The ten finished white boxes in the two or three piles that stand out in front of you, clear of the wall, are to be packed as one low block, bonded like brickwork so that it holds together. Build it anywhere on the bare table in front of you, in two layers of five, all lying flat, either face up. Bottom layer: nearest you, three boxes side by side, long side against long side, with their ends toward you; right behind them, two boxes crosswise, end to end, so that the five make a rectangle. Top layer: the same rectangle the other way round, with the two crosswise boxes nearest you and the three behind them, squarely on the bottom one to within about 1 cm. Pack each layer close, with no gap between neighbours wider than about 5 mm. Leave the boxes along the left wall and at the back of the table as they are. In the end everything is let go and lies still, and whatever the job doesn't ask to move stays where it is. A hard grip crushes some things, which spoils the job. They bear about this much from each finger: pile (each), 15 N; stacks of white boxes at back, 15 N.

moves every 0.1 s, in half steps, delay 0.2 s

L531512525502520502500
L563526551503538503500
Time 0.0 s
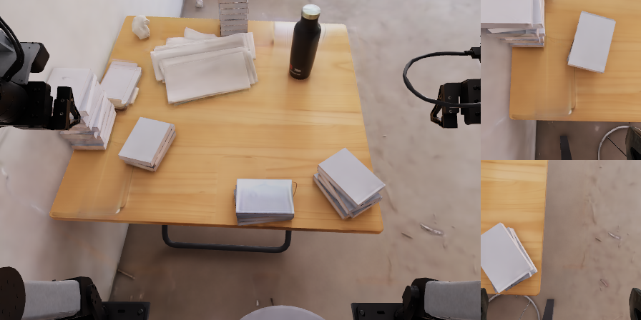C556 R595608352502587549600497502098 L424610352500588548600502495099

L598546569502556502500
L618560569499564504500
L637564557500570502500
L643564546500572502500
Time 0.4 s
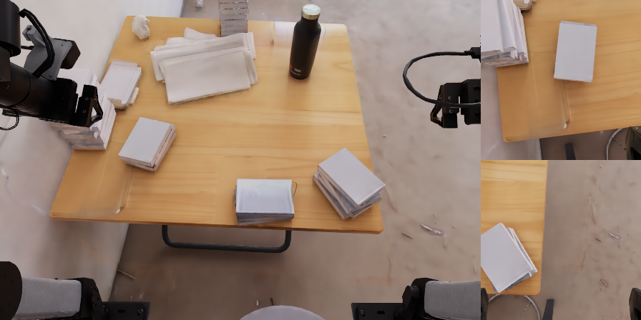C556 R595608352502587549600497502098 L439618362511587548595506468099

L649562529502572500500
L652562517502570500500
L656564499502570500500
L656564489504570499500
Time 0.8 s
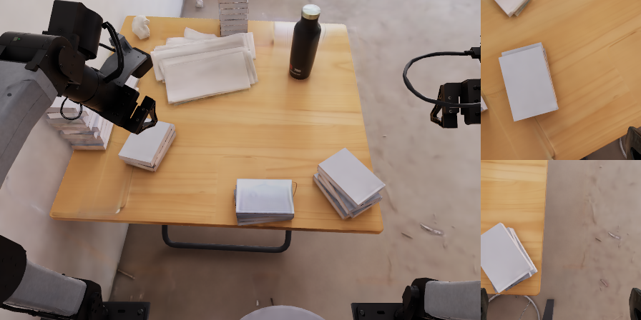C556 R595608352502587549600497502098 L463629367526587542576508436099

L652566472502568498500
L650566461502568498500
L647564448502566498500
L643564437503566497500
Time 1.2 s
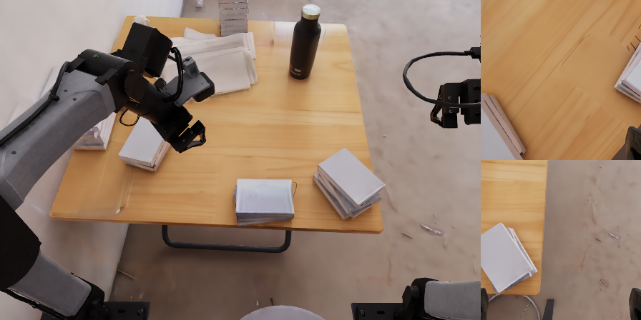C556 R595608352502587549600497502098 L484638364537586535553511416099

L633564425503564497500
L627564417503564497500
L611562414502558498500
L597560415500554498500
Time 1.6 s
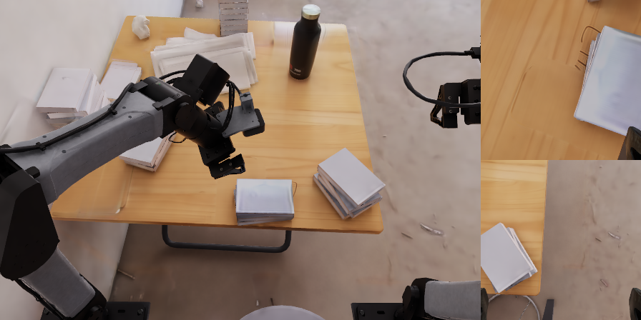C556 R595608352502587549600497502098 L509650351548585522518515403099

L558558441494536501500
L528560467489520506500
L511542486491510504500
L508522492494506501500
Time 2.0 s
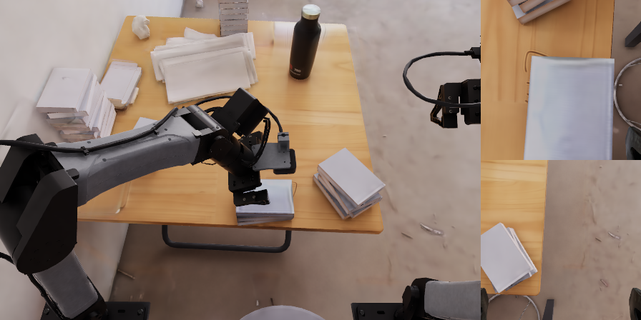C556 R595608352502587549600497502098 L517659342549586512501513401099

L508504493497506497500
L508500493497506495500
L508500493497506495500
L508500493497504495500
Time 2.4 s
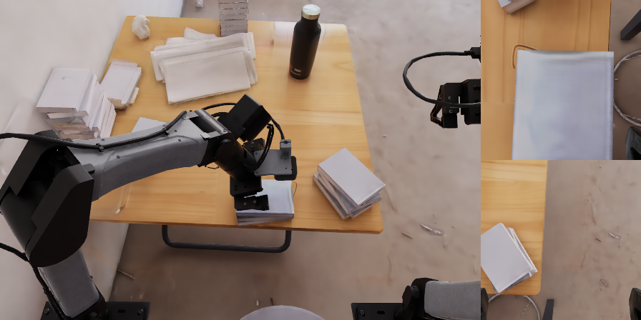C556 R595608352502587549600497502098 L517661342547587510500512401099

L508502493
L505502495
L501504496
L500504498
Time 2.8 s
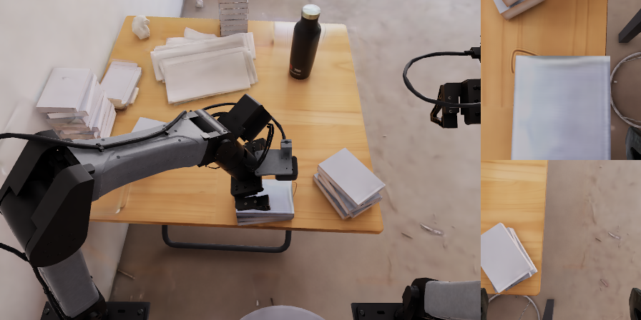C556 R595608352502587549600497502098 L518661342549587509499511401099

hold
hold
hold
hold
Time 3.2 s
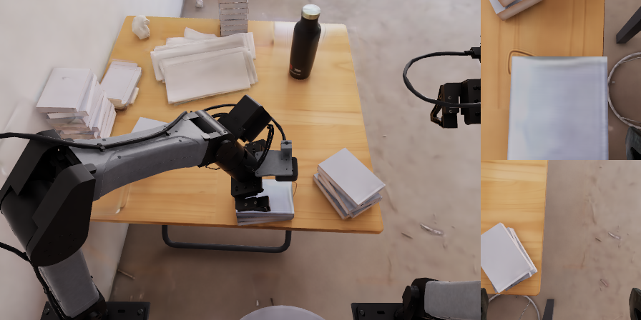C556 R595608352502587549600497502098 L518662341549587508498510401099

L498522500497500505500
L496544499492500510500
L496554499489500512500
L497548497490500510500
L498528498495500505500
L498514500497500503500
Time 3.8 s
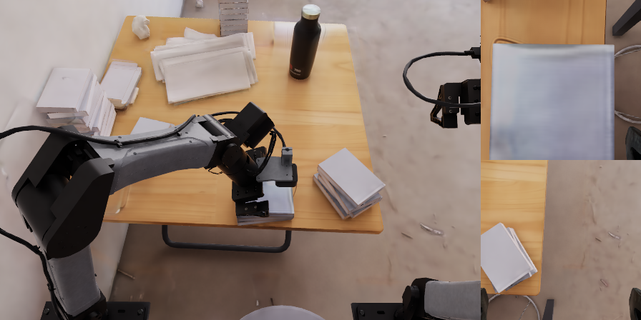C556 R595608352502587549600497502098 L517670341544590503498504400099

L500504500
hold
hold
hold
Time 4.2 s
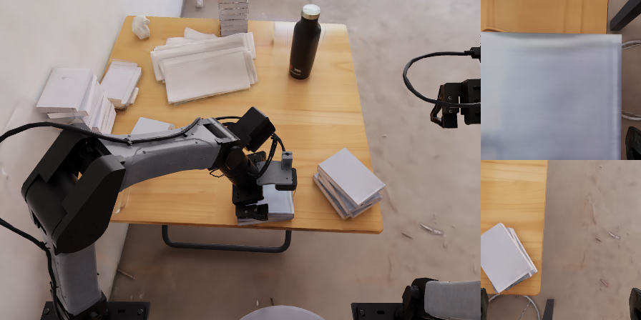C556 R595608352502587549600497502098 L517672340543590502498503400099

L500498502500500500495
L500498502500500500495
L500498500500500500495
L502498500500500500495
L502498500500500500495
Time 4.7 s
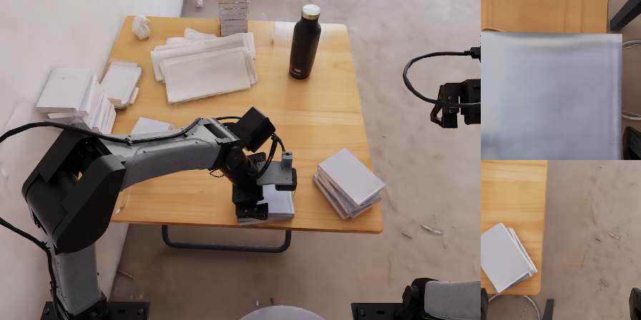C556 R595608352502587549600497502098 L517672340543590502498503400092

L502498500500500500495
L502496502500500500495
L502496502500500500495
L503494503
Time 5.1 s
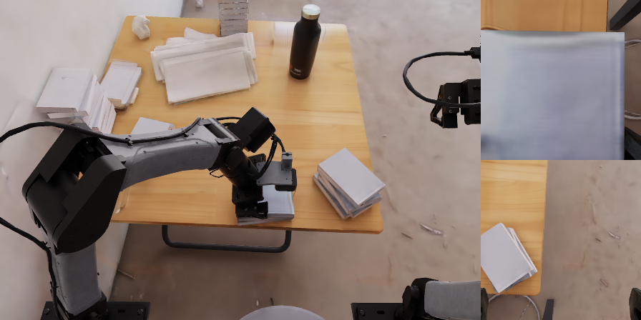C556 R595608352502587549600497502098 L516672340542591502498503400086

L503496503
L503496503
L505470505508500493500
L507446508513500488500
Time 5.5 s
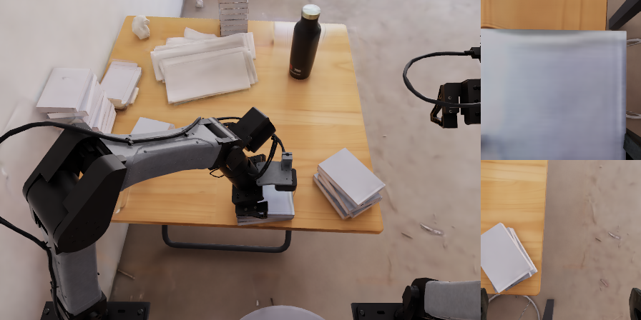C556 R595608352502587549600497502098 L517671340543590502498504400086

L507422508516500483500
L506398510521500478500
L510408539520500482500
L512432568515498487500
L508468604510498494500
L497502626
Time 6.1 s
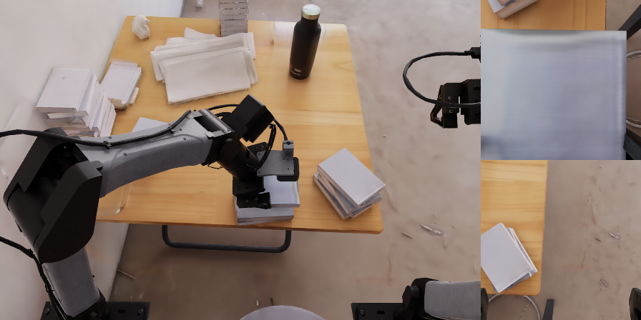C556 R595608352502587549600497502098 L520659345550586510498512401086

L486524630503500503500
L482522629
L479516614506502501500
L478518602
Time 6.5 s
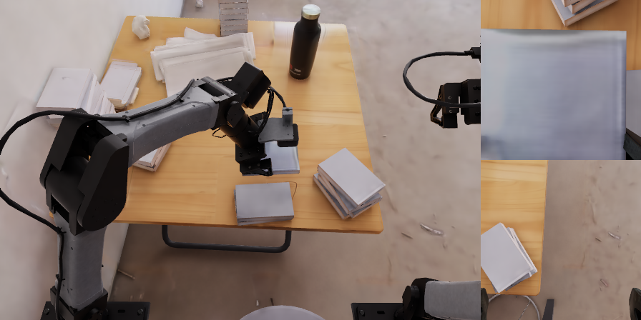C556 R595608352502587549600497502098 L519661366549587511500513401086

L483542558497504503500
L489564524491504504500
L493552503491502504500
L496526499
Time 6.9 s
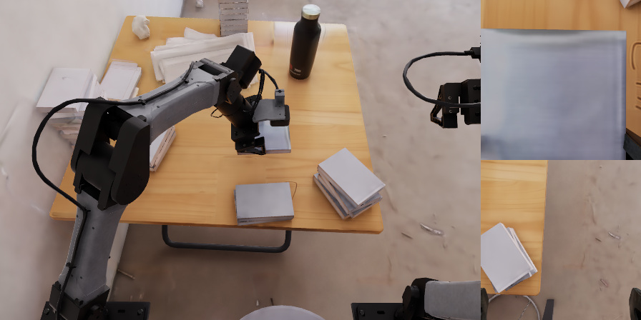C556 R595608352502587549600497502098 L516668379547588511500512401086

L495502503
L497498503
L497498503
L495498503
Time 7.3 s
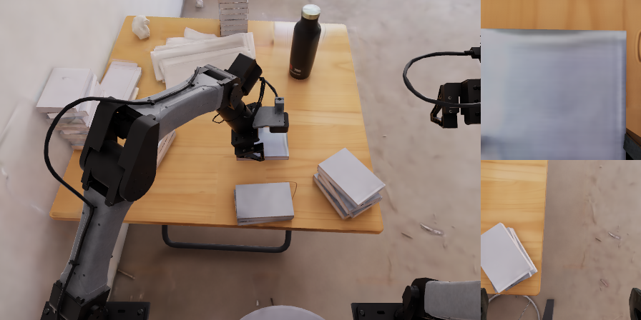C556 R595608352502587549600497502098 L516671378546588508499510401086

L495498503
L495498503
hold
hold
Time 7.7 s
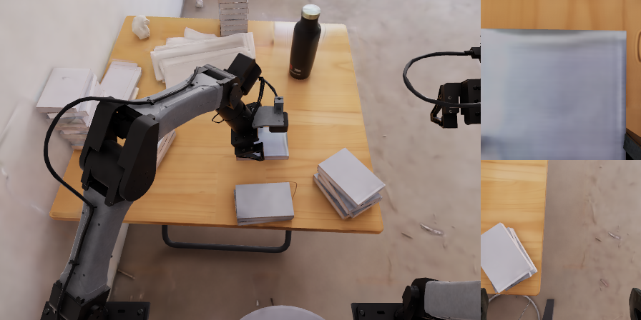C556 R595608352502587549600497502098 L516671378546588508499510400086

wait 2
L497524497495502503500
L493550494491502504500
L493562494489500506500
L492568490488500508500
L492558488488500508500
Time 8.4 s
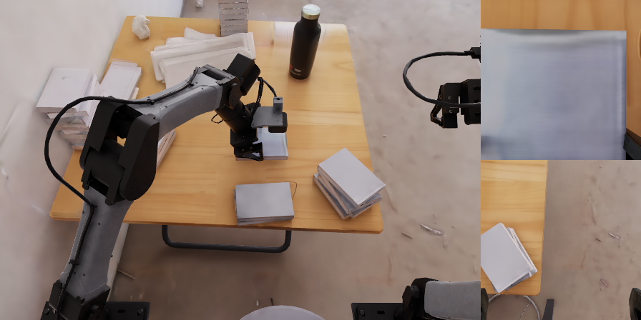C556 R595608352502587549600497502098 L515675379546589506499508400086

L492544488490500506500
L494534490493500505500
L496528491493500505500
L496526491493500505500
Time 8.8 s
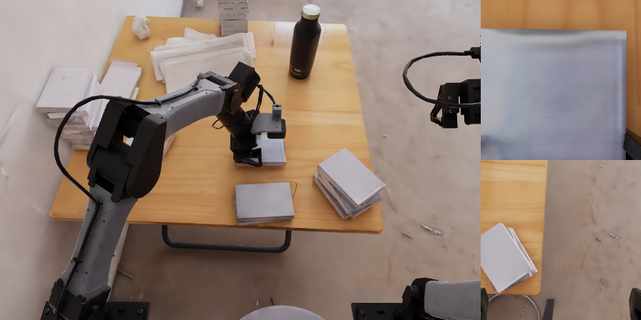C556 R595608352502587549600497502098 L515678378545589505499506400086

L496526491495500503500
L496522491495500503500
L496520491495500503500
L495516493
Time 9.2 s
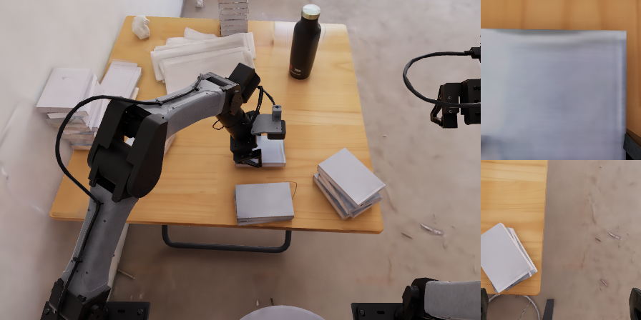C556 R595608352502587549600497502098 L515679378544590504499505400086

L495516493
L497512493
L499506496
hold
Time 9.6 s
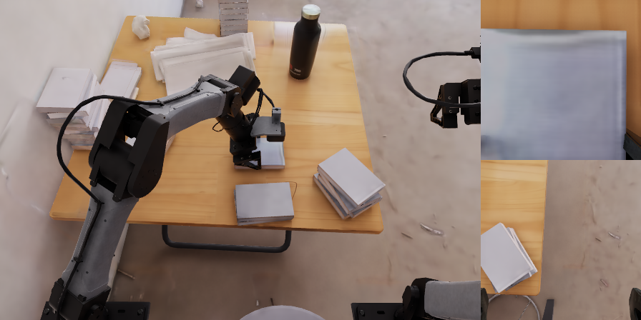C556 R595608352502587549600497502098 L514681377543590503499504400086

hold
hold
L500500500500500500513
L500500500500500500513
L500500500500500500508
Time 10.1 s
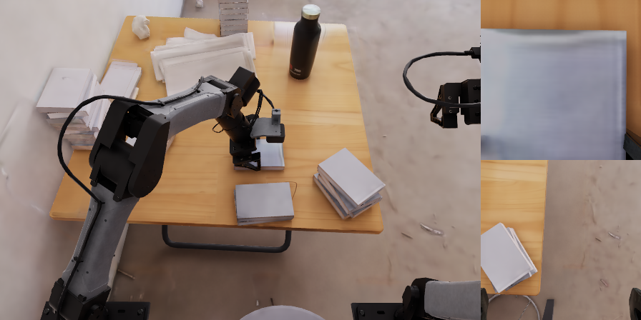C556 R595608352502587549600497502098 L514681377543590503499504400091

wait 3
L502470502505500497500
L505440507511500494500
L506414510516500491500
L509384514521500486500
L516366493524500485500
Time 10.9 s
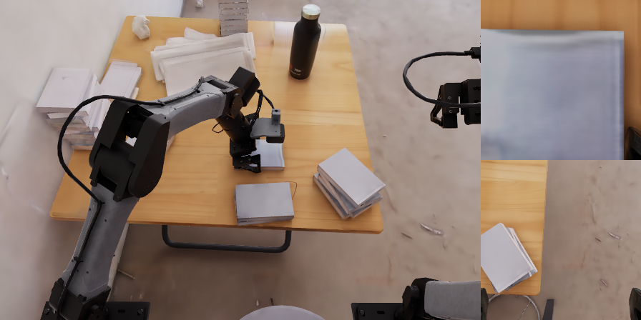C556 R595608352502587549600497502098 L514681377543590503499504400098

L523362468524498483500
L529388424519496486500
L534414391513494488500
L527442367506492493500
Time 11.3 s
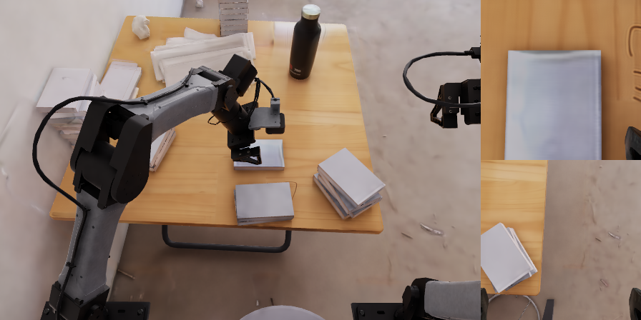C556 R595608352502587549600497502098 L515666374549586511499513401098

L515456368504488493500
L501468385503484495500
L493474402501482494500
L494494445500484500500
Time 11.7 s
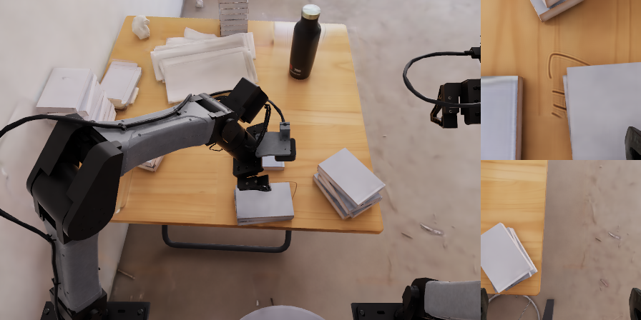C556 R595608352502587549600497502098 L519664349551585510499512401098

L496514479497486505500
L501508504501490504500
L503502507504492501500
L505498505504494501500
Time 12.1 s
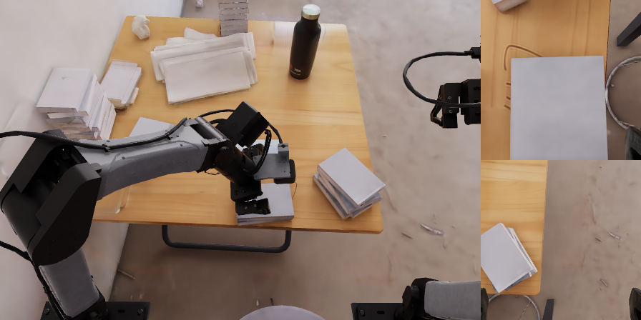C556 R595608352502587549600497502098 L517666342550586509503508400098

L503496505504494501500
L503494505506496501500
L503494505506496501500
L505494505
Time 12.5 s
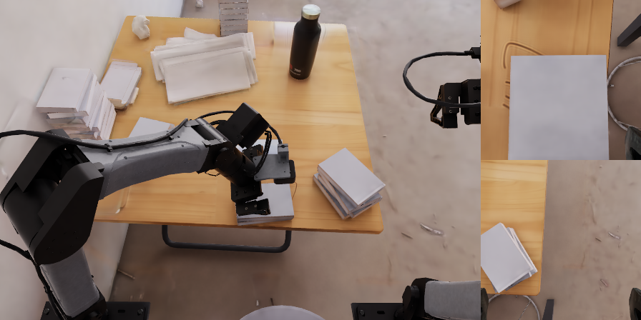C556 R595608352502587549600497502098 L517666342549586510504509400098

L503494503
L502494502
L502494502
L502494500
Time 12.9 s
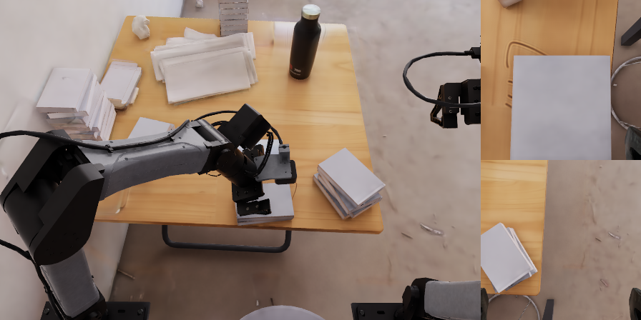C556 R595608352502587549600497502098 L518666342548587511505510401098

L502494500
L502494500
L498520498495500503500
L497546495490500508500
L495560495487500512500
L492568492487500513500
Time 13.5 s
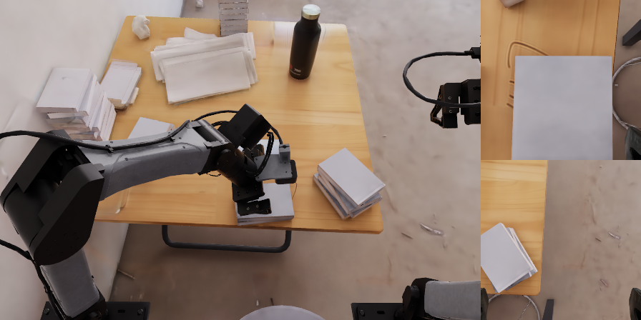C556 R595608352502587549600497502098 L518668342547588511505509401098

L493548492490500510500
L495534495492500507500
L497524495495500505500
L497520495495500505500
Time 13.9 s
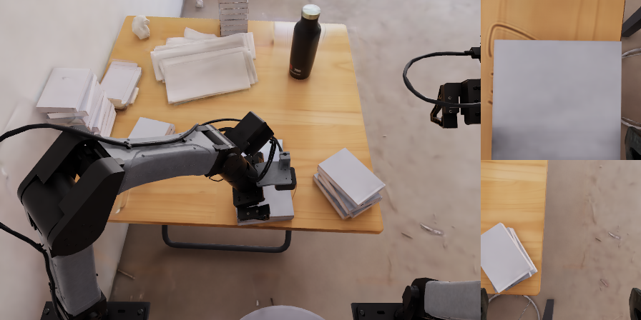C556 R595608352502587549600497502098 L517674342544590507505506400098

L497518497
L497518497
L497516497495500503495
L497516497497500503495
L498512498497500503495
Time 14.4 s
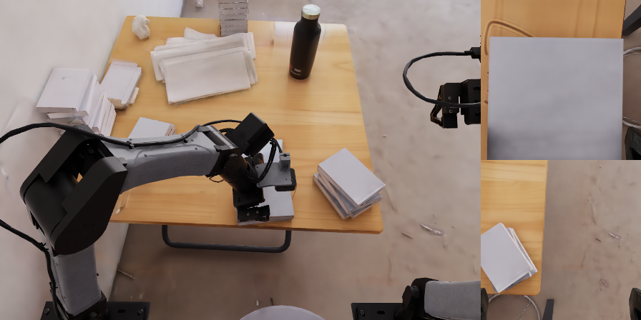C556 R595608352502587549600497502098 L517675341543590507505505400095

L498508498498500502495
L500504500498500502495
L500500500500500500495
L500498500500500500495
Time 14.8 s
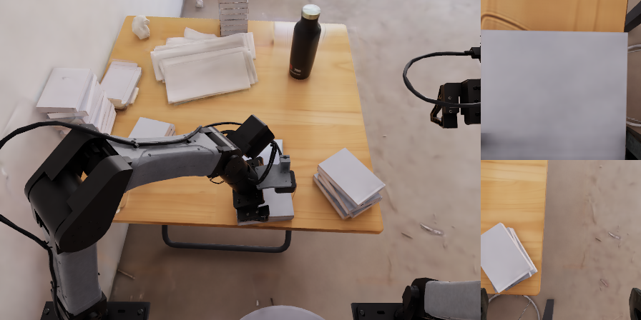C556 R595608352502587549600497502098 L516677341542591506505504400088

L502496500500500500495
hold
L502496502
L502496500
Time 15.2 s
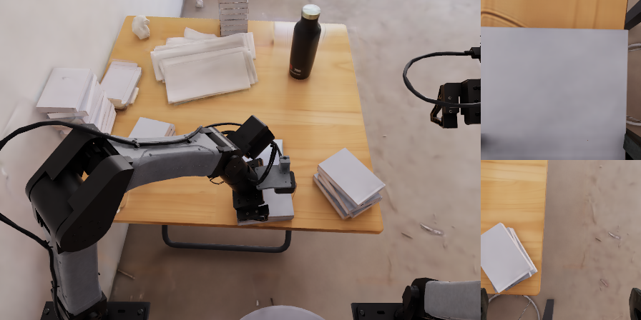C556 R595608352502587549600497502098 L516677341542591505505503400086

L505472505506500493508
L508446508511500488500
L510422510516500483500
L512398511519500480500
L489408541520502484500
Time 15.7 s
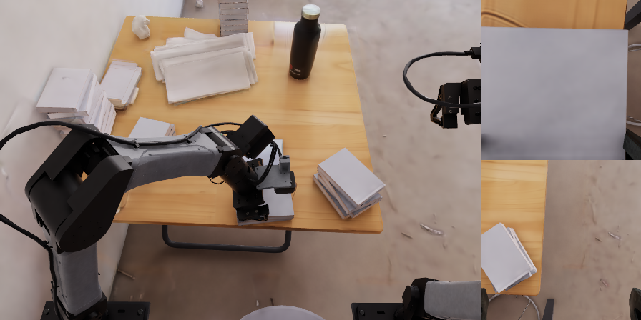C556 R595608352502587549600497502098 L517673342544589508505506400086

L467430568519504490500
L441454600517506496500
L421464618517508498500
L413478616515512499500
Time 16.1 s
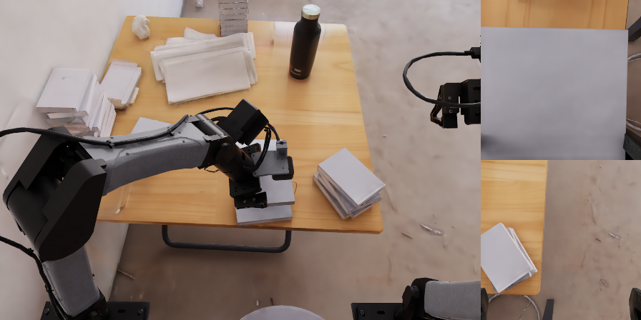C556 R595608352502587549600497502098 L512665349546588513507511401086

L406494608510516500500
L401502597508518500500
L400500593511520498500
L407502578509520498500
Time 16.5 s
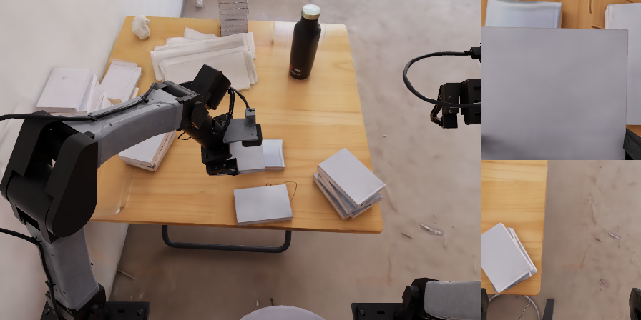C556 R595608352502587549600497502098 L495664368543589516507514401086

L416506567509520496500
L451526538501518496500
L480544516495514497500
L500532502495512497500
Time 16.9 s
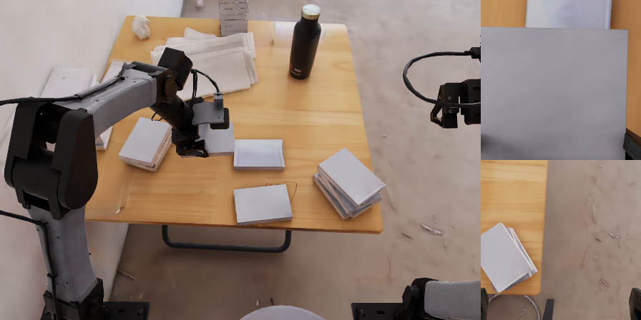C556 R595608352502587549600497502098 L480667379542590515504515401086

L504512501499508496500
L505494505504506493500
L505490505504506493500
L505490505504506493500
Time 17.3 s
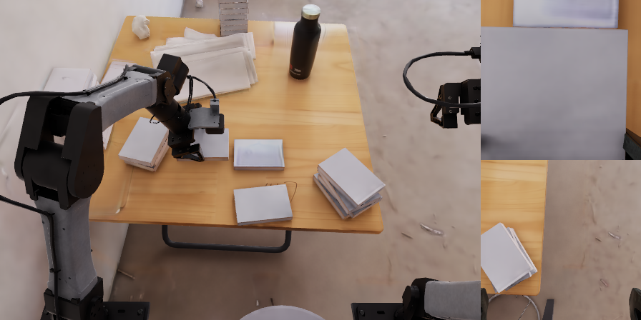C556 R595608352502587549600497502098 L479672378541591510501511401086

L505490505504504493500
L503490507503504495500
L501492506
L498494508
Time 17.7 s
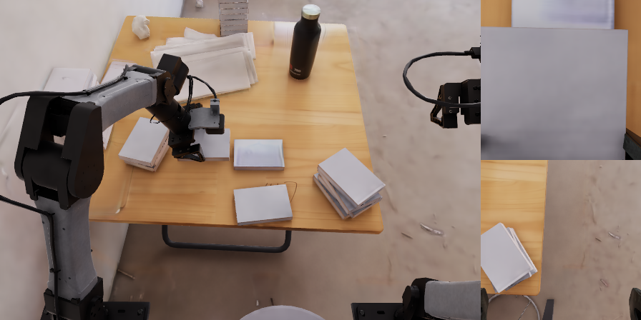C556 R595608352502587549600497502098 L480672378543590509499511401086

L497498503
L497498503
hold
hold
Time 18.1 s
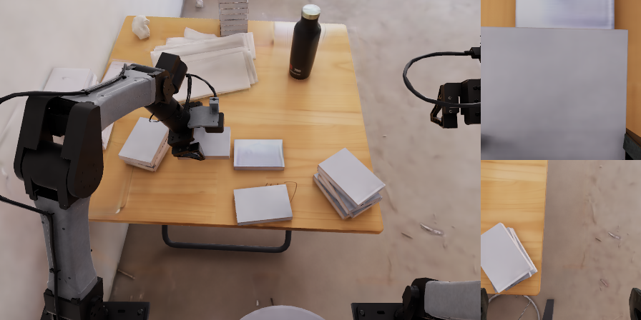C556 R595608352502587549600497502098 L480671379544589510498512401086

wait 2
L503524497496498501500
L503548495489498502500
L503560486483498502500
L502566480481498504500
L503540484487498503500
L505522487491498502500
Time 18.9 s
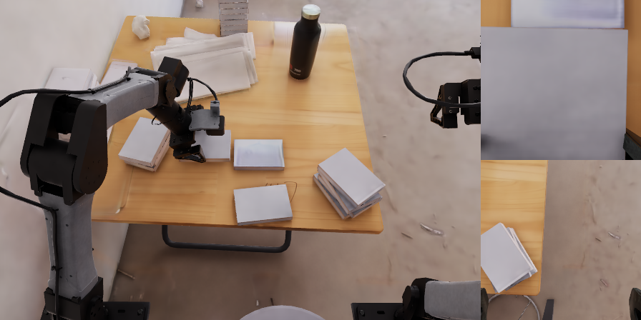C556 R595608352502587549600497502098 L480677379543590506498508400086

L505514489494498501500
L505512489494498501500
L513518487492498500500
L521524486491498502500
L517520487491498502500
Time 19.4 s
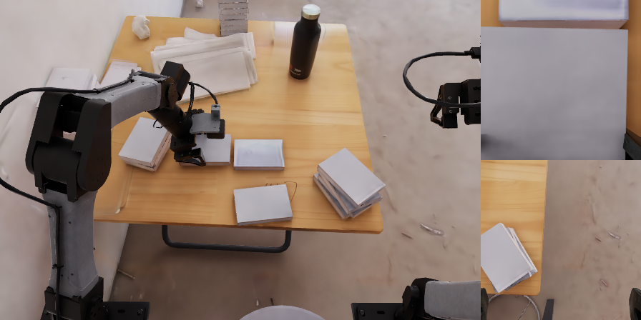C556 R595608352502587549600497502098 L480679379543590506498507400086

L514514491494500501500
L512506492
L512504492
L510504492
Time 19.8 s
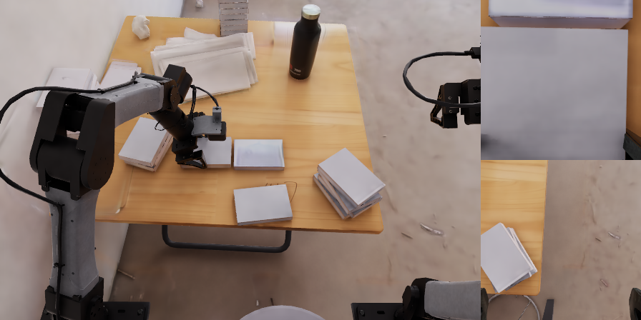C556 R595608352502587549600497502098 L480681378543590504499505400086

L510504492
L510504494
L505504495
L503502497
hold
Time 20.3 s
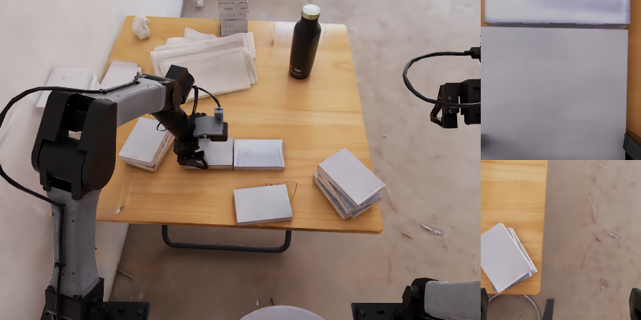C556 R595608352502587549600497502098 L482681377543590503499504400086

hold
L500500498500500502514
L500500498500500502513
L500500500500500500508
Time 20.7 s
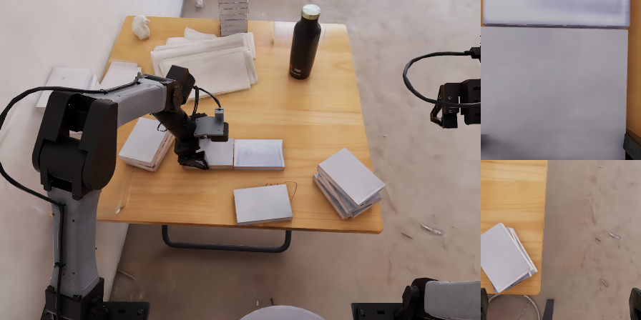C556 R595608352502587549600497502098 L482681377543590503499504400091

hold
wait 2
R480528516502488498500 L499474506506500499500
R460556534505474497500 L500448510515500497500
R433588536503462497500 L503422515522500495500
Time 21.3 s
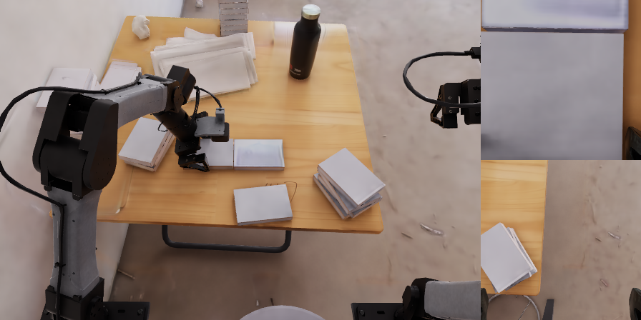C556 R594609354501587550600497502098 L482681377543590503499504400098

R419600531505454497500 L502398517526500493500
R408602517507450497500 L529402496524498493500
R403602505509448498500 L557418474520496494500
R400602488510448500500 L585444441511492494500
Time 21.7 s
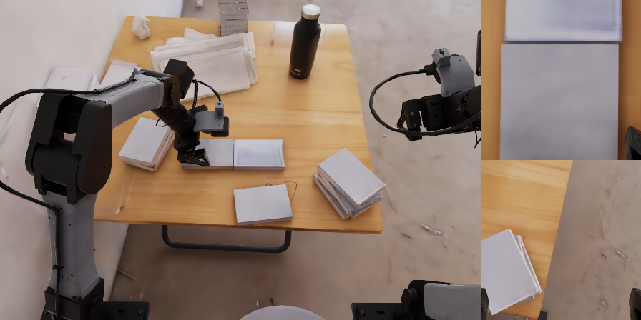C556 R581629361492585552596493526098 L485671379546588511499513401098

R402602478510448500500 L592466416505488497500
R413594467508454500500 L587478404501484496500
R422584464506458499500 L581480403499480496500
R451562473500472500500 L571478401497478493500
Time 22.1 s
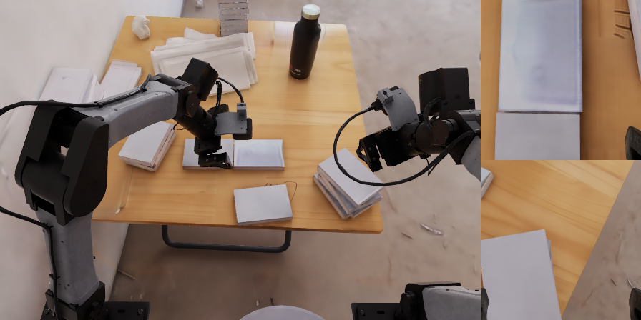C556 R567647359479582553587490549098 L503667365550586514499516401098

R473544484492482500500 L565480400497478493500
R487520495493490503500 L549488406495478495500
R486512497495492503500 L539496414495478495500
R488504497499494504500 L513518450493480503500
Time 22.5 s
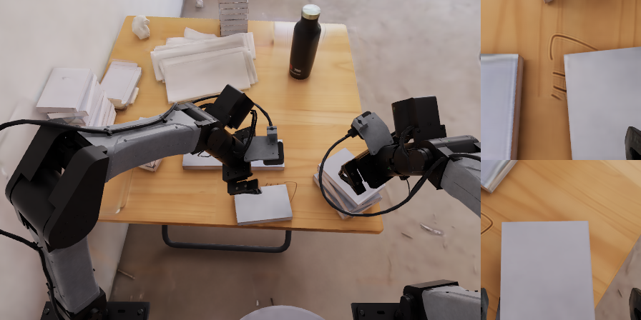C556 R564654356477584549582490556098 L518665348553584513504513401098

R490502498499494504500 L493538478492484508500
R490502498499494504500 L484528499496488507500
R490502498499496504500 L481526502498490508500
R492502498 L481522502501494506500
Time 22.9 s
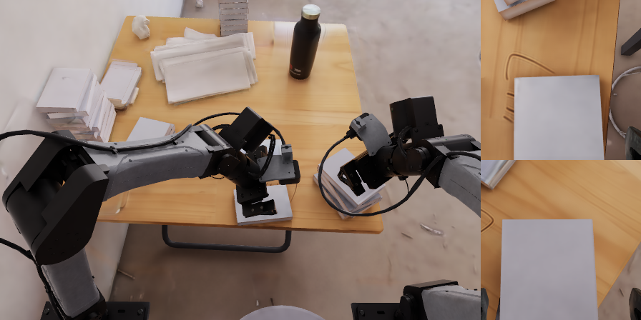C556 R563654356476584549582491557098 L521667342552584512508509401098

R494502499 L483518502503494507500
R496502499 L483518502503496507500
L483516504503496507500
L487512503501496504500
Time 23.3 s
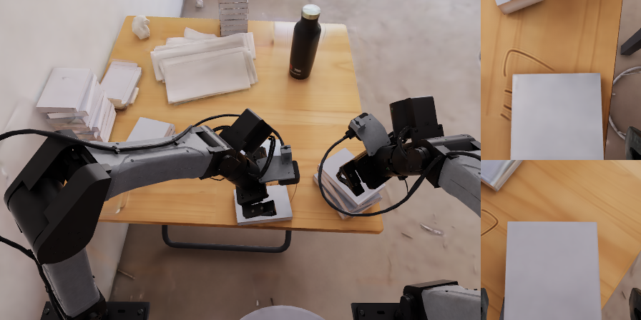C556 R563654356474584548581492557098 L520669342551585512509509401098

L491506504
L495502503
L497500503
hold
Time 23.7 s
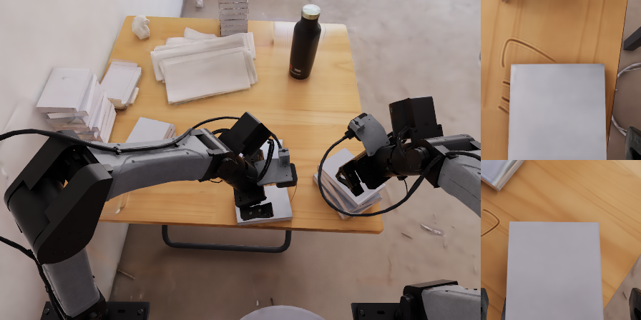C556 R563654356474584548581492558098 L519670342549586513510509401098

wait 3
L497524497495500505500
L495548493490500510500
L494562490487500512500
L492562490487500512500
L495540493492500508500
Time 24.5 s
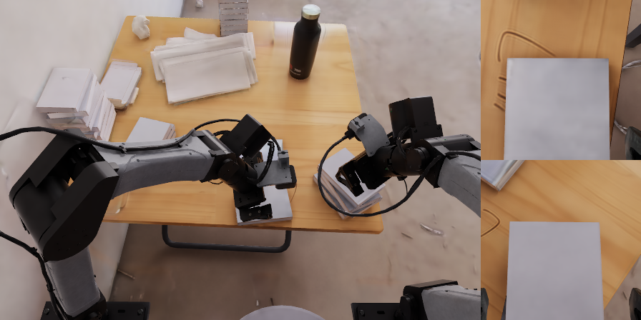C556 R562654356474584548581492558098 L517677342545589510510506401098

L497526495495502505500
L499514496
L500508498
L500508498
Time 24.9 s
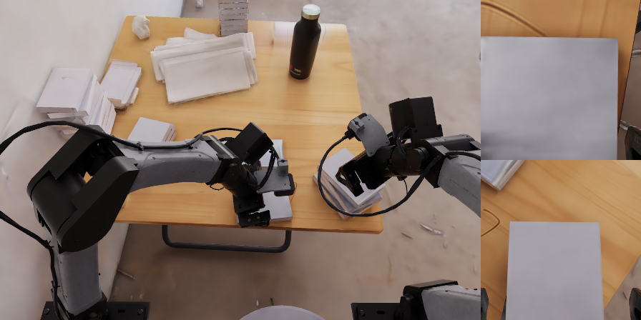C556 R562654356474584548581492558098 L517680341543590508510503401098

L500508498
L500508498498502502495
L500506498498502502495
L500504498500502502495
L502500498500502500495
L502498500500502500495
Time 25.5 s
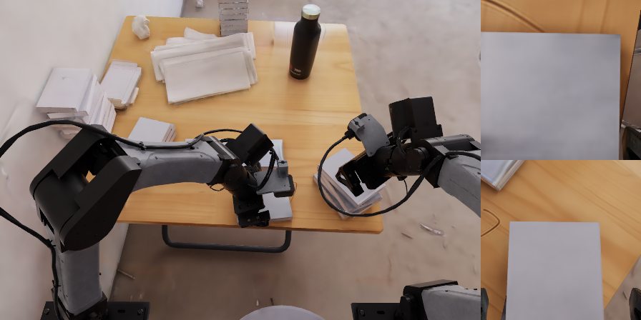C556 R562654356474584548581492558098 L517681341542590507510503401092

L502498498500500500495
L502498500500500500495
L502496500500500500495
hold
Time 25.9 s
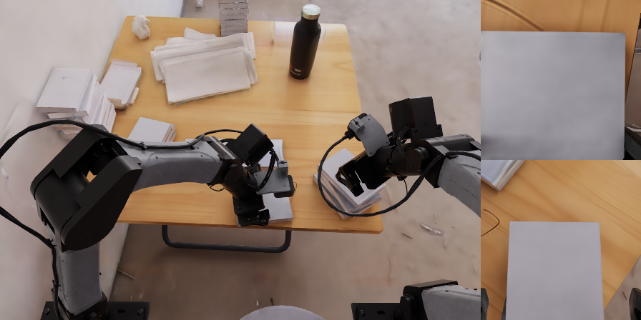C556 R562654356474584548581492558098 L517681341542591507510503401086

L502496500
L504498501
L507472506506500493508
L510446508511500488500
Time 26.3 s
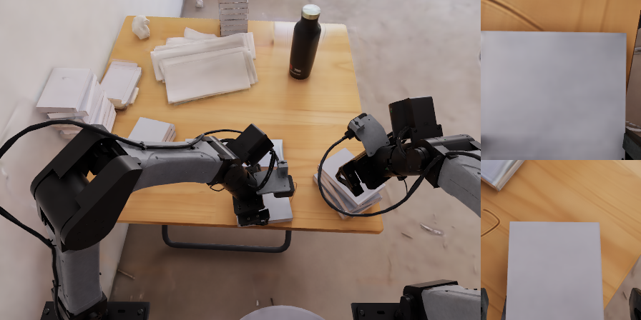C556 R562654356474584548581492558098 L516681341542591507510502401086

L514422511516500483500
L515400514519500480500
L504406517514476483500
L492426519505450489500
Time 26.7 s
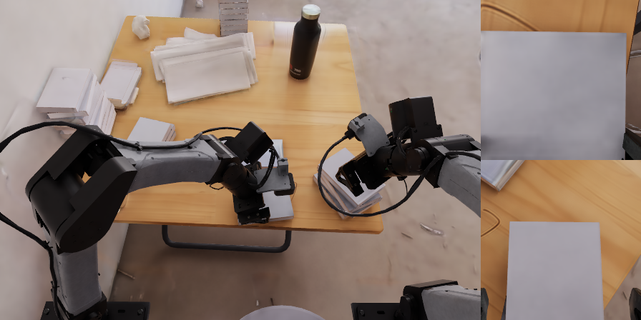C556 R562654356474584548581492558098 L517676342545589510511506401086

L477448520495426495500
L467464519488410497500
L461472518489402495500
L462474516492398492500
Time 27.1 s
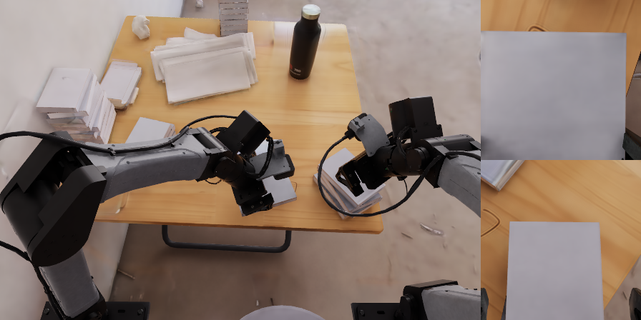C556 R562654356474584548581492558098 L515668347541588524543504410086

L458478515494396489500
L452482514494394489500
L448484513497394485500
L449484515501394484500
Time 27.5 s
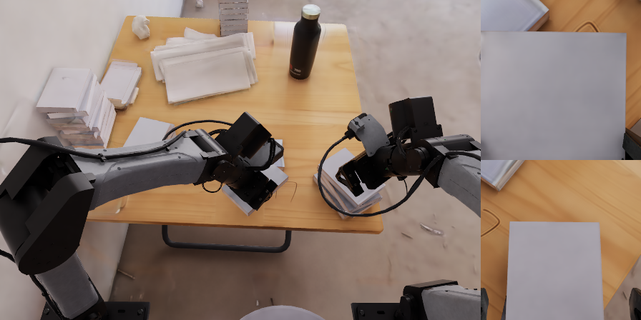C556 R562654356474584548581492558098 L511667351529589536580498440086

L450488514506396483500
L448494513508398483500
L457512507506426491500
L469528501502454500500
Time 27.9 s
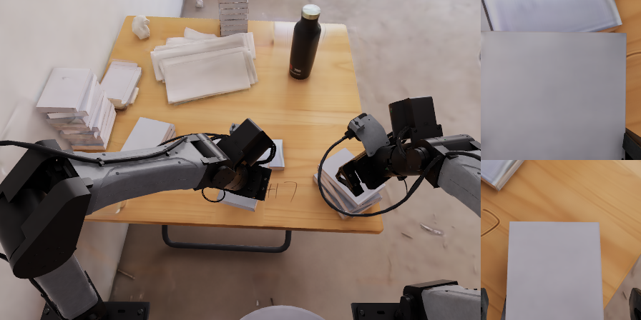C556 R563654356474584548581492558098 L506667354515588545598494479086

L478526497501476504500
L485524495501488506500
L487512493503492505500
L489510494503494505500
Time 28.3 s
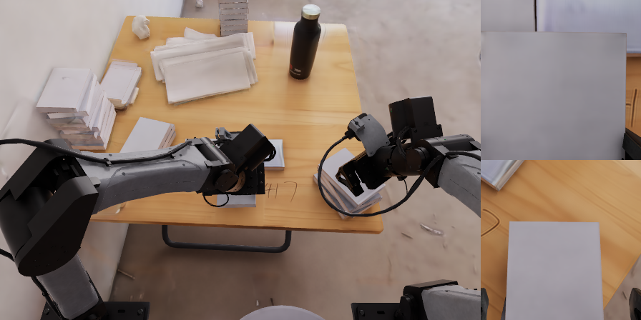C556 R563654356474584548581492558098 L503669356508588547600492497086

L490510492503496505500
L490510492503496505500
L493506494
hold
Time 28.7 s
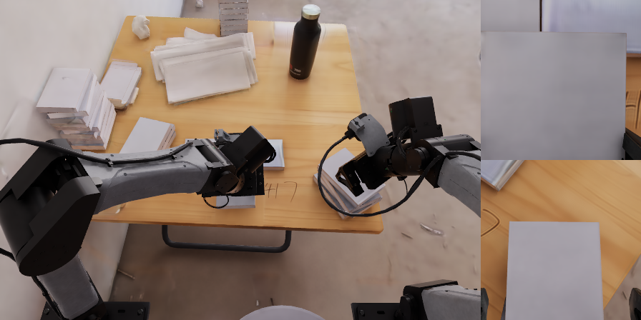C556 R563654356474584548581492558098 L502670355506588547600494498086

hold
hold
hold
hold
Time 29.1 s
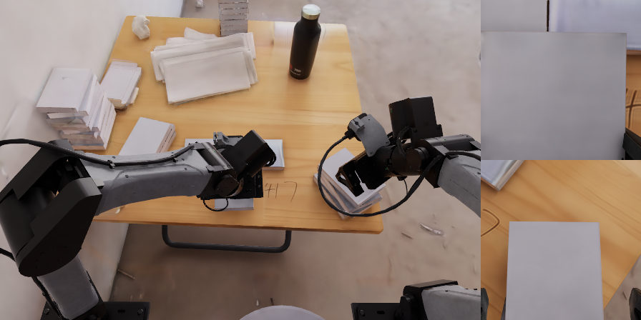C556 R563654356474584548581492558098 L502671355505588548600495499086

R500522498492500498500 L498520498495502505500
R500544498482500496500 L495544495490502508500
R501556496478500497500 L493556494487500512500
R501554494480500498500 L493556496487500512500
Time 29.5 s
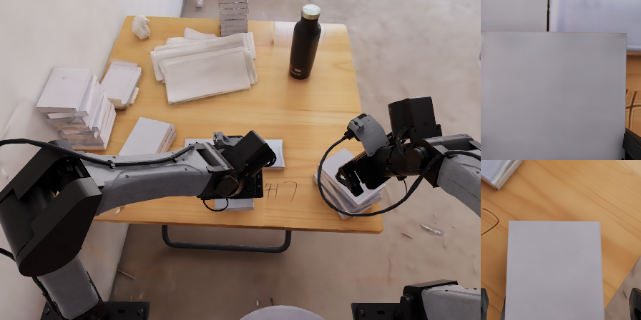C556 R563657356475586545581494558098 L502672355504588547600496499086

R501536496486500499500 L494536499492502507500
R501526496490500498500 L498516500
R500514498 L500506500
R500506500 L498506500
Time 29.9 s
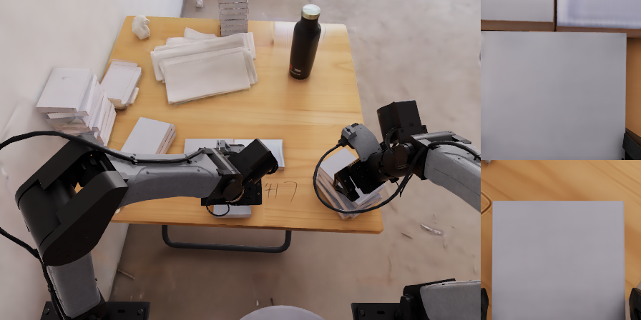C556 R563665355476590536581498558098 L501679354500590544600501500086

L498512508495502503500
L497516516493502503500
L501514513495502503500
L503504513
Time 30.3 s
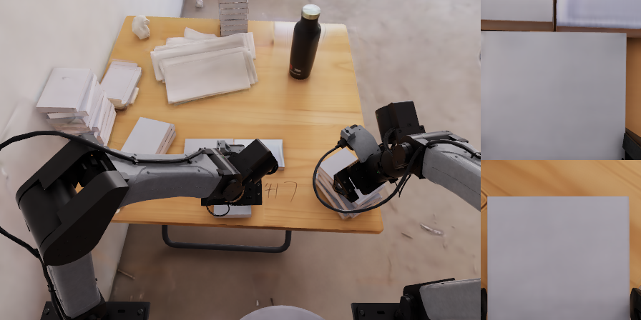C556 R563665355476590536581498558098 L500681354498590543600502499086

L505498513
L505498513
L505498513
L505498513
L504498509
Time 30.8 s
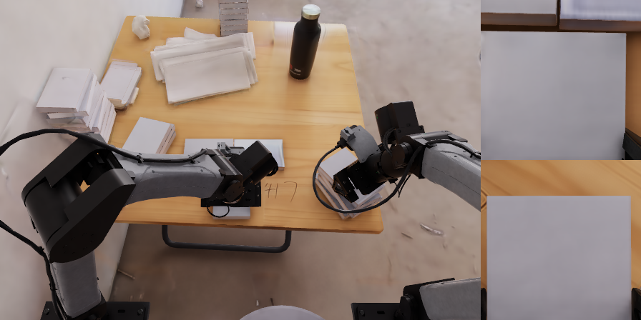C556 R563665355476590536581498558098 L500681354498590543600503499086

L503498505
L503498503
L502498500
hold
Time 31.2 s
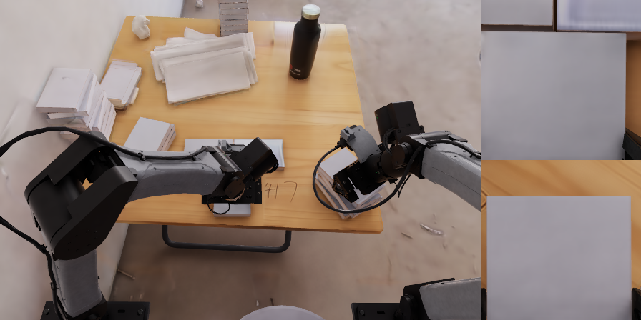C556 R563665355476590536581498558098 L501681356498591542600502499086

hold
hold
R500500500500500502495 L500498498498500500514
R500500500500500502495 L500498500498500500513
R500500500500500500495 L500498500500500500508
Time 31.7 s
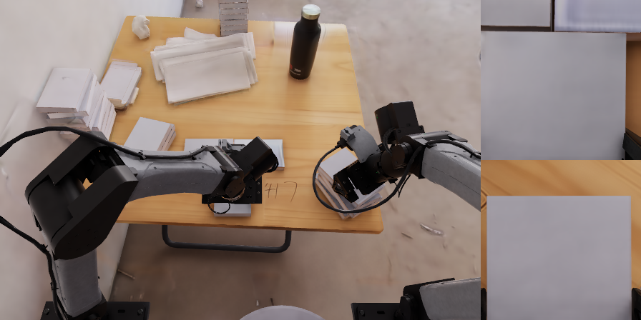C556 R563665355476590535581498558095 L501681356498591542600502498094

R500498500500500500495
R500498500500500500495
R500498500500500500495
R500498500500500500495
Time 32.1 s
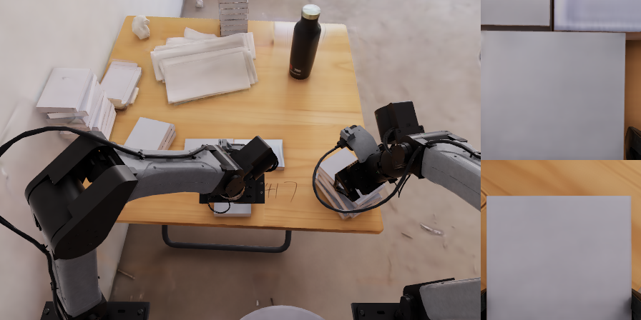C556 R563665355476590535581498558089 L501681356499591541600502498098

hold
hold
hold
hold
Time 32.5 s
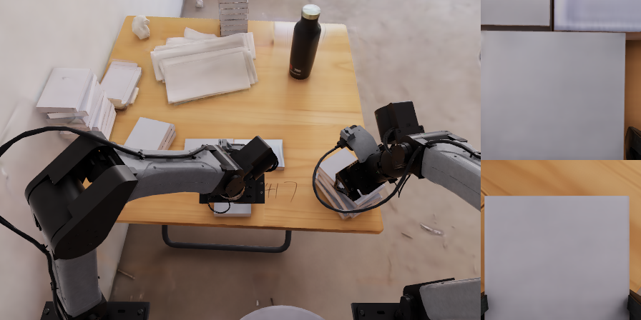C556 R563665355476590536581498558086 L501681356499591542600502498098

R500478502508500502500 L503474503505500495500
R499456504516500503500 L508450508511500488500
R499434506523500505500 L512428511514500483500
R499424506530500505500 L514410511517500479500
R459442511518518510500 L492406529516502481500
R421462515505536513500 L469406546516506485500
R382484515495558521500 L432420569512510492500
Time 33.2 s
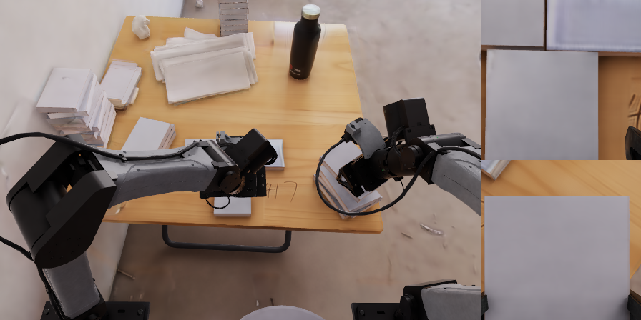C556 R561656355475585546581493558086 L502671358506588547600494498098

R369492518494578525500 L411432579511518498500
R369504508494586527500 L396450580507524504500
R375512499498590528500 L391458574507530508500
R402528497500580520500 L389460566508534508500
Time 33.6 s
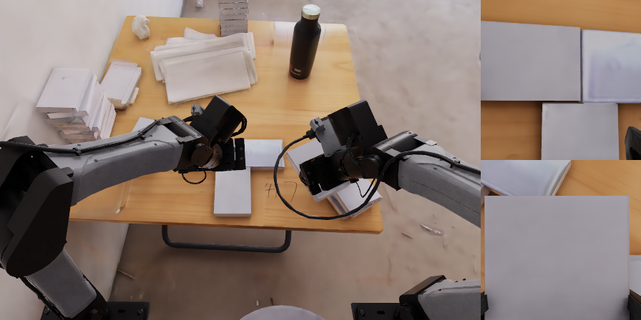C556 R536658354477586546591503540086 L486661371507586551600494498098

R427544496501570513500 L388456561512536509500
R468544507502552502500 L388454553514536509500
R491534514500534498500 L387456547516536510500
R502508521504522499500 L398464537514536509500
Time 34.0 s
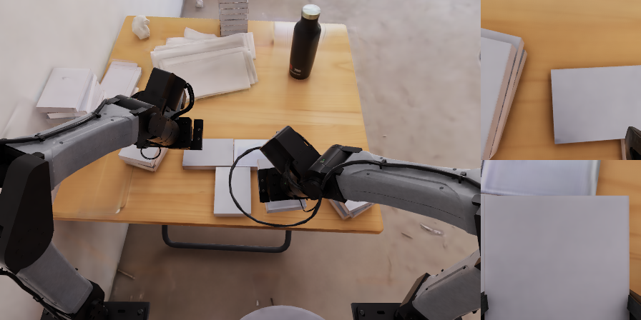C556 R522669349490588546599507510086 L459659382505586551599501489098

R497490522508514502500 L407470531514534509500
R496482520510510502500 L453492520507530506500
R494484517508506502500 L491512512500522502500
R494484517508504502500 L516514510498518498500
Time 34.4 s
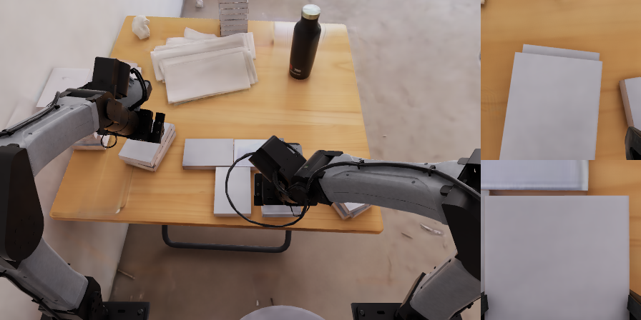C556 R522671350493588546600506504086 L443659385505585552597507479098

R494484517508504502500 L515512507499510496500
R495488513506504501500 L513500507501508494500
R498494508 L513496507503506495500
R499498504 L510496508503504495500
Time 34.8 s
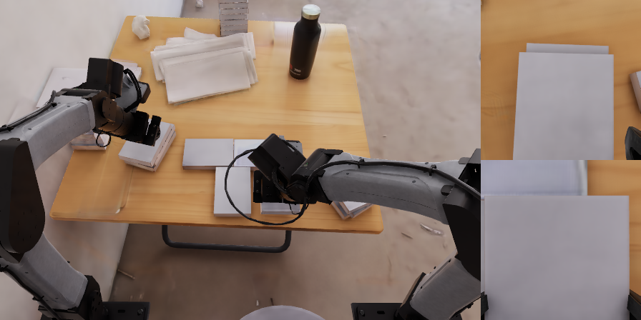C556 R522669352493587549600507502086 L444661385507586550596508474098

L510496508503504495500
L509496506
L505498503
L503498503
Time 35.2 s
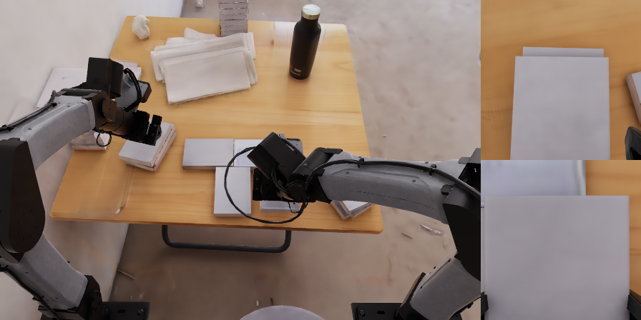C556 R522669352493587549600506502086 L445661386509586551596506473098

hold
hold
hold
R500522500495500495500
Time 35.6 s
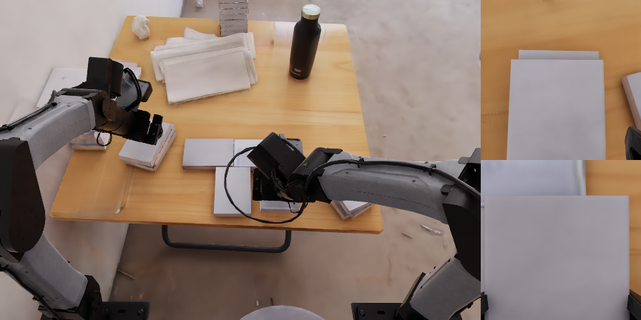C556 R522669352494587549600506502086 L445660386510585551596505472098

R502544498492502490500
R505552497490502488500
R507546497490502490500
R502522500495500495500
R500506502
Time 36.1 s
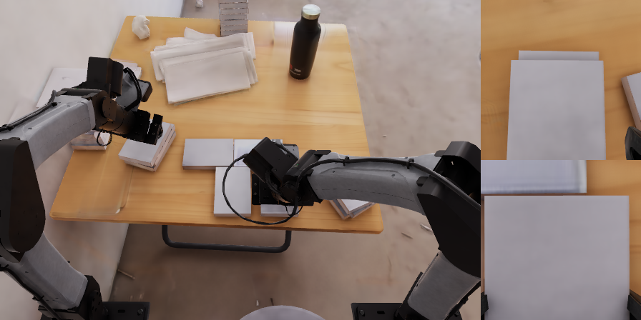C556 R522677352500590544600500501086 L445660386510585551596505472098

R502500502
R502500500
R500504508498500498500
R497510514
R497510512
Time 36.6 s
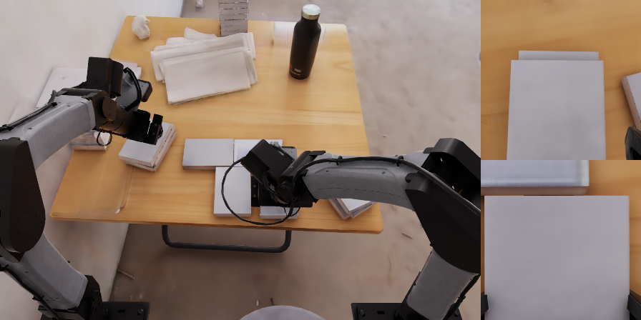C556 R522678352500590544600500501086 L445660386510585551596505472098

R501508504
R503502503
R503500503
R503500503
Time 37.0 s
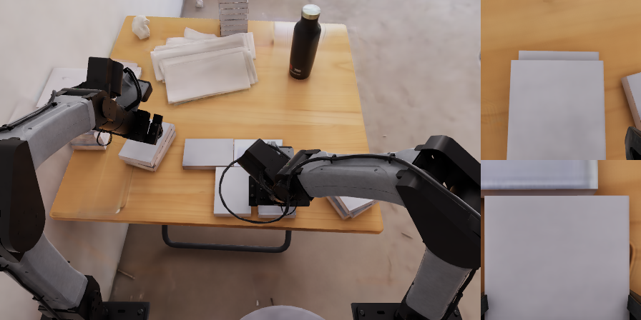C556 R521679353500590544600499501086 L445660386510585551596505472098

R503500503
R503500503
hold
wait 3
R500500500498500500513
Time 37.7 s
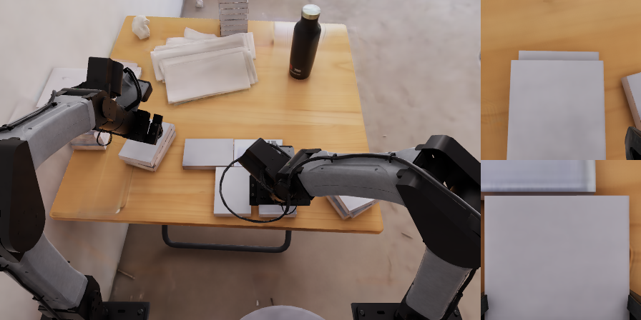C556 R521679354501590544600499501086 L445660386510585551596505472098

R500500500498500500513
R498500500498500500507
R501504496
R501504494
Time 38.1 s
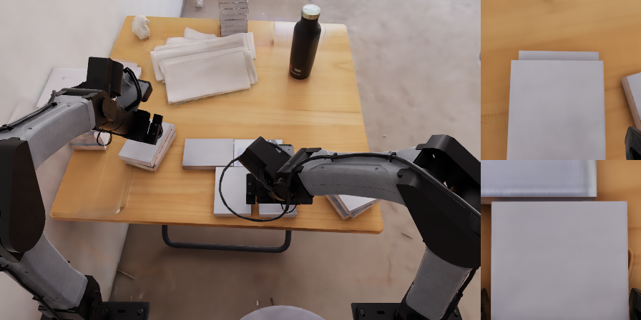C556 R521678354500590544600499501098 L445660386510585551596505472098

R501504496
R496482499503500505500 L500522498494500501500
R491462504508500510500 L501546496487500501500
R490448506510500512500 L499558494484500500500
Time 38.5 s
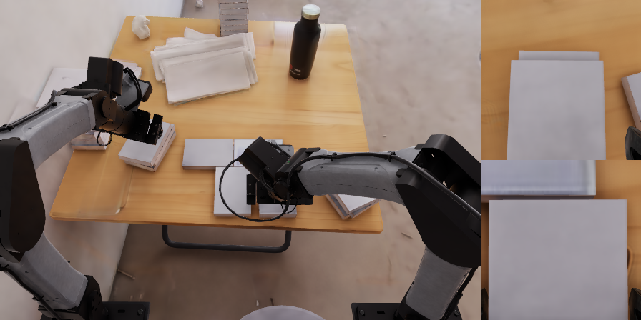C556 R521679354501590544600498501098 L445661386510585551596505472098

R488438508513500515500 L500556492484500500500
R494442509501498525500 L500540492487500501500
R502452509489496532500 L499528494492500500500
R509474506476494536500 L499514496
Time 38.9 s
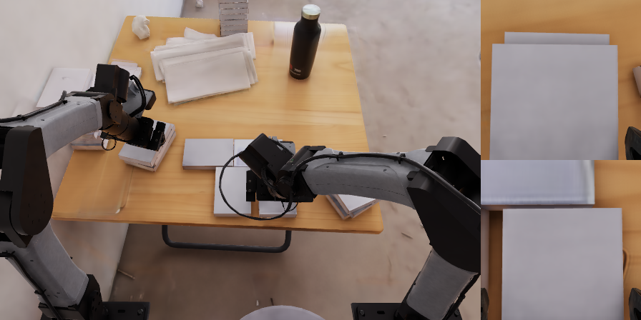C556 R521673355495589545600506501098 L445671385509590543596503472098

R507494495466490535500 L501506496
R500516484470488524500 L500504498
R490528479477488513500 L500502498
R488526481487490505500 L501504496
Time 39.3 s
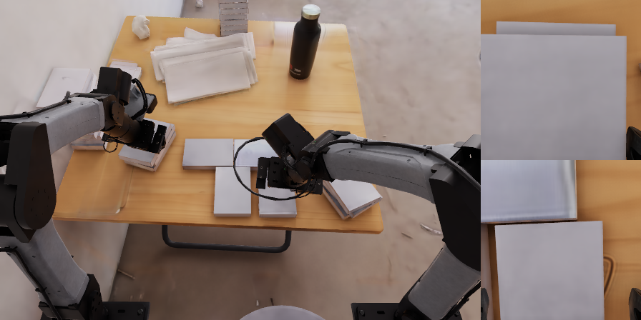C556 R525673357483593532598518499098 L445671385509590542596503472098

R491518486491494502500
R479506493502498502500 L501502496
R466504495508500502500
R462504498510502502500
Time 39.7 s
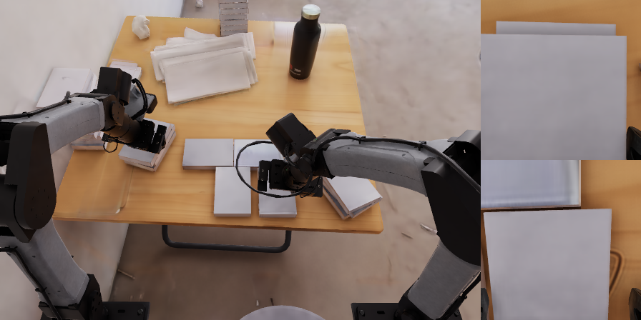C556 R524676356482594528598519500098 L445672385509590542596503472098

R462502496512504501500
R471500502513506499500
R477498503513508499500
R485498503508508500500
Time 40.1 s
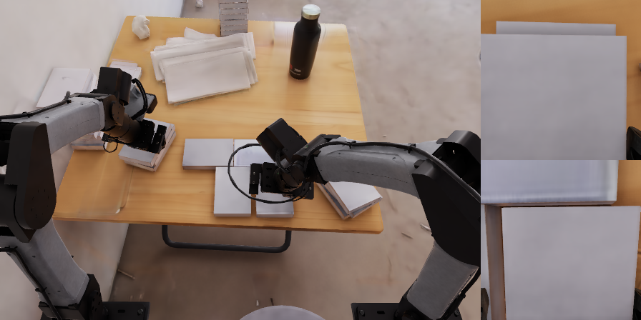C556 R518677355480593532598520503098 L445672385509590542596503472098

R491496504508506500500
R495496505506504501500
R495498503504504501500
R496498501
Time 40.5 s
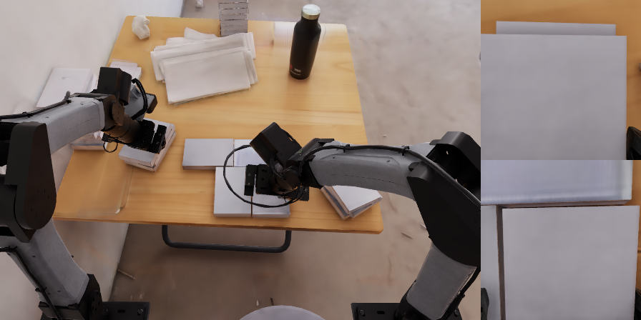C556 R517677355481592535598520502098 L445672385509590542596503472098

R496498501
R496498501
hold
hold
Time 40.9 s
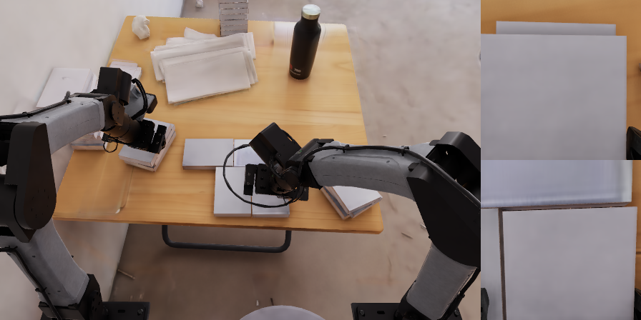C556 R516676355481592536598520501098 L445672385509590542596503472098

hold
hold
L500502498498500500495
L500502498498500500495
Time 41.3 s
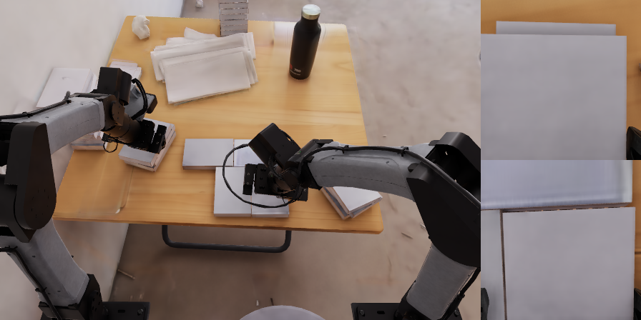C556 R516676355482591536598520500098 L445672385509590542596503472097

L500502500500500500495
L500500502500500500495
L500500500500500500495
L500500502500500500495
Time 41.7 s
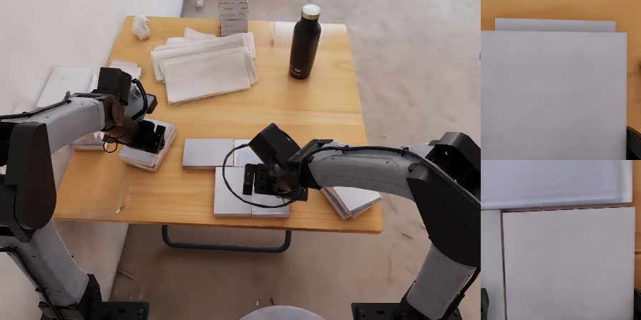C556 R516676355482591536598520500098 L445672385509591541596503472091

L500500502500500500495
L500500502500500500495
hold
hold
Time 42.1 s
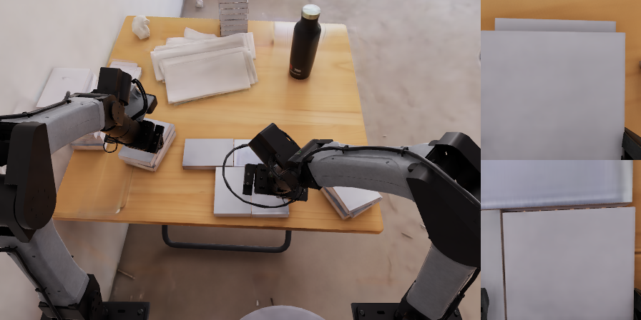C556 R516676355482591536598520500098 L445672385509591541596503472086

hold
R495476503505500505500 L501476504508500500508
R492450507510500510500 L500450508515500499500
R490428510515500516500 L500426508521500498500
R487406512520500521500 L502404511527500498500
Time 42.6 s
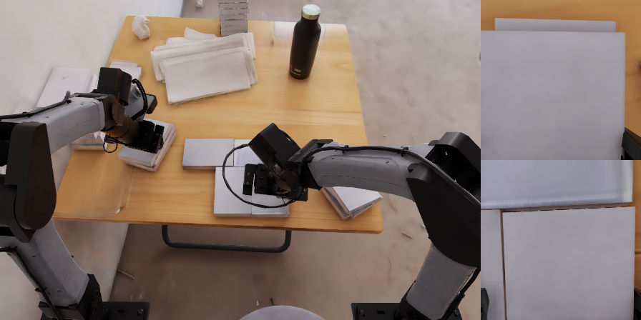C556 R516675356481591537598521500098 L445671385509590542596503472086

R503388515524496520500 L534416487526494495500
R521382515527492518500 L566442461518488494500
R569398519528478504500 L596480429508480490500
R612424521529468488500 L605502413503472486500
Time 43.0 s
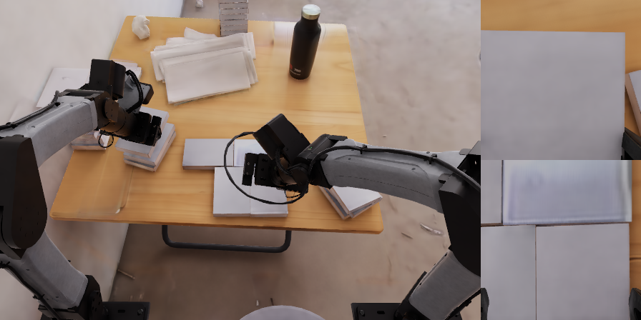C556 R515661357472584546595530504098 L449661383510585551596505473086

R645470509525456471500 L594512400501462484500
R649502494519444459500 L582512397506456483500
R644518478519436453500 L560514403508454483500
R638518469519432453500 L545518409507454485500
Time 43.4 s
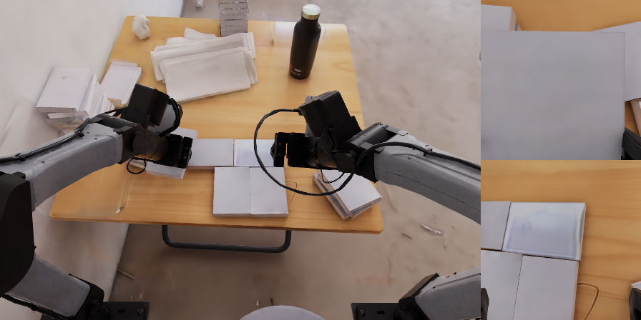C556 R536651363473579555596520518098 L469665366512586550598498479086

R620522459518432457500 L514522446504462493500
R604526455515434458500 L496524479500470498500
R556538459504446472500 L487510501504480501500
R518544467493462484500 L489508504503486503500
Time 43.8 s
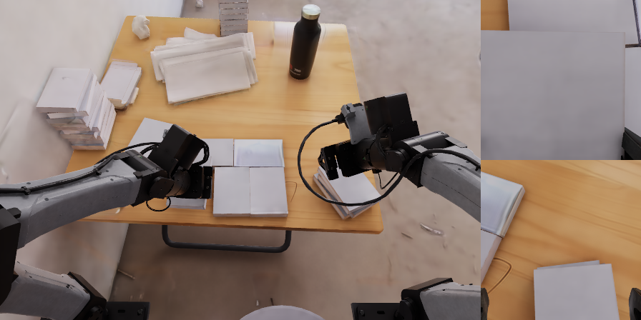C556 R561654360478580556589494545098 L476669355508586550600494494086

R495536474491474494500 L489502502503490503500
R497530477490484498500 L491502502503492503500
R499522477492490500500 L491500502503494503500
R501520478493494503500 L492502500503496503500
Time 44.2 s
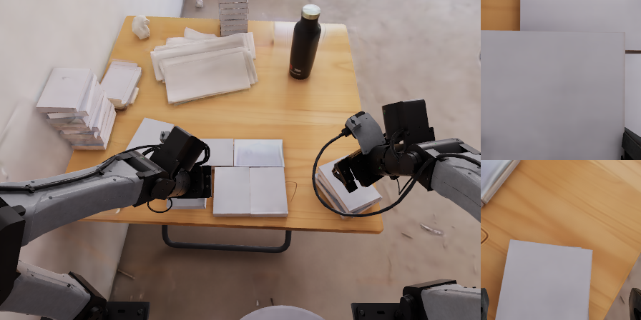C556 R562656359476581553583489554098 L475670355507586551600494497086

R500520480493494503500 L494502501
R500520480493496503500
R500512484495496503500
R498506489
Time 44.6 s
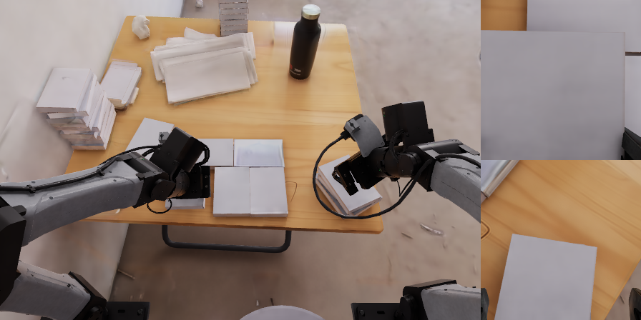C556 R562658357475583550582490556098 L474670356504586552600496499086

R499500494
hold
R500496498
hold
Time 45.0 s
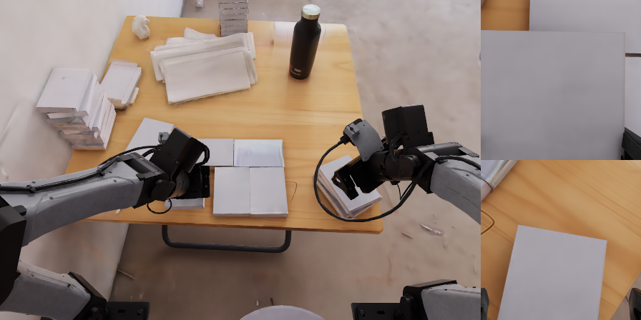C556 R562659356474583549582492557098 L474670356504585552600496499086

hold
hold
hold
R500500498500510502500 L497520495495498503500
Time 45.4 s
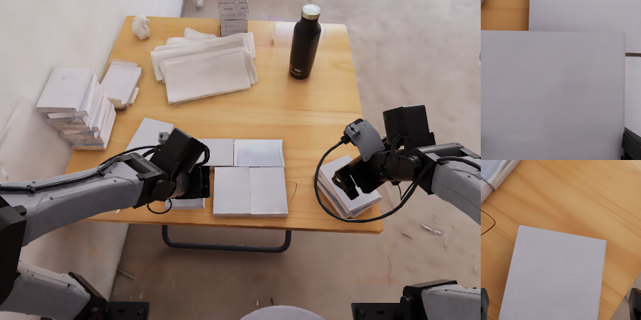C556 R562659356474583550582492557098 L474670355504585552600496499086

R501500496499520504500 L492544492488498508500
R501498496499528506500 L490556492483498511500
R502498498499532506500 L490558492483498513500
R502498502499526504500 L493536496490498508500
R503498505502518502500 L496518501495498505500
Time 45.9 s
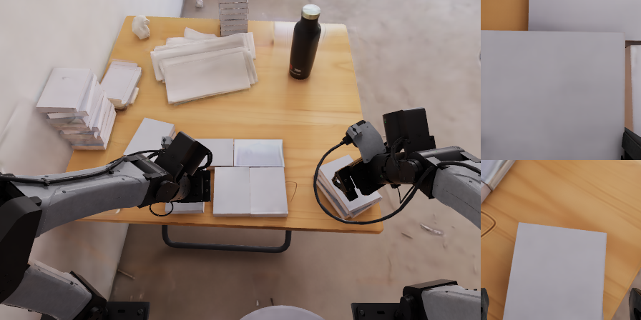C556 R561659355476583551587495549098 L473678354500589546600501499086

R503498507502512500500 L498508502
R503498507502508498500 L497506503
R501496506502506498500 L500510510
R501496506502506498500 L502516517495498503500
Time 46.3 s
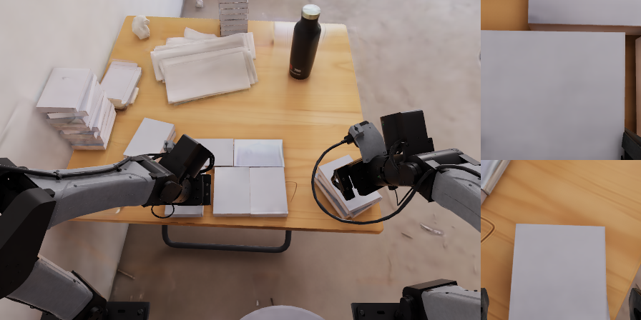C556 R562659355477583551589496545098 L473679354499589545600502499086

R501496506 L502512517
R501498504 L506498518
L505496513
L504496511
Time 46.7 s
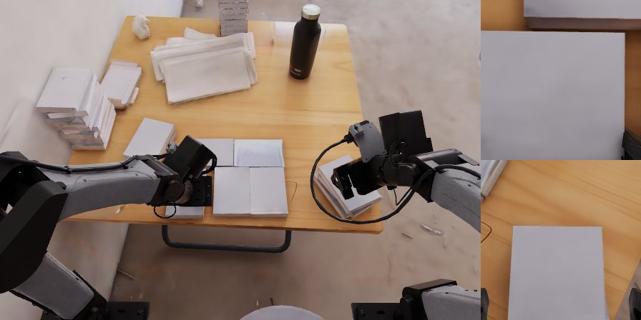C556 R562659355479583552590496543098 L473681354498590543600503499086

L504496511
L504496511
L504496511
L502496509
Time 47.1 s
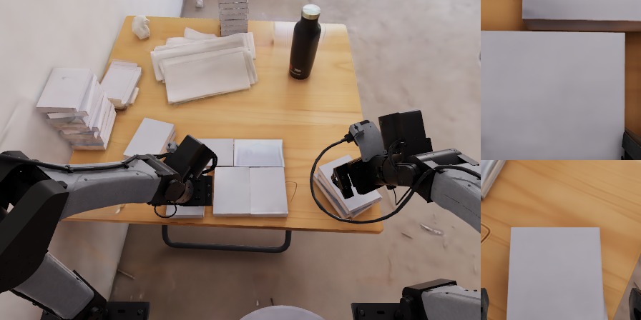C556 R562659355479582553590495543098 L473681355498590543600503499086

L499496504
hold
hold
hold
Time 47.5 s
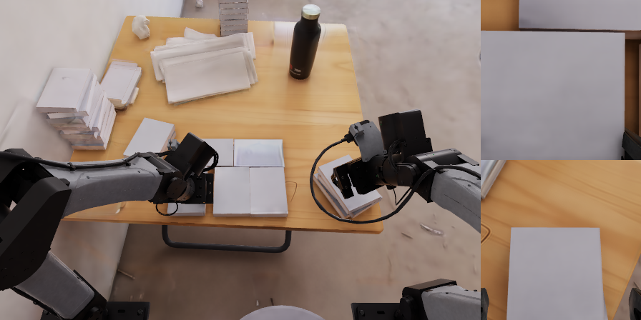C556 R562659355479582553590495543098 L474681356498590544600503499086

hold
hold
L502498500500500500514
L502498500500500500513
L502498500500500500508
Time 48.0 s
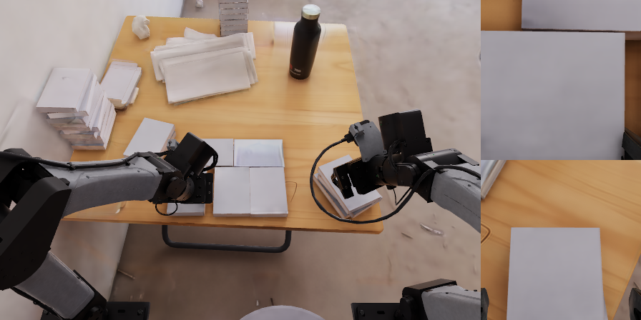C556 R562659355479582553590495543098 L473681356497590543600503500091

hold
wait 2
R500522498492500498500 L505482503505500495500
R501546496482500496500 L508464508510500492500
R502560492477500495500 L508452510515500489500
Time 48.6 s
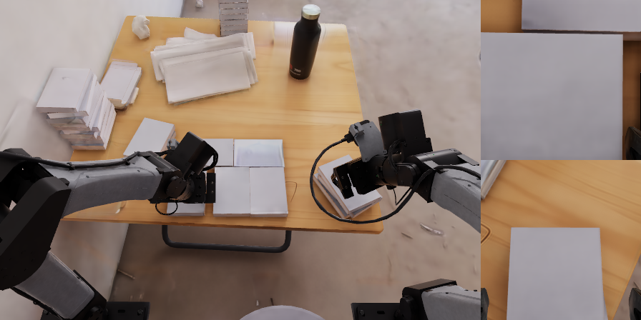C556 R562659356479582553590495543098 L473681356497590543600503500098

R502560490477500495500 L510448510515502489500
R502542492484500497500 L502456511507502479500
R502530492488500497500 L494464509498504471500
R503518495492500498500 L487484505486506468500
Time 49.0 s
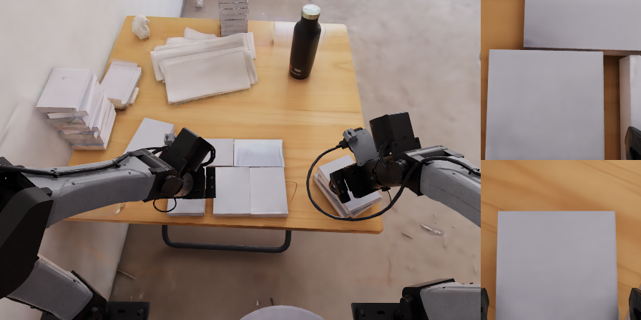C556 R562668354482589542590498543098 L474673358504587548600495501098

R503514497 L491506496477512466500
R503510497 L499532485474512478500
R503508497 L509544479476512489500
R503506497 L513540480482512496500
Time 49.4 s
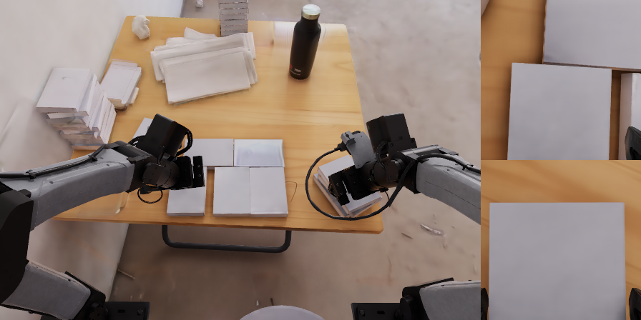C556 R562669354482590541590498543098 L470673359515590540598482502098

R503506497 L507524487490508498500
R502506498 L520510494498504500500
R502504498 L532510495502502500500
L538510496504500501500
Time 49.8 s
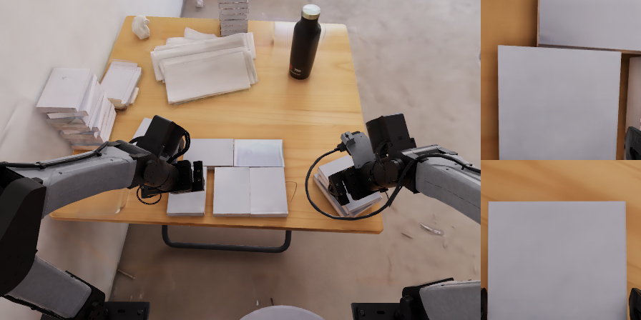C556 R562669354482590540590499543098 L471676357517592536598482500098

L541506499506498499500
L531506501506494501500
L524506501506494501500
L514504503506494501500
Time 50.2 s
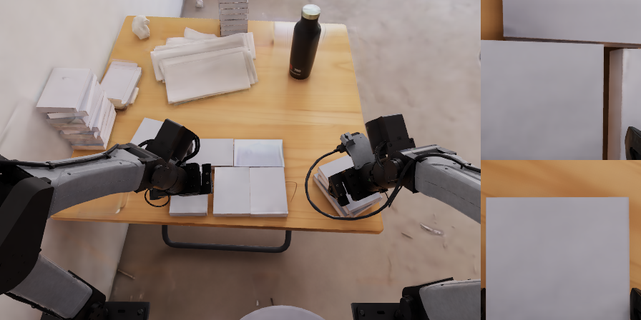C556 R562670354482590539590499543098 L477677356519591537598481498098

L507504504504494501500
L504506501
L504506501
L504506501
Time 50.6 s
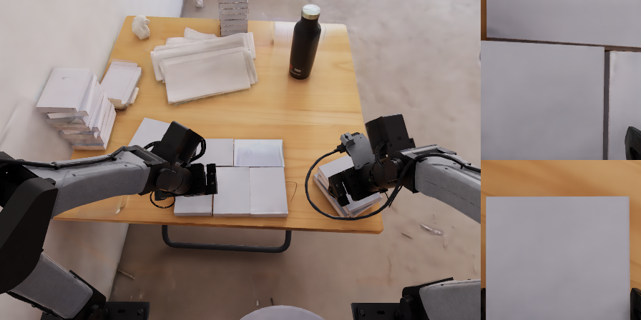C556 R562670354482590539590499543098 L478677357518590539598480499098

L504506501
L502504498
hold
hold
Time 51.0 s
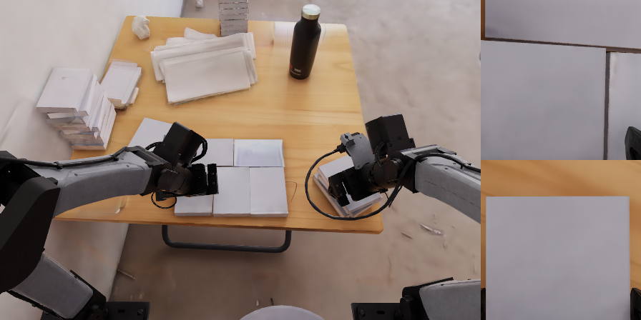C556 R562670354482590539590499543098 L479677357517590539598481500098

hold
hold
R500498502502500500495
R500498502500500500495
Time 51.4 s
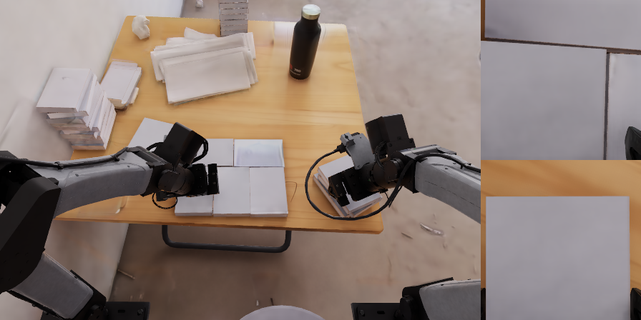C556 R562670354482590539590499543097 L479677357517590540598481500098

R500498502500500500495
R500500502502500500495
R500502500500500500495
R500502498500500500495
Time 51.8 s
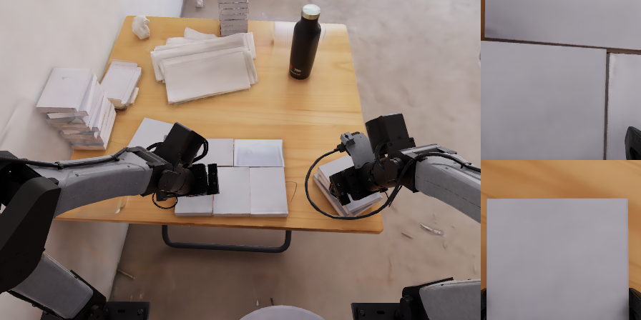C556 R562670354482590540590499543090 L479677357517590540598481500098

R500502498500500500495
hold
hold
hold
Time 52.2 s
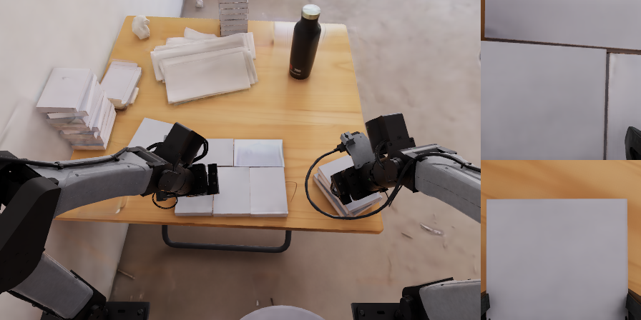C556 R562670354482590540590499543086 L479677357517590540598481500098

hold
R500480502508500502500 L502480502507500497500
R499460506516500503500 L505456507512500492500
R498440508523500505500 L506434511519500488500
R498430508527500506500 L507418514524500485500
R463444508520478502500 L482424543523508497500
R430460509513456497500 L455436572521514509500
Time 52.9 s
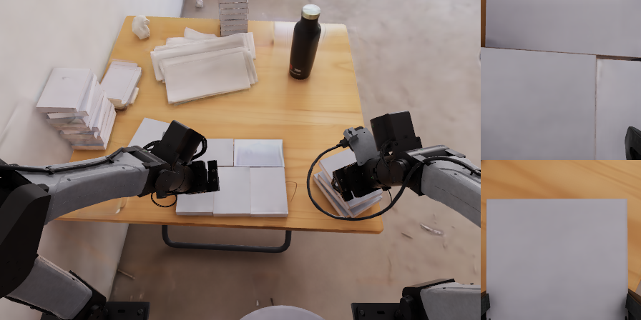C556 R562662355480585548590496543086 L480670359521586546597477499098

R393474511506432491500 L424442604520522521500
R371482508502416490500 L407446623520530529500
R360492496502408492500 L395458614515536534500
R355492487504406493500 L388462607515540534500
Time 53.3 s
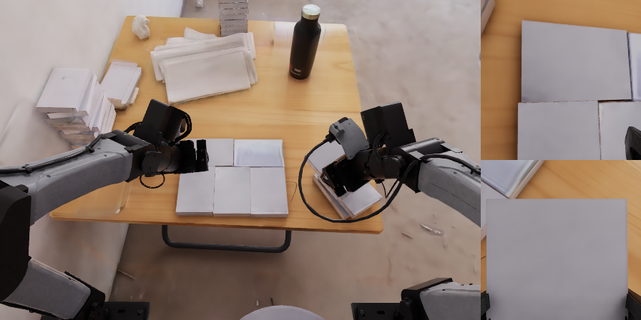C556 R549658357471584545575491566086 L469663373516583553599485494098

R352492476505404497500 L392470591512540531500
R351492469508402500500 L399478578510538529500
R361500461506408501500 L441506546500532520500
R371508453504414501500 L475528521494524511500
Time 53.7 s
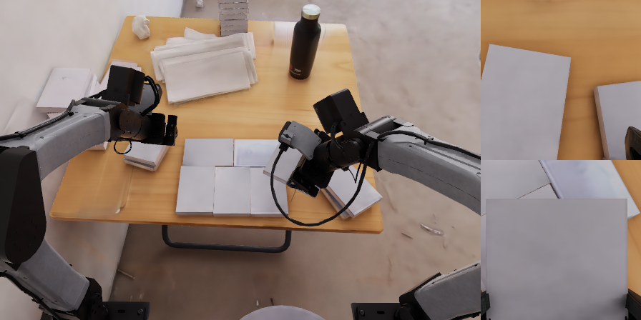C556 R524659354455586525529487595086 L448662388508584554598504481098

R416524463498442500500 L498522508493518503500
R456536476492466498500 L501504506498512500500
R485524486492484498500 L500488508503508497500
R487508493496490501500 L498484510503506497500
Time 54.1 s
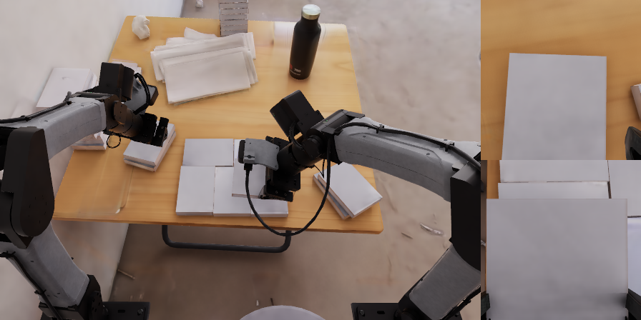C556 R513663349452587512502488599086 L447667389508586550596507473098

R487494495497494503500 L498484510503504497500
R487492495497494505500 L498484510503504497500
R489494494497496505500 L498486508
R489494494497496503500 L499490506
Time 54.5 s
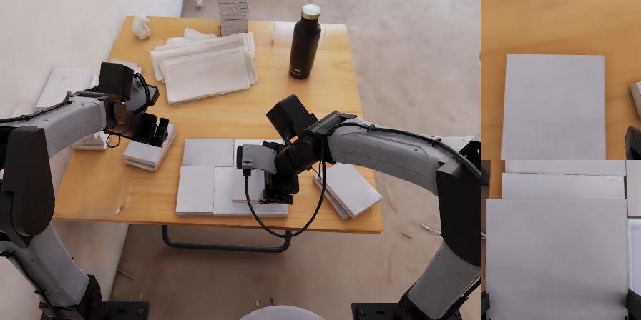C556 R513665349453588510500489599086 L447666389509586550596507472098

R491496494 L500494502
R493498496
R497500495
hold
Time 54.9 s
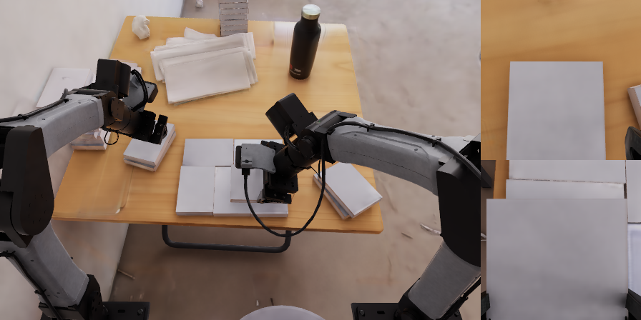C556 R511664349451587509499489599086 L447665390510586551595506471098

hold
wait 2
R504522501495502497500 L498522498494500501500
R506542501489502494500 L499546494487500501500
R508552500486502491500 L500560492484500500500
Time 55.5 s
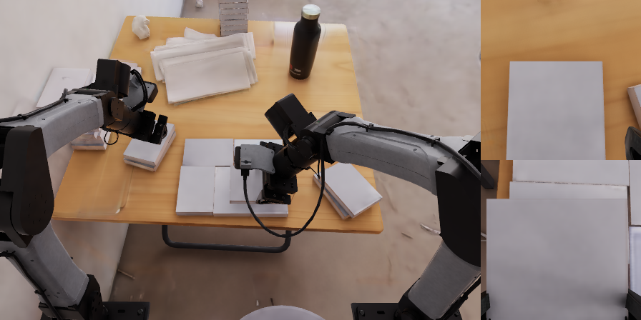C556 R511665348452587508498490599086 L447665390510586551595506471098

R508548500488502491500 L501564488484500500500
R506528501493502496500 L500546490487500501500
R505518503497502497500 L500534492490500500500
R503508505 L501522494494500501500
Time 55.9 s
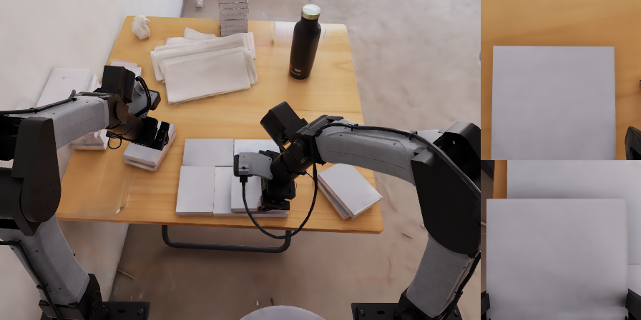C556 R512673347456590501498498600086 L446674389510590543595504470098

R503506505 L501514496
R505504507 L501508496
R505502507 L500508498
R505502507 L500508498
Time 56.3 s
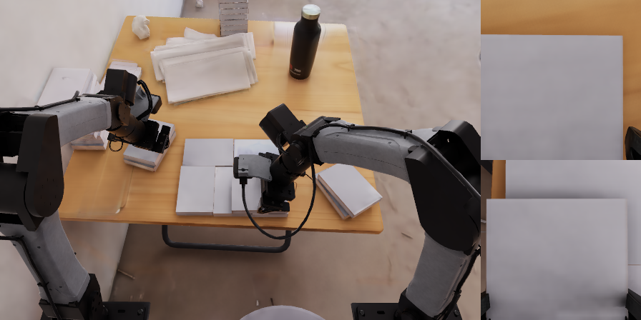C556 R512674347457590500498499600086 L446676388510590542595503470098

R505502507 L500508498
R503502505 L500506498
L500504498
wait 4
R502500502500502500513 L500502498500500500495
R502500502500502500513 L500502498500500500495
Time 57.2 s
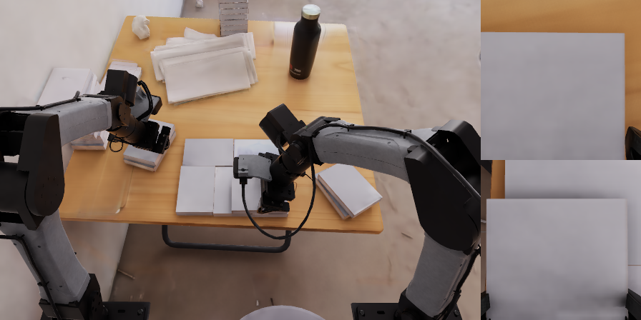C556 R512674347457590500498499600086 L446676388510591541595503470098

R502502502500502500507 L500502498500500500495
L500502498500500500495
L500502498500500500495
L500502498500500500495
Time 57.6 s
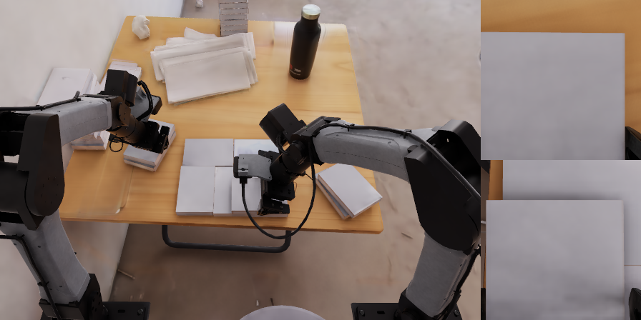C556 R512674347456590501498498600098 L446676388510591541595503470091

L500502498500500500495
L500502498500500500495
hold
hold
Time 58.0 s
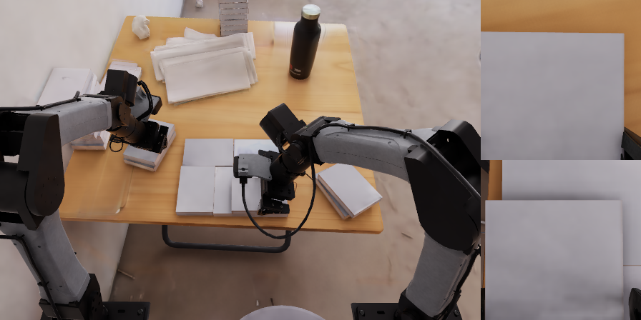C556 R512674347456590501498498600098 L446676388510591541595503470086

L501504496
R500476502505500503500 L500478500506500499508
R497452505510500508500 L501452504513500499500
R494430507516500512500 L500426508519500498500
R492408508521500517500 L501402513525500497500
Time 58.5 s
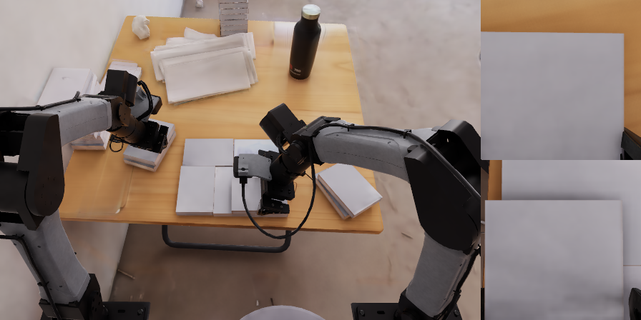C556 R512673348456590502498497600098 L446675388510590543595504470086

R528414521519518514500 L534408487522526501500
R565432531514536511500 L564426461517552506500
R611458535507558508500 L591454430510578510500
R632476531503570505500 L613468414508594512500
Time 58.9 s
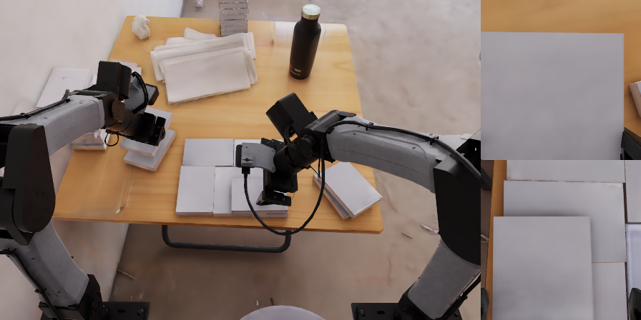C556 R515662351450586513506489599098 L448665387512586550593507464086

R644484524501578504500 L613474404510604512500
R648486518501582506500 L610474401512606511500
R648490506502584509500 L603474396515608507500
R646492497504584509500 L598476390518610504500
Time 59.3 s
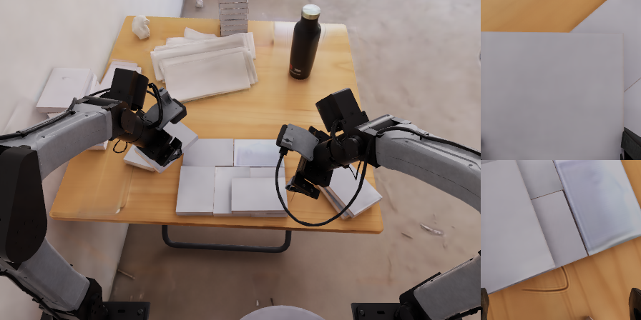C556 R537660357456584533544488589098 L465664371529588539565512425086

R632500488504578509500 L586484390515604499500
R618506485502572509500 L577490392513600497500
R573522483495548505500 L551504425505570497500
R536530487490528500500 L530512457498542498500
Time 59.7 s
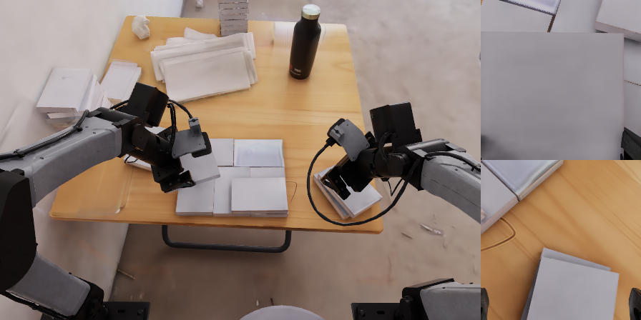C556 R559660357470581551577489563098 L476664352542588522519515403086

R512522490492512498500 L516506481498522498500
R508516492494506499500 L512506484497512497500
R506510493 L511500486497508497500
R506508493 L511498488497506497500
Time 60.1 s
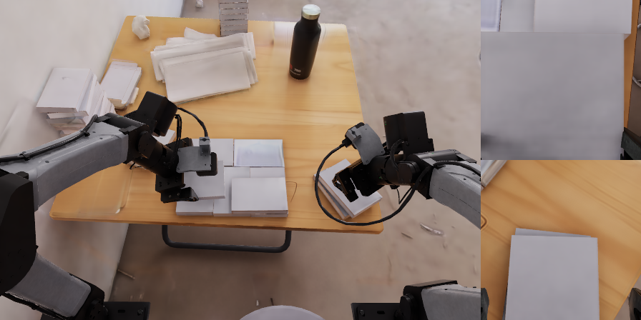C556 R563662357474582551583492555098 L478666348545588516503516401086

R506508493 L511498488497506497500
R504508493 L511498488497506497500
R504506493 L508498492498506498500
R503502497 L505498495
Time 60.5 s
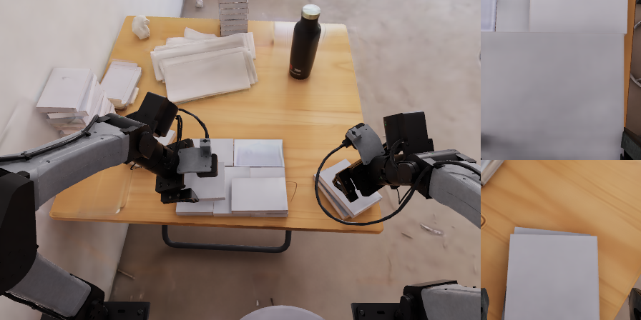C556 R563663356475583550584493554098 L479666347546588514502515401086

L502498498
hold
hold
hold
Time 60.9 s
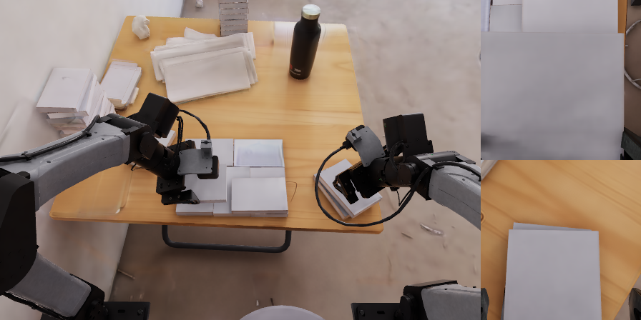C556 R563664356475583550584493554098 L479666346547587513500515401086

hold
R501522496492500498500 L500522498491500502500
R500546492482500498500 L501544494485502505500
R501560488476500497500 L504550493482502506500
R501562486476500497500 L503540495485500505500
R500546490482500498500 L504518499494500501500
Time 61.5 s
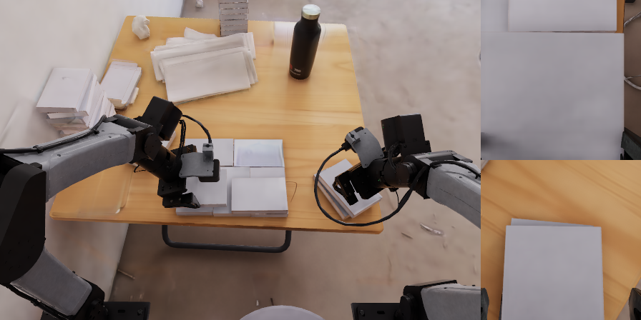C556 R564669355477587543584496554098 L479673344544590505499506400086

R500536492486500499500 L503502505
R499522496492500498500 L505494507
R498514498 L505494507
R500510498 L511500506500498500500
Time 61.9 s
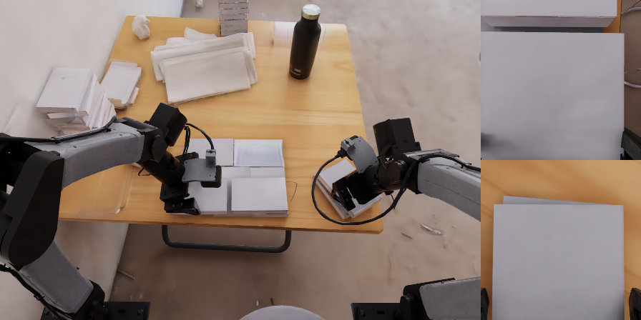C556 R564673354477590538584498554098 L479675344543590502499503400086

R500510498 L520504504
R498510500 L517504506
R498508500 L510498510
R498506500 L504498511
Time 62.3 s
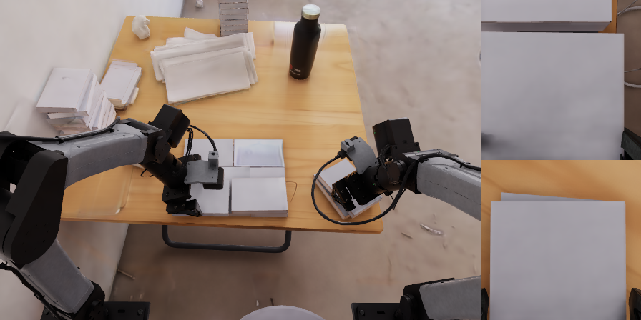C556 R564674354478590537584498554098 L481676343543590501497502400086

L504498511
L504498511
L504498511
L502498511
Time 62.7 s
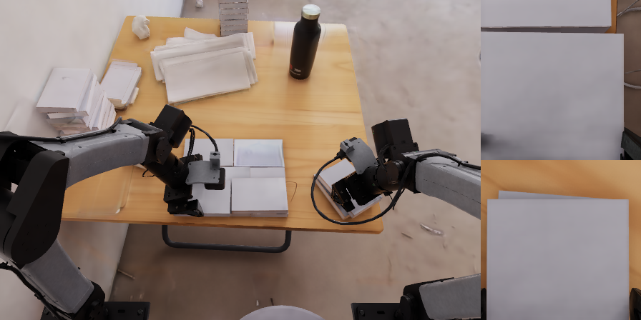C556 R564675354478590537584498554098 L481676343543590501497502400086

L500498508
L499498506
L499498504
hold
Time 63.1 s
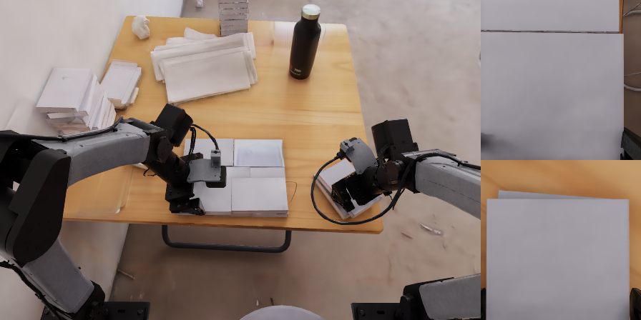C556 R564675354478590537584498554098 L482676344544590502499502400086

hold
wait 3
R500498500500500500495 L500500500500500500514
R500498500500500500495 L500500500500500500513
R500498500500500500495 L500500500500502500508
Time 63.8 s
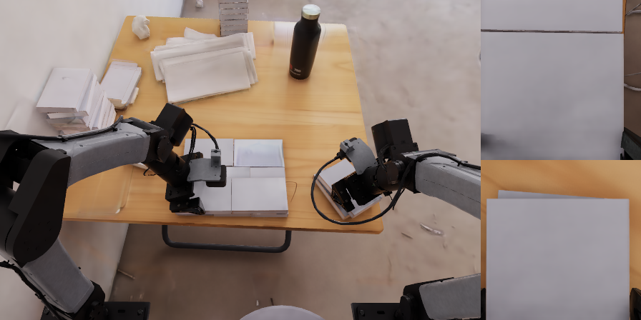C556 R564675354478590537584498554096 L482676344543590502499503400091

R500498500500500500495
R500498500500500500495
R500500500500500500495
R500498500500500500495
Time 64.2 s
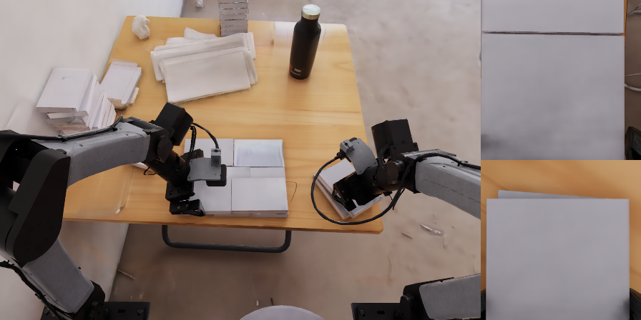C556 R564675354478590537584498554087 L482676344543590502499503400098

hold
hold
hold
R501478506508500502500 L502478502507500497500
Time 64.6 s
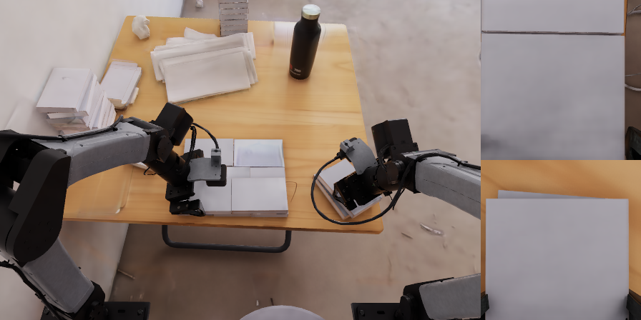C556 R564675354478590537584498554086 L482676344543590502499503400098

R500456510516500503500 L503456507514500493500
R497436514524498503500 L504434511521500490500
R496424518530498505500 L505416513527500488500
R471436537515506505500 L487414538527478490500
R449450556501516504500 L467416564525458489500
R417458580490526506500 L440440595514430491500
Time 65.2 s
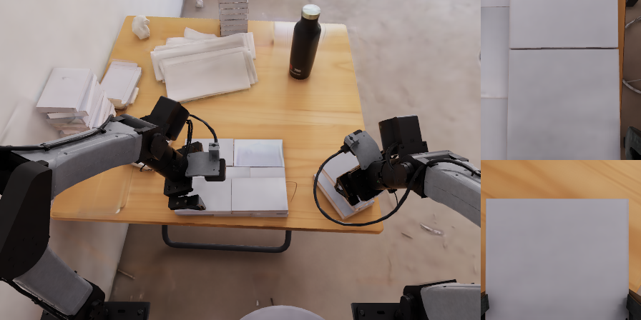C556 R562665357477586546585495553086 L483666348548587514502515401098

R402462591489534506500 L415462618504408491500
R388468588490540506500 L396486618496396491500
R383470583495544505500 L389502615490390488500
R376472569499544506500 L379516604487388485500
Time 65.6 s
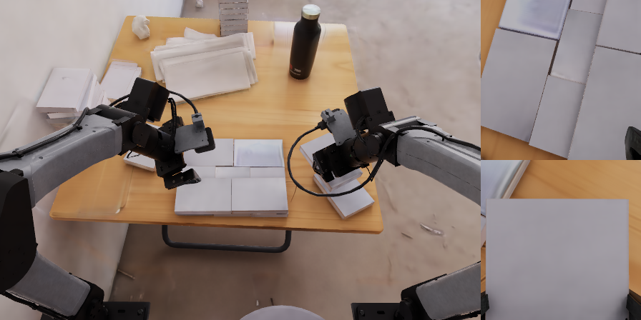C556 R544661369481589541590500543086 L472660367541583538542520412098

R372472562503544507500 L371518601489388483500
R368472549506544510500 L370518588492394482500
R366472540510544510500 L372522578494398482500
R368474524512542513500 L412536546488428489500
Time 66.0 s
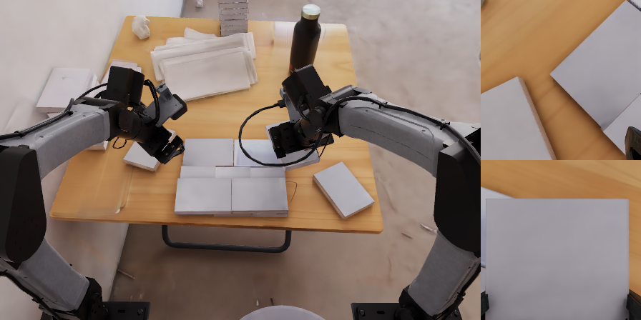C556 R524659377486590541595502530086 L457663383525583550579513440098

R367476516512540513500 L449548519485456495500
R380486504512538513500 L476534505490476498500
R391494503512536511500 L481514504496484499500
R438526503505526503500 L483500504500488498500
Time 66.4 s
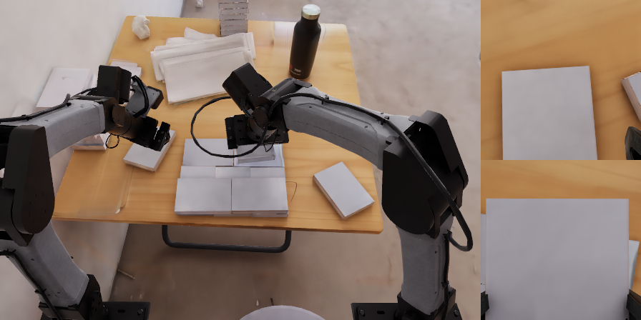C556 R501657378488588546599506515086 L448670388515586549592506461098

R474552509501518496500 L485498505502490500500
R497542512499512494500 L485498505502490500500
R499518514503508497500 L483498504502490500500
R497494516506506499500 L485498503500492500500
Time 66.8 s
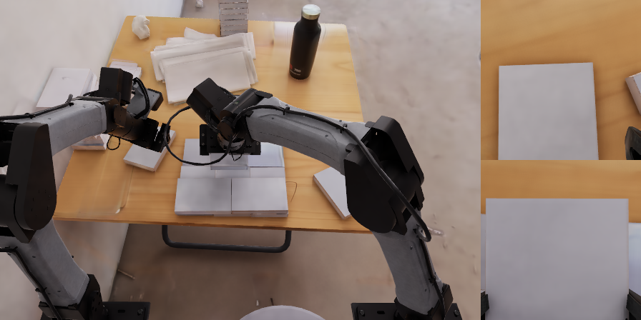C556 R493665376494589546600504506086 L448670389514586549593506463098

R495484515506504501500 L489500502
R495486513506502501500 L496500501
R495490511
R498496510
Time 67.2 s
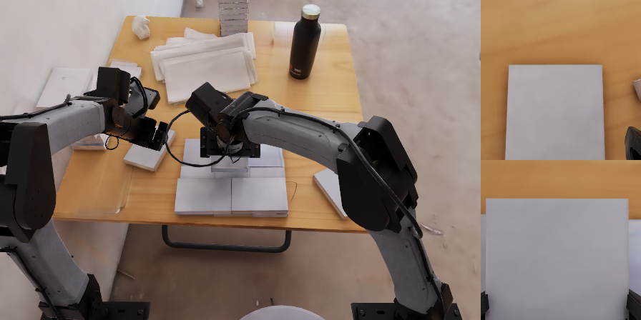C556 R493664376494588546600504504086 L447670389513586550594506466098

R496496507
R497500505
hold
hold
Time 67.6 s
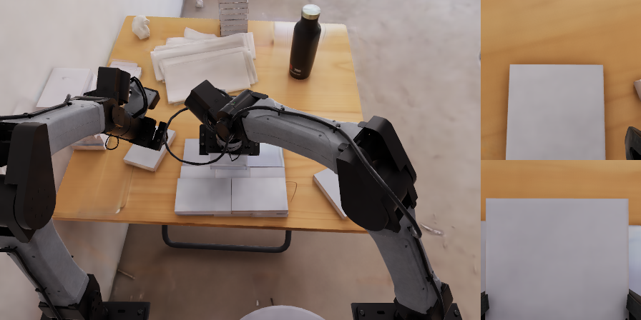C556 R493664377495588548600504504086 L447670389513586550594506466098

hold
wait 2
R503522497497500497500 L499522496494500501500
R505544495495502495500 L500544492487500501500
R508556492492502492500 L500558490484500500500
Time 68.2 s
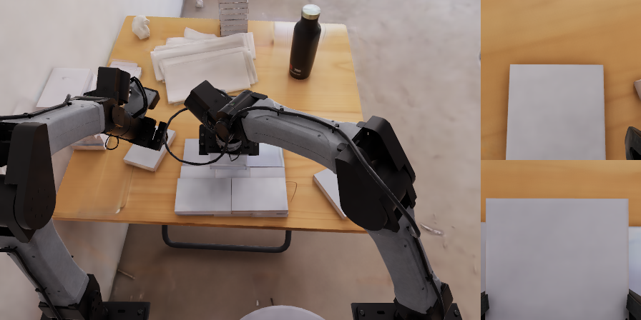C556 R492665378495588548600504504086 L446671389512586549594505466098

R511558486490502490500 L500558490484500500500
R511542486492502492500 L500540492489500502500
R511526488495502495500 L499526494492500500500
R510514490 L501514496
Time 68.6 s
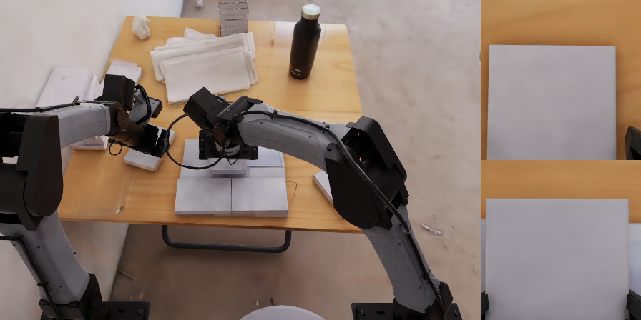C556 R492671378497589546600501503086 L446680387512590542594503466098

R510514490 L500508498
R512518484495500495500 L500504498
R513524480495500495500
R512520482495500495500
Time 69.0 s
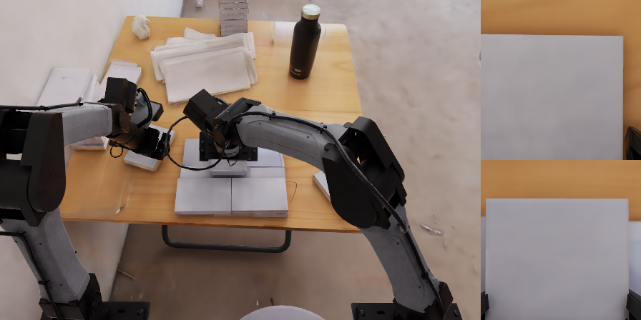C556 R493672377498589545600501503086 L446681387512591541594503466098

R509514488
R506508489
R506506489
R506506489
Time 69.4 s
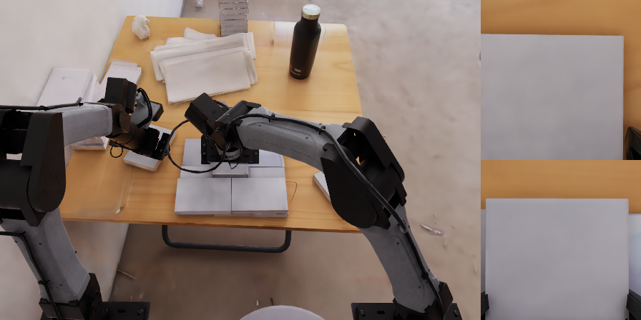C556 R494673377499590544600500503086 L446681387512591540594503466098

R506506491
R506506491
R504502493
R501500494
R501498496
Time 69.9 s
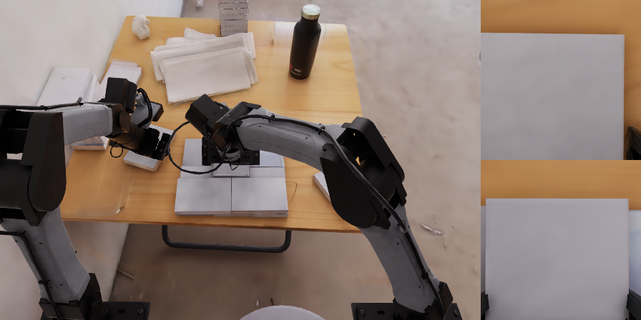C556 R494674376500590544600499502086 L446681387512591540594503466098

R501498496
hold
hold
hold
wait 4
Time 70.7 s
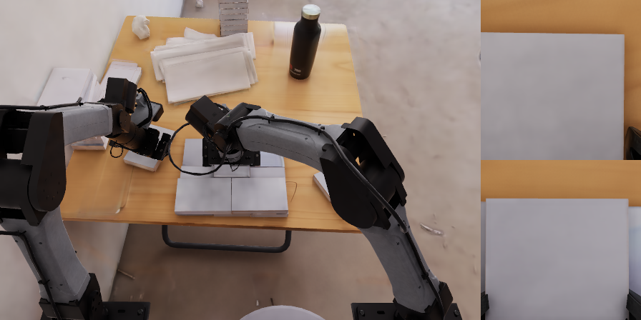C556 R495675376500590543600498502086 L446681387512591540594503466098

hold
R498496500500500502513 L500500500500500500495
R498498500500500502513 L500500500500500500495
R498496502500500502508 L500500500500500500495
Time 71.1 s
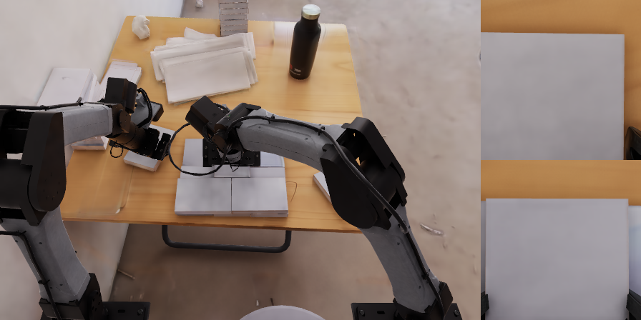C556 R495675376500590543600498502091 L446681387512591540594503466096

R493492503 L500500500500500500495
R495492505 L500500500500500500495
R495492505 L500500500500500500495
R495492505 L500500500500500500495
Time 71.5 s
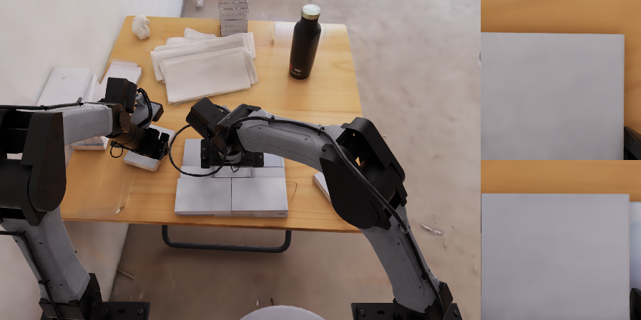C556 R495675375501590543600498503098 L446681387512591540594503466088

R495492505 L500500500500500500495
R495492505
R495492505
R497494505
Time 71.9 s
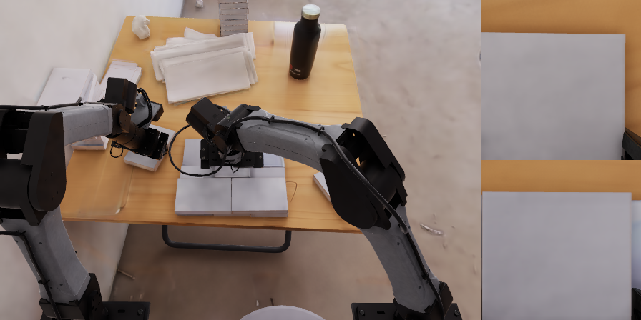C556 R495675375500590543600499503098 L446681387512591540594503466086

R497468505507500506500 L501476506508500500508
R494440507510500510500 L501450513515500499500
R494414507513500515500 L501426515521500498500
R494400507517500518500 L502402519527500498500
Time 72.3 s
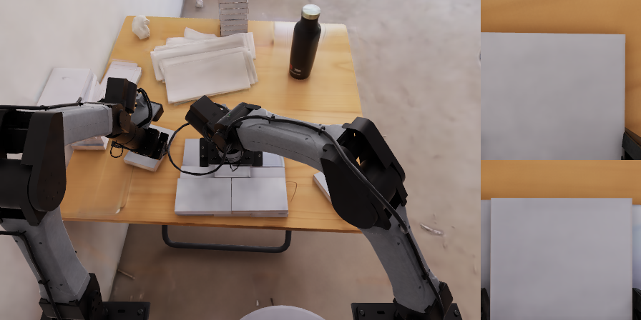C556 R494670376498589545600501503098 L446680387512590541594503466086

R538424513510494510500 L535396508526488495500
R580456518504486501500 L567406494518478492500
R630496514496474491500 L606422472511466488500
R659520514493468484500 L629430461508456483500
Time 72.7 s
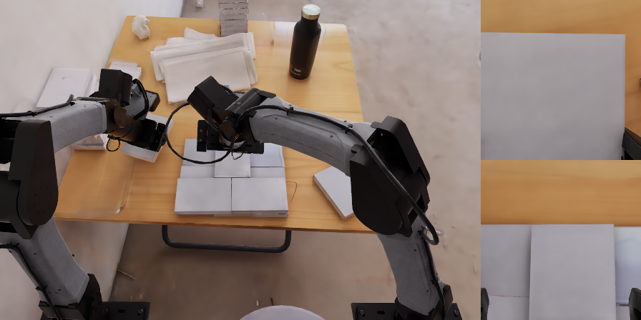C556 R496657377489586551599510505098 L449670388510587549596505471086

R663530493494458482500 L618444456508450483500
R655530475497452485500 L599452458510446484500
R650528453501448486500 L551482472504456491500
R646528442505446487500 L517506489501470496500
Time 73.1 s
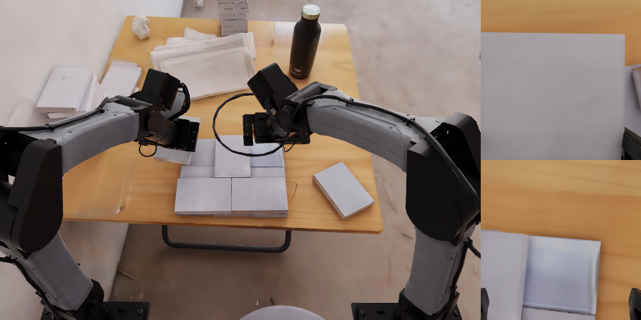C556 R524658379488587548599505515098 L471665381507587549599500486086

R637530428511444486500 L498504502502480498500
R627532417515442487500 L497504503502490500500
R606538411518444485500
R587544413519446486500
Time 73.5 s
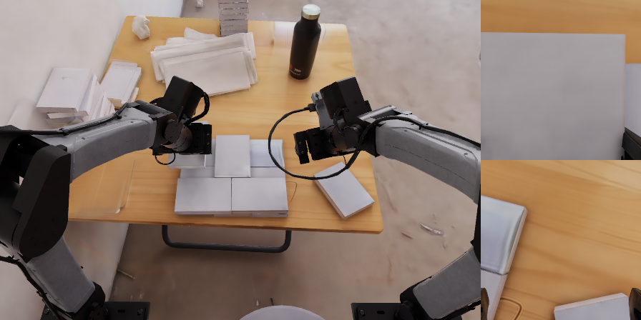C556 R553660368482583553593498536098 L473666379503587549600498499086

R545552436506458489500 L502496500
R515558458492470490500 L502496500
R497548477489480494500 L502498500
R498542481491488496500
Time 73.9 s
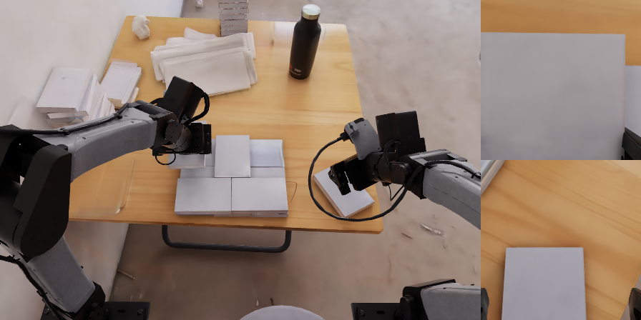C556 R561663360477580555587491549098 L473666380502587549600498499086

R500536484490492498500
R501536484490492498500
R501534486492494500500
R501534486492494500500
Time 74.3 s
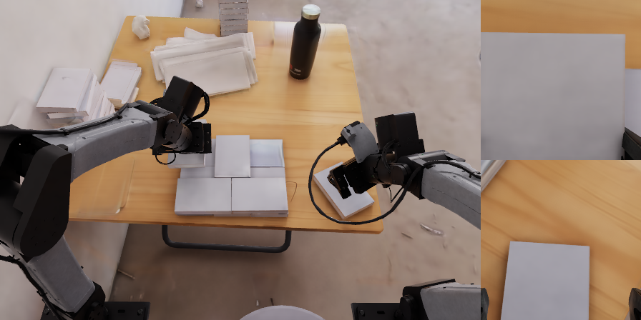C556 R561664360476581553585491552098 L473665380502586550600498500086

R501528486492496498500
R500516492
R501506496
R500504498
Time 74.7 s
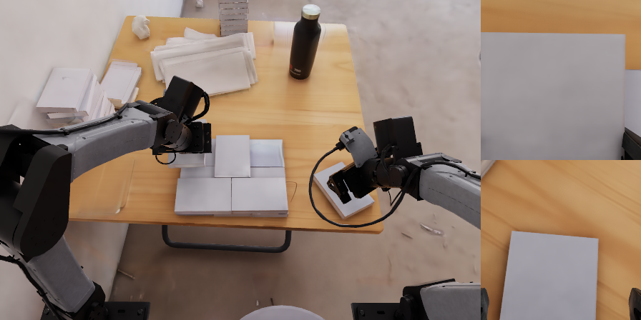C556 R561668358475583550584492554098 L473665380502586550600498500086

hold
hold
hold
hold
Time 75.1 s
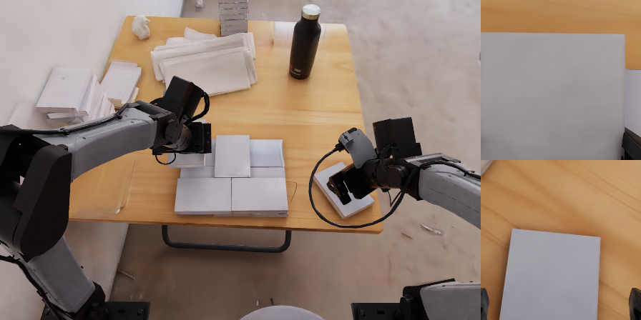C556 R561668358475583550583492555098 L473666380502587550600498500086

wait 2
R498508498498510502500 L501518496495500503500
R497516495493520503500 L502542492489500506500
R499520494491520502500 L502552490486500507500
R501522496492516500500 L503564486484500509500
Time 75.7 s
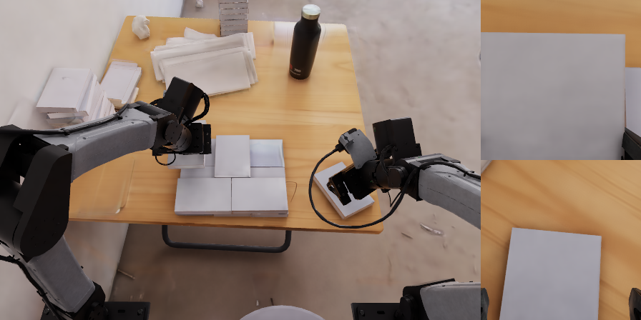C556 R561670357476584548585495552098 L473667380501587549600499500086

R502514500496510499500 L503548488489500506500
R500506502498506498500 L502532492491500504500
L501522496493500503500
R499496504 L503520497
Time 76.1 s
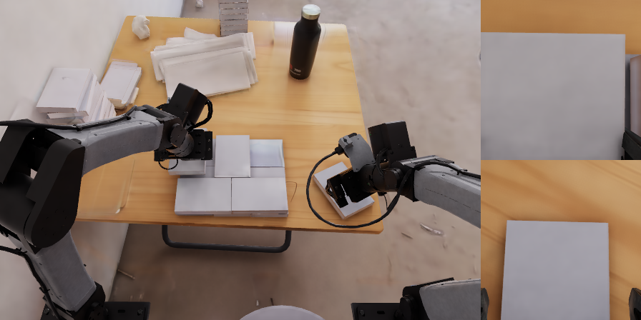C556 R561672357477586546587497549098 L473672378499589545600501499086

R499496504 L506524491493500503500
R499496504 L507528485493500505500
R499496504 L507524487493500503500
R501496504 L502518490
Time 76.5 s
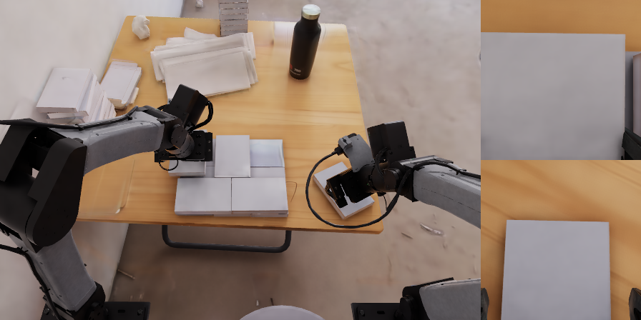C556 R561672356478586547588496548098 L474673378499590544600501499086

R501496504 L499516494
R499496504 L499516494
R499496504 L499516494
R499496504 L499516494
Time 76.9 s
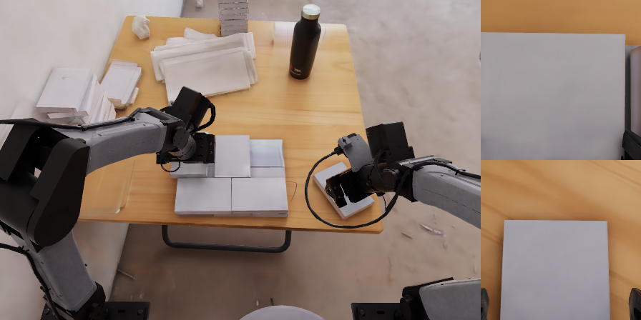C556 R561672357479586547588496547098 L474674377499590544600501499086

R499496504 L499514494
R497496503 L499508496
R497496503 L500504498
R499496504
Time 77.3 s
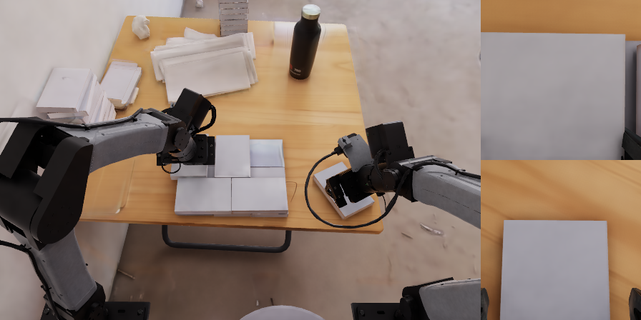C556 R561672357479586547588496547098 L474675377498590543600502500086

R499496504
R499496504
R499496504
R499496504
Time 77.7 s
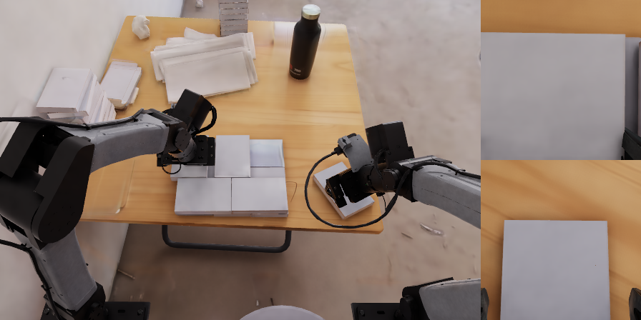C556 R561672357479586547588496547098 L474676376498591542600502499086

hold
hold
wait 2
L500498500502500500514
L500498500502500500513
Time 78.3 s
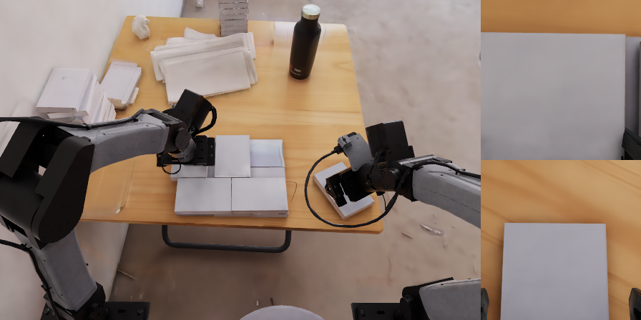C556 R561672357479586547588496547098 L474676376498591542600502500089

L500498500500500500507
hold
hold
hold
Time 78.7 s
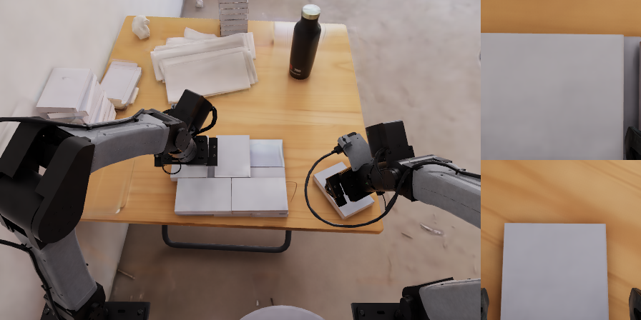C556 R561672357479586547588496547098 L474676376498591542600503499098

R501518494494500499500 L501478504507500497500
R503534488488500497500 L505456507511500494500
R503542484484500497500 L504442509514500491500
R503540484484500497500 L506430510519500490500
R503530486488500497500 L498440510511500480500
R503520488492500498500 L490458508500502471500
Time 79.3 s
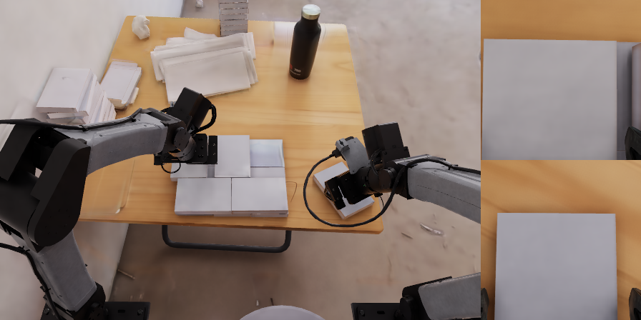C556 R561677356480589541588497548098 L474671377500589546600501499098

R502512492 L487482505489504465500
R501508494 L485500503484508462500
R501506494 L497516495482510471500
R501504494 L506532489483510484500
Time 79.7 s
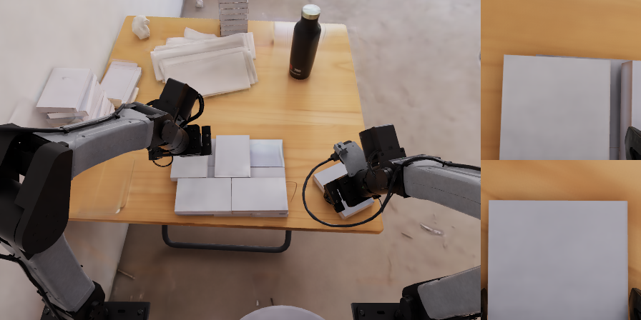C556 R561679355481590539588498548098 L471669379509590544599488503098

R501504494 L511530488488510491500
R501504494 L506520493491508494500
R501504494 L517508496497506495500
R501504494 L529508496501506496500
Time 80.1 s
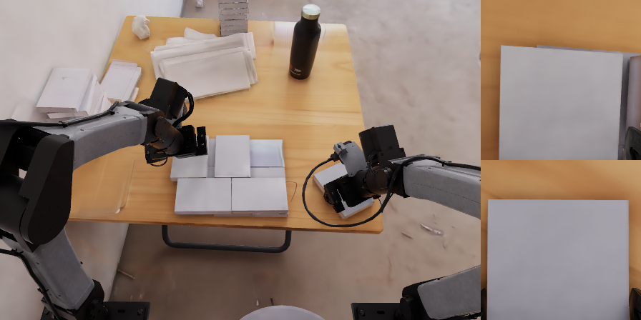C556 R561679355481590539588498548098 L472672378515591538599483502098

R501504494 L538508496
R501504494 L542506497503502497500
R501504494 L535504498
R501504494 L528502502504498499500
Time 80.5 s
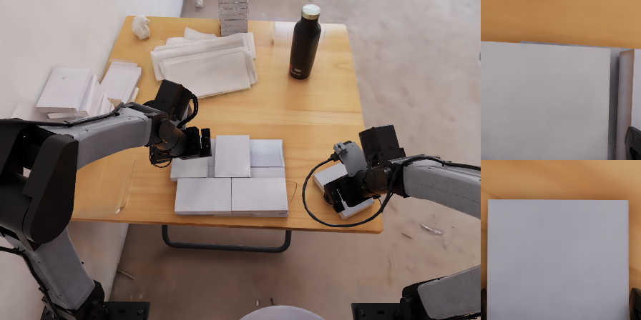C556 R561679355481590539588498548098 L476673377517591538598482499098

R501504494 L515500505
R501504494 L509498506
R501504494 L503500507
R501504496 L503500507
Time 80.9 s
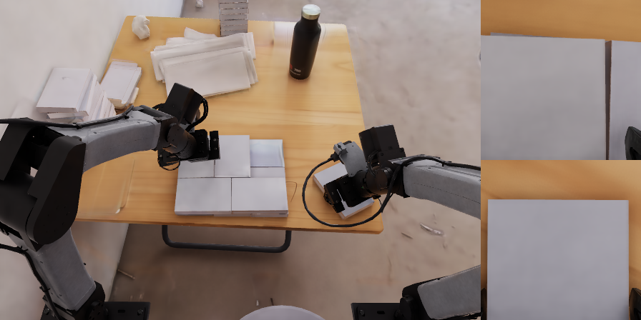C556 R562679355481590539588498548098 L479673377517591539598482500098

L505500505
L505500505
L503500503
hold
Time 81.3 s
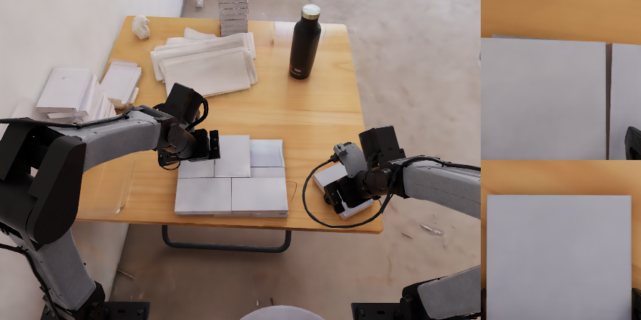C556 R562680354481590538588498548098 L479673377517591539598482500098

hold
hold
R500500500500500500495
R500500500500500500495
R500500500500500500495
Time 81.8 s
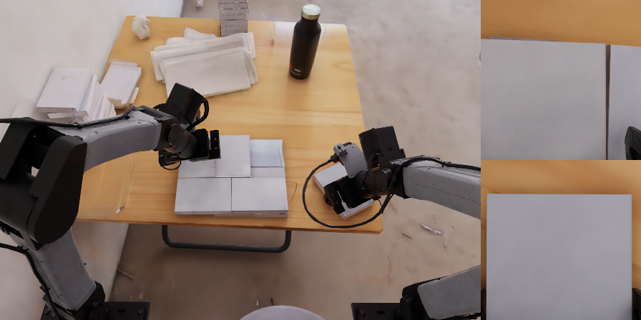C556 R562680354481590538588498548096 L479673377517590539598482500098

R500500500500500500495
R500500500500500500495
R500500500500500500495
R500500500500500500495
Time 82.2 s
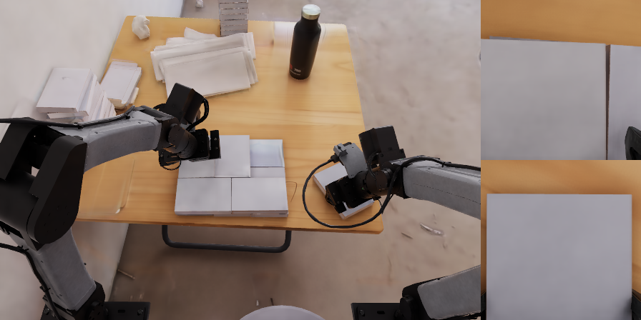C556 R562680354481590538588498548088 L479673377517590539598482500098

hold
hold
hold
hold
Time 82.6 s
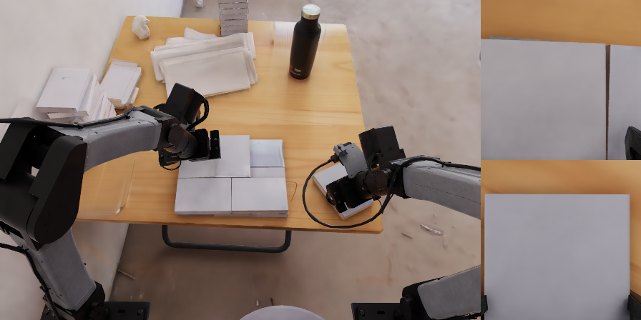C556 R562680354481590538588498548086 L479673377517590539598482500098

R499478506508500502500 L501474504507500495500
R497456514516500503500 L505448507514500493500
R496436520523500505500 L504424509519500490500
R496426520527500506500 L502404509523500489500
R469432540515512507500 L464404498524500495500
R442438561504524509500 L423414489520500504500
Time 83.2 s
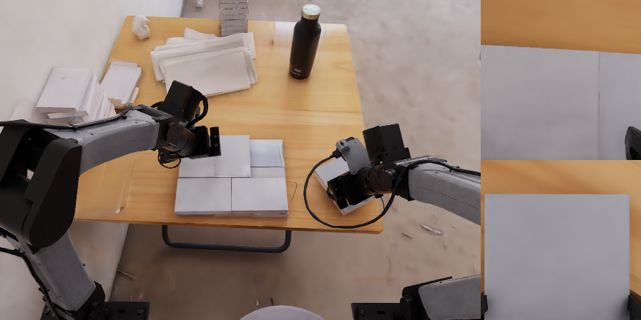C556 R561672357479586547588496547086 L480665379520587546598478498098

R405438586497540512500 L378432467517502516500
R390438599497552512500 L347448458513502525500
R377444592499558514500 L345458441512504531500
R373448583502562517500 L349458434513506534500
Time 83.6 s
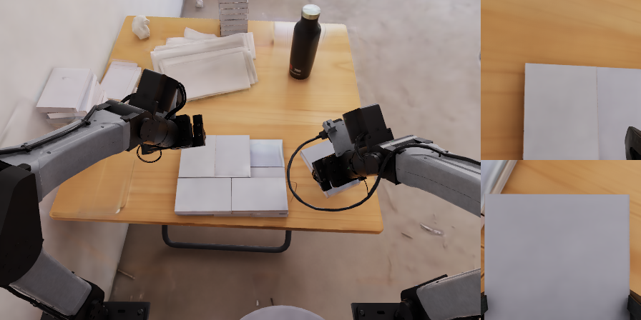C556 R547665366481587546592499539086 L465655375516584552598482499098

R379458566507560516500 L366472428509508535500
R388468553507558516500 L379484426507508534500
R435502535503544507500 L423510450498510526500
R476528525498532500500 L459528471490508516500
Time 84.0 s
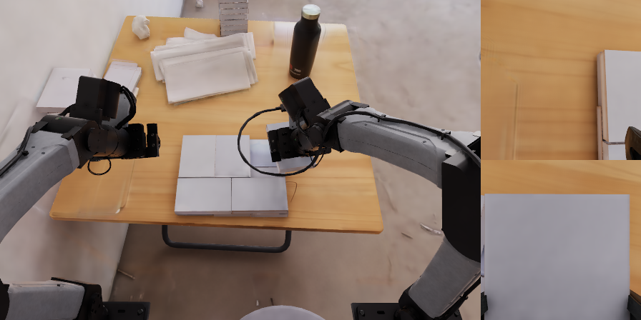C556 R522661375489587549599505515086 L442650364502582557600498499098

R502524519498520498500 L483528484490508510500
R502506519502512498500 L487524487490504506500
R500486518506508501500 L487516487493502505500
R498484518506506501500 L487514487495500505500
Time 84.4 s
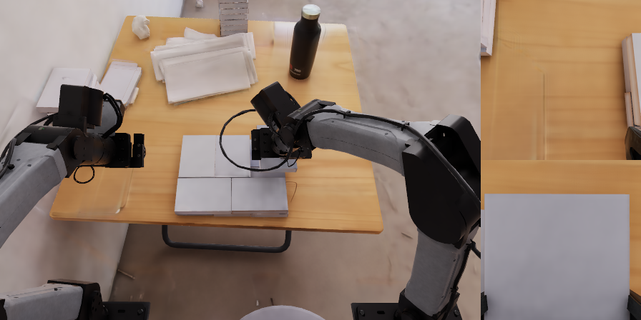C556 R521666376494588547600503506086 L440652363501583555600502496098

R498484518506506501500 L487512487495500503500
R498484518506506501500 L487510487
R499488514504504501500 L490508490
R500496508 L495502493
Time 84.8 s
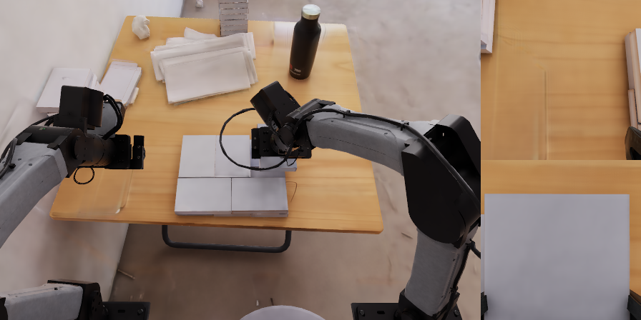C556 R521665377494587548600504505086 L439653362500584554600502496098

L499498496
L498496498
L500494500
L500496500
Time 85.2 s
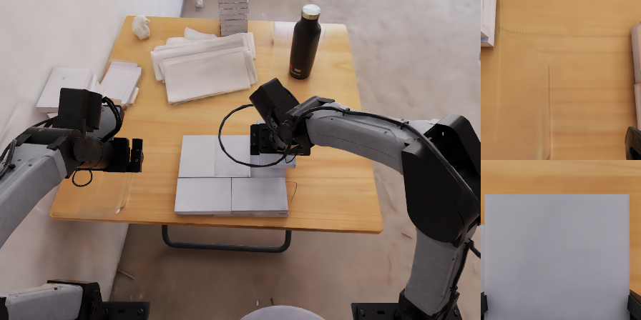C556 R521664378495587549600504504086 L438654362500585553600503496098

hold
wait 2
R501522496497502497500
R504546493491502494500
R504554491490502492500
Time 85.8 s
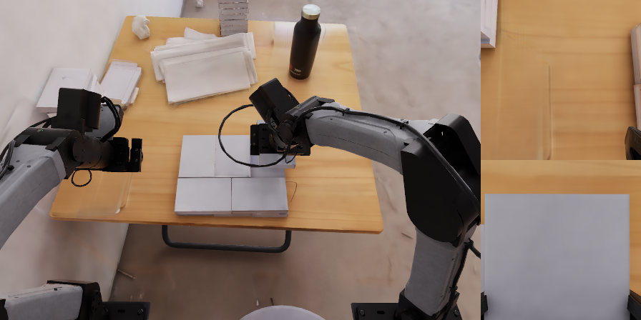C556 R521665378495587549600504504086 L438653362500585553600503496098

R504552491490502492500
R504528493495502495500
R501512494
hold
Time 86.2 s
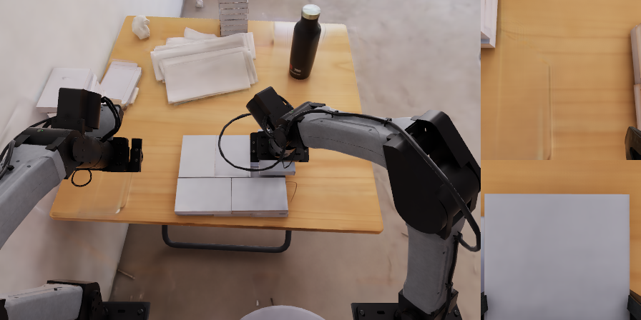C556 R522673377500590544600499502086 L438653362500585553600503496098

R499502496
R496506491
R493512484498500498500
R495512485
R498512489
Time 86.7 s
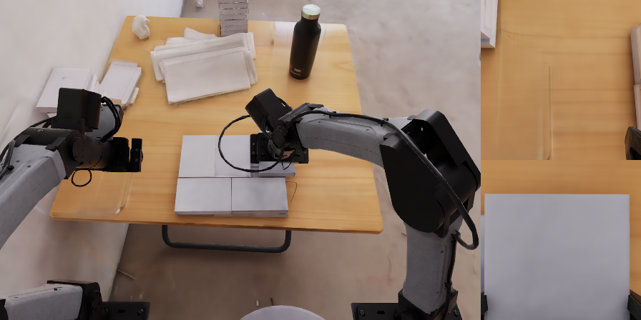C556 R521673377500590544600499502086 L438653362500585553600503496098

R504512493
R506512493
R504512493
R504510493
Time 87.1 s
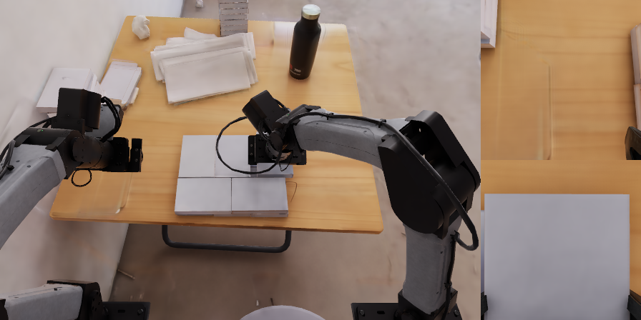C556 R521673376500590544600499501086 L438653362500585553600503496098

R504510493
R504510493
R504510493
R503506495
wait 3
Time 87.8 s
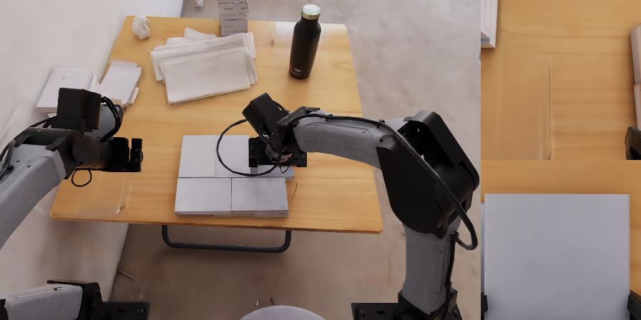C556 R521675375501590543600498502086 L438653362500585553600503496098

R500500500500500502513
R500500500500500502513
R500498502500500502507
R500496502
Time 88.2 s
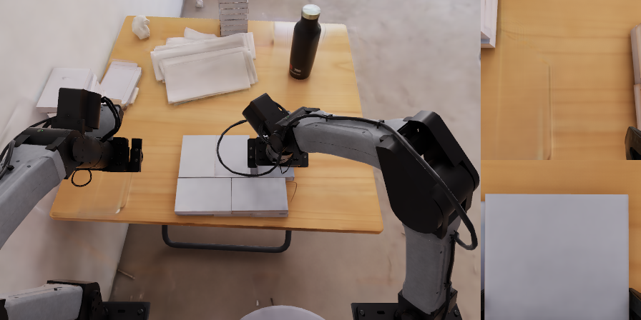C556 R521675375501590543600498502098 L438653362500585553600503496098

R498496502
R498498502
R497474505505500505500
R494450509510498508500
R492436508512498511500
R492422510515498514500
R499434512505498524500
R505452513493496531500
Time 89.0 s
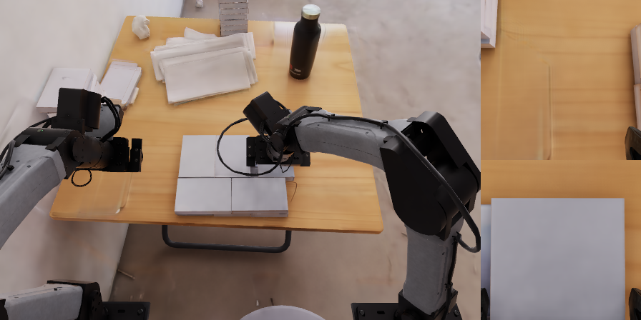C556 R521671376499589546600500501098 L438653362500585553600503496098

R510478510482494535500
R512492509476492536500
R500508498480490526500
R492524490482488515500
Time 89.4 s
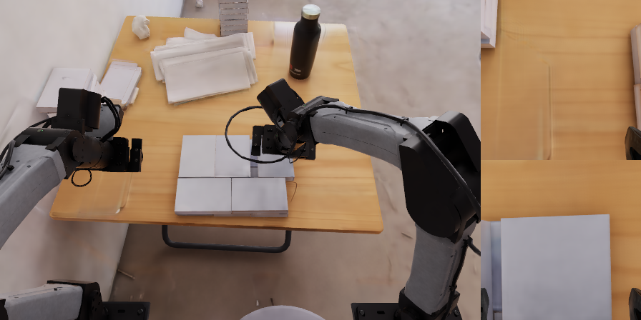C556 R524668378487591540599514499098 L438653362500585553600503496098

R488522489489488506500
R492518492491490502500
R481510494500494502500
R466506495504496501500
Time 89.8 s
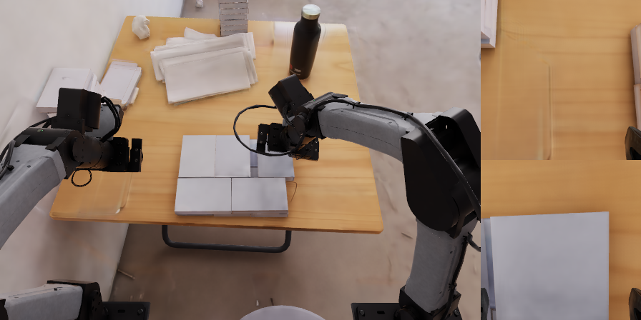C556 R524671378482592534598519500098 L438653362500585553600503496098

R462506496506498501500
R459508491506500499500
R470506497506502499500
R480506500507504497500
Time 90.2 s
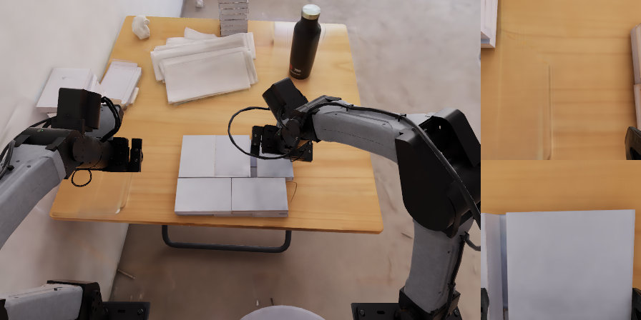C556 R518671377479591536598521503098 L438653362500585553600503496098

R492506500
R498508500
R500508500
R500508500
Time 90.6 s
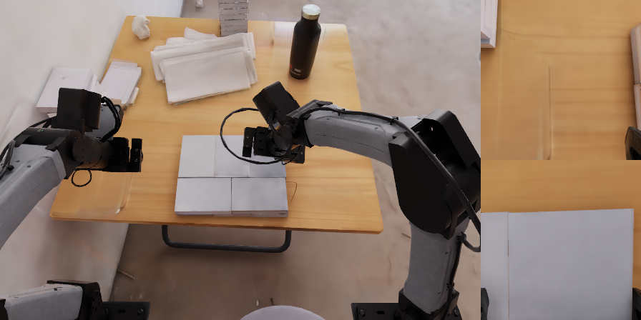C556 R516671377480590539598521502098 L438653362500585553600503496098

R500508498
R500506500
R500506500
hold
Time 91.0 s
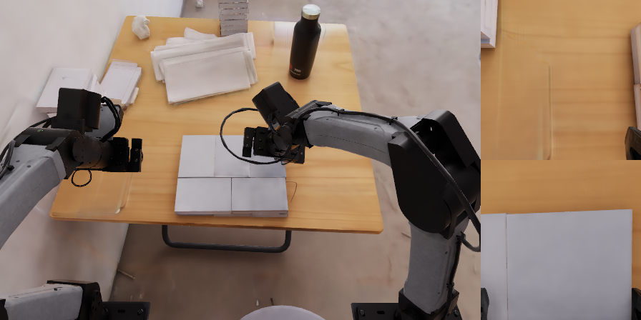C556 R516671377480590539598521501098 L438653362500585553600503496098

hold
hold
hold
R497472503505500505500
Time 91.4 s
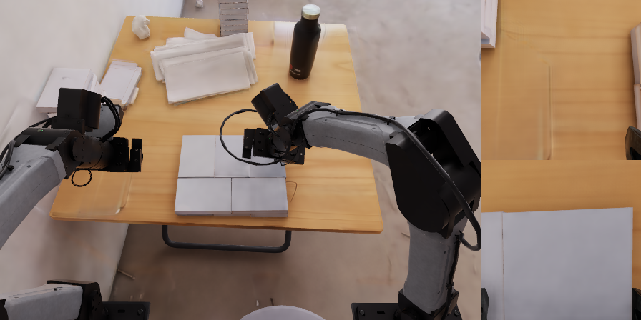C556 R516672377481590539598520501098 L438653362500585553600503496098

R495444505510500508500
R492418507516500512500
R492392508521500517500
R533388499523496509500
R576398488521494498500
R619418469519490486500
R649432465519488478500
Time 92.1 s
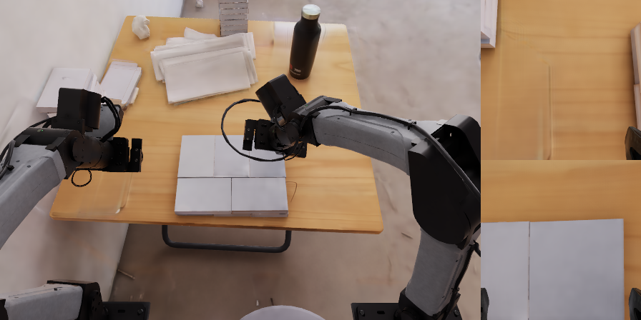C556 R521658375477585547597523505098 L438653362500585553600503496098

R654442450521486472500
R650444443521482470500
R635458437519482469500
R622470439517482471500
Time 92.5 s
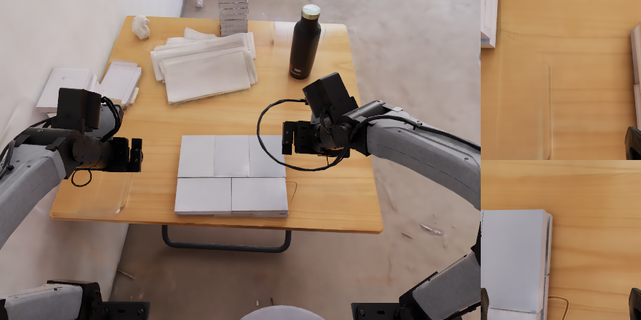C556 R542652368485584552599513508098 L438653362500585553600503496098

R577498460505484477500
R539516480496488483500
R513518495494490489500
R511514494495494493500
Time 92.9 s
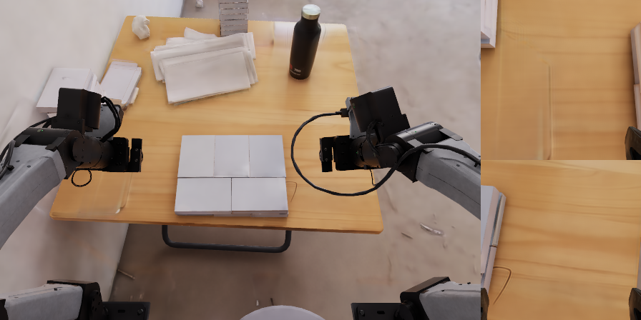C556 R556650361491583555599501515098 L438653362500585553600503496098

R511504494499496496500
R511500496
R511498496
R511498498
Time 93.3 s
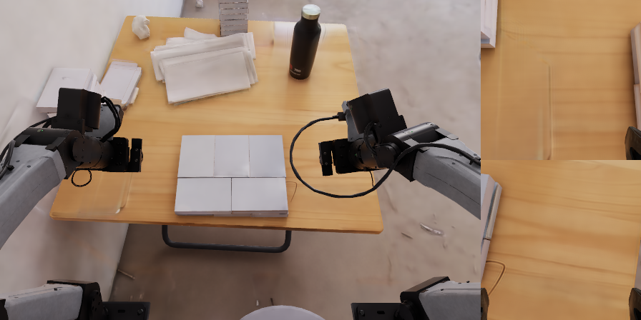C556 R556652361492584554599499517098 L438653362500585553600503496098

R507498497
R503496497
R501494496
R500494498
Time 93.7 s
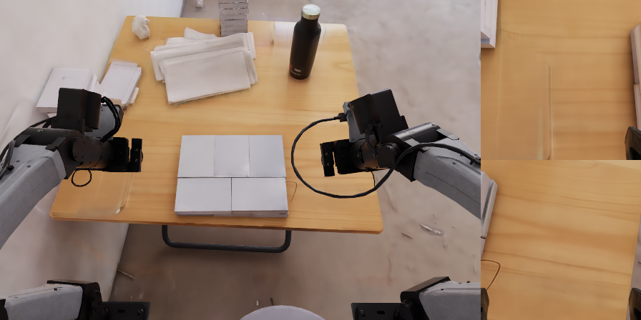C556 R557652360492584553598498517098 L438653362500585553600503496098

R500496500
hold
hold
hold
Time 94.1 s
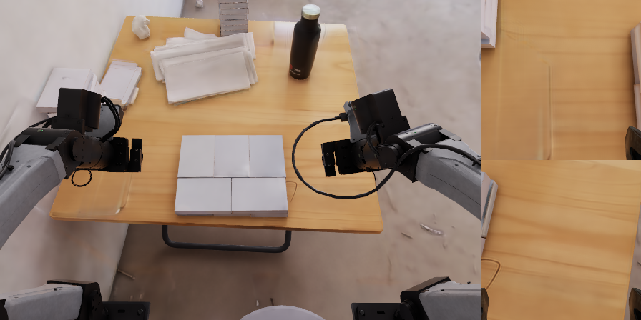C556 R557651360492584554598498517098 L438653362500585553600503496098

hold
hold
hold
hold
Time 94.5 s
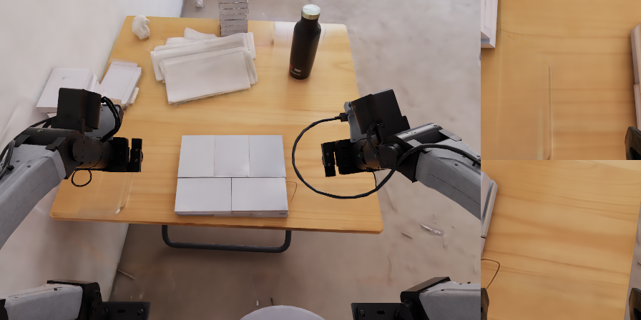C556 R557651360492584554598498517098 L438653362500585553600503496098

hold
hold
hold
hold
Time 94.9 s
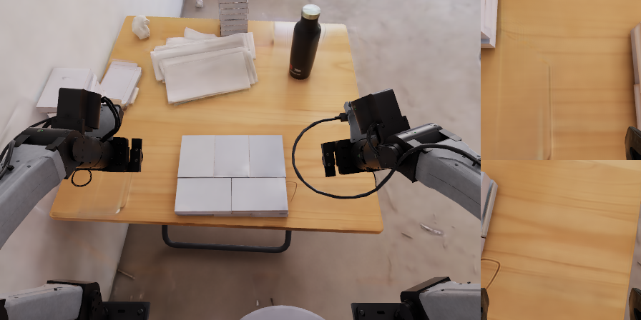C556 R557652360492584554598498517098 L438653361500585553600503496098

hold
hold
hold
hold
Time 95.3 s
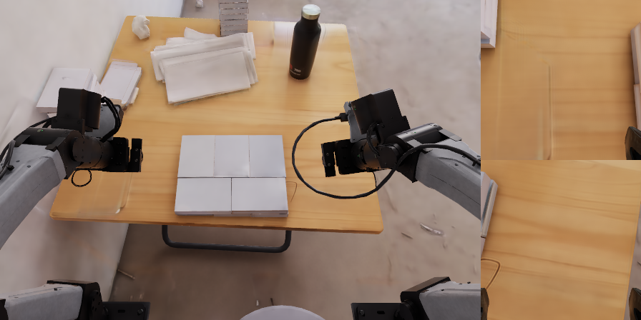C556 R557652360492584554598498517098 L438653361500585553600503496098

done
